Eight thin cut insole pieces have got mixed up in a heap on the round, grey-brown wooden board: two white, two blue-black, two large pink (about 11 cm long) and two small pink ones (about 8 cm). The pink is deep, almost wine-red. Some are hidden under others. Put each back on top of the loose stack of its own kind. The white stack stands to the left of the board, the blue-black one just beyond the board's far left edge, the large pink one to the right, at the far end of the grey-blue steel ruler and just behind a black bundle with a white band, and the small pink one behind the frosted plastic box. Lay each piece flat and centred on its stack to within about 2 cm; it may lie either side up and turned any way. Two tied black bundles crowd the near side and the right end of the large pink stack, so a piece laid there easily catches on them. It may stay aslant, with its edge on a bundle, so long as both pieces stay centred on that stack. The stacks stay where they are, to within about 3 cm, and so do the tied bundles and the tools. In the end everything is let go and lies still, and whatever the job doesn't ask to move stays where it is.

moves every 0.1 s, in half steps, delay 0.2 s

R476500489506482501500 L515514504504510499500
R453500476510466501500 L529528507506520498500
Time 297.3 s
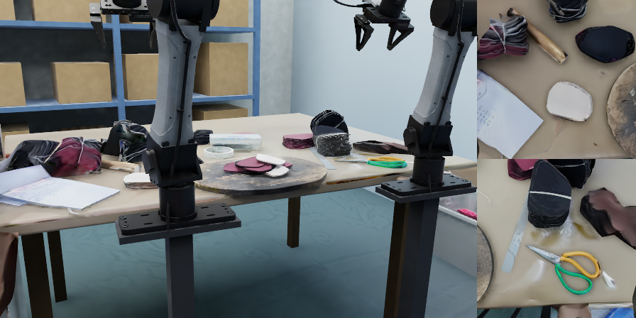C514 R588498543482587546593500537098 L438496488483586548594500533098

R414498456519436504500 L557548513514540496500
R385490439527414508500 L584558519520556494500
R370490427528400513500 L603568521523568492500
R367492425527396516500 L611574523524574489500
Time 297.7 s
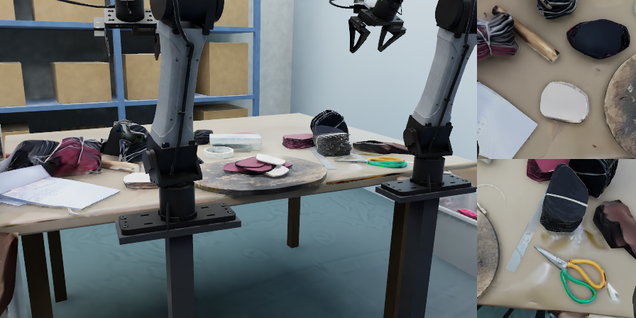C514 R575498538467582546577495564098 L445508490494584553599496516098

R383494436520408516500 L611574523523576485500
R402496443515422516500 L611570523522576483500
R437494460509448513500 L597552520521564484500
R467494472504470509500 L582536515520554487500
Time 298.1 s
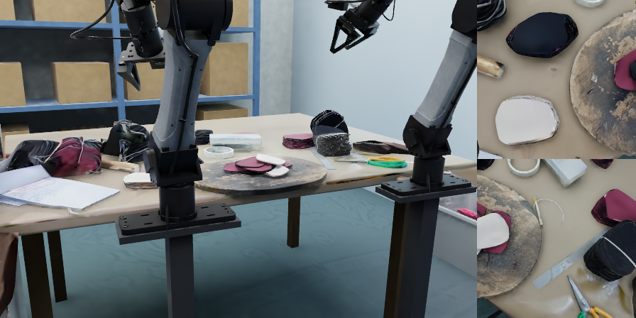C514 R559498530445576536546491588098 L458522493517580558598490485098

R483492482503484508500 L554510510516536492500
R487494487502488506500 L534496504513522494500
R490496488501492504500 L519488504509514496500
R490496488501492504500 L514488503508510497500
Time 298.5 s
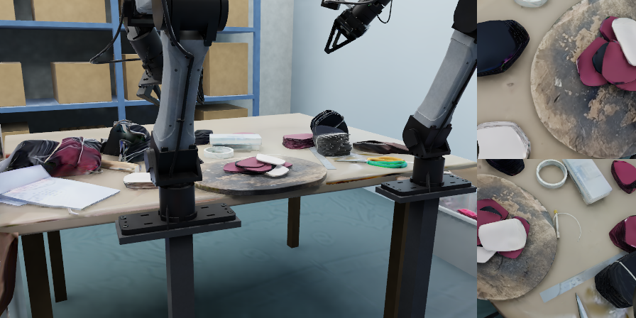C514 R556498528440574531536490593098 L467528494533576557593486465098

R492496491501494504500 L512488504508508497500
R496496493 L509488503506506498500
R498498497 L507490503506504498500
L504492502
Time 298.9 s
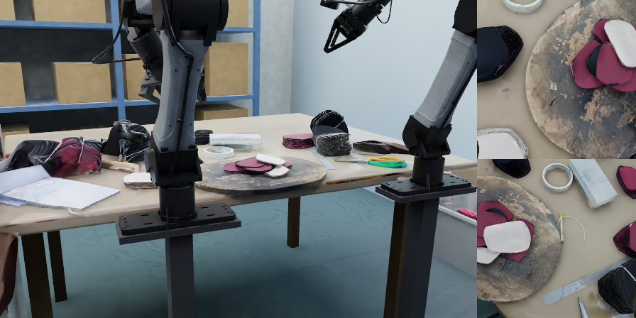C514 R555498527438573529534491594098 L468528494535575557592486463098

L504494502
L503496501
hold
hold
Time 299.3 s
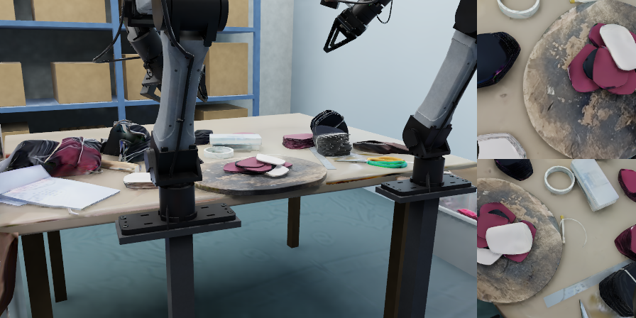C514 R555498527438572529533491594098 L469527495536573558591486461098

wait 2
L518508505496498505500
L537514509492496510500
L562526514485490517500
L571538517479480523500
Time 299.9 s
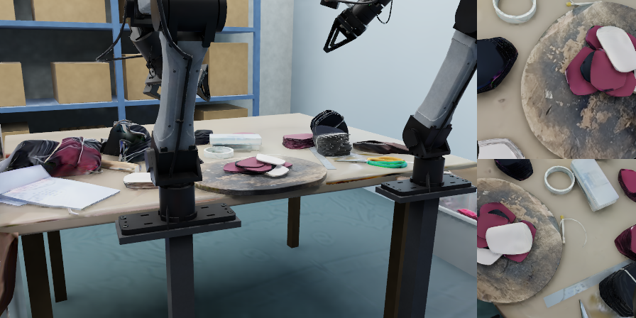C514 R555498527438572529533491594098 L473527496537573558590489457098

L580548524474470529500
L579554529471462536500
L579556539472454540500
L580536552481452544500
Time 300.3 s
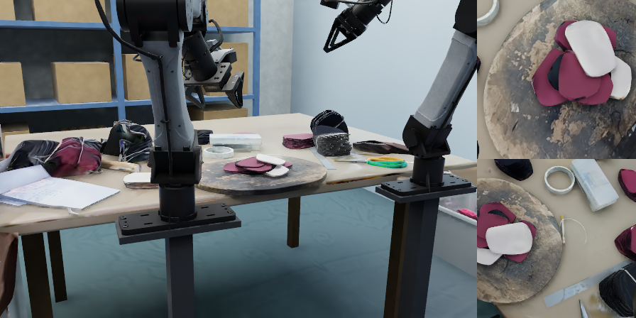C514 R555498527438572529533491594098 L494534497529584546589494454098

L576524557489452541500
L574522557492454539500
L565532558494458535500
L564542561497462531500
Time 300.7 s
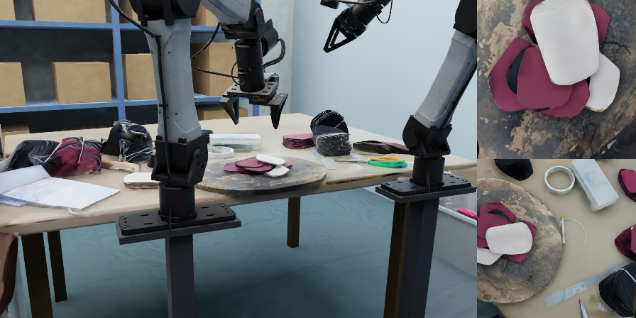C514 R555498527438572529533491594098 L513543501505594533593508464098

L535552556500470522500
L513556552504476514500
L494530538508484509500
L491508530510488508500
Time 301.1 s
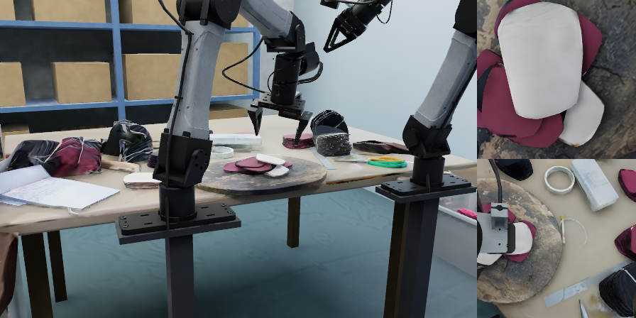C514 R555498527438572529533491594098 L522555508490596526595517474098

L489496524509492506500
L490496521507492507500
L490498521507494507500
L492496520507494507500
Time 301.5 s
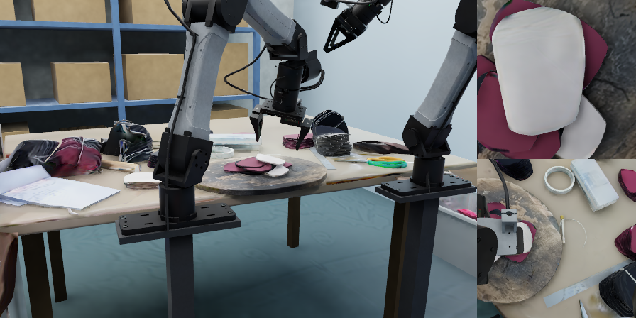C514 R555498527438572529533491594098 L522555508489596527595518476098

L494498516506496506500
L496496512
L497498507
L498498504
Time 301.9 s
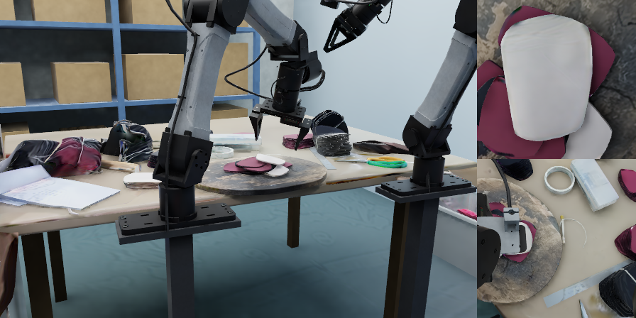C514 R555498527437572529533491594098 L522555510486594530595521478098

hold
hold
hold
L493512512496508498500
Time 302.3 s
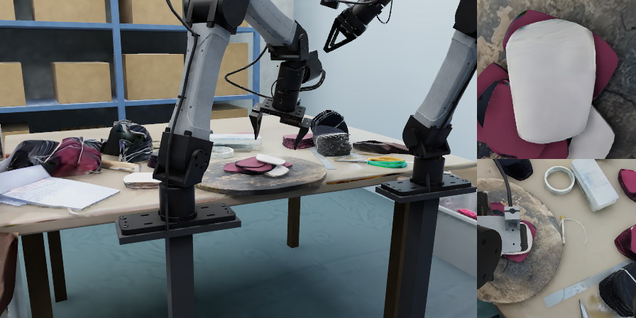C514 R555498527437572529533491594098 L521555511486594531595522479098

L488522522494516499500
L484538523492518498500
L487550516490520499500
L491558504488516501500
L487564492488512503500
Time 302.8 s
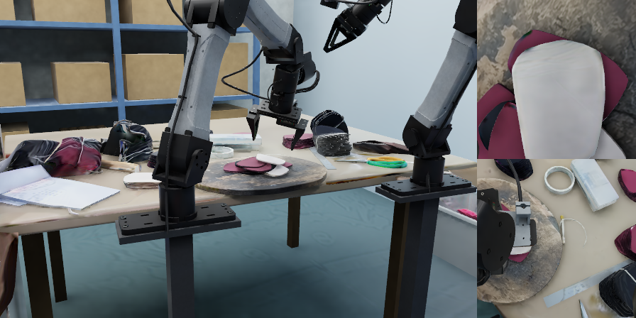C514 R555498527438572529533491594098 L520558518489594533595520475098

L487560487488510503500
L488550486489508502500
L490536485489506502500
L491528482489504502500
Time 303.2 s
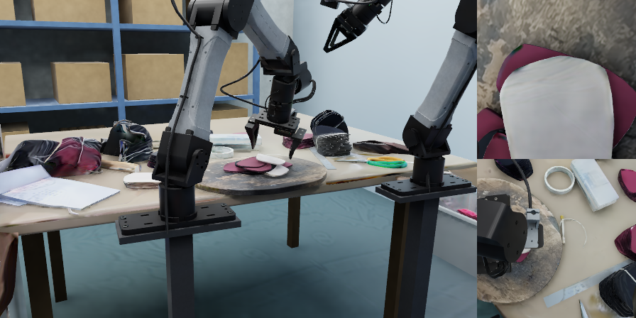C514 R555498527438572529533491594098 L520564519489594532594520472098

L491522482491504501500
L491520482491504501500
L491520482491504501500
L492520481491504501500
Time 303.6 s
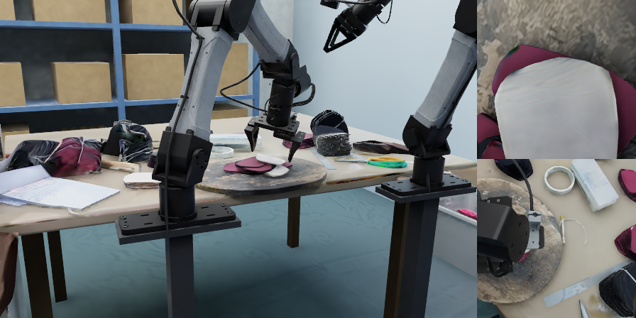C514 R555498527438572529533491594098 L520565519489594532593521471098

L495516484493502500500
L496508491
L499504496
hold
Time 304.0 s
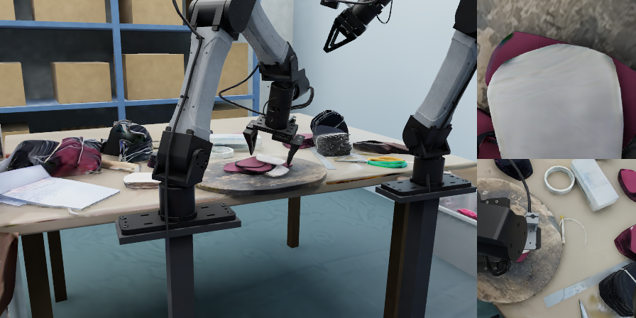C514 R555498527438572529533491594098 L519567517489595529593520469098

hold
hold
L499500498500500500463
L499500498500500500463
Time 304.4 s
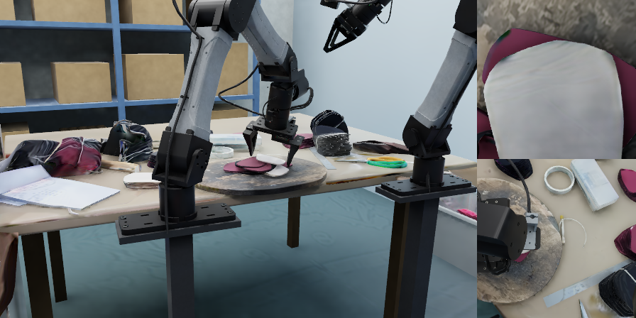C514 R555498527438572529533491594098 L519567517489595528593520469089

L500500500500500500481
L501498502500500500489
L501498502500500500489
L501498502502500499489
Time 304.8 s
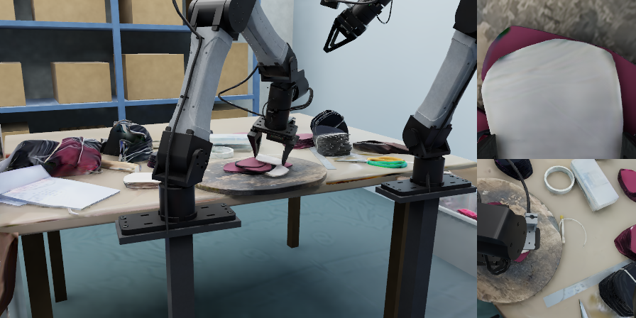C514 R555498527438572529533491594098 L518567517490595529593519469073

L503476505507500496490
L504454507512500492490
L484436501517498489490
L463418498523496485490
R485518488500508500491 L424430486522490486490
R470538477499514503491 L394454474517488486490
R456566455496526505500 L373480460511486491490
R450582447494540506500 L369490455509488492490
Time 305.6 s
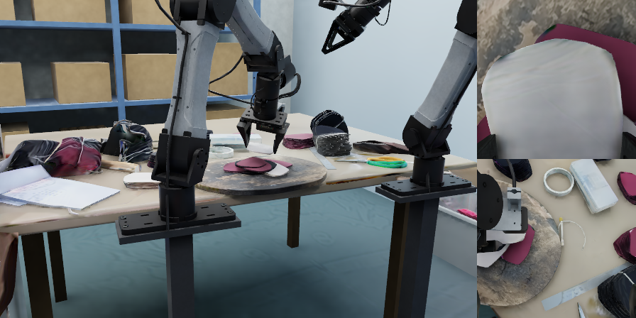C514 R551501525437571530532488594090 L507559515494593537596515477073

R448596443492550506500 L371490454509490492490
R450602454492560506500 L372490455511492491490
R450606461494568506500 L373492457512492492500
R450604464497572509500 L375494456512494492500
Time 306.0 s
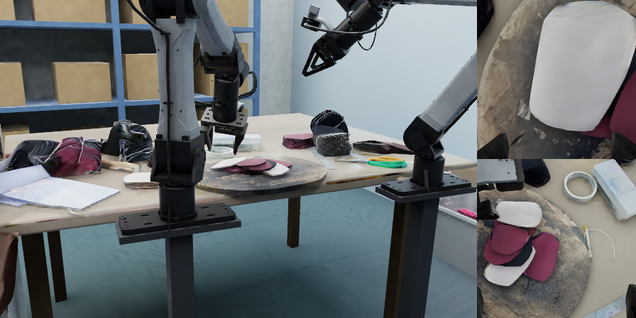C514 R536518510437569536541490591090 L479559506493591540599512491062

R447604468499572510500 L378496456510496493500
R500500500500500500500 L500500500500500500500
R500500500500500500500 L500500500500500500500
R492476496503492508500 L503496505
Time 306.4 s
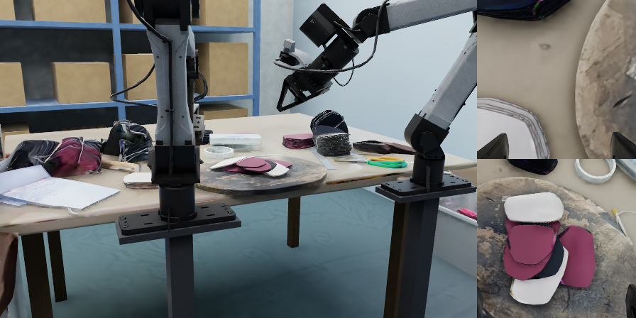C514 R528534503447572545556490582090 L462560500491591541599510500062

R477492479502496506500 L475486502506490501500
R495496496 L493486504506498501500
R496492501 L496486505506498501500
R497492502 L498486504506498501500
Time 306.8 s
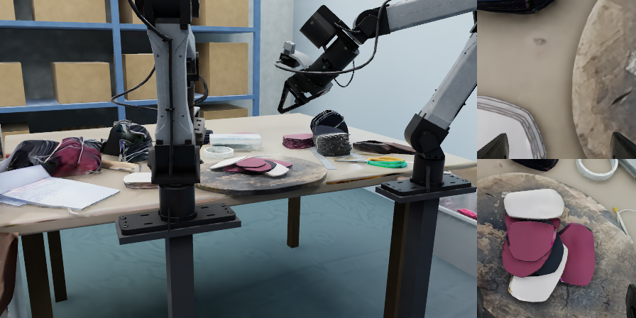C514 R528532502443570543552490585090 L464562500492592539600509499062

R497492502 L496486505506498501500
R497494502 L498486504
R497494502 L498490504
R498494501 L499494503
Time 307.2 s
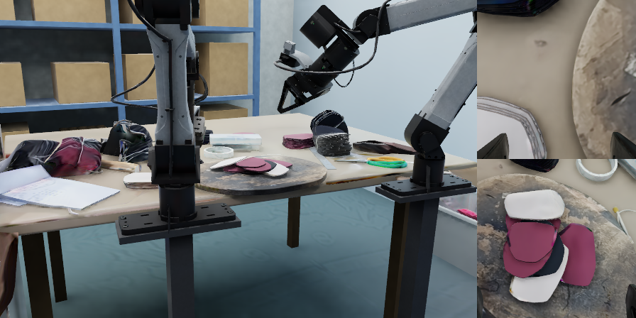C514 R528531502443570544553491584090 L463561500492591541600509499062

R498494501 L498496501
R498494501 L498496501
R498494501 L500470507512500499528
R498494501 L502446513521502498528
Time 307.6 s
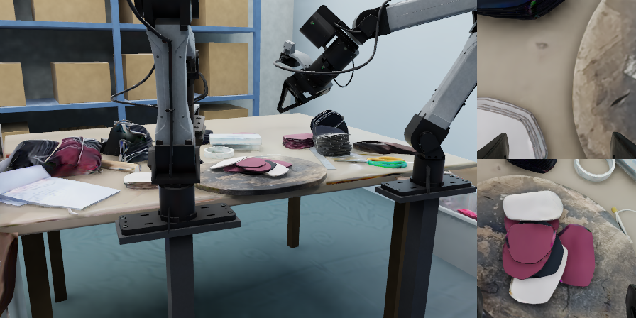C514 R528531503443569544554491584090 L463560500492590542600509499068

R498494501 L540434536508520480514
R498494501 L580434552489540462500
R498494501 L611458573477554451500
R498496501 L626482578472562447500
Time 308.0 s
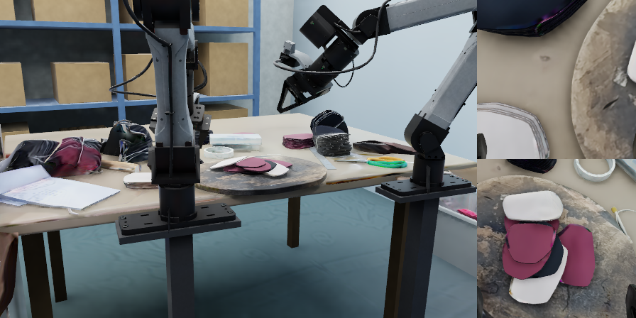C514 R527531503443569544554491584090 L466551503499590543600503495089

L610520557480550458500
L592540542490536471500
L562530521498522482500
L540514514499514488500
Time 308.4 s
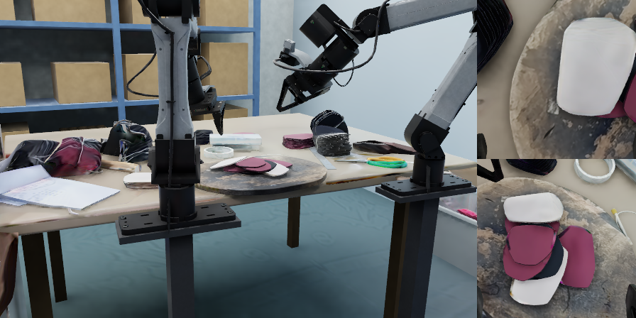C514 R527531503443569544554491584090 L480553513526592528595481475089

L527504508502510492500
L523502506500510493500
L522504505500510493500
L522504505498510494500
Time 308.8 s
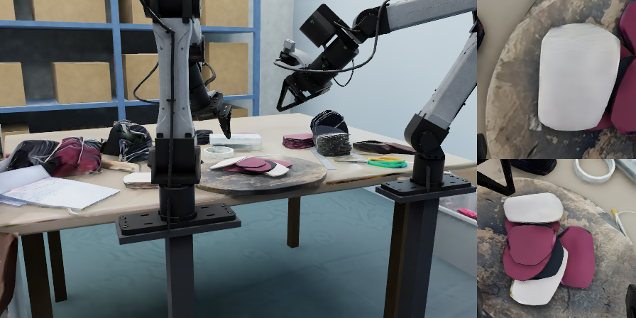C514 R527531503443569544554491584090 L482554514529592528594479473089

L518504505499508496500
L512500504
L507498503
L502498503
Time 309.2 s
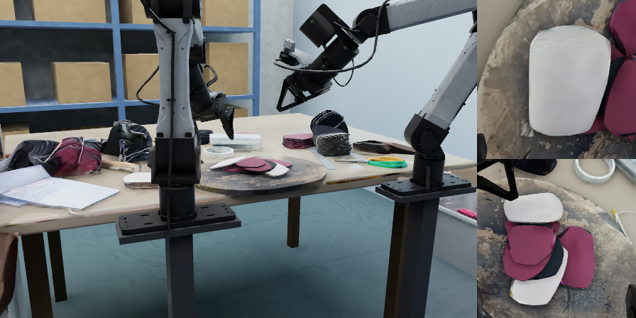C514 R527531503443569544554491584090 L484555514532591526592476470089

hold
hold
hold
L508512512
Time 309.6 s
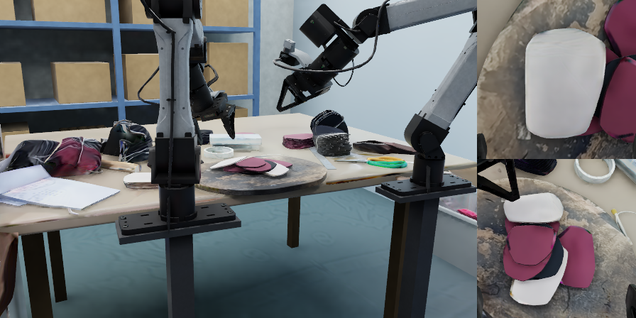C514 R527531503443569544554491584090 L485554515532591526592476469089

L518522524501500497500
L526536528
L527544526497500495500
L525546520495498496500
L520546513496496498500
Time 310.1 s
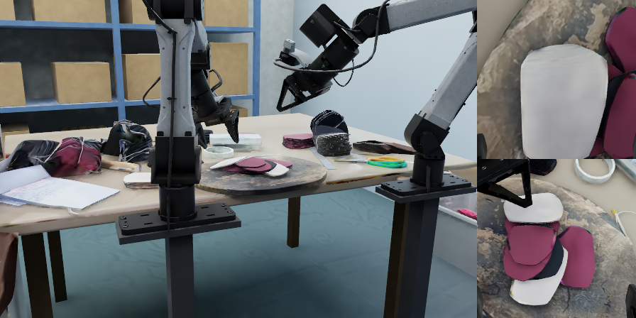C514 R527531503443569544554491584090 L488560520534590526591476466089

L516538509
L510536501496494498500
L503530491493494500500
L501524483491494501500
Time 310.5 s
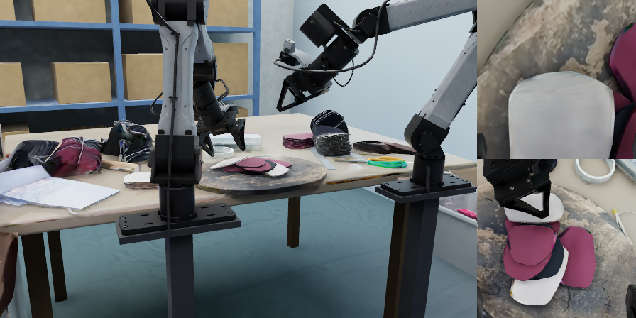C514 R527531503443569544554491584090 L492565524535589528590475465089

L500520481491496501500
L497520481493496500500
L495518482493496500500
L495518482493496500500
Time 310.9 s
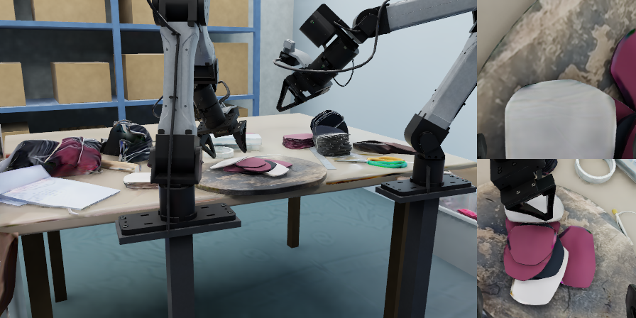C514 R527531503443569544554491584090 L492565524535589528590475465089

L495516484493496500500
L496510491
L496506493
L497504495
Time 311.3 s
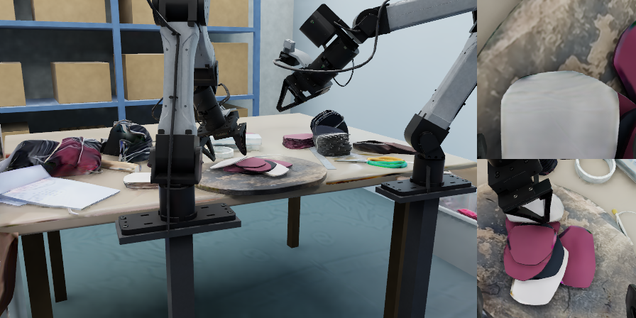C514 R527531503443569544554491584090 L492567522535590526591474467089

L498504497
hold
hold
hold
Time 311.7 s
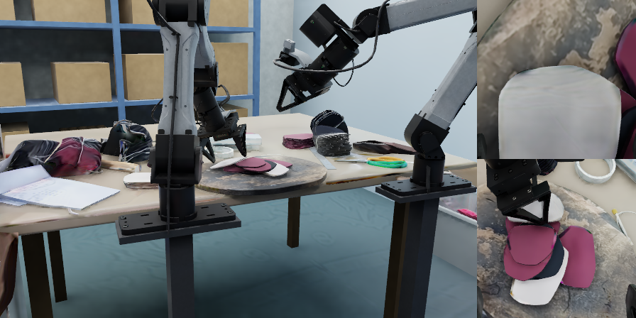C514 R527531503443569544554491584090 L492568522535590525591474468089

L500500500501500502474
L500500500501500502474
L498500501500500500487
hold
hold
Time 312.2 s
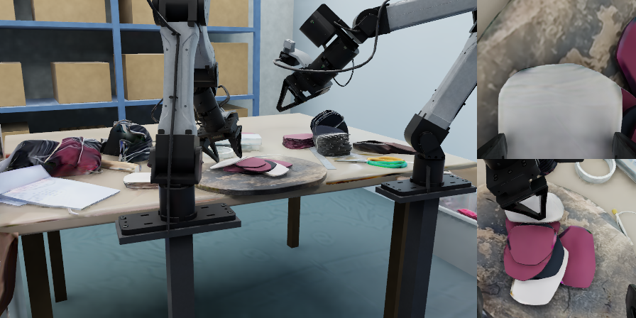C514 R527531503443569544554491584090 L492568522535590525591474468063

hold
L502476506507500500500
L501452509514500500500
L500430514522500500500
L499410517528500498500
L500428514522500500500
L500454507514500500500
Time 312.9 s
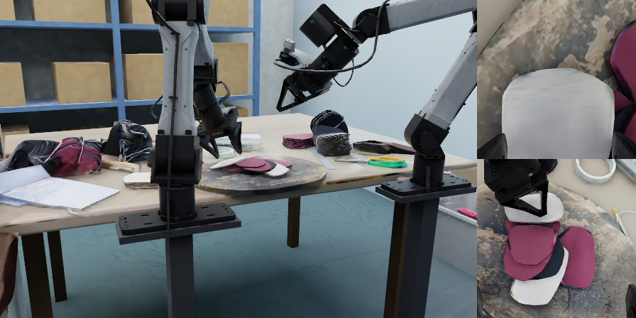C514 R527531503443569544554491584090 L492562523535588531591476466063

L499474506507500500500
L499476506507500500500
L499476506507500500500
L501476504507500500500
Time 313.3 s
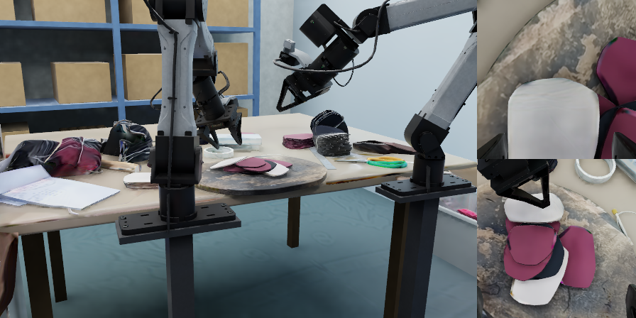C514 R527531503443569544554491584090 L492559523535587534591477466063

L499478506507500500500
L499482503
L499492503
hold
hold
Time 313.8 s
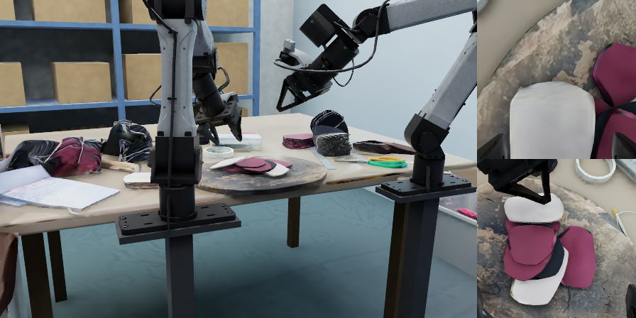C514 R527531503443569544554491584090 L492556524535586536591478465063

hold
L491498489491502501535
L481498474484502501535
L477494472482504502517
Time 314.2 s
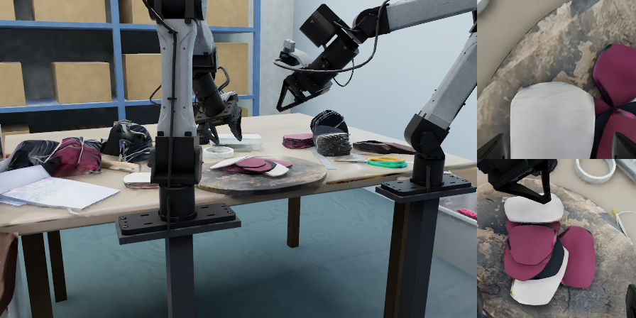C514 R527531503443569544554491584090 L492557521535588532591476466089

L471492481484504501500
L478490495491504501500
L489494505
L496502508
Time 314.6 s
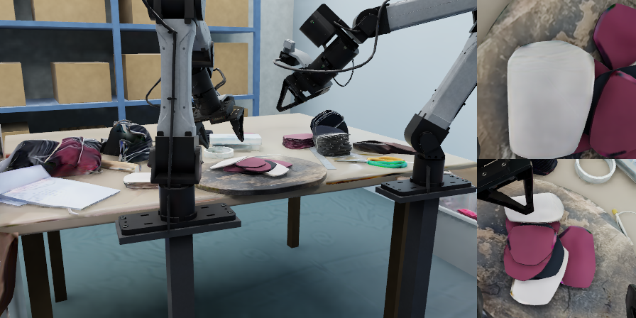C514 R527531503443569544554491584090 L488556517533591524591475467097

L496506505
L496504505
L496504505
L498506504
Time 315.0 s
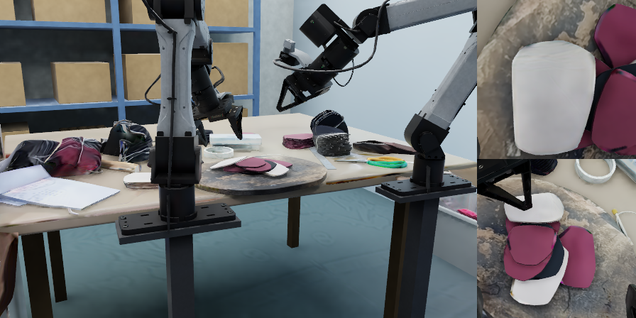C514 R527531503443569544554491584090 L488555517533591524591475466097

L498508501
L500506500
hold
hold
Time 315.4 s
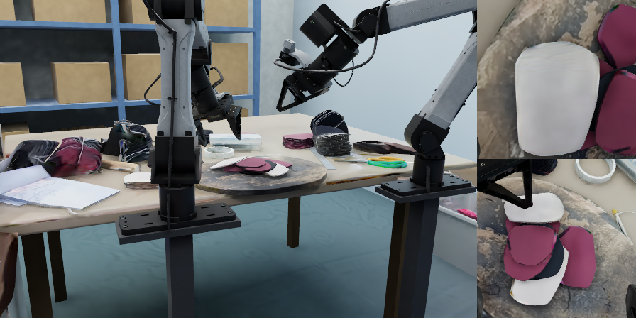C514 R527531503443569544554491584090 L488556518534591523591475466097

hold
hold
hold
R489522495498502501508 L474498486
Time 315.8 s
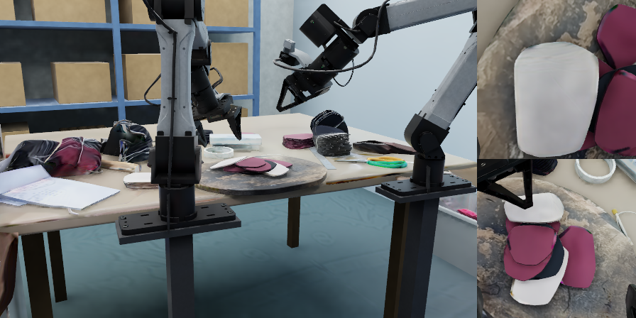C514 R527530503442568544554491584091 L487556518534591523591474466097

R479542490497504502508 L449494474
R467584486494508499500 L410490451
R467624483494512494500 L389482434
R467636493493514493500 L398480433507506500500
R472630504494516492500 L419484443508510502500
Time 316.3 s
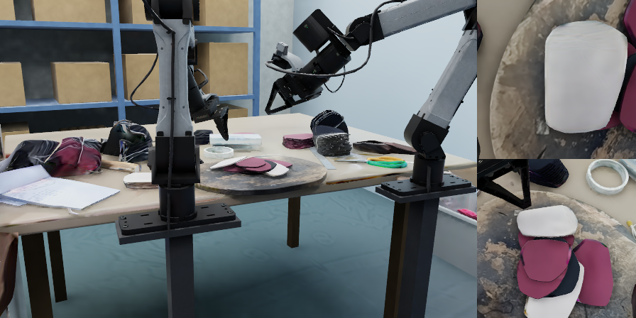C514 R517540500438566543554496584097 L471555511534592522592473472097

R479604516496514493500 L465492461507514500500
R488588522497512492500 L493496476504512499500
R505558518499508491500 L511498483504510499500
R518542512499508491500 L510498486503506501500
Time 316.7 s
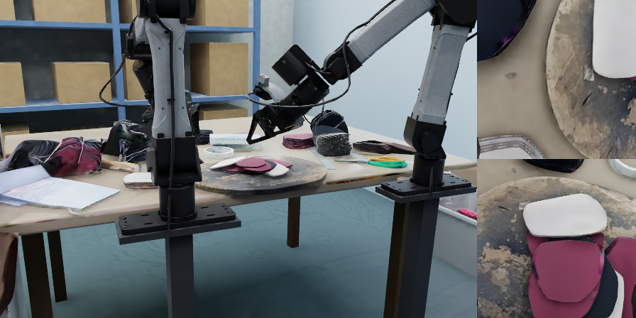C514 R509553501440566544557498582097 L462553508534591524591474468097

R520526508500506493500 L509500484
R519524507498506494500 L511500483
R521524506498506494500 L508498487
R521524506498506494500 L506498494
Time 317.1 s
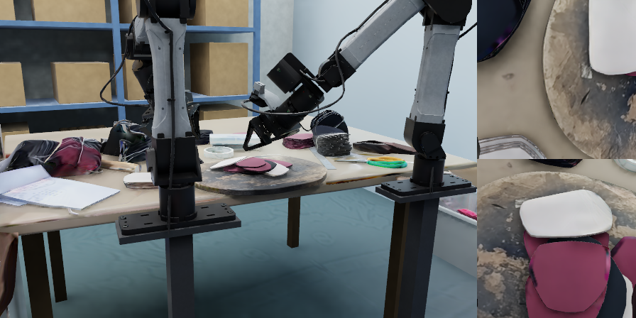C514 R509554502440567544558497582097 L463553506534591524591474467097

R518522505498506494500 L505500497
R513514506 L503502498
R508508504
R507504503
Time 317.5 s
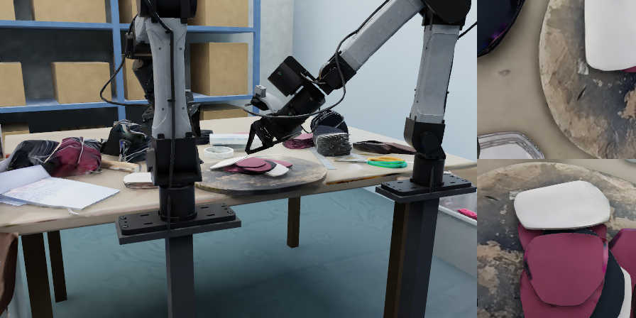C514 R511557502442568545559497581097 L463553505535591524591474467097

R504502502
hold
hold
hold
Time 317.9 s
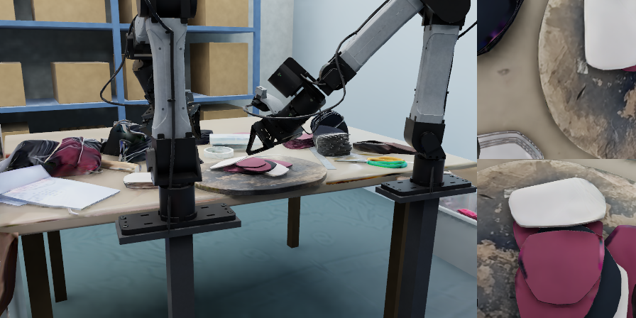C514 R511557503443569545560497580097 L463553505535591524591474467097

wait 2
R494512509503498501500
R489526517
R482538524
R478542524503494498500
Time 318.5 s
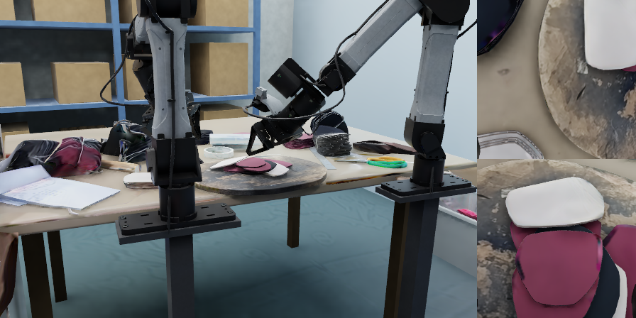C514 R511559504443568546561497579097 L463553505535591524591474467097

R473536520503492498500
R470534513502490499500
R469522508500490500500
R467512505499490503500
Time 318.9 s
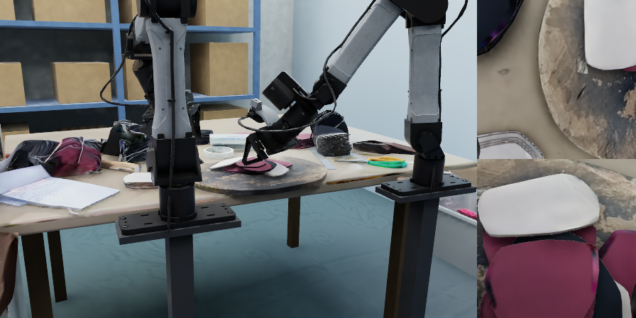C514 R509568510446569548562494578097 L463553505535591524591474467097

R467496500501492504500
R469488497499492506500
R473486496499492506500
R475484495499492506500
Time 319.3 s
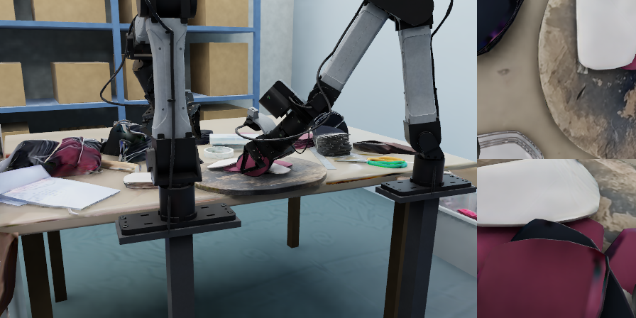C514 R508570511446569548562493578097 L463553505535591524591474467097

R475484495499492506500
R473484496499492506500
R479488497501494504500
R486492497
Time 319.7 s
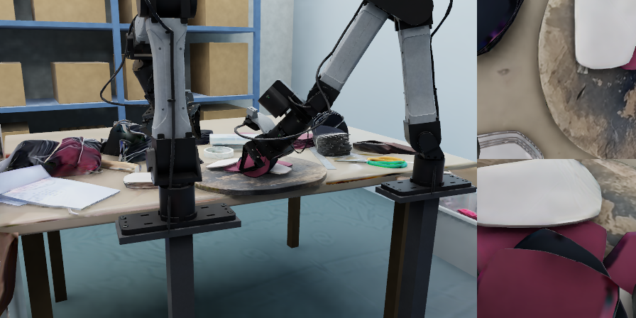C514 R506569510444569547560494580097 L463553505535591524591474467097

R493496497
R494494499
R497496499
R497496499
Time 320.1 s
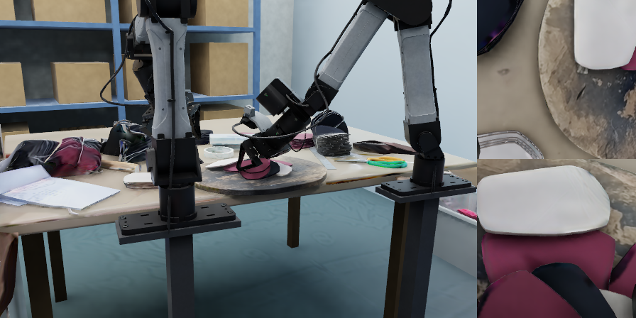C514 R505569510444568546559494580097 L463553505535591524591474467097

hold
hold
R496474501501500509500
R491450501503500515500
R512440485502500511500
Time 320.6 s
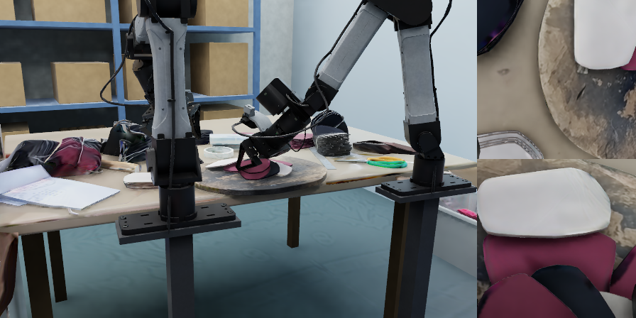C514 R505568510443568546559495580097 L463553505535591524591474467097

R535438470501500504500
R555456459499500496500
R564478460499504491500
R554498476499506491500
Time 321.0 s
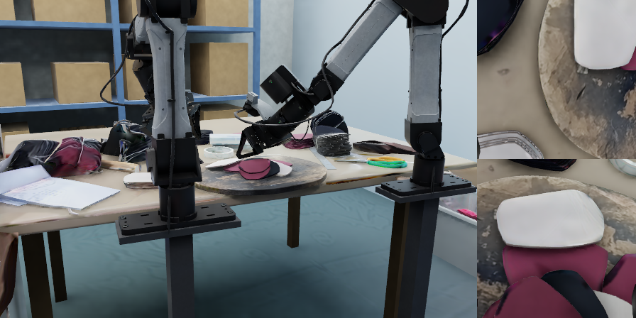C514 R507558506440566545557496582097 L463553505535591524591474467097

R538506492499508496500
R527510501501508497500
R526512500501506497500
R526512500501506497500
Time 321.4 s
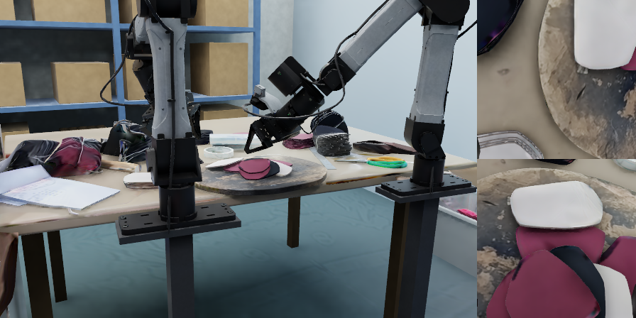C514 R510556504441567545557496582097 L463553505535591524591474467097

R523510499501506497500
R517506501
R510502501
R508502502
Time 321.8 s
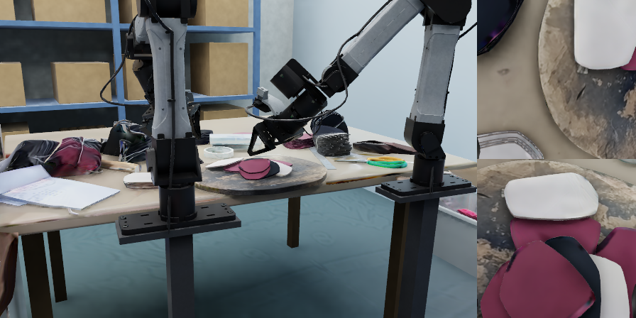C514 R512557503442567546559495581097 L463553505535591524591474467097

R504502499
hold
hold
hold
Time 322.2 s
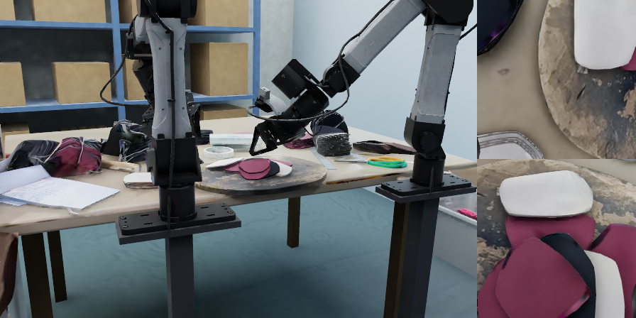C514 R513558504443568547559495580097 L463553505535591524591474467097

hold
R502508489503506505500
R506516477508514509500
R503528479510522512500
R499538491513528513500
R494544513509524506500
R490542528507518503500
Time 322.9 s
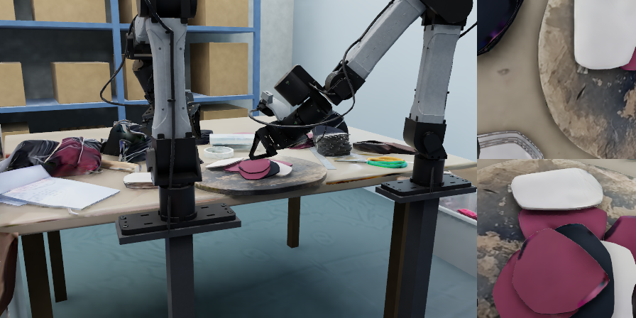C514 R512561498441562552564495577097 L463553505535591524591474467097

R483532535504512502500
R482530534502508499500
R484522530
R479512523
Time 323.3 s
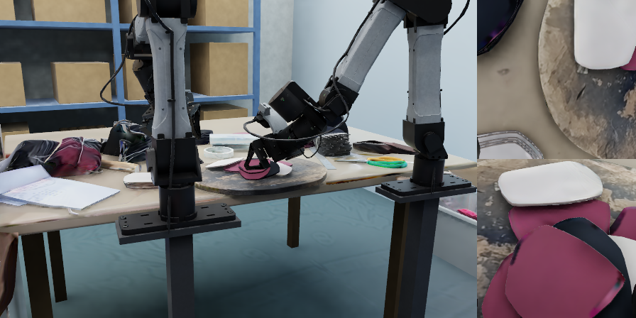C514 R511567502445560558569494572097 L463553505535591524591474467097

R477504515
R478500510
R477496508
R477494508
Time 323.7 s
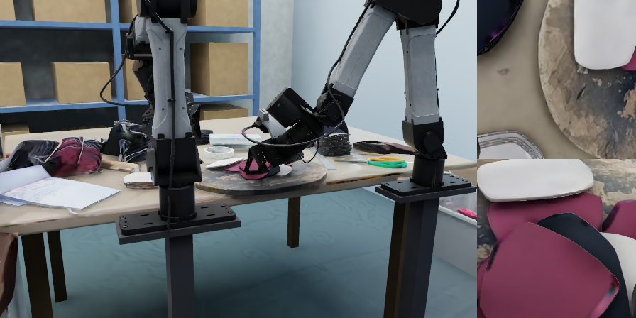C514 R511569503446560559570494571097 L463553505535591524591474467097

R478494507
R478496507
R483498504
R491500501
R494500499
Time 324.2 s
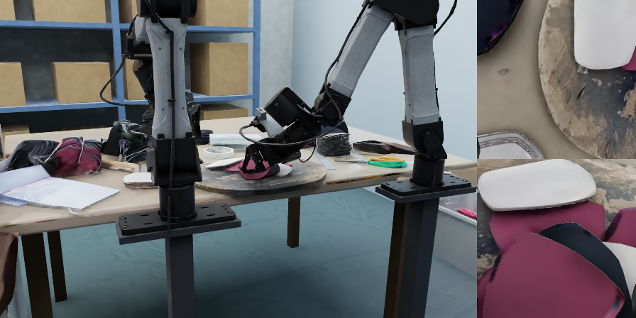C514 R509568504445559559570494571097 L463553505535591524591474467097

hold
hold
hold
hold
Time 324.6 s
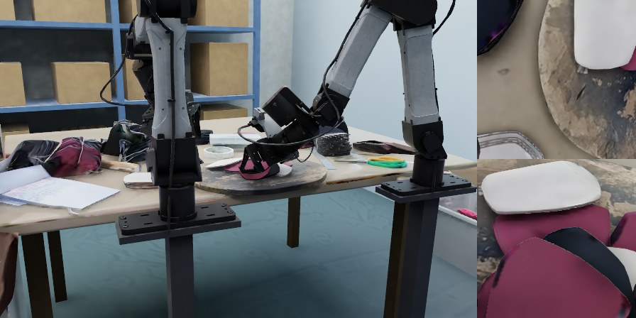C514 R508568504445560558570494572097 L463553505535591524591474467097

hold
R500500500500500500472
R500500500500500500472
R500500500500500500487
R501500502500500500488
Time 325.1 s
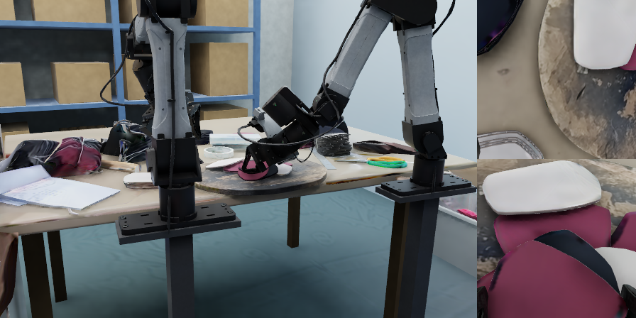C514 R508568504445560558570494572081 L463553505535591524591474467097

R500500500500500500488
R500500500500500500488
R496478501500500507490
R493454500502500513490
R487434520500500519490
R484418542501500523490
R485432582501502516490
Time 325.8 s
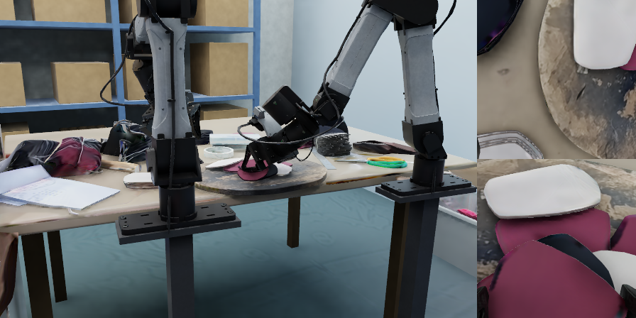C514 R508565505443557559570497571081 L463553505535591524591474467097

R485448604500500507490
R487464621498500501490
R485474625498496497500
R486490624496494491500 L518494509501502502500
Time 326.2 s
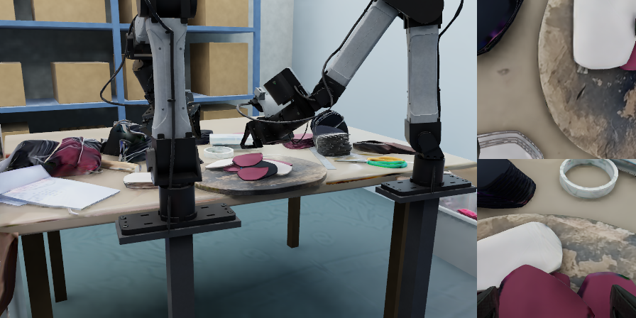C514 R506554527443552563575503566069 L463553505535591524591474467097

R488500623495492489500 L537488519501504504500
R500500500500500500500 L500500500500500500500
R500500500500500500500 L500500500500500500500
R503504486 L494500502
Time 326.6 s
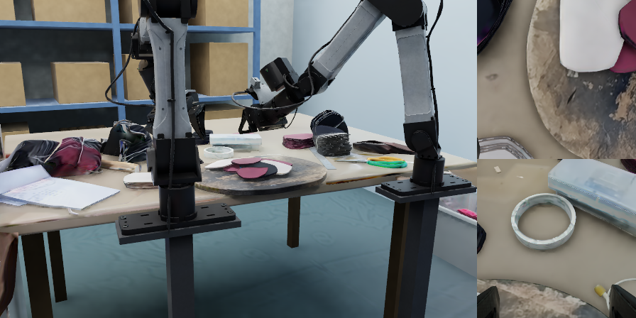C514 R505553543445554564577501564069 L467553506535591522590474465097

R512498514 L503500501
R506498506
hold
hold
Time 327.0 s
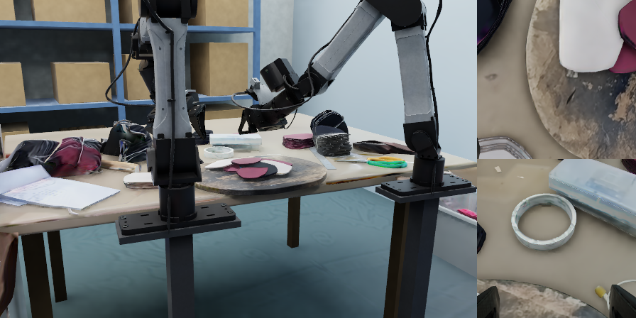C514 R505554543446554564577501564069 L466553506535591522590474465097

R512496485496484498513
R519494471495468496513
R535490444492440491506
R547492416491416487500
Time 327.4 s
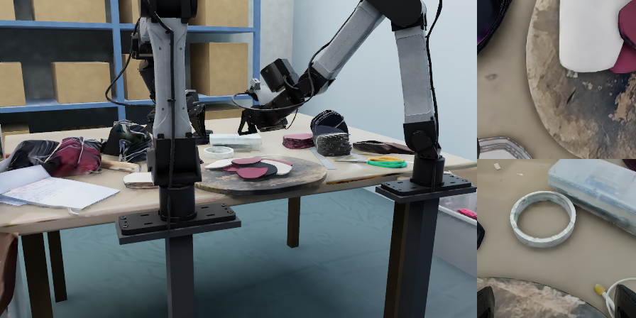C514 R506553543444556561574502567081 L466553506535591522590474465097

R551494399492398484500
R546492388493388486500
R532502378494380487500
R518506375497378492500
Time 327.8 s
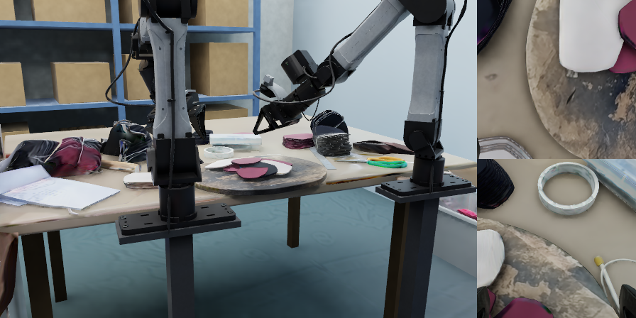C514 R518554531433569526538503592081 L466553506535591522590474465097

R480508405503406505500
R451512441509434513500
R463516462504464509500
R480508470501478504500
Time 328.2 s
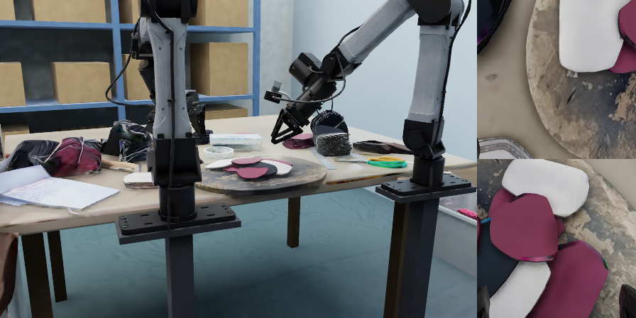C514 R518557520431572496498503600081 L466553506535591522590474465097

R487494480502486506500
R489494483500490507500
R489496483499492506500
R492498484498492504500
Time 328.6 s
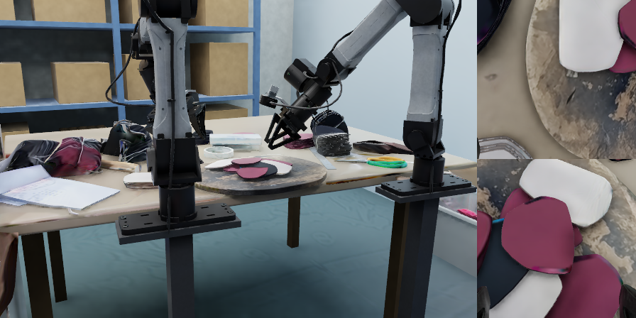C514 R517558519430572494493502600081 L466553506535591522590474465097

R496500486497494502500
R497500492
R498502494
R501502497
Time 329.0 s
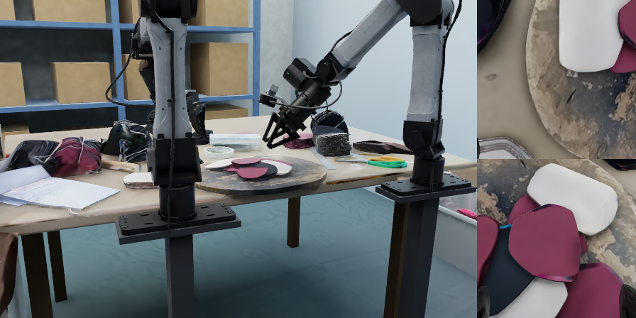C514 R516557518429570491490503600081 L466553506535591522590474465097

hold
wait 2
R483512497499506496500
R466520492497510492500
R453532490496514491500
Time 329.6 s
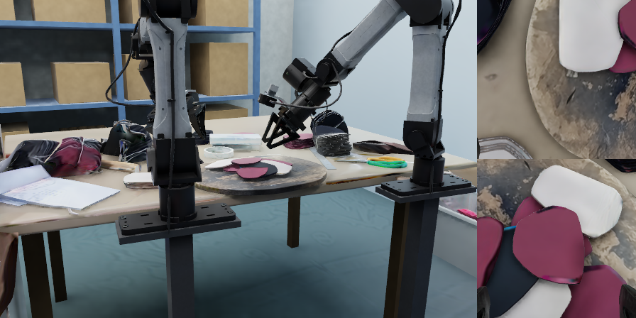C514 R514558516429570490489503599081 L466553506535591522590474465097

R451534501496520491500
R455536508497518492500
R460538512498516494500
R468532514499514496500
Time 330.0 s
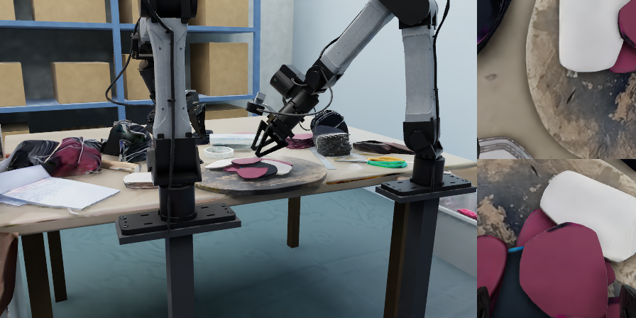C514 R506565513431572490491505599081 L466553506535591522590474465097

R474526512501512497500
R484512513501512497500
R492504513502510499500
R496498515502510499500
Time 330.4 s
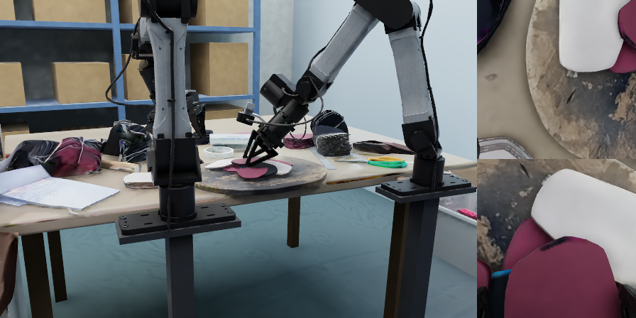C514 R502569513432572490493506600081 L466553506535591522590474465097

R497498514502508499500
R499500513501508497500
R499500513501508497500
R499500510502506499500
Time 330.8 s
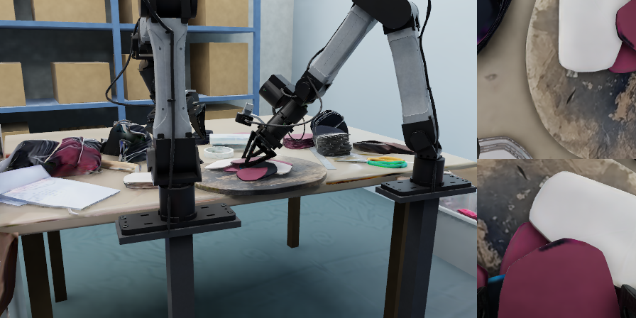C514 R502569514431572492494506600081 L466553506535591522590474465097

R502502506
R502502503
hold
hold
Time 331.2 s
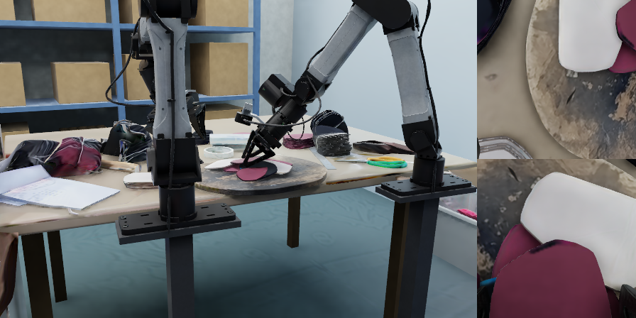C514 R502569515432573493496506600081 L466553506535591522590474465097

hold
R500500500500500500473
R500500500500500500473
R500500500500500500487
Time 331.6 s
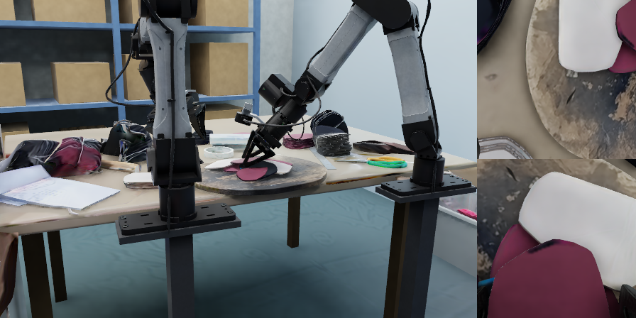C514 R502569515432573494496505600067 L466553506535591522590474465097

R500500500500500500488
R500500500500500500488
hold
R498478501503500505490
R495456503507500510490
R492432506510500515490
R488412508513500520490
R492430506510500515490
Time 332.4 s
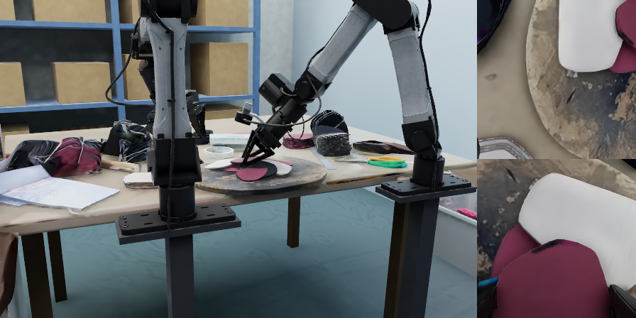C514 R501566515430571495497504600067 L466553506535591522590474465097

R497456502507500510490
R498476501503500505490
R498478501
R498478501
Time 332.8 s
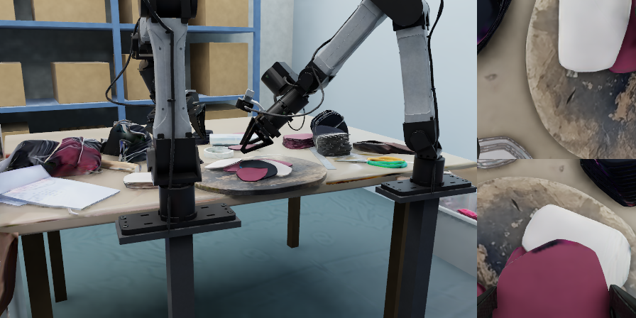C514 R500560516427568497496501600067 L466553506535591522590474465097

R498478501
R498480501
R500488500
R500494500
hold
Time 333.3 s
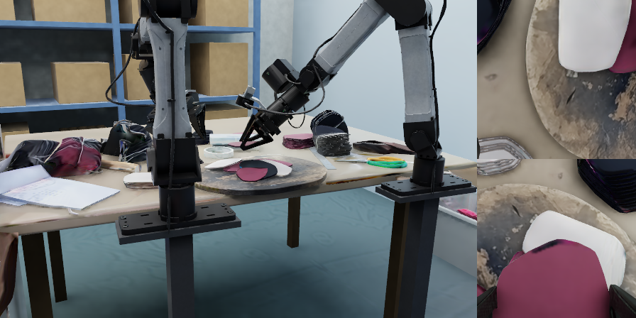C514 R500557516425566498496499600067 L466553506535591522590474465097

hold
hold
hold
R502496525500504500490
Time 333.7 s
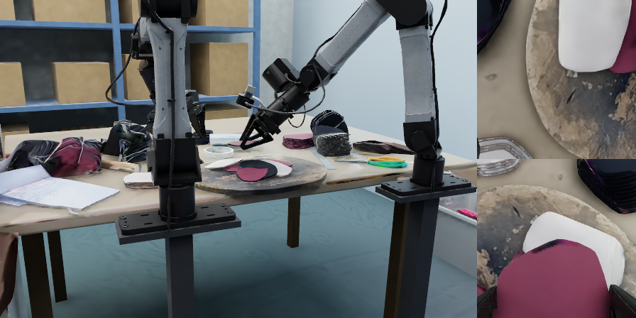C514 R500557516426567498497500600067 L466553506535591522590474465097

R503494551499510503490
R506490592501516504490
R510496620499522503490
R512506634497522502490 L516494509502502503500
R513514633494522502490 L532488520504504507500
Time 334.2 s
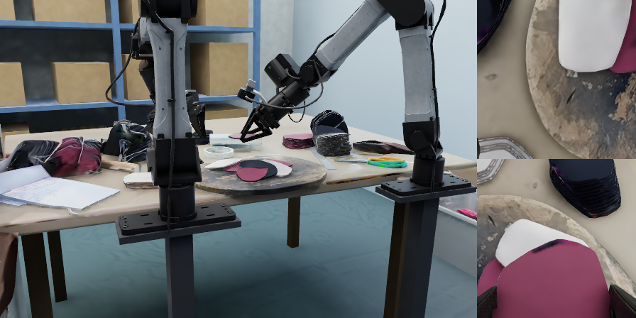C514 R501553529423564507507497600067 L466553506535591522590474465097

R513514633494520502490 L558482536506508513500
R513512633494520502490 L571480549508506516500
R512510634494522502490 L569490560509504518500
R512512634494522502490 L560504566509500518500
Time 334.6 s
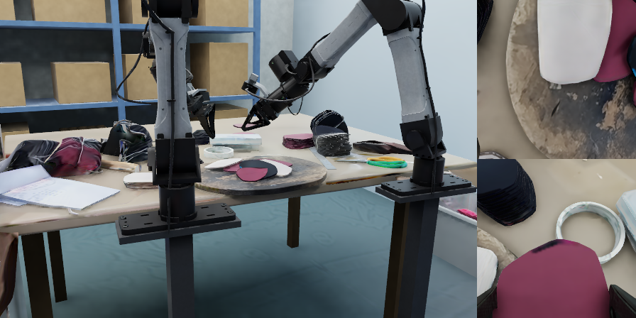C514 R503550557425562521524497597067 L478552509533592522587479456097

R512514634493522504490 L538526554504494514500
R513518635493524504490 L521546539499492510500
R515524613492522503490 L502536525497490507500
R512526590491518501490 L497528509494492506500
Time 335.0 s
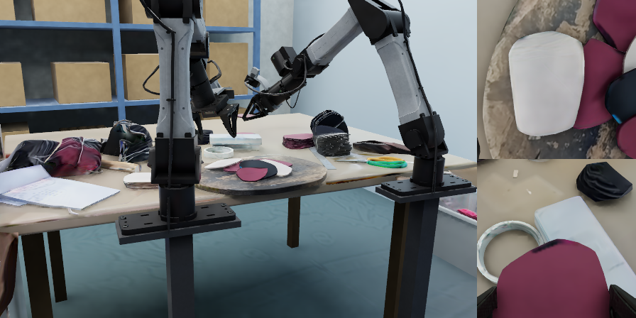C514 R505547580426560532537497593067 L486553517529592528588487454097

R508530552492512498490 L495522503493494504500
R506534527492506498490 L497520502493496504500
R504538509493504497490 L497520502493496504500
R504540507493502497490 L497520502495498503500
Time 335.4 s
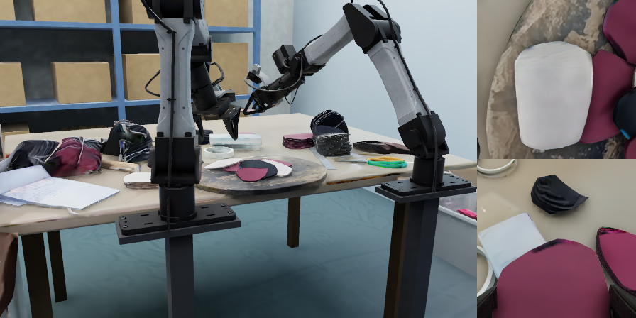C514 R506546588427559535542498591067 L486554518528592528588487455097

R504540507492502496490 L497516502
R504540507492502496490 L498506504
R506532506493502497490
R505518504
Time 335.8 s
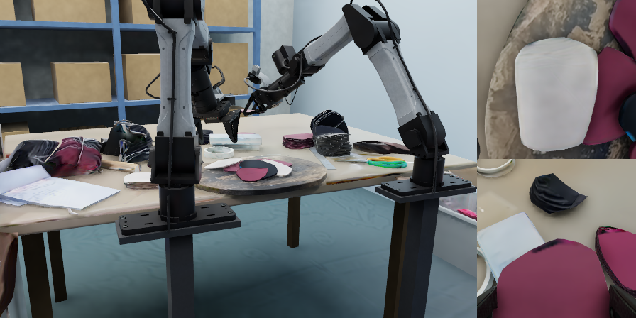C514 R506550589428560534543500590067 L485556518526593526589487456097

R502504503
hold
hold
hold
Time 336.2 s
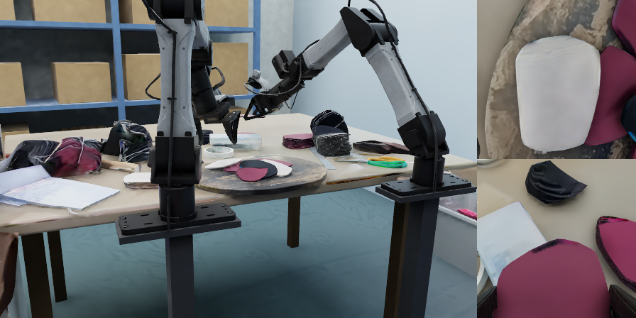C514 R506551589429561534543501590067 L485557518526593526589487456097

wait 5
R495502522501510502490 L504514507
R491502544501520502490 L509528511502502499500
R484506585503538501490 L513546508
R479504617506552501490 L514560503496502498500
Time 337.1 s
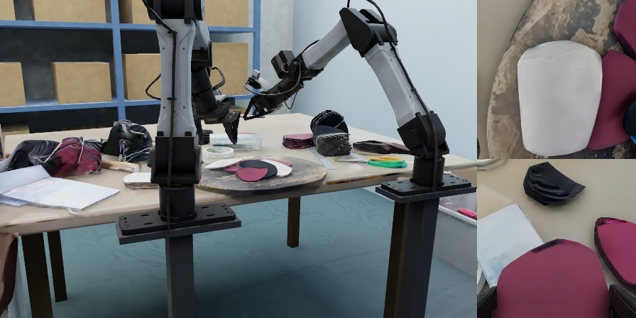C514 R505551592429561536546501589067 L486558520526592528589489455097

R480512629504560499490 L514564496493502497500
R485522625501562497490 L514560493492500498500
R489538591498550497490 L513548491493500497500
R493550562497540495490 L511538491493500497500
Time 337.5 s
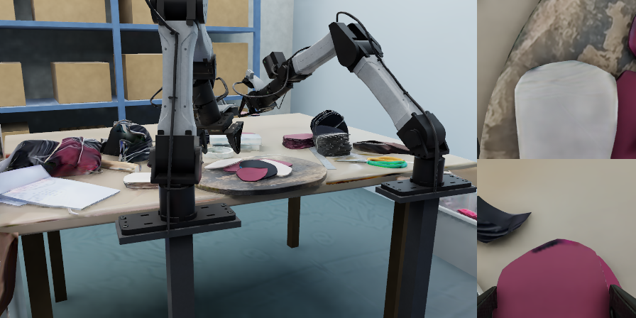C514 R501554615443560556570499572067 L488567523527592529588489454097

R499556527494524494490 L504528488493500497500
R498556508496514493490 L503518486493500497500
R498550497496506493490 L503512486
R494544494496504493490 L503510486
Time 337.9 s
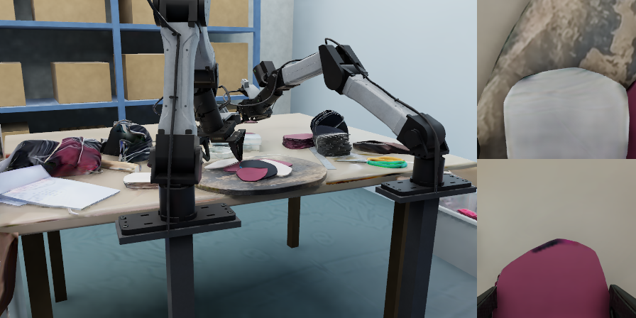C514 R502563621452563561578500562067 L489569524527592528588488454097

R491526494 L503510486
R491512494 L503510486
R490502492 L503510486
R490498492 L502508489
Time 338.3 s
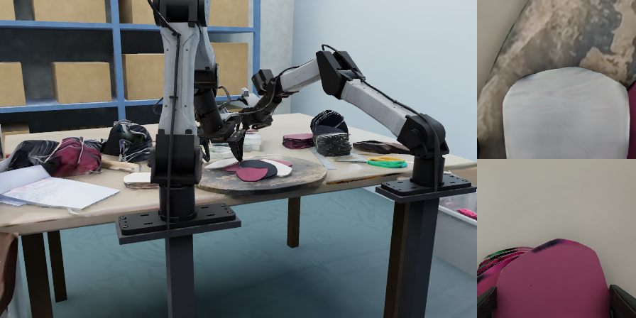C514 R503568621454565560579499561067 L489570523527592528588488454097

R491500494 L501504494
R495500496
hold
hold
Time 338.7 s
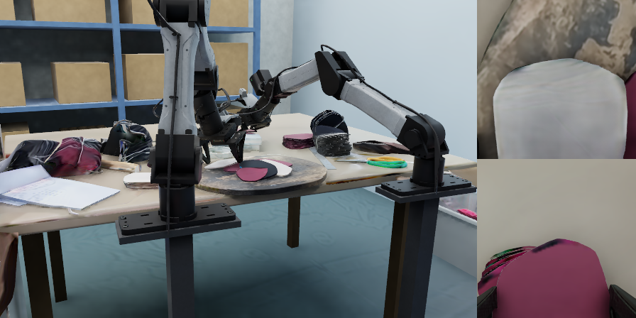C514 R501568619454565560579499561067 L489570522528592526588487454097

hold
L501500497500498500465
L501500497500498500465
L500500500500500500483
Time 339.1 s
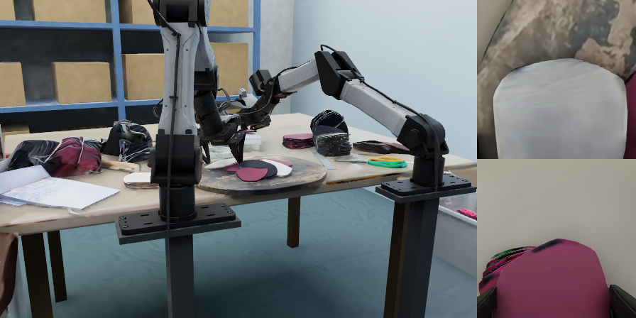C514 R501568620455565560579498561067 L489571522528592526588486454080

L500498500501500502490
L499498503501500502490
L499498503501500502490
R501500502500500500532 L499476506507500500490
R500500500500500500532 L499456510514500500490
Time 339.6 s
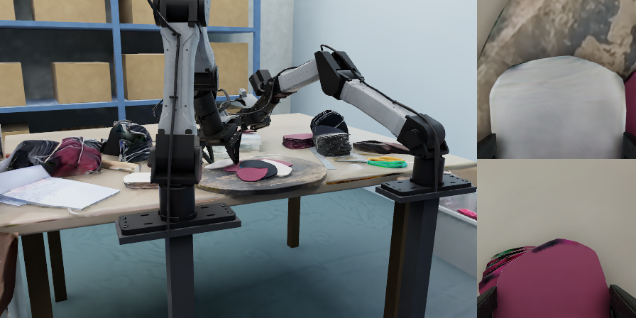C514 R501568620455565560579498561067 L489571522528592526588486455073

R499474503502500503518 L483436504521494503490
R499448503506500506500 L466416499528488503490
R499416498511500509500 L426428479527478508490
R498384494515498512500 L391452459520466513490
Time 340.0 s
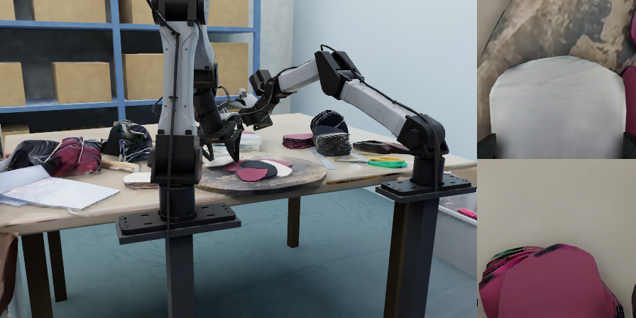C514 R501568620455565560579498561097 L489566521528591531588488455073

R510364465515500512500 L364476439513458516490
R519356437512500511500 L358484433509456518490
R527372403507498507500 L358484433510456519490
R527390381504498507500 L359484435509456521490
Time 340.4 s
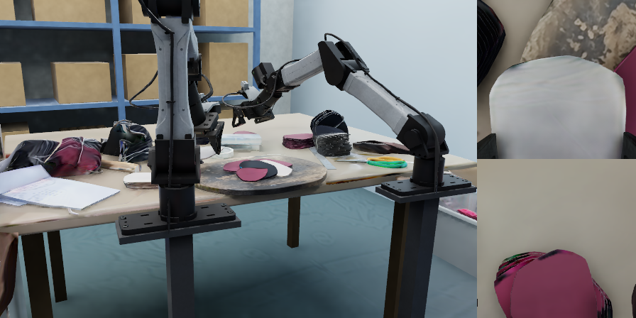C514 R504557615453562563580499561097 L472562510517589541596494472073

R524422362 L370492437506462520490
R523446350 L380500438500466519490
R522470344503500501500 L415518451493478514490
R521486343 L443530461488486508490
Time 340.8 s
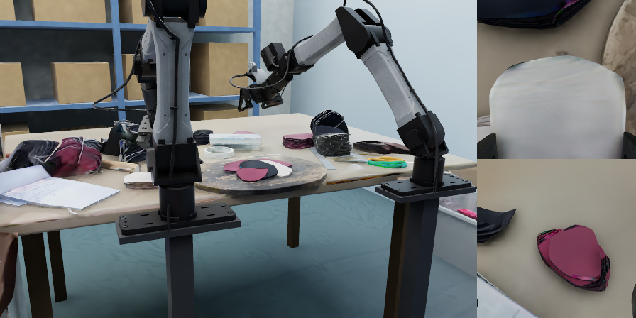C514 R508544591450560563578500562097 L450563498500590544600501498073

R520494345503502498500 L469536475485494503490
R521500347505504497500 L481540482484498501490
R522500351506504498500 L486524490489500502490
R523502353506506498500 L484508494496500505490
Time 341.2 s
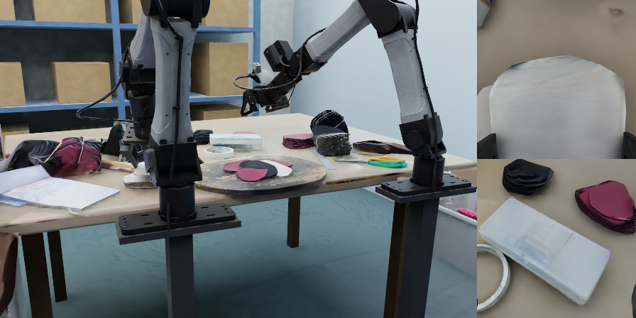C514 R510546566450561561577498564097 L447568494500593538600499502073

R525504356504506499500 L482498498500498507490
R526504358504508499500 L482498498500498507490
R527504360506510501500 L482498498499498506490
R530506360506510501500 L482498498499498506490
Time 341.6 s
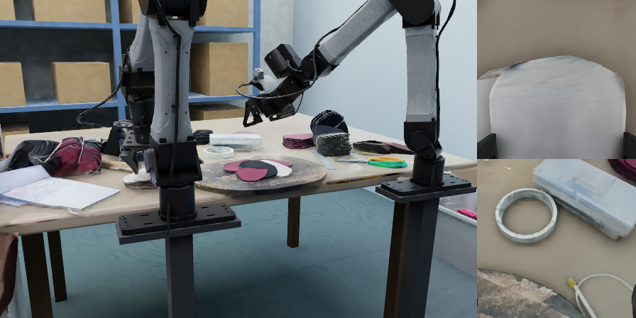C514 R511548539450562560574495567097 L447570494501593536600499501073

R534512360504512499500 L486498500
R535514364504514499500 L491498501
R534512367506514501500 L494496502
R534508370505516504500 L495496503
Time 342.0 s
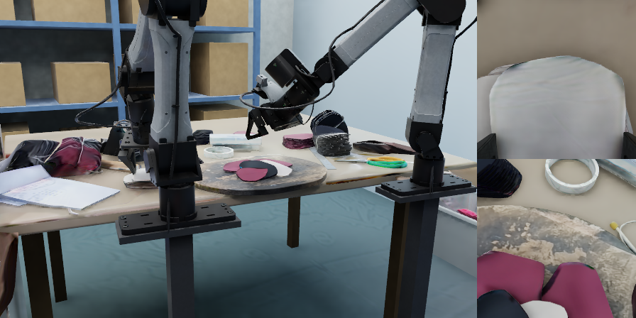C514 R513552511451564559572491569097 L445570493499593535600501502073

R526512380506518508500 L497496502
R511516390506518513500 L498496504
R485524445504518514500 L498496504
R470526494504516517500 L498496504
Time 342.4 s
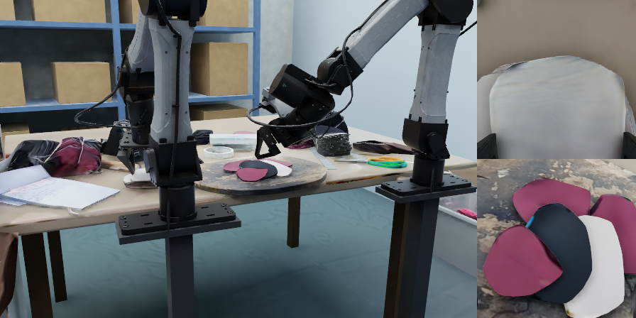C514 R517558485454565561571485569097 L445570493498594535600501502073

R475512517503514512500 L499496506
R489500517504508507500 L499496506
R493490512503506505500 L499496506
R492488510503504505500 L501496504
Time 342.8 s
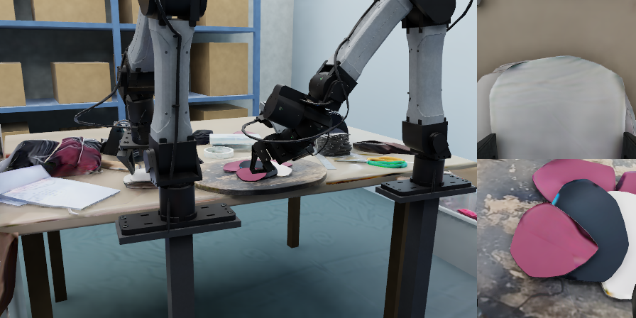C514 R515563484454563563574488566097 L445570493498594535600501502073

R495488511503504505500 L499496503
R494488509503504505500
R494490506
R496492505
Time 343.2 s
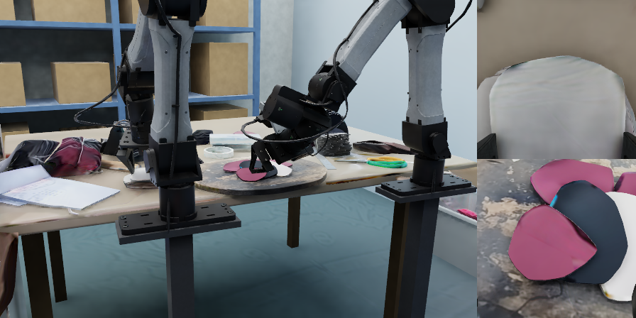C514 R514562485454562564575489565097 L445569493498593536600502502073

R498494504
hold
hold
hold
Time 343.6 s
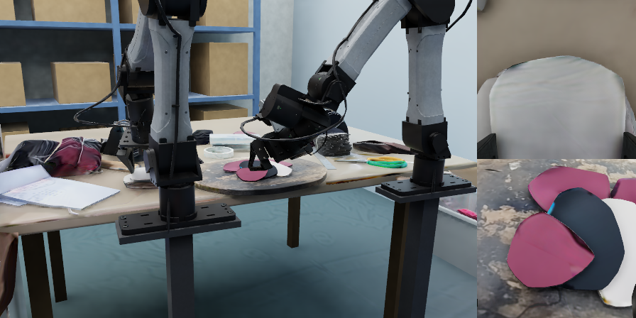C514 R514561486454561565576489564097 L445569493498593536600502502073

hold
R491512508504500502500 L502500499500500500525
R482524517505500504500 L502500499500500500525
R485542529511500498500 L499476506511500505516
R493556536512500490500 L496450512518500509500
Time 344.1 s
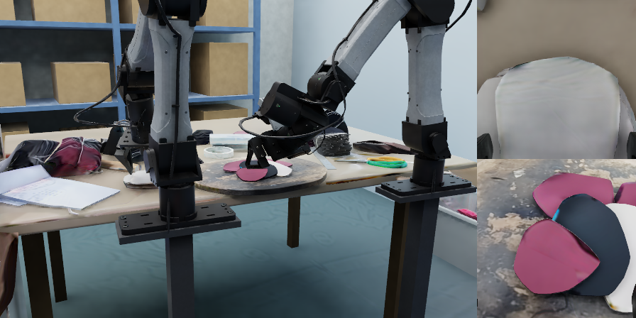C514 R510560486451558565578496563097 L445569493498593536600502502096

R499558539512498485500 L507414507523500506500
R504558538509496482500 L519396497520500501500
R508550531507494481500 L531398492516500495500
R512546521504494481500 L536404496514500488500
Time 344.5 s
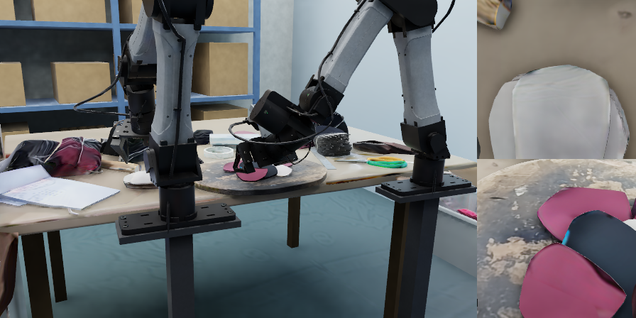C514 R505565492450554568579496561097 L445559493495590542600504502097

R516540509502492482500 L528442498509500489500
R514536500500492486500 L518472505507500493500
R516530495498492487500 L513492506504500495500
R518532495498492487500 L511496502
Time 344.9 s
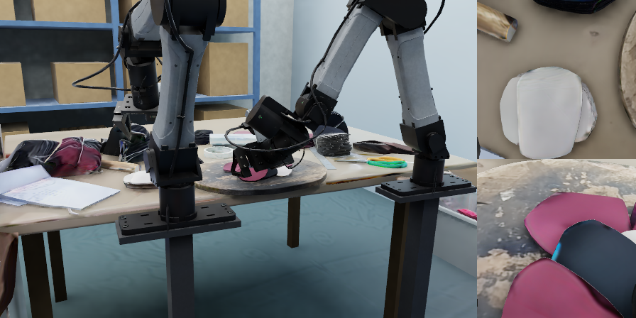C514 R504567496452553569579493560097 L448547492497588547600501503097

R518532495498494487500 L511496502
R519532497498494487500 L511496502
R517526496498494487500 L509496503
R511516498499496491500 L506496501
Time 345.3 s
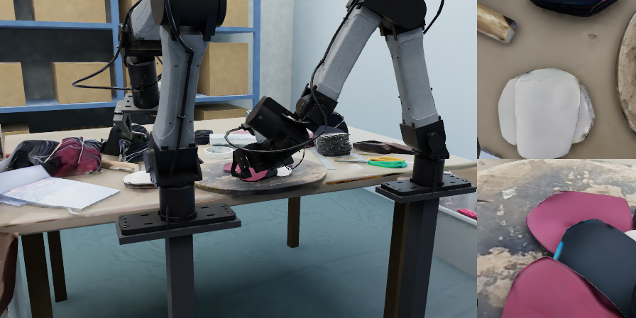C514 R505569496452555569578491561097 L448547492498588547600500504097

R506508498
R504506499
R504506499
R504504499
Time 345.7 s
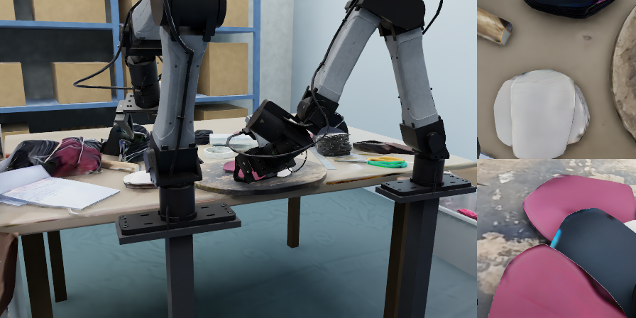C514 R506570495453556568577489563097 L449547492499588548600499504097

R503504501
R503504501
R502504499
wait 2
R502502499500500500469
R502502499500500500469
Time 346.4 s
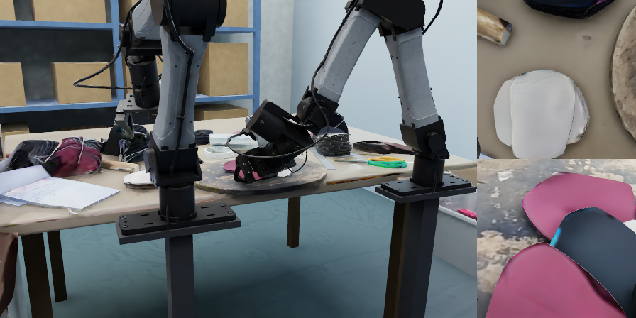C514 R506571495453556568577489563097 L449547492499588548600499503097

R499502498498500501485
R499502498498500501488
R499502498498500501488
R499502498498500501488
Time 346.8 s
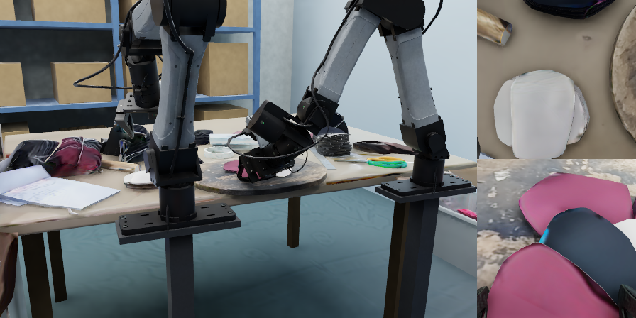C514 R506571496453556568577488563079 L449547492499588548600499503097

R495480496497500507490
R491458497496500515490
R485434496495500522490
R479412497495500529490
R478418500498502526490
R485438503500502519490
R491458504502502513490
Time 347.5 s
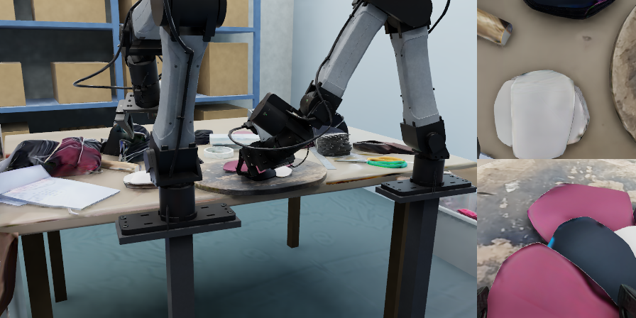C514 R505565494448555565577496564079 L449547492499588548600499503097

R491460504503504512490
R490460507503504512490
R490458507503504512490
R492462506503504512490
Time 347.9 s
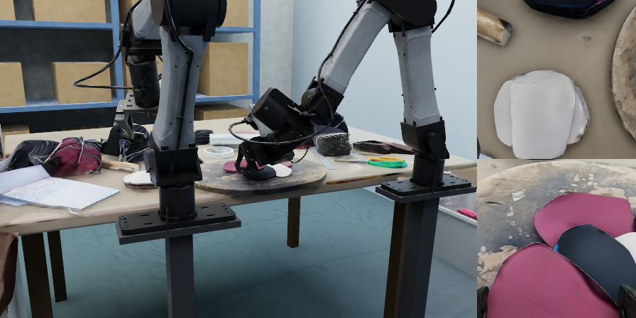C514 R505564494448555565577497564079 L449547492499588548600499503097

R492470506504504509490
R494482506503504505490
R495488503
R494490502
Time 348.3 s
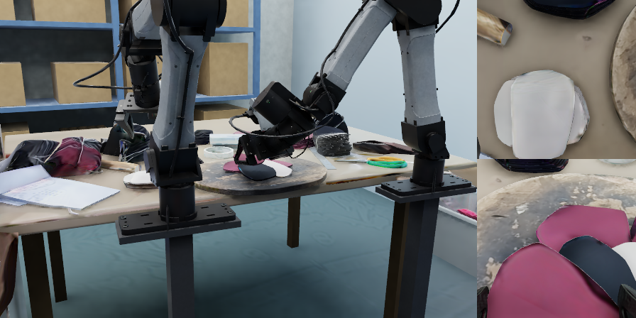C514 R504561495447553566577499563079 L449547492499588548600499503097

R493490500
R494494499
R497496499
hold
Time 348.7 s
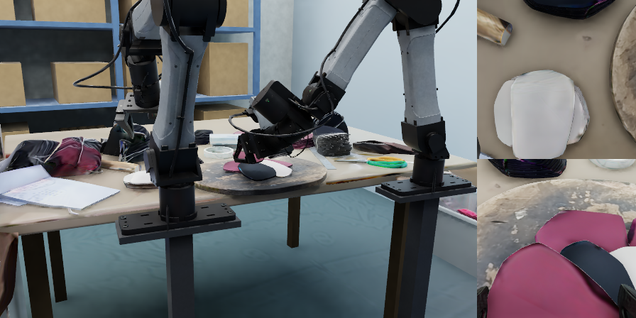C514 R504560495447552567578500563079 L449547492499588548600499503097

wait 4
R499500524
R499498549
R499496589
R501502610500492493490
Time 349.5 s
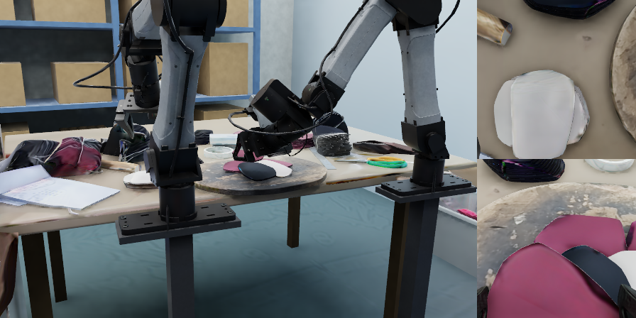C514 R503558499447550568580502560079 L449547492499588548600499503097

R506510628500488486490 L527502501500498500500
R507520630500484481490 L553502501500494500500
R498518628499480484490 L586506496499486498500
R486514627498478487490 L602516488496476498500
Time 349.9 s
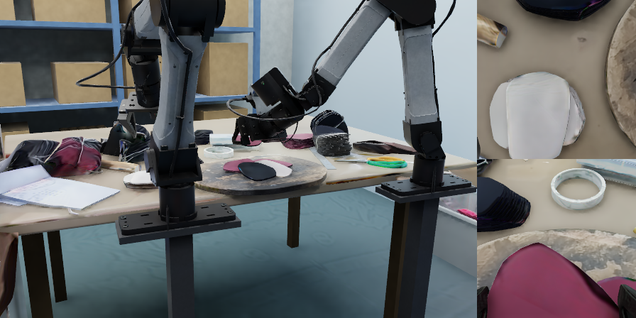C514 R505555524451549572584504555079 L454545494500587549600500500097

R477516628497478488490 L608528482493470497500
R477518628497478488490 L602530480493462497500
R477518628495478489490 L599530483494456499500
R480522629495478489490 L601530486496454501500
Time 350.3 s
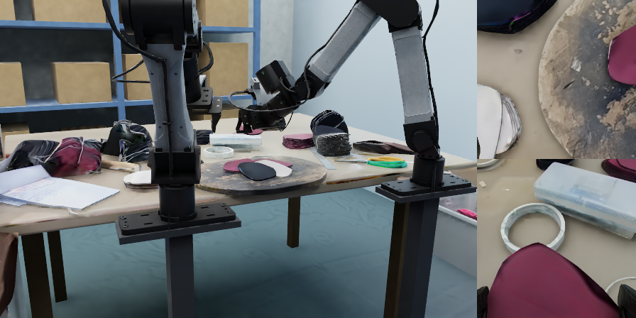C514 R505552550452550572584502554079 L477544494502586550600498499097

R478524630494478492490 L603528492497452502500
R479524631494480492490 L609514505504450502500
R476524631494480492490 L600518520507452500500
R477522632496480493490 L590530527510454501500
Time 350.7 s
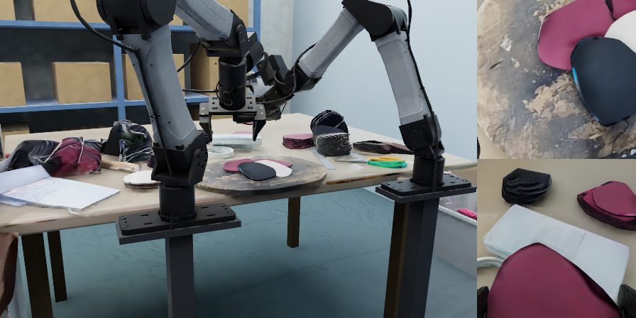C514 R504550580453552571584500555079 L503549491496589545599499510097

R477524632496482493490 L548546533508462502500
R478526634497482495490 L518554541510472501500
R479532624495484496490 L492536532508480502500
R481540613495484496490 L483524514504486507500
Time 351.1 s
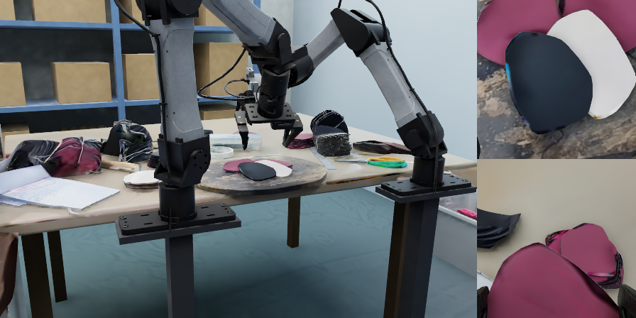C514 R504548606453553570583500556079 L515555495492588546597497523097

R482560581491484494490 L476518507503490508500
R483578557490484492490 L477516505501492509500
R482596524488486493490 L479518504500492507500
R484604501488486493490 L479518504500492507500
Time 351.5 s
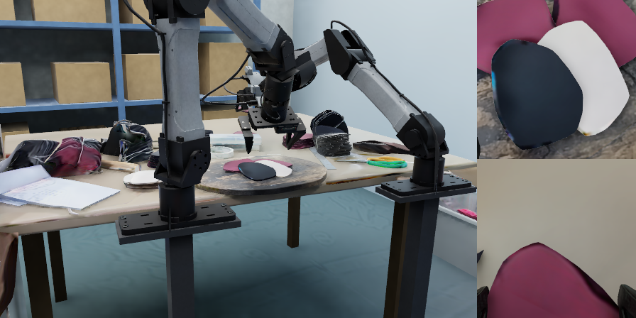C514 R504550621454556569583499556079 L515555496492588547597496525097

R488604489486488493490 L481516503500494507500
R490596488487488492490 L484512501499496506500
R491574489489490495490 L487510499
R491560489492490496490 L493506497
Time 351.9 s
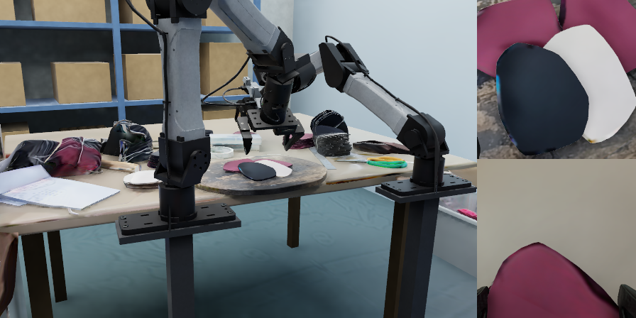C514 R503560622454560566582500557079 L513557497488587547596498527097

R491548489493490497490 L496504498
R491546489493490497490
R491546489493490497490
R491546489493490497490
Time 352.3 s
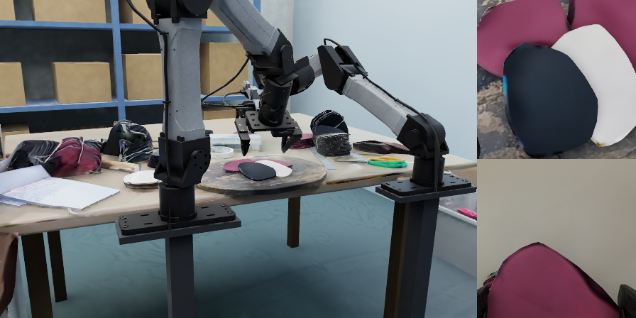C514 R503561622454560565582500557079 L513557496487587547596499528097

R493544490493490497490
R496530493496494498490
R498512497
hold
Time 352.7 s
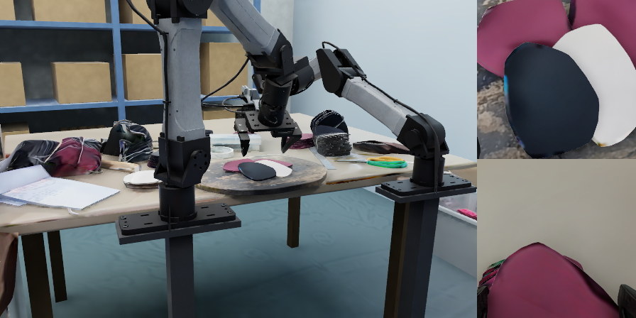C514 R502567621452563561579500561079 L512557496487587547596499528097

hold
hold
R501498502500500500519 L497514502502498496500
R501498502500500500519 L490530507503494493500
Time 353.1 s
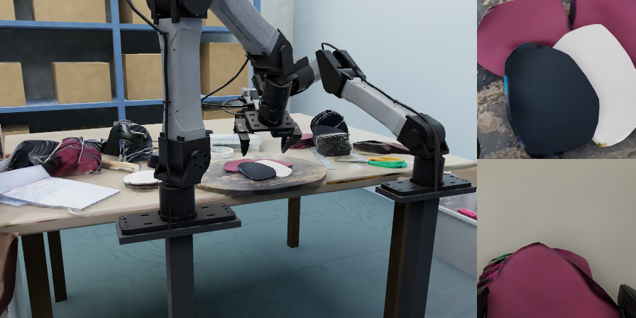C514 R502567621452563561579500561079 L512557496487587547596499528097

R499472503504500502513 L484542508503492493500
R498448504508500504500 L486548512501494494500
R499418503512500507500 L490548514
R500388500514500510500 L494546513
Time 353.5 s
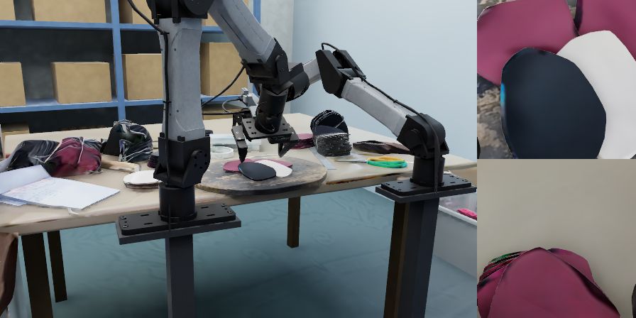C514 R502567621452563561579500562097 L510564499489586550594494532097

R508366468515502512500 L498536511
R515358440514502510500 L498528508
R523366408510502508500 L501516504
R525382392507502507500 L503508501
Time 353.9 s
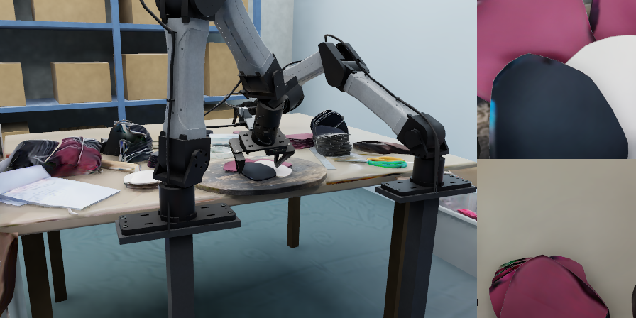C514 R504557617451559563579500562097 L509570502488586550594494534097

R519408394505502504500 L505502497
R516426408 L505502497
R514450445502506503500 L505502497
R511466473502506503500 L505502497
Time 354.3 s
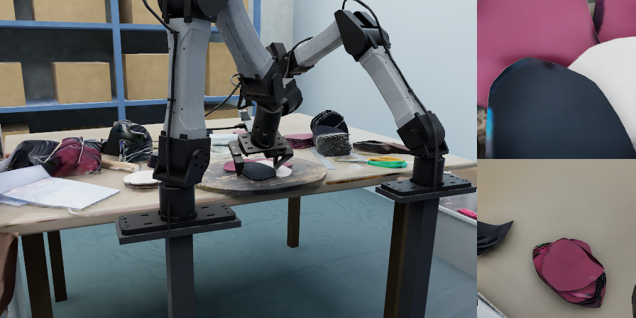C514 R507542600448557563577500564097 L509570502488586549594494533097

R507478488502508503500 L503502498
R506480491502506503500
R506478491502506503500
R506478491502506503500
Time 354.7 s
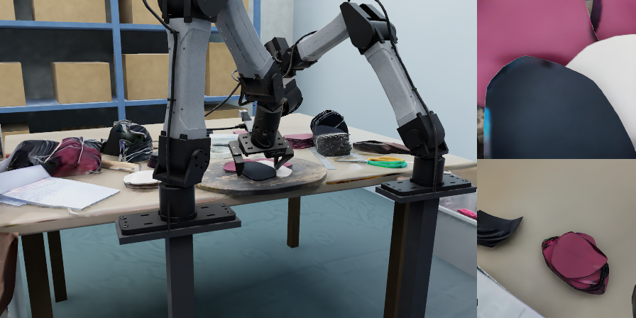C514 R508541599448557564577500563097 L509571502489586549594494532097

R503478493502506503500
R499480496
R498488497
hold
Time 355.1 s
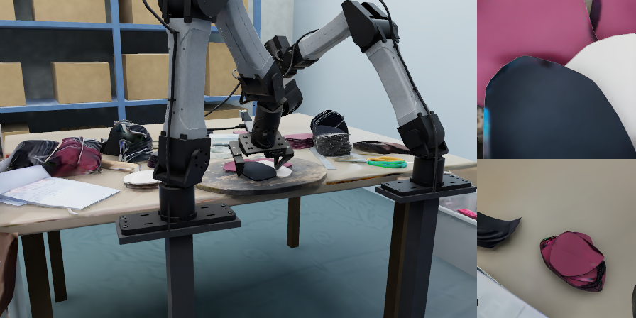C514 R508538598449556565579500561097 L509571502489586549594494532097

R502504499
hold
hold
hold
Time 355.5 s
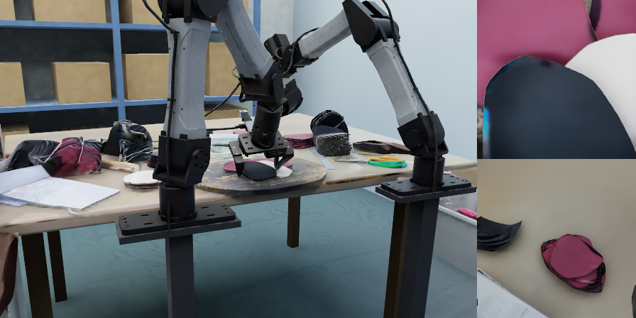C514 R508538598449556566579500561097 L509571502489587549594494532097

hold
L500500500500500500474
L500500500500500500474
L499500498498500501486
L497500499498500501489
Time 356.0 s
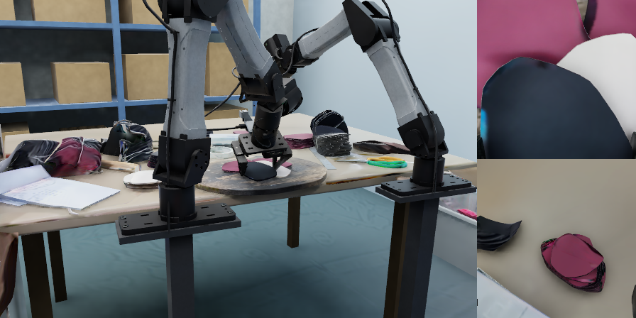C514 R508538598449556566579500561097 L510571502490587549595493532083

L497500499498500501489
L499500498498500501489
R515494476494492499500 L503478505507500496490
R530490451490486499500 L507454510513500491490
R555480413480474499500 L493434522516500487490
R570472389473462499500 L478416536521500484490
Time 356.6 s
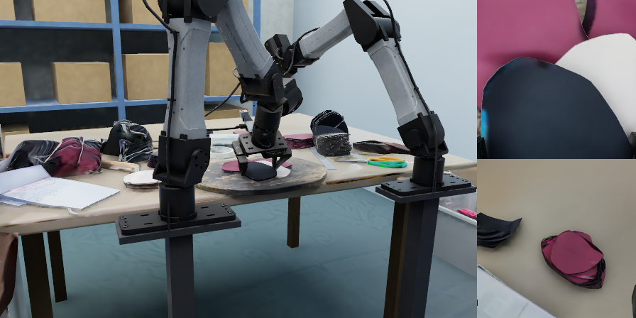C514 R510538594449558564579501562097 L510570502490587549595493532083

R581470377470456498500 L437424554514498488490
R576470373470450498500 L409442562505500497490
R571474364470446498500 L390454570499504503490
R570476363470444498500 L390452580499510503490
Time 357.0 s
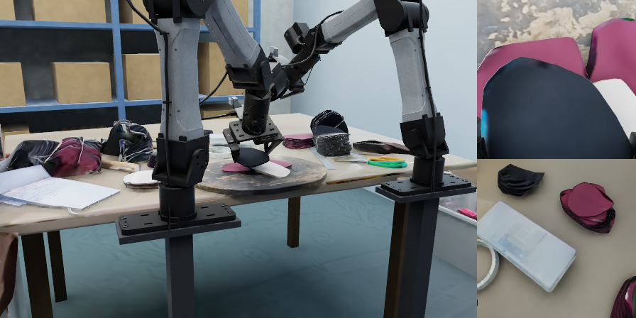C514 R527532572443571540567512574097 L497562509491586551593489536083

R569476365470444498500 L390450587499514503490
R569472368473442499500 L389460586496516505490
R554474393481448500500 L389466583494516506490
R536470421492454506500 L388466584496516505490
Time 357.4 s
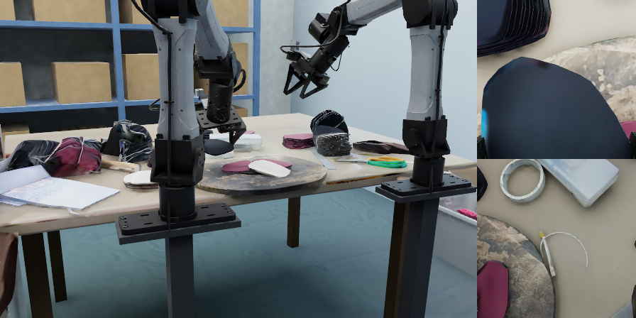C514 R541530550442581512552525582097 L478558519489588547592492537083

R512472461499468510500 L397472580496514505490
R499476488505478511500 L404480573496514505490
R492480503505488511500 L439504552494512502490
R493484504501492509500 L463522534493510500490
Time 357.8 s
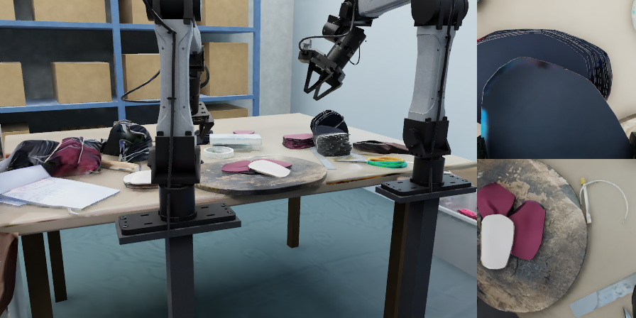C514 R547528540442582498538529588097 L458558530488591540593497535083

R495484503500494507500 L487528520492508498490
R493484504500496507500 L496524515494504499490
R493490504499496506500 L497502517
R497498502 L495486518
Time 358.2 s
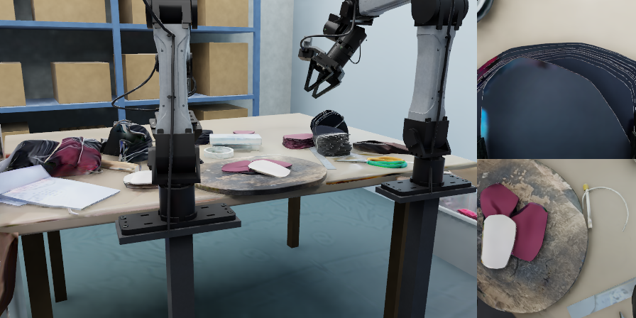C514 R546526540440580498535528589097 L454566532490594532595500531083

R498504501 L493482519507498500490
R499508503 L495482518507498500490
R498508501 L495482518507498500490
R500506500 L495484518507498500490
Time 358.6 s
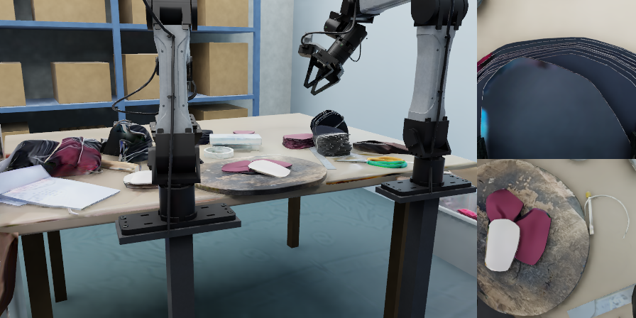C514 R546526541439579497533529590097 L454566532490594532595500531083

L496486515
L496490512
L497494507
L499496506
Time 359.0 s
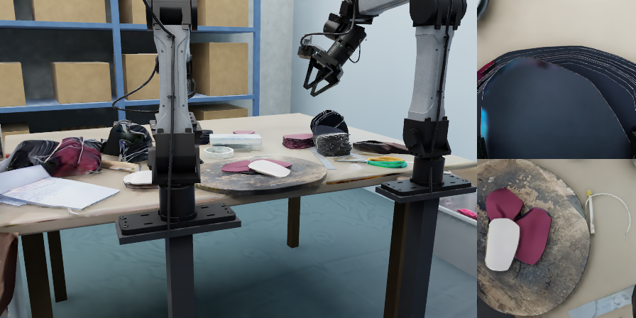C514 R546526541439579497534530589097 L454565534489594533595500531083

hold
hold
hold
hold
hold
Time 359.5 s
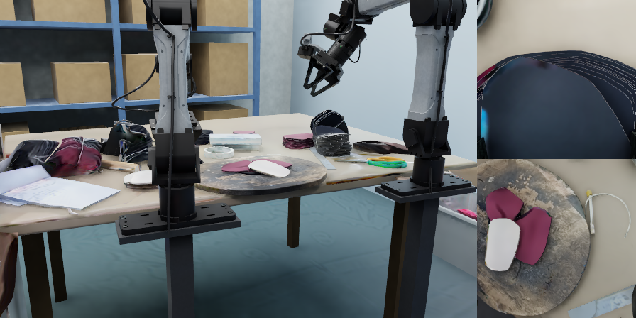C514 R546526541439579497534530589097 L454564534489594534595499531083

hold
L500500500500500500516
L500500500500500500516
L500500500500500500511
hold
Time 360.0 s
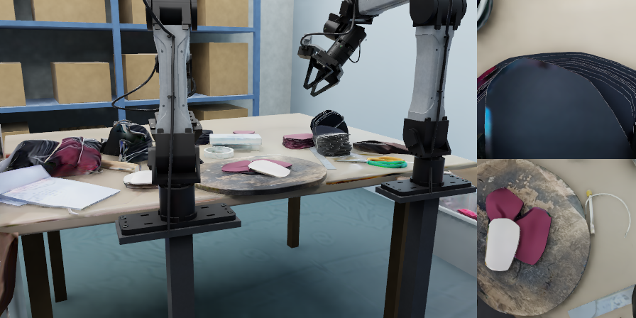C514 R546526541439579497534530589097 L454564534489593534595499532097

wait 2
L499476503506500501500
L499452506513500501500
L521434496518496502500
L542416487522490505500
L580428461519480504500
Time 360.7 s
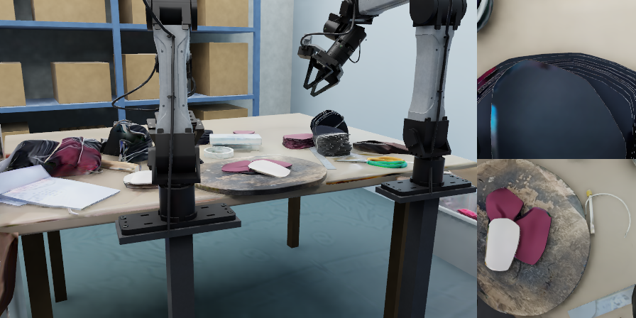C514 R546526541439579497534530589097 L454562535489593536595499532097

L613460439509474503500
L626488422502466503500
L620496413501458504500
L611492414503454505500
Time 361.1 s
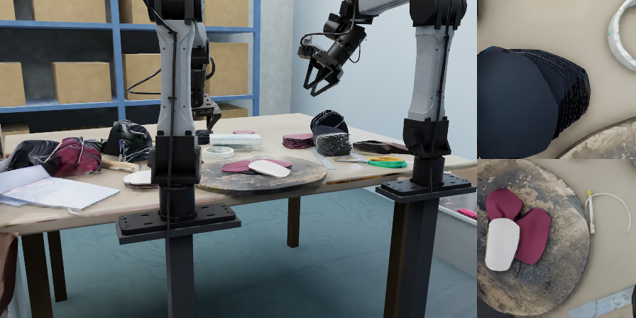C514 R546526541439579497534529589097 L475553528486590542592496540097

L606488418508450504500
L604486422509450506500
L606480428513448506500
L610476442518448505500
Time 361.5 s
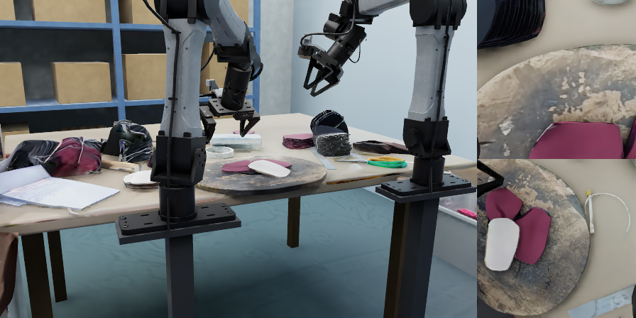C514 R546526541439579497534529589097 L496553514476591535584501555097

L613484442518448505500
L604502448518450505500
L600516455518452502500
L555534478516462502500
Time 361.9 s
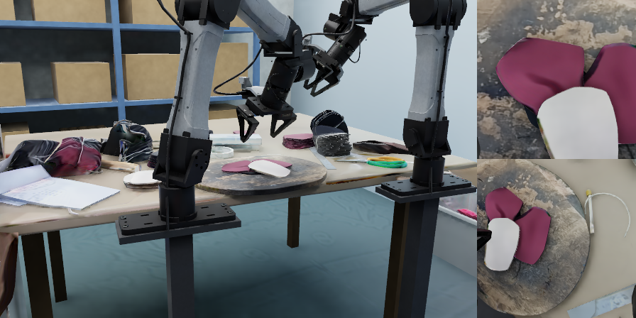C514 R546526541439579497534529589097 L515551505468589532573501568097

L513546498514472503500
L491530504511484505500
L481516500507492507500
L478510495502496511500
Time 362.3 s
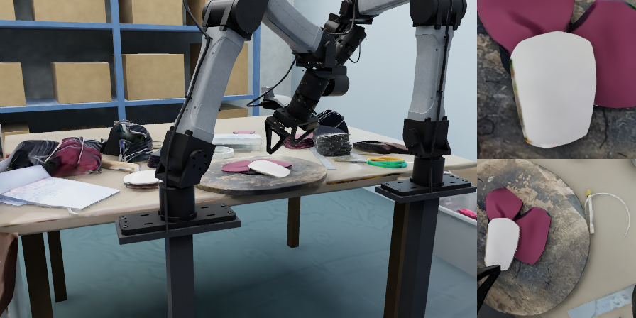C514 R546526541439579497534529589097 L524557503465588532561496579097

L477510494501498512500
L476508492501500512500
L477508494501500512500
L481506493499500510500
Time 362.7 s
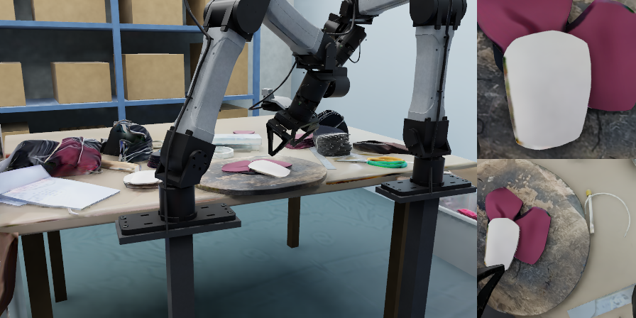C514 R546526541439579497534529589097 L524557503464588532560495580097

L489502498
L494502499
L496502498
L498502497
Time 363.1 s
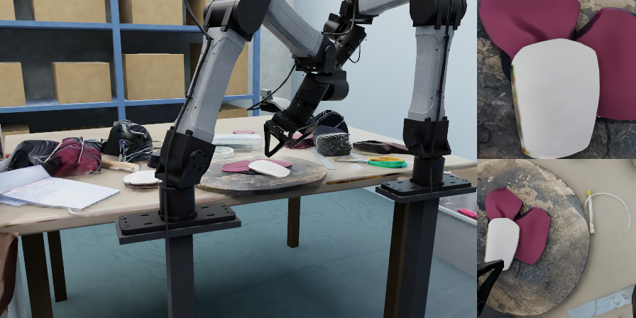C514 R546526541439579497534529589097 L522558503462586533560496580097

hold
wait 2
L492514506
L484524513499500498500
L479536519
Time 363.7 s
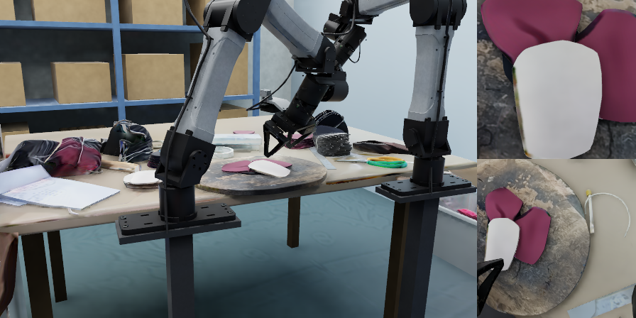C514 R546526541439579497534529589097 L521559503461586533560497580097

L478542522496502498500
L481542518
L481542515496504501500
L488534510494504499500
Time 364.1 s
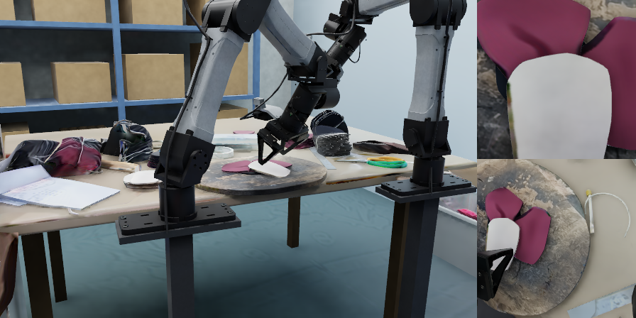C514 R546526541439579497534529589097 L516566506461586532558496581097

L493528507494506499500
L498516504496506498500
L503508501496504498500
L504504499
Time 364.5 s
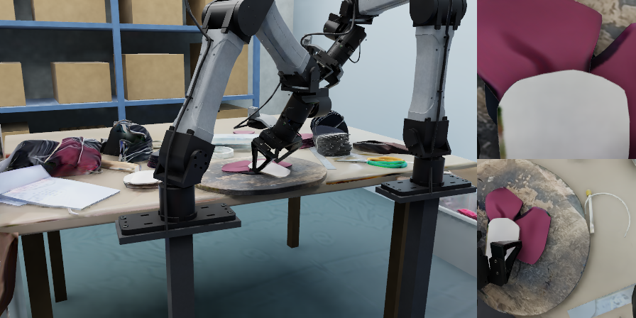C514 R546526541439579497534529589097 L514569507461586532559497581097

L507502500
L507502500
L507502500
L506502501
L506502501
L504500502
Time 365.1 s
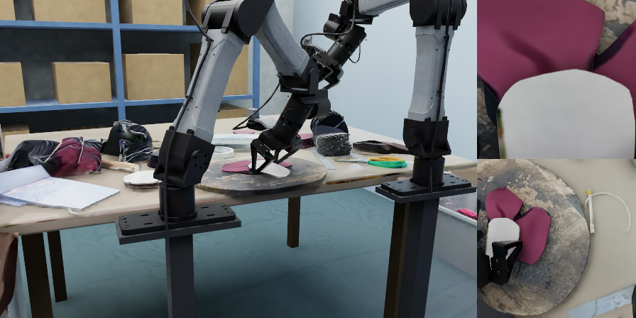C514 R546526541439579497534529589097 L514570507461587531559498581097

L503498505
L503498505
L503496505
L503496505
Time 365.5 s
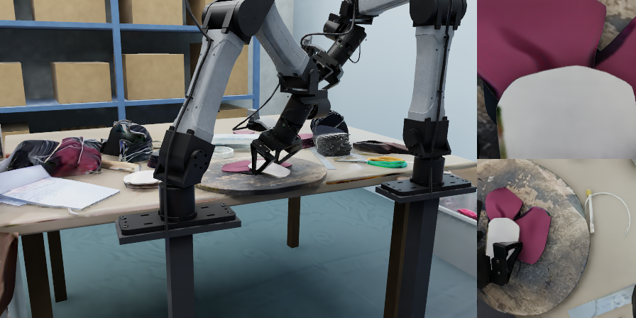C514 R546526541439579497534529589097 L514570507461587530560498580097

L503496505
L503496505
L503496505
L502498503
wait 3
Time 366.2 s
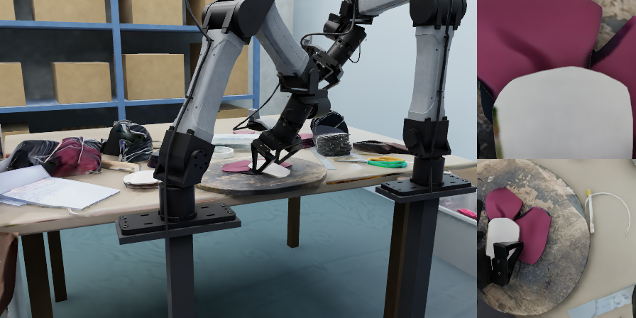C514 R546526541439579497534529589097 L515570507462587531560498580097

L500500500501500502468
L500498500501500502468
L500498500500500500484
L500498500500500500489
L500500500501500502489
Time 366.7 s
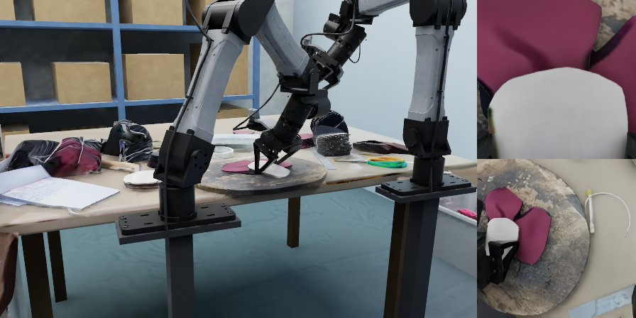C514 R546526541439579497534529589097 L515570507462587531560498580077

L500500500501500502489
L502476503507500496490
L507450507512500490490
L482432505517502486490
L456416503521504484490
L402436486511508491490
L365468474500512500490
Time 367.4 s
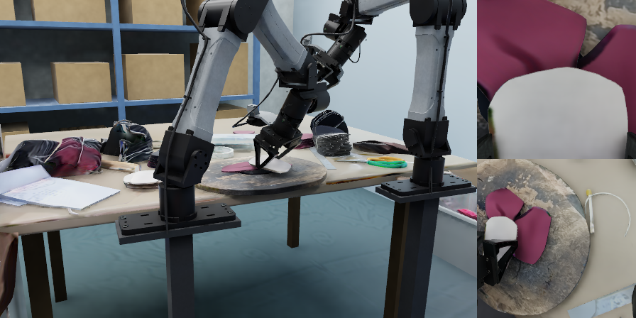C514 R546526541439579497534529589097 L514563509468587538559488580077

L345494461490516507490
L344502457488520508490
L346502456487524506490
L350502455487528506490
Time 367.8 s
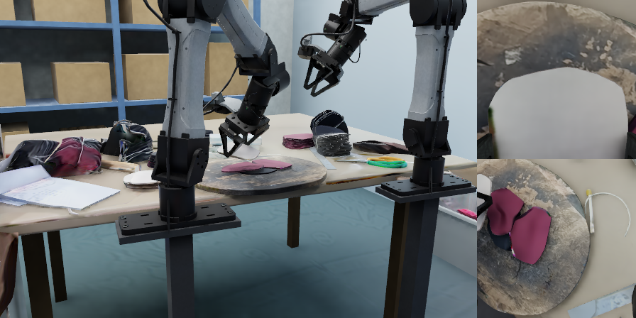C514 R546526541439579497534529589097 L485559506468586539559486580077

L353506456486530507490
L359510454486532507490
L372516455484534505490
L386520458483536504490
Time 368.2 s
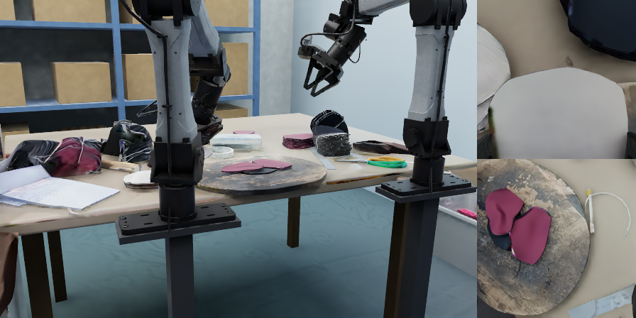C514 R546526541439579497534529589097 L460558502467586538561489578077

L425538463479534497490
L459552467475532495490
L497564473475526490490
L512564475476518489490
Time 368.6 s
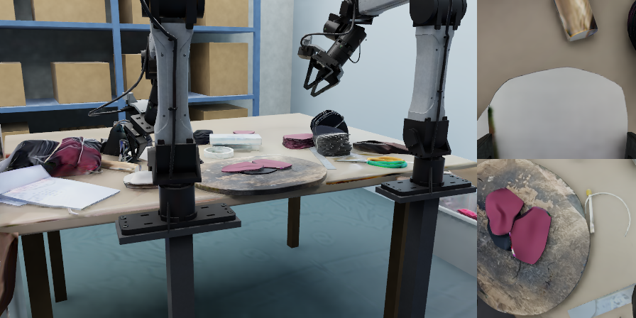C514 R546526541439579497534529589097 L441561497469589533568497574077

L517544482486512490490
L512526485493508493490
L511516488497506495490
L511514488497504495490
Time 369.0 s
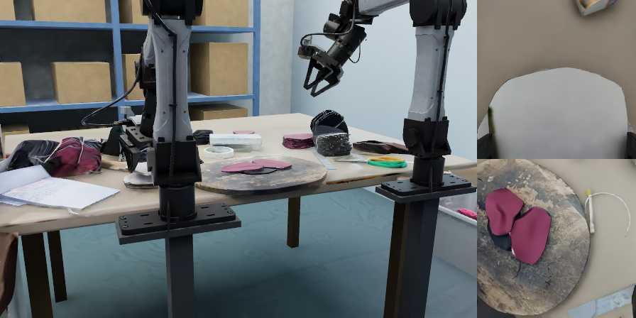C514 R546526541439579497534529589097 L441567495473593526572501569077

L511514488498502494490
L511514488
L509510489
L506504494
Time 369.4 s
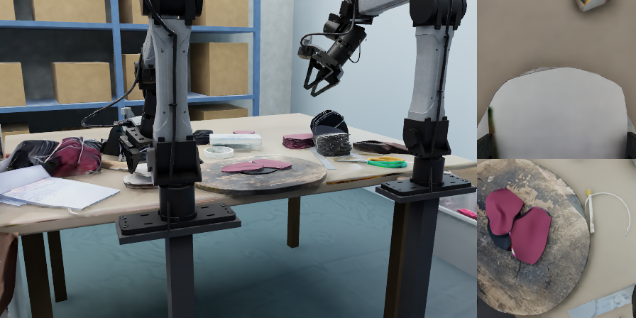C514 R546526541439579497534529589097 L442569494475593526573501568077

hold
hold
hold
hold
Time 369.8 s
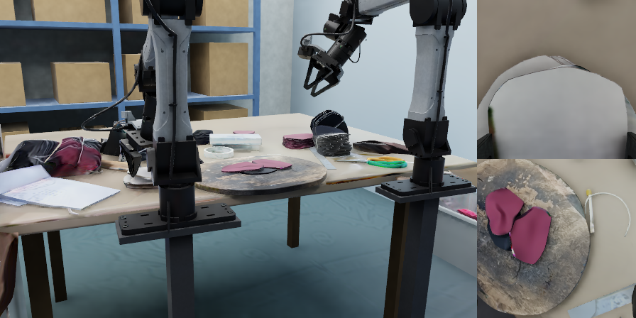C514 R546526541439579497534529589097 L443569494476594525573500568077

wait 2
R480512487503490498500 L498498501501500502522
R459524474506480494500 L498498501501500502522
R427544455511464488500 L497474507511500505514
R404560446518452483500 L494448513519500507500
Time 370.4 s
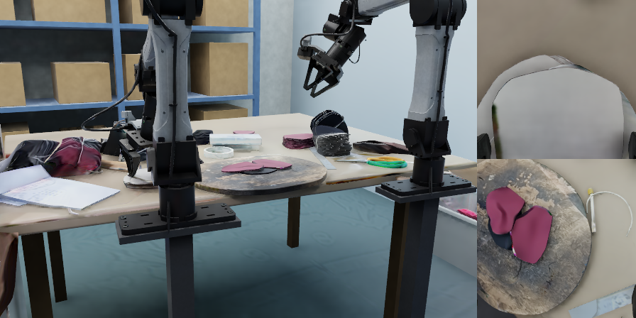C514 R543527538440580494531529591097 L443569494476594526573500568097

R394576438520446480500 L507414507519500511500
R394582438523444477500 L523396495513500513500
R398582443527444480500 L531396489506500513500
R395580447529446483500 L531394499507498514500
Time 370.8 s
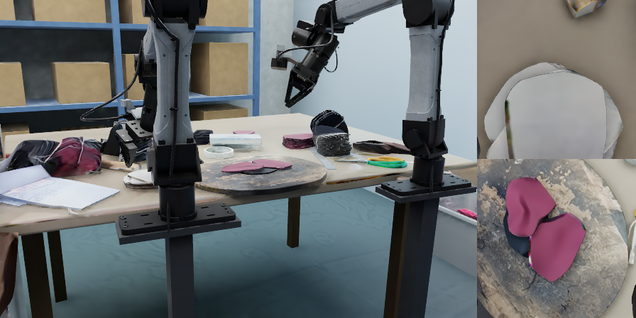C514 R525537526450585485505520598097 L444560491474591531574498568097

R403574461529454490500 L516428506507496510500
R405568472528460496500 L503458512506494508500
R427562488521474498500 L496478512504494507500
R442558495517484501500 L498482511503496505500
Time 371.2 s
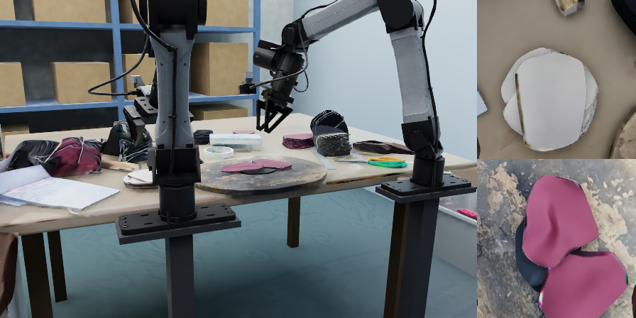C514 R510552515462591481479511597097 L448548490470589534574500567097

R464534507511492502500 L499484510
R480516506508496502500 L501484512
R490508507506498501500 L499486510
R489506505506496501500 L499492506
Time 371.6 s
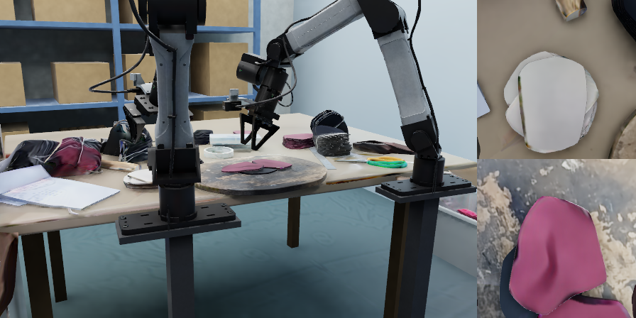C514 R504558514463592484474507596097 L448547491468589534574500568097

R491506504
R491506504
R491504504
R492502503
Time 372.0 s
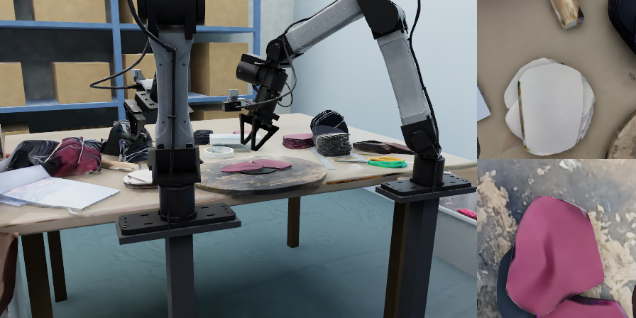C514 R504559514463592485473506596097 L448546492467588535573500568097

R494498502
R494496502
R495494503
R495494503
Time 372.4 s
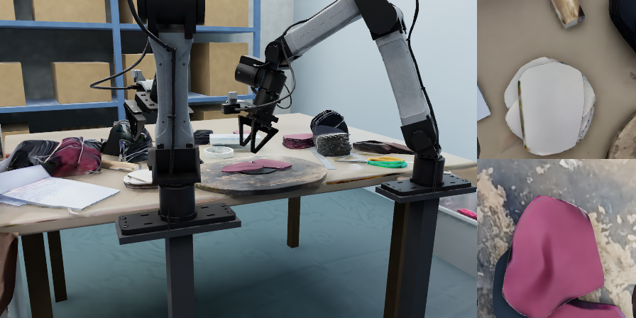C514 R503560514464592485472505596097 L448546492467588534573501568097

R497496502
hold
hold
hold
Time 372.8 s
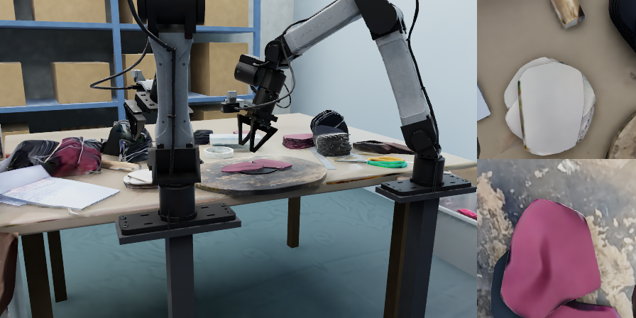C514 R503559515463592485472504596097 L448546492467588534573501568097

R493514497
R487528494498502504500
R484544487
R491556479493502500500
R500564474491502494500
R502564474490504492500
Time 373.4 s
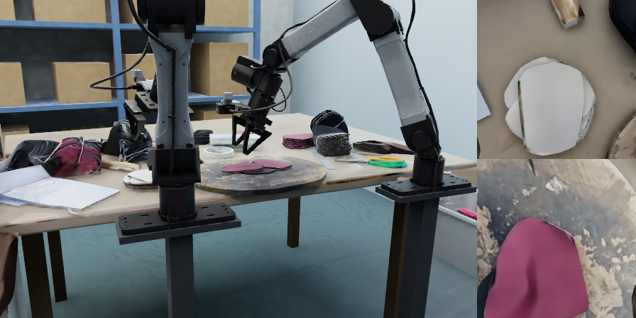C514 R497562515458590488471499596097 L448546492467588534573501568097

R505552478490504492500
R508544480490504492500
R513532484491504494500
R513524484492504496500
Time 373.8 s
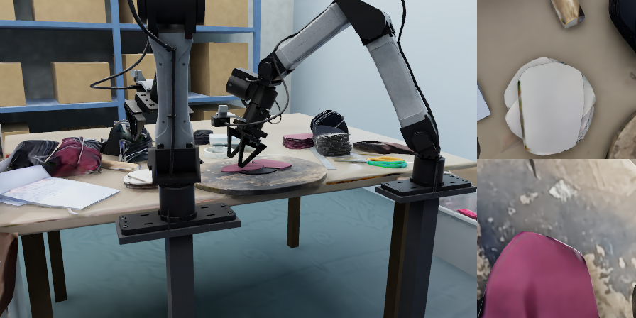C514 R495569514459590486470501596097 L448546492467588534573501568097

R516518485492504496500
R516518485493504493500
R516516485493504493500
R516516485493504493500
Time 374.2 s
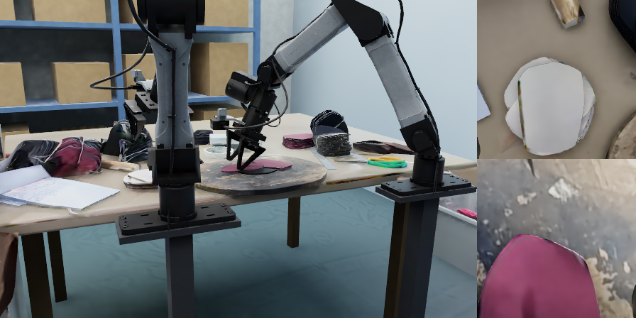C514 R495570514459590486471501596097 L448546492467588534573501568097

R516516487494502494500
R512510492495502496500
R504504495
hold
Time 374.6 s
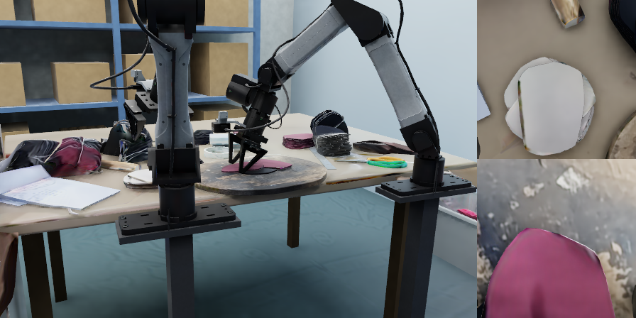C514 R497572512461591485472504596097 L448546492467588534573501568097

hold
R501500497498498501469
R502500499498498501469
R502500499500500500485
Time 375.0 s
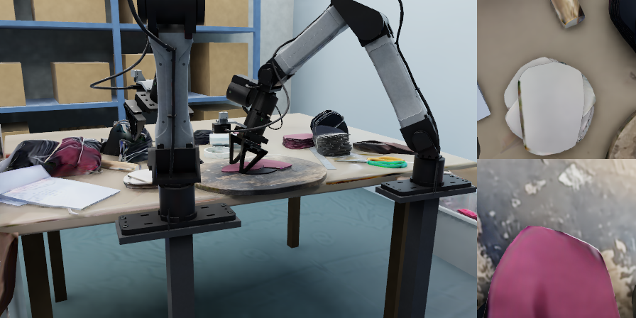C514 R497572512461591485473504596081 L448546492467588534573501568097

R503500501500500500488
R501500502500500500488
R501500502500500500488
R499488503502500503490
R496476505503500505490
R493462504506500508490
R490450507508500512490
R490450507508500512490
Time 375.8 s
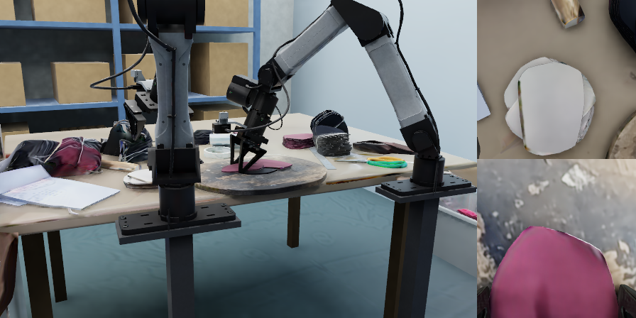C514 R497572512460590484472505596079 L448546492467588534573501568097

R492454506507500510490
R493464504506500508490
R495468503504500507490
R494468506504500507490
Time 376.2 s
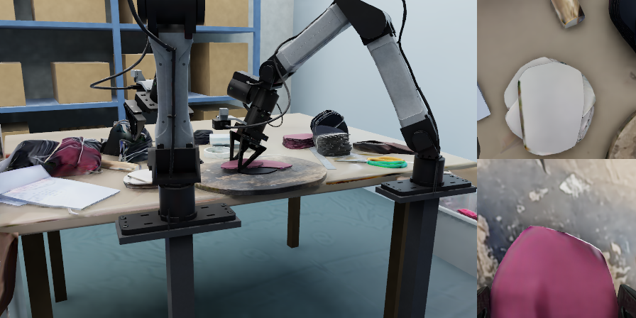C514 R496570512459590485472503596079 L448546492467588534573501568097

R494468506504500507490
R493472504504500507490
R495482503503500505490
R498492504
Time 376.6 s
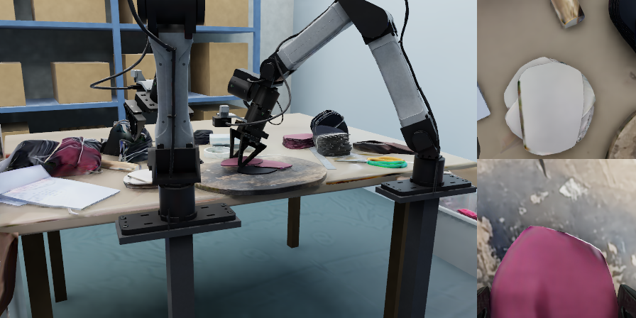C514 R496567512457589486472502596079 L448546492467588534573501568097

hold
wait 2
R514492522502508499490 L510494501503514501500
R529484541502516499490 L522488500508530502500
R554470570501528497490 L540478500516556502500
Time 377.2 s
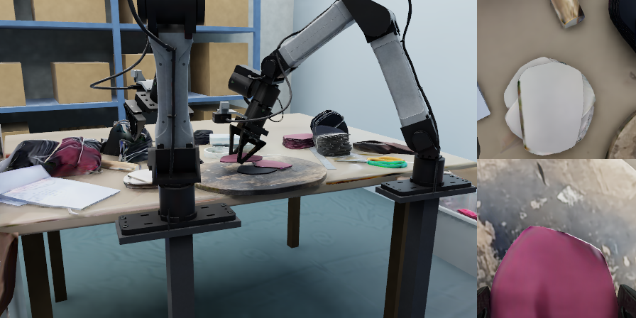C514 R496565513456589487473501596079 L449546492468588536575500566097

R576464593501540494490 L555476497519578504500
R587462606501548494490 L568484494518592502500
R591462608502550492490 L575486494518602502500
R592464610499550491490 L577486493519604497500
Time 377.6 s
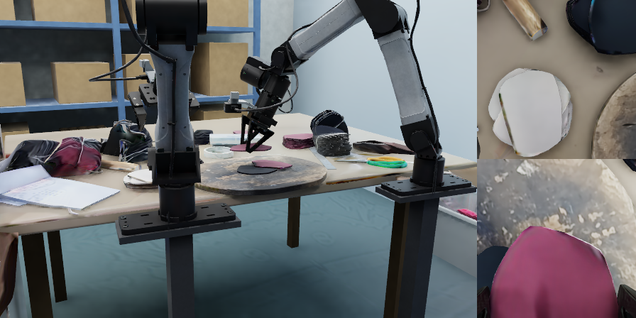C514 R506559525455589494489501599079 L455539493481582554591495541097

R591462612500552493490 L582484494522608493500
R583452618504552495490 L587484493521610488500
R578440621505552497490 L591480493523610485500
R579438623505552497490 L578470499526596485500
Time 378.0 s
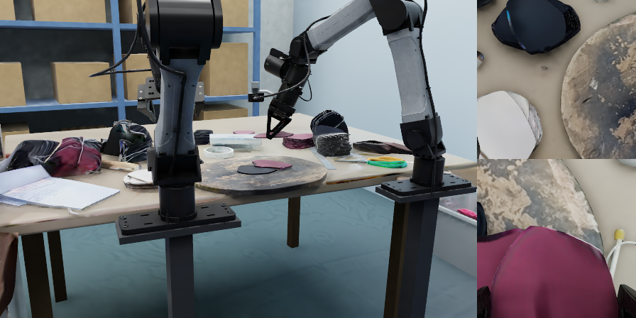C514 R524553544460592505519503598079 L467536492517577562598488487097

R582440623505552497490 L565460505529580486500
R582448621504550495490 L543468503525552491500
R580460617501550494490 L524474503520530494500
R569480601498544494490 L510482501514516496500
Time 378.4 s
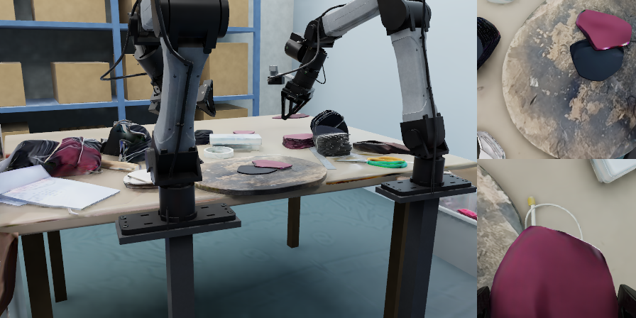C514 R538541563464591518544500590079 L475534491544570556586484452097

R559492586496538493490 L504488502508508497500
R535502553496524493490 L501492502506504498500
R516510535498516497490 L500492500505502497500
R506516520498508497490 L500494500
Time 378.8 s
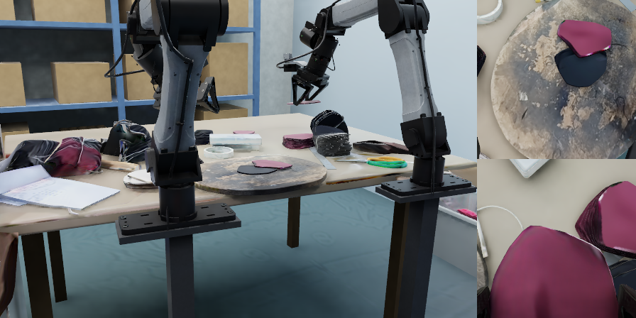C514 R546537573468592523558500582079 L476533492547568556584485447097

R505516516498506497490 L500496500
R504516517498506497490
R505518516497506495490
R506514513498506497490
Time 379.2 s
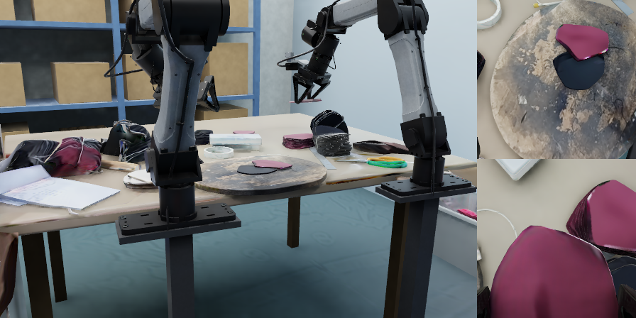C514 R546537574468592523559500581079 L476532492549567556583485447097

R504508507
R502500503
hold
hold
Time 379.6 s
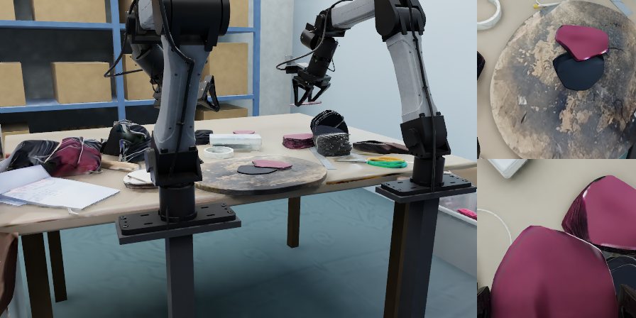C514 R547539575471593523561500579079 L476532492549567556583484447097

hold
R495510522504504499490
R492520542509508499490
R487538578517514496490
R486550598522520493490
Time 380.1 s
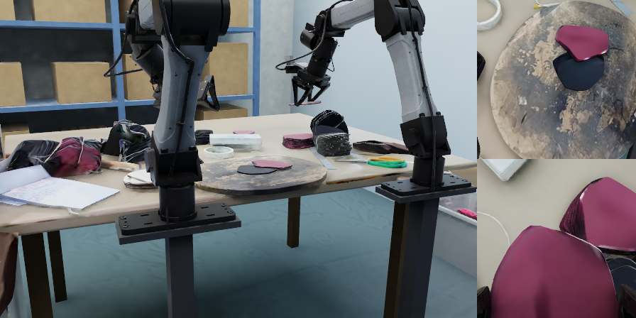C514 R546540580471592527563497578079 L476532492549567557583485447097

R489560606524522489490
R493564598520524487490
R500564577513520487490
R506562556506514487490
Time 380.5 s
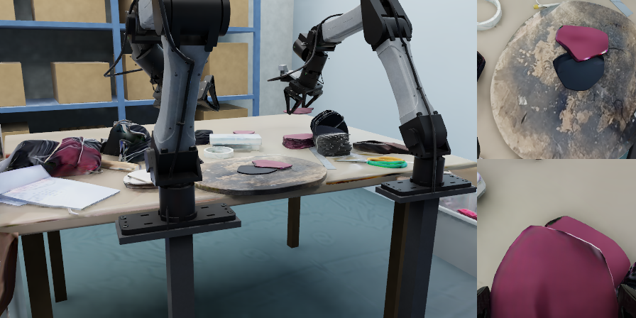C514 R544551598478589540570486570079 L476532492549567557583485447097

R509556532499508488490
R508552519497504492490
R509546511497502495490
R509542511495500496490
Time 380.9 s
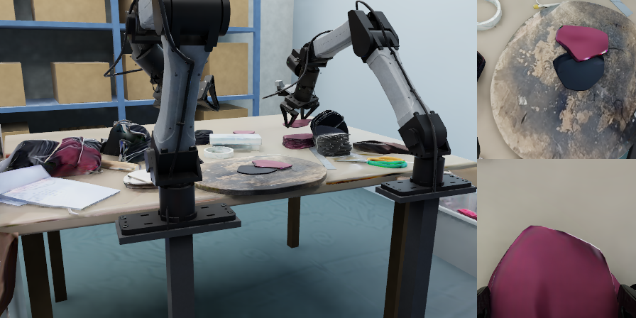C514 R545560602485590540572483567079 L476532492549567557583485447097

R507526507
R503514505
hold
hold
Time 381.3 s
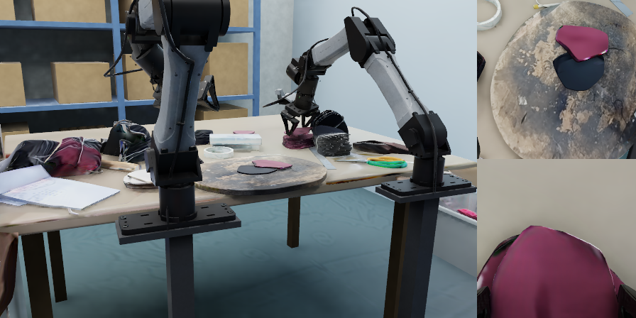C514 R546565603486591538573483566079 L476532492549567557583485447097

hold
hold
R500502500500498500514
R500502500500498500512
R500502500500498500508
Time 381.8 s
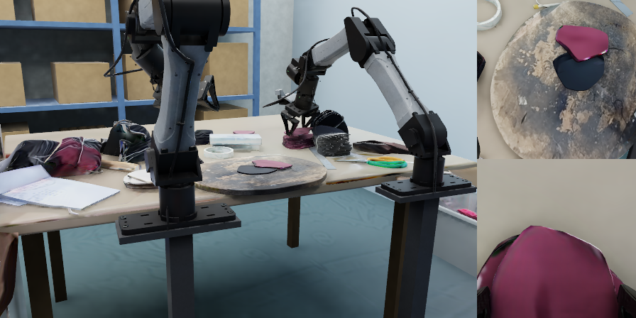C514 R546565603486591538573483566086 L476532492549567557583485447097

hold
hold
hold
R494478499504500502500
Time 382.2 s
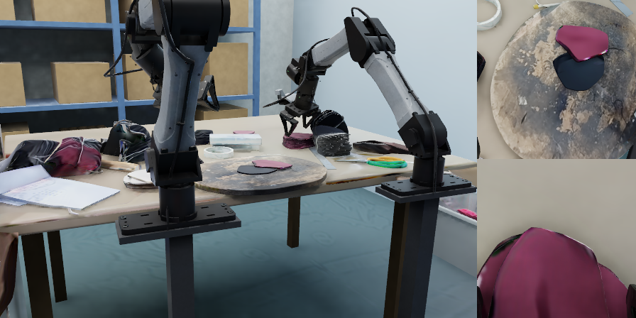C514 R546565603486591538572483567090 L476532492549567557583485447097

R488452496509500503500
R481424486512500507500
R475394480517500511500
R465372444508502519508
R457370406498502526508
R455400367486498526500
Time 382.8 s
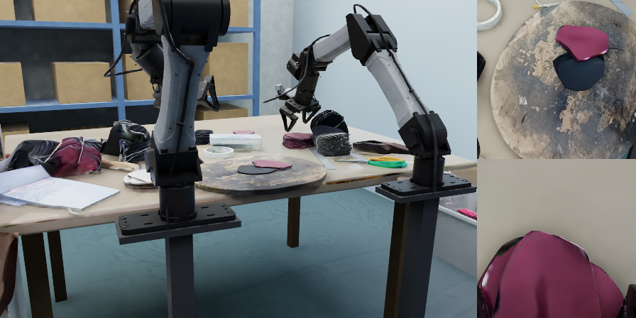C514 R545556603484589543573482566094 L476532492548567557583485447097

R452426347480492528500
R456460332478486522500
R458480328481480518500
R465494327483474511500
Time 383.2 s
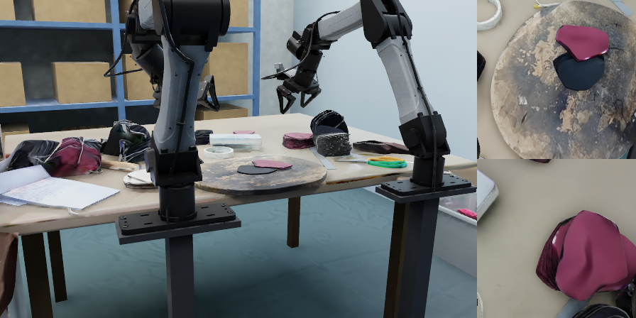C514 R539544582474590536571493570097 L476532492548567557583485447097

R467500330488470508500
R469504333492470506500
R472508334492468506500
R475512335492468503500
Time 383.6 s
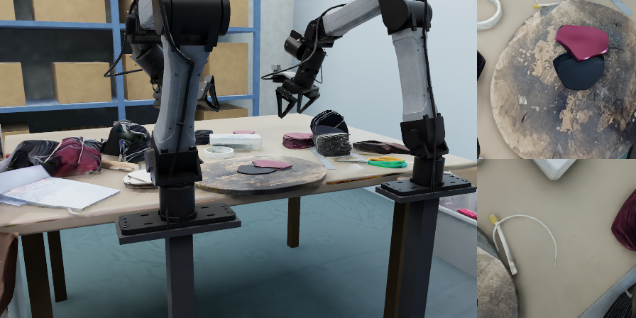C514 R534546556468592524560500580097 L476532492548567557583485447097

R477516338491468501500
R473528355492472503500
R473540372492478503500
R479554413491488501500
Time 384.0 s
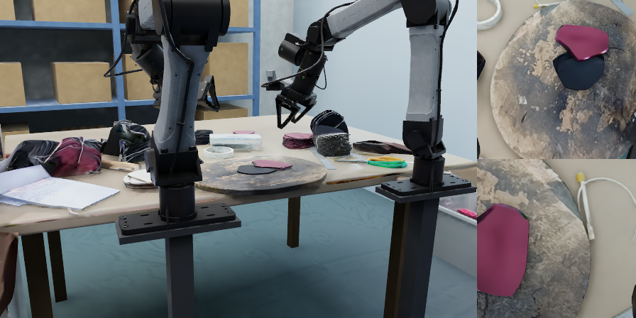C514 R529549531465592515542501591097 L476532492548567557583485447097

R482558447493496500500
R491540472
R505532475492502496500
R510518479493502497500
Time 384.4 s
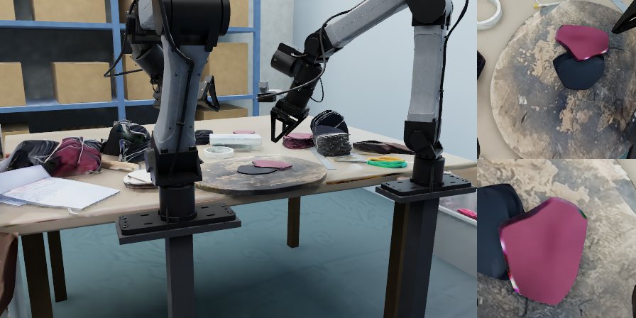C514 R524557522463592512536503593097 L476532492548567557583485447097

R507512481
R507512481
R507512481
R506508484
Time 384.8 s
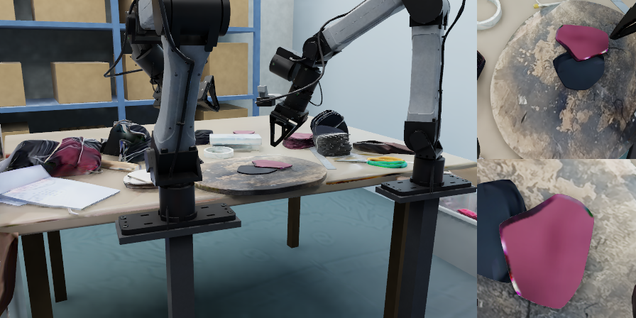C514 R524558521463592511536503593097 L476532492548567557583485447097

R502502492
R499496496
R498494497
R498494497
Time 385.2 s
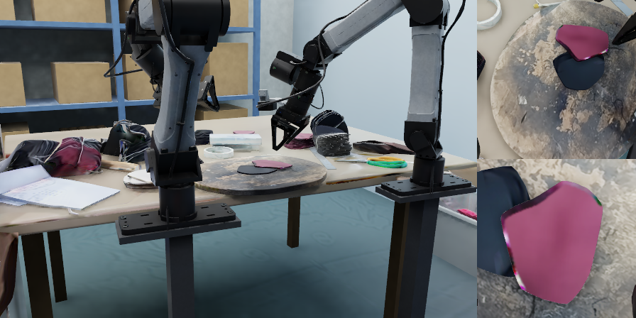C514 R525559520465593510537504593097 L476532492548567557583485447097

R499494498
R500494500
R498494501
hold
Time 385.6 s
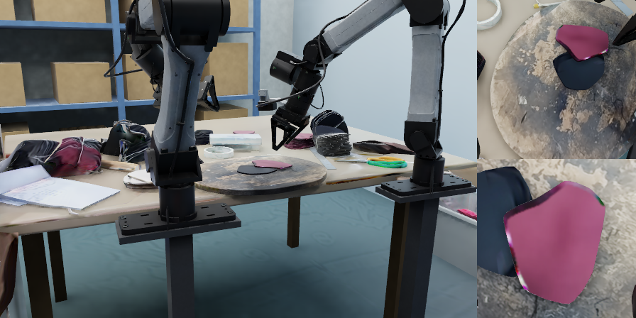C514 R525559519464593509537505593097 L476532492548567557583485447097

hold
hold
R495514503
R491530504
R488550503499500496500
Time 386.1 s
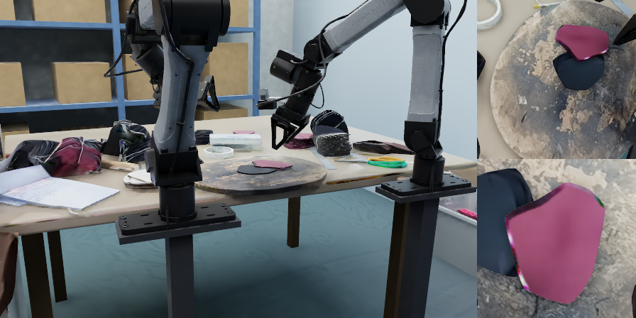C514 R524558520462592511537504593097 L476532492548567557583485447097

R490568499496502491500
R492574498495502489500
R494570502496502491500
R497558502497502492500
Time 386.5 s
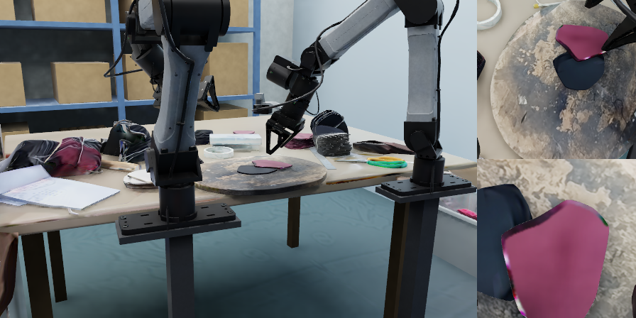C514 R520565521461591511536505593097 L476532492548567557583485447097

R500550500497502492500
R504536499497502492500
R506528498499502491500
R507524500499502491500
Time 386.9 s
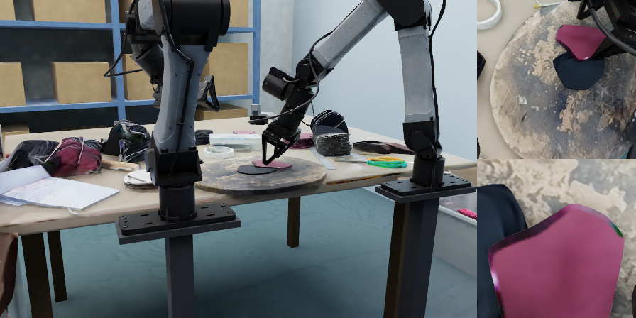C514 R519570521461592510536505593097 L476532492548567557583485447097

R507524500499502491500
R508522502499504491500
R508520502500502493500
R506514501
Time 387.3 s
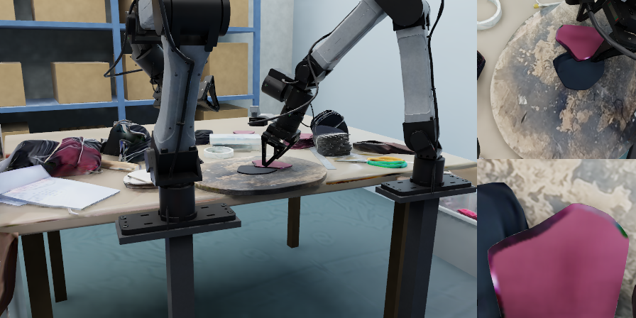C514 R519571521462592509536505593097 L476532492548567557583485447097

R504510502
R504506502
R503504501
hold
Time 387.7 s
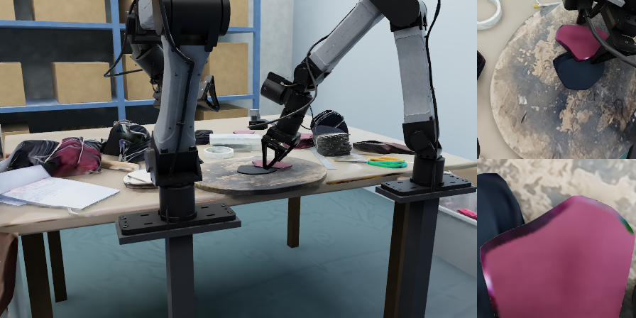C514 R520572521464593510537505593097 L476532492548567557583485447097

hold
hold
R502504499
R502506499
R502506499499500498471
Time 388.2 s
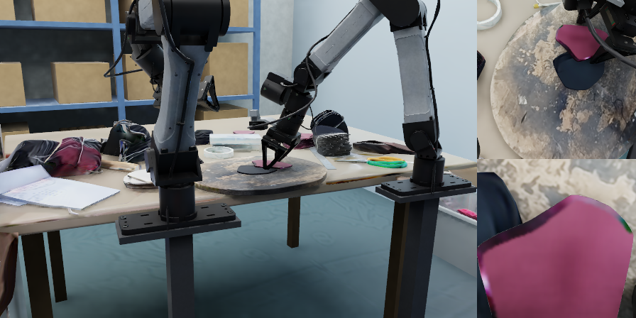C514 R520572521464593510537504593097 L476532492548567557583485447097

R502506499497500499471
R504506499499500498486
R504504499499500498488
R504504499499500498488
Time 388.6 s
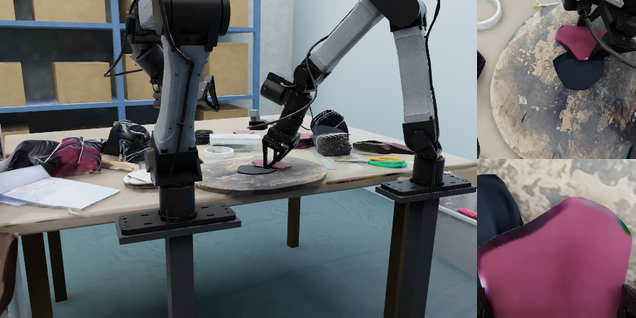C514 R519572521464593510537504593081 L476532492548567557583485447097

R504504499499500498488
R499480503503500505490
R494454506505500511490
R497428528510512515490 L510506508496512505500
R500404550517522518490 L522514514492524510500
R514402597519546514490 L540526531489548519500
R525406632520566508490 L553526544490566528500
R534410660519580504490 L560528554495578537500
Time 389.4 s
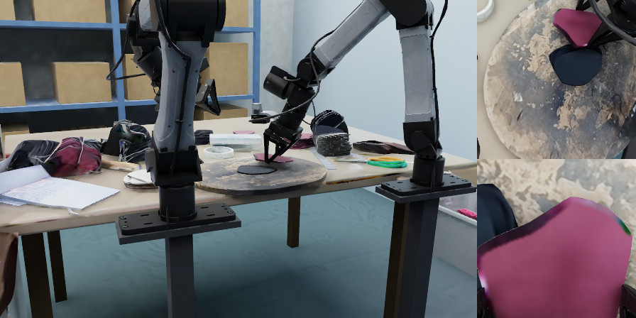C514 R522565528464591519548501587081 L481536494553573544576482437097

R539416668519588500490 L560534558499584542500
R547428668517592496490 L562538562504590545500
R551432668516592495490 L565546565506594546500
R554430668516592495490 L565558558510588544500
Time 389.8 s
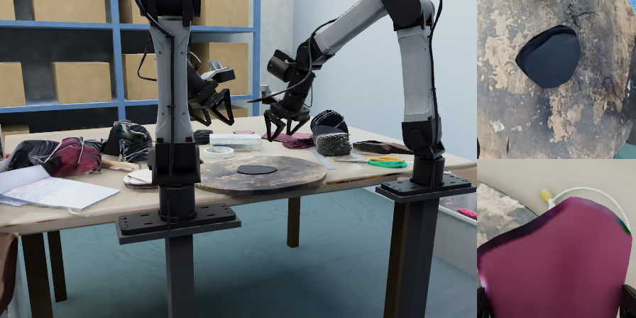C514 R528557549478591535577495564081 L491542501553583518549487414097

R552428669517592493490 L564572553514580539500
R552436662517582496490 L548570536512554528500
R548446655518570498490 L535564525509534518500
R545466640516548502490 L518536517507518510500
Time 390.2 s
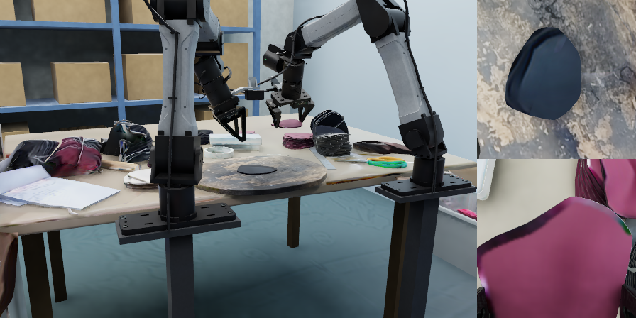C514 R537552574504591540596486524081 L502554508541591500511494401097

R542482628514530503490 L511520505502510506500
R536504594507514500490 L509514499501508504500
R530518571503506498490 L509510499499506503500
R522526541498500494490 L511510498499506503500
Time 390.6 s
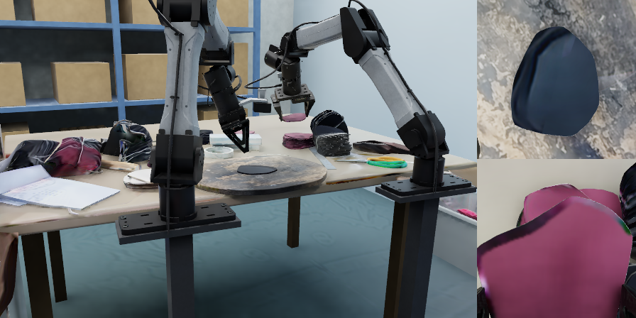C514 R544553595513590541599485502081 L503558510537593501507499400097

R518528527496498493490 L509510496498506501500
R513522520497498495490 L508510497
R513518520498498497490 L504508499
R509500518 L503504501
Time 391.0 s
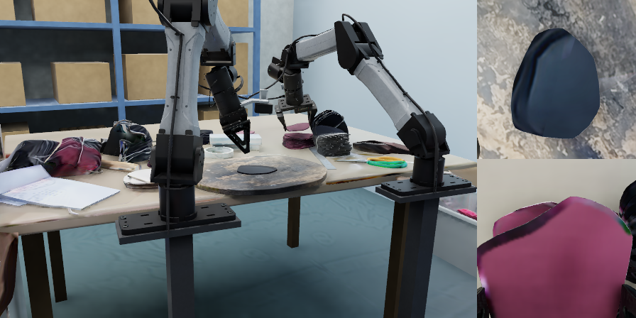C514 R547563598517592536598481502081 L504558510537593500505498400097

R505484516
R503476515
R503476515
R503476515
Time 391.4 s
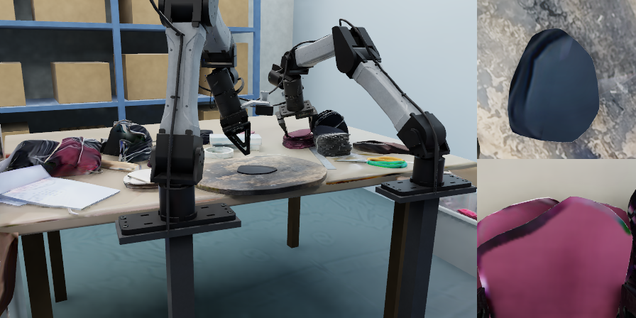C514 R548566598518592535598480502081 L504559510537593500504498400097

R503476515
R502480511
R500486507
R499492503
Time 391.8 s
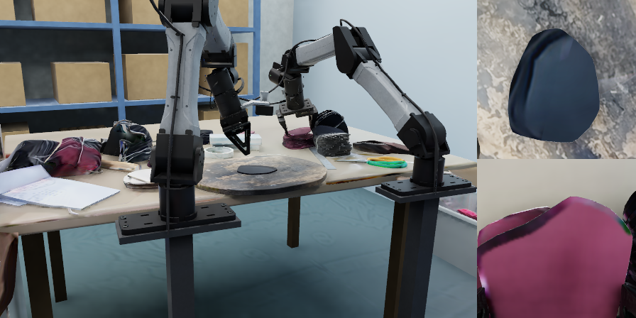C514 R548564600518592536598480502081 L504559510537593500504498400097

R498494501
hold
hold
R500498500500500500514 L507514503
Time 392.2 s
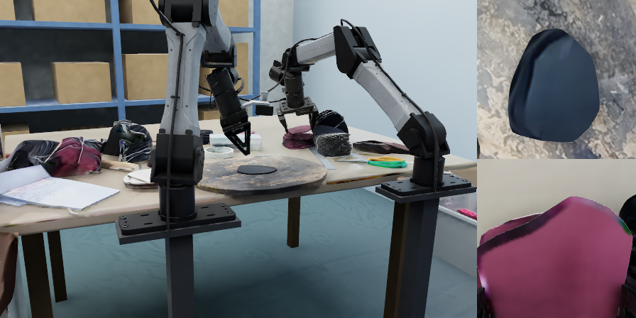C514 R548563600517591537598480503081 L504559510537593500504498400097

R500498500500500500512 L512528504502502499500
R493474497504500502507 L517546501501502497500
R488448496511500505500 L519558492
R478418488516500509500 L518558488494500499500
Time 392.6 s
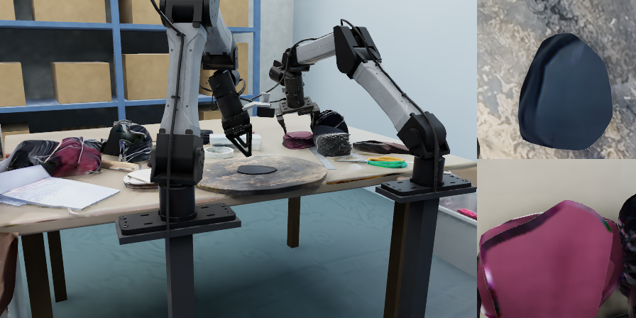C514 R548563600518592536598480503092 L506562513537593503502502400097

R475390480519500514500 L519552485493498497500
R459374445517502522506 L514540486493496497500
R448380414513502527506 L510532486492496498500
R445404407507502529500 L508518487493496500500
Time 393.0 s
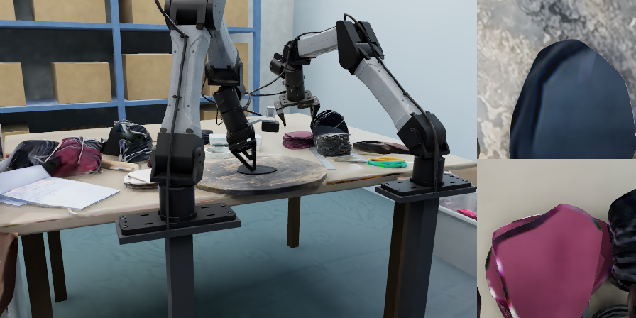C514 R546550596513590542599485502096 L509571512538593503501503400097

R448426414503504529500 L505510489494496499500
R466458446501504523500 L502510489494496499500
R482480469500504514500 L501510490494498499500
R489492483499504510500 L501510487
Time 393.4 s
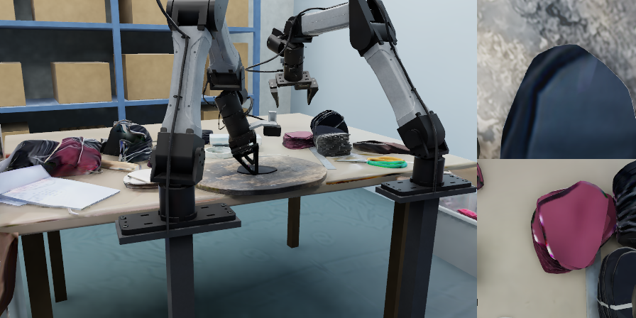C514 R539539586504590544600494503097 L509572512538593503501502400097

R490492488500504507500 L501508487
R490492488500502507500 L501508490
R490490488502502506500 L501508490
R492490488 L501508490
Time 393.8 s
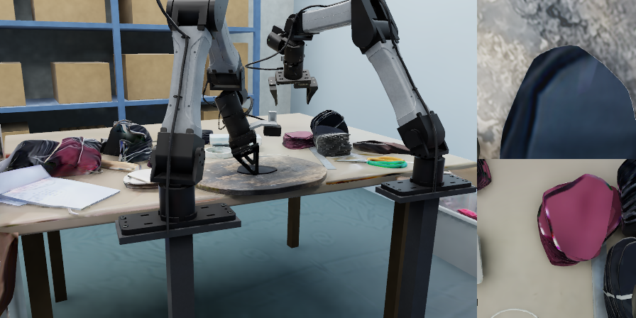C514 R539540585503590544600496501097 L510572512538592503502502400097

R493488493 L499508491
R496488498 L499508491
R500494500 L497508492
L497508492
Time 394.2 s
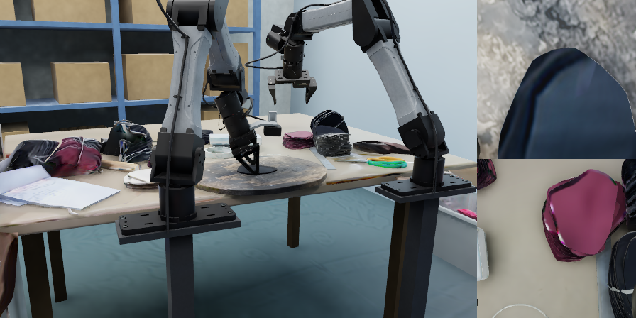C514 R538538584501590544600498500097 L510572512539592502502501400097

L497508492
L496508493
L496508493
L496508493497500502471
L496508493498500504471
L494506499501500504485
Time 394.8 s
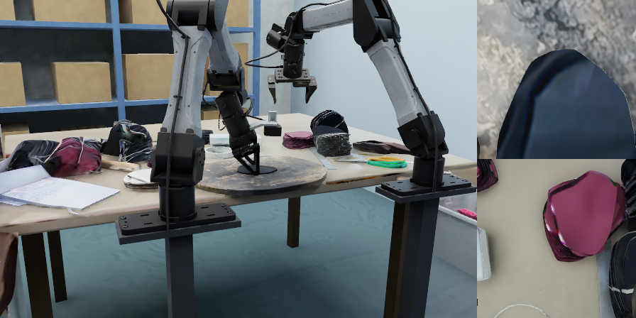C514 R538538584501590544600498500097 L510572511540592501502500400083

L494506499501500504489
L493506497501500504489
L493506497501500504489
L495482503507500503490
L497458509514500500490
L477436523519484500490
L455412537525470498490
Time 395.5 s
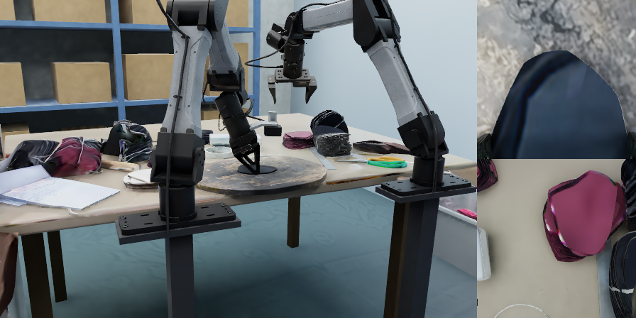C514 R538538584501590544600498500097 L510572511540592501502500400080

L413406557522440497490
L373414569515414497490
L344432569507396496490
L339440565503388493490
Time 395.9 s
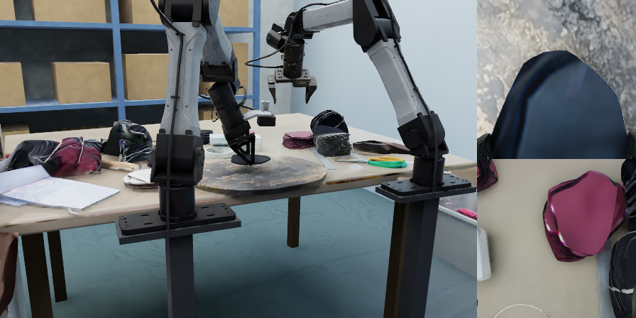C514 R538538584501590544600498500097 L500564516538591516525507403080

L338438564504386492490
L338432567507384493490
L340430570508386494490
L342430576511388495490
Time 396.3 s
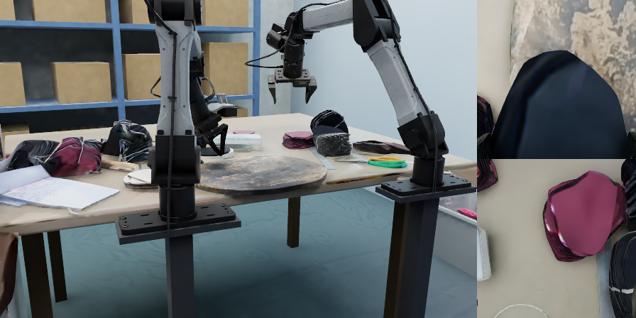C514 R538538584501590544600498500097 L476562523526592529573501432080

L380466558503416498490
L416506536495440496490
L452522522492466498490
L466516518496478501490
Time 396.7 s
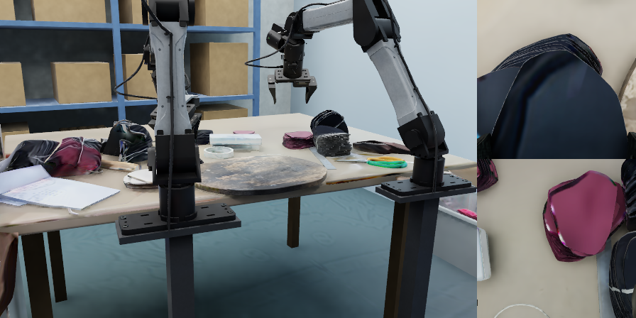C514 R538538584501590544600498500097 L457563530512593534596497472080

L469490523504486502490
L472482519505490504490
L473480518505492504490
L472480519506492506490
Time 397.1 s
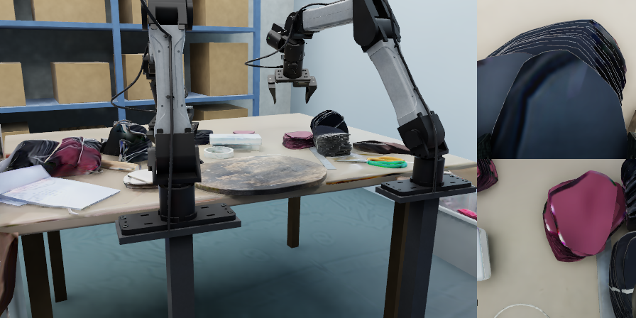C514 R538538584501590544600498500097 L457565531512594532597495477080

L472480516506492506490
L472480516506492506490
L477480513505494504490
L485484510505496504490
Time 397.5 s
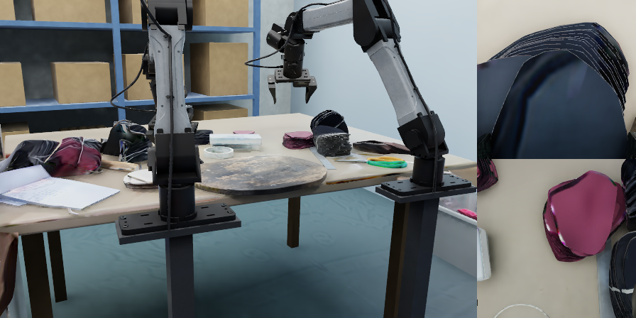C514 R538538584501590544600498500097 L455565532510594533598497479080

L494486509
L499490506
L501490504
L502492503
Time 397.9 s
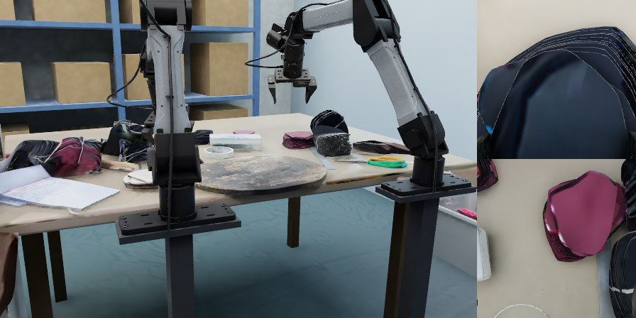C514 R538538584501590544600498500097 L453564533508594534598498480080

L501494502
L501494502
L503494501
L501494502
L501494502
L501496502
L501496502
L503496501
L503496501
L501496502
L503496501
L503496501
hold
L501496502502502499519
L501496502502502499519
L502496499502500499513
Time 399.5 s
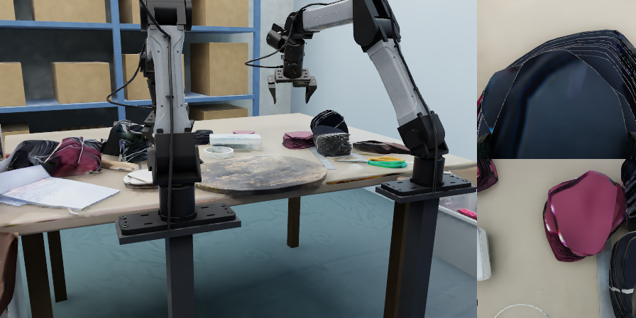C514 R538538584501590544600498500097 L453564533508594534598498480085

L500498500
hold
hold
L498478501506500501500
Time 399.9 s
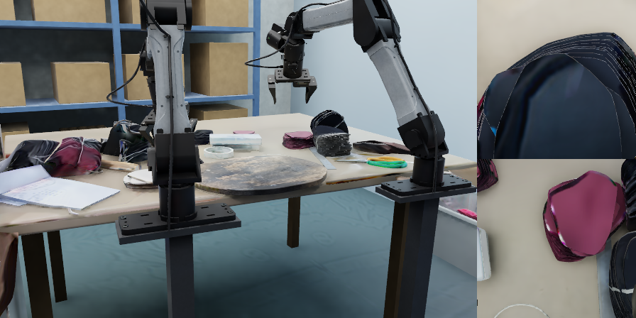C514 R538538584501590544600498500097 L453563533509593535598498480097

L498450504512500504500
L506412494516500502500
L513390484514500500500
L521394474508500497500
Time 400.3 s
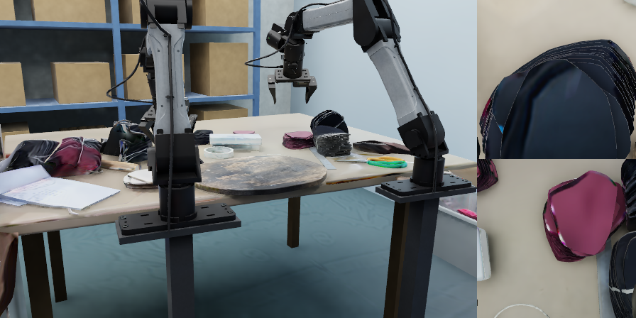C514 R538538584501590544600498500097 L453556533508591540598500480097

L525404476507500496500
L521444484
L513478494
L509500499
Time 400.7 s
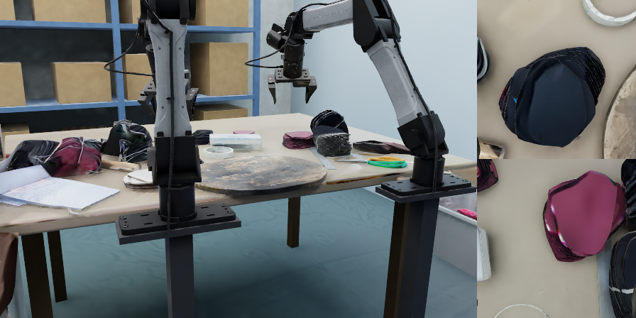C514 R538538584501590544600498500097 L455539529508589545598501480097

L506508498
L506506498
L506506501
L506506501
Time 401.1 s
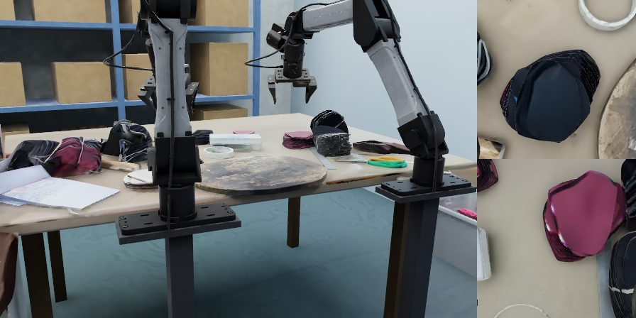C514 R538538584501590544600498500097 L455538528509589545598500481097

L504506502
L503506501
L501506502
L501508502
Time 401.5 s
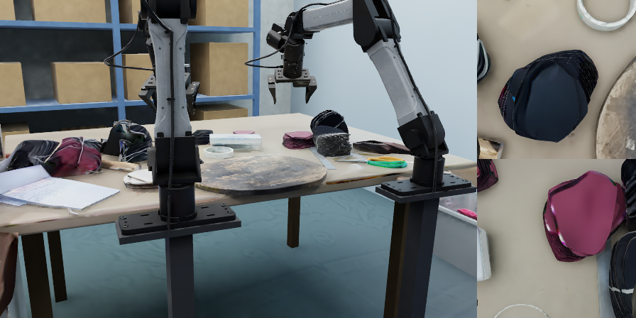C514 R538538584501590544600498500097 L456538528509589545598500481097

L500508500
L500506500
hold
hold
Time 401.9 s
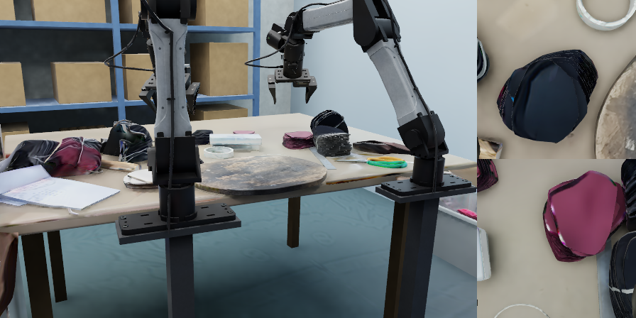C514 R538538584501590544600498500097 L456538529509589544598499481097

hold
hold
hold
hold
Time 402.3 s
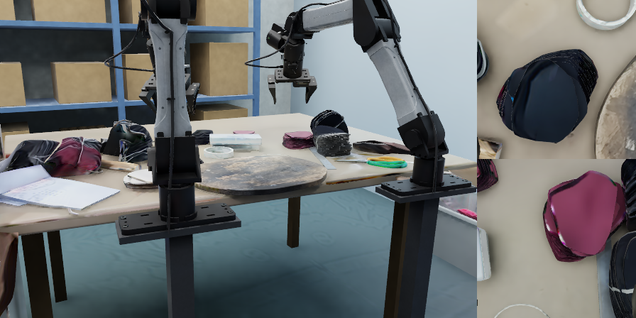C514 R538538584501590544600498500097 L456539529509589544598499481097

hold
hold
hold
hold
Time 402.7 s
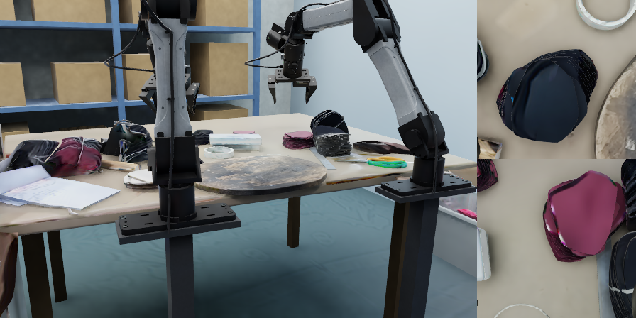C514 R538538584501590544600498500097 L456539529509589544598499481097

hold
hold
hold
hold
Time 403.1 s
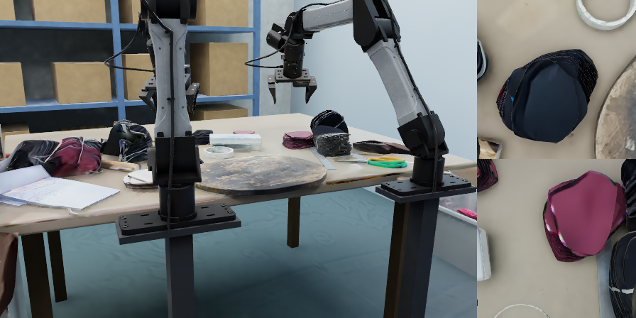C514 R538538584501590544600498500097 L456539529509589544598499481097

done
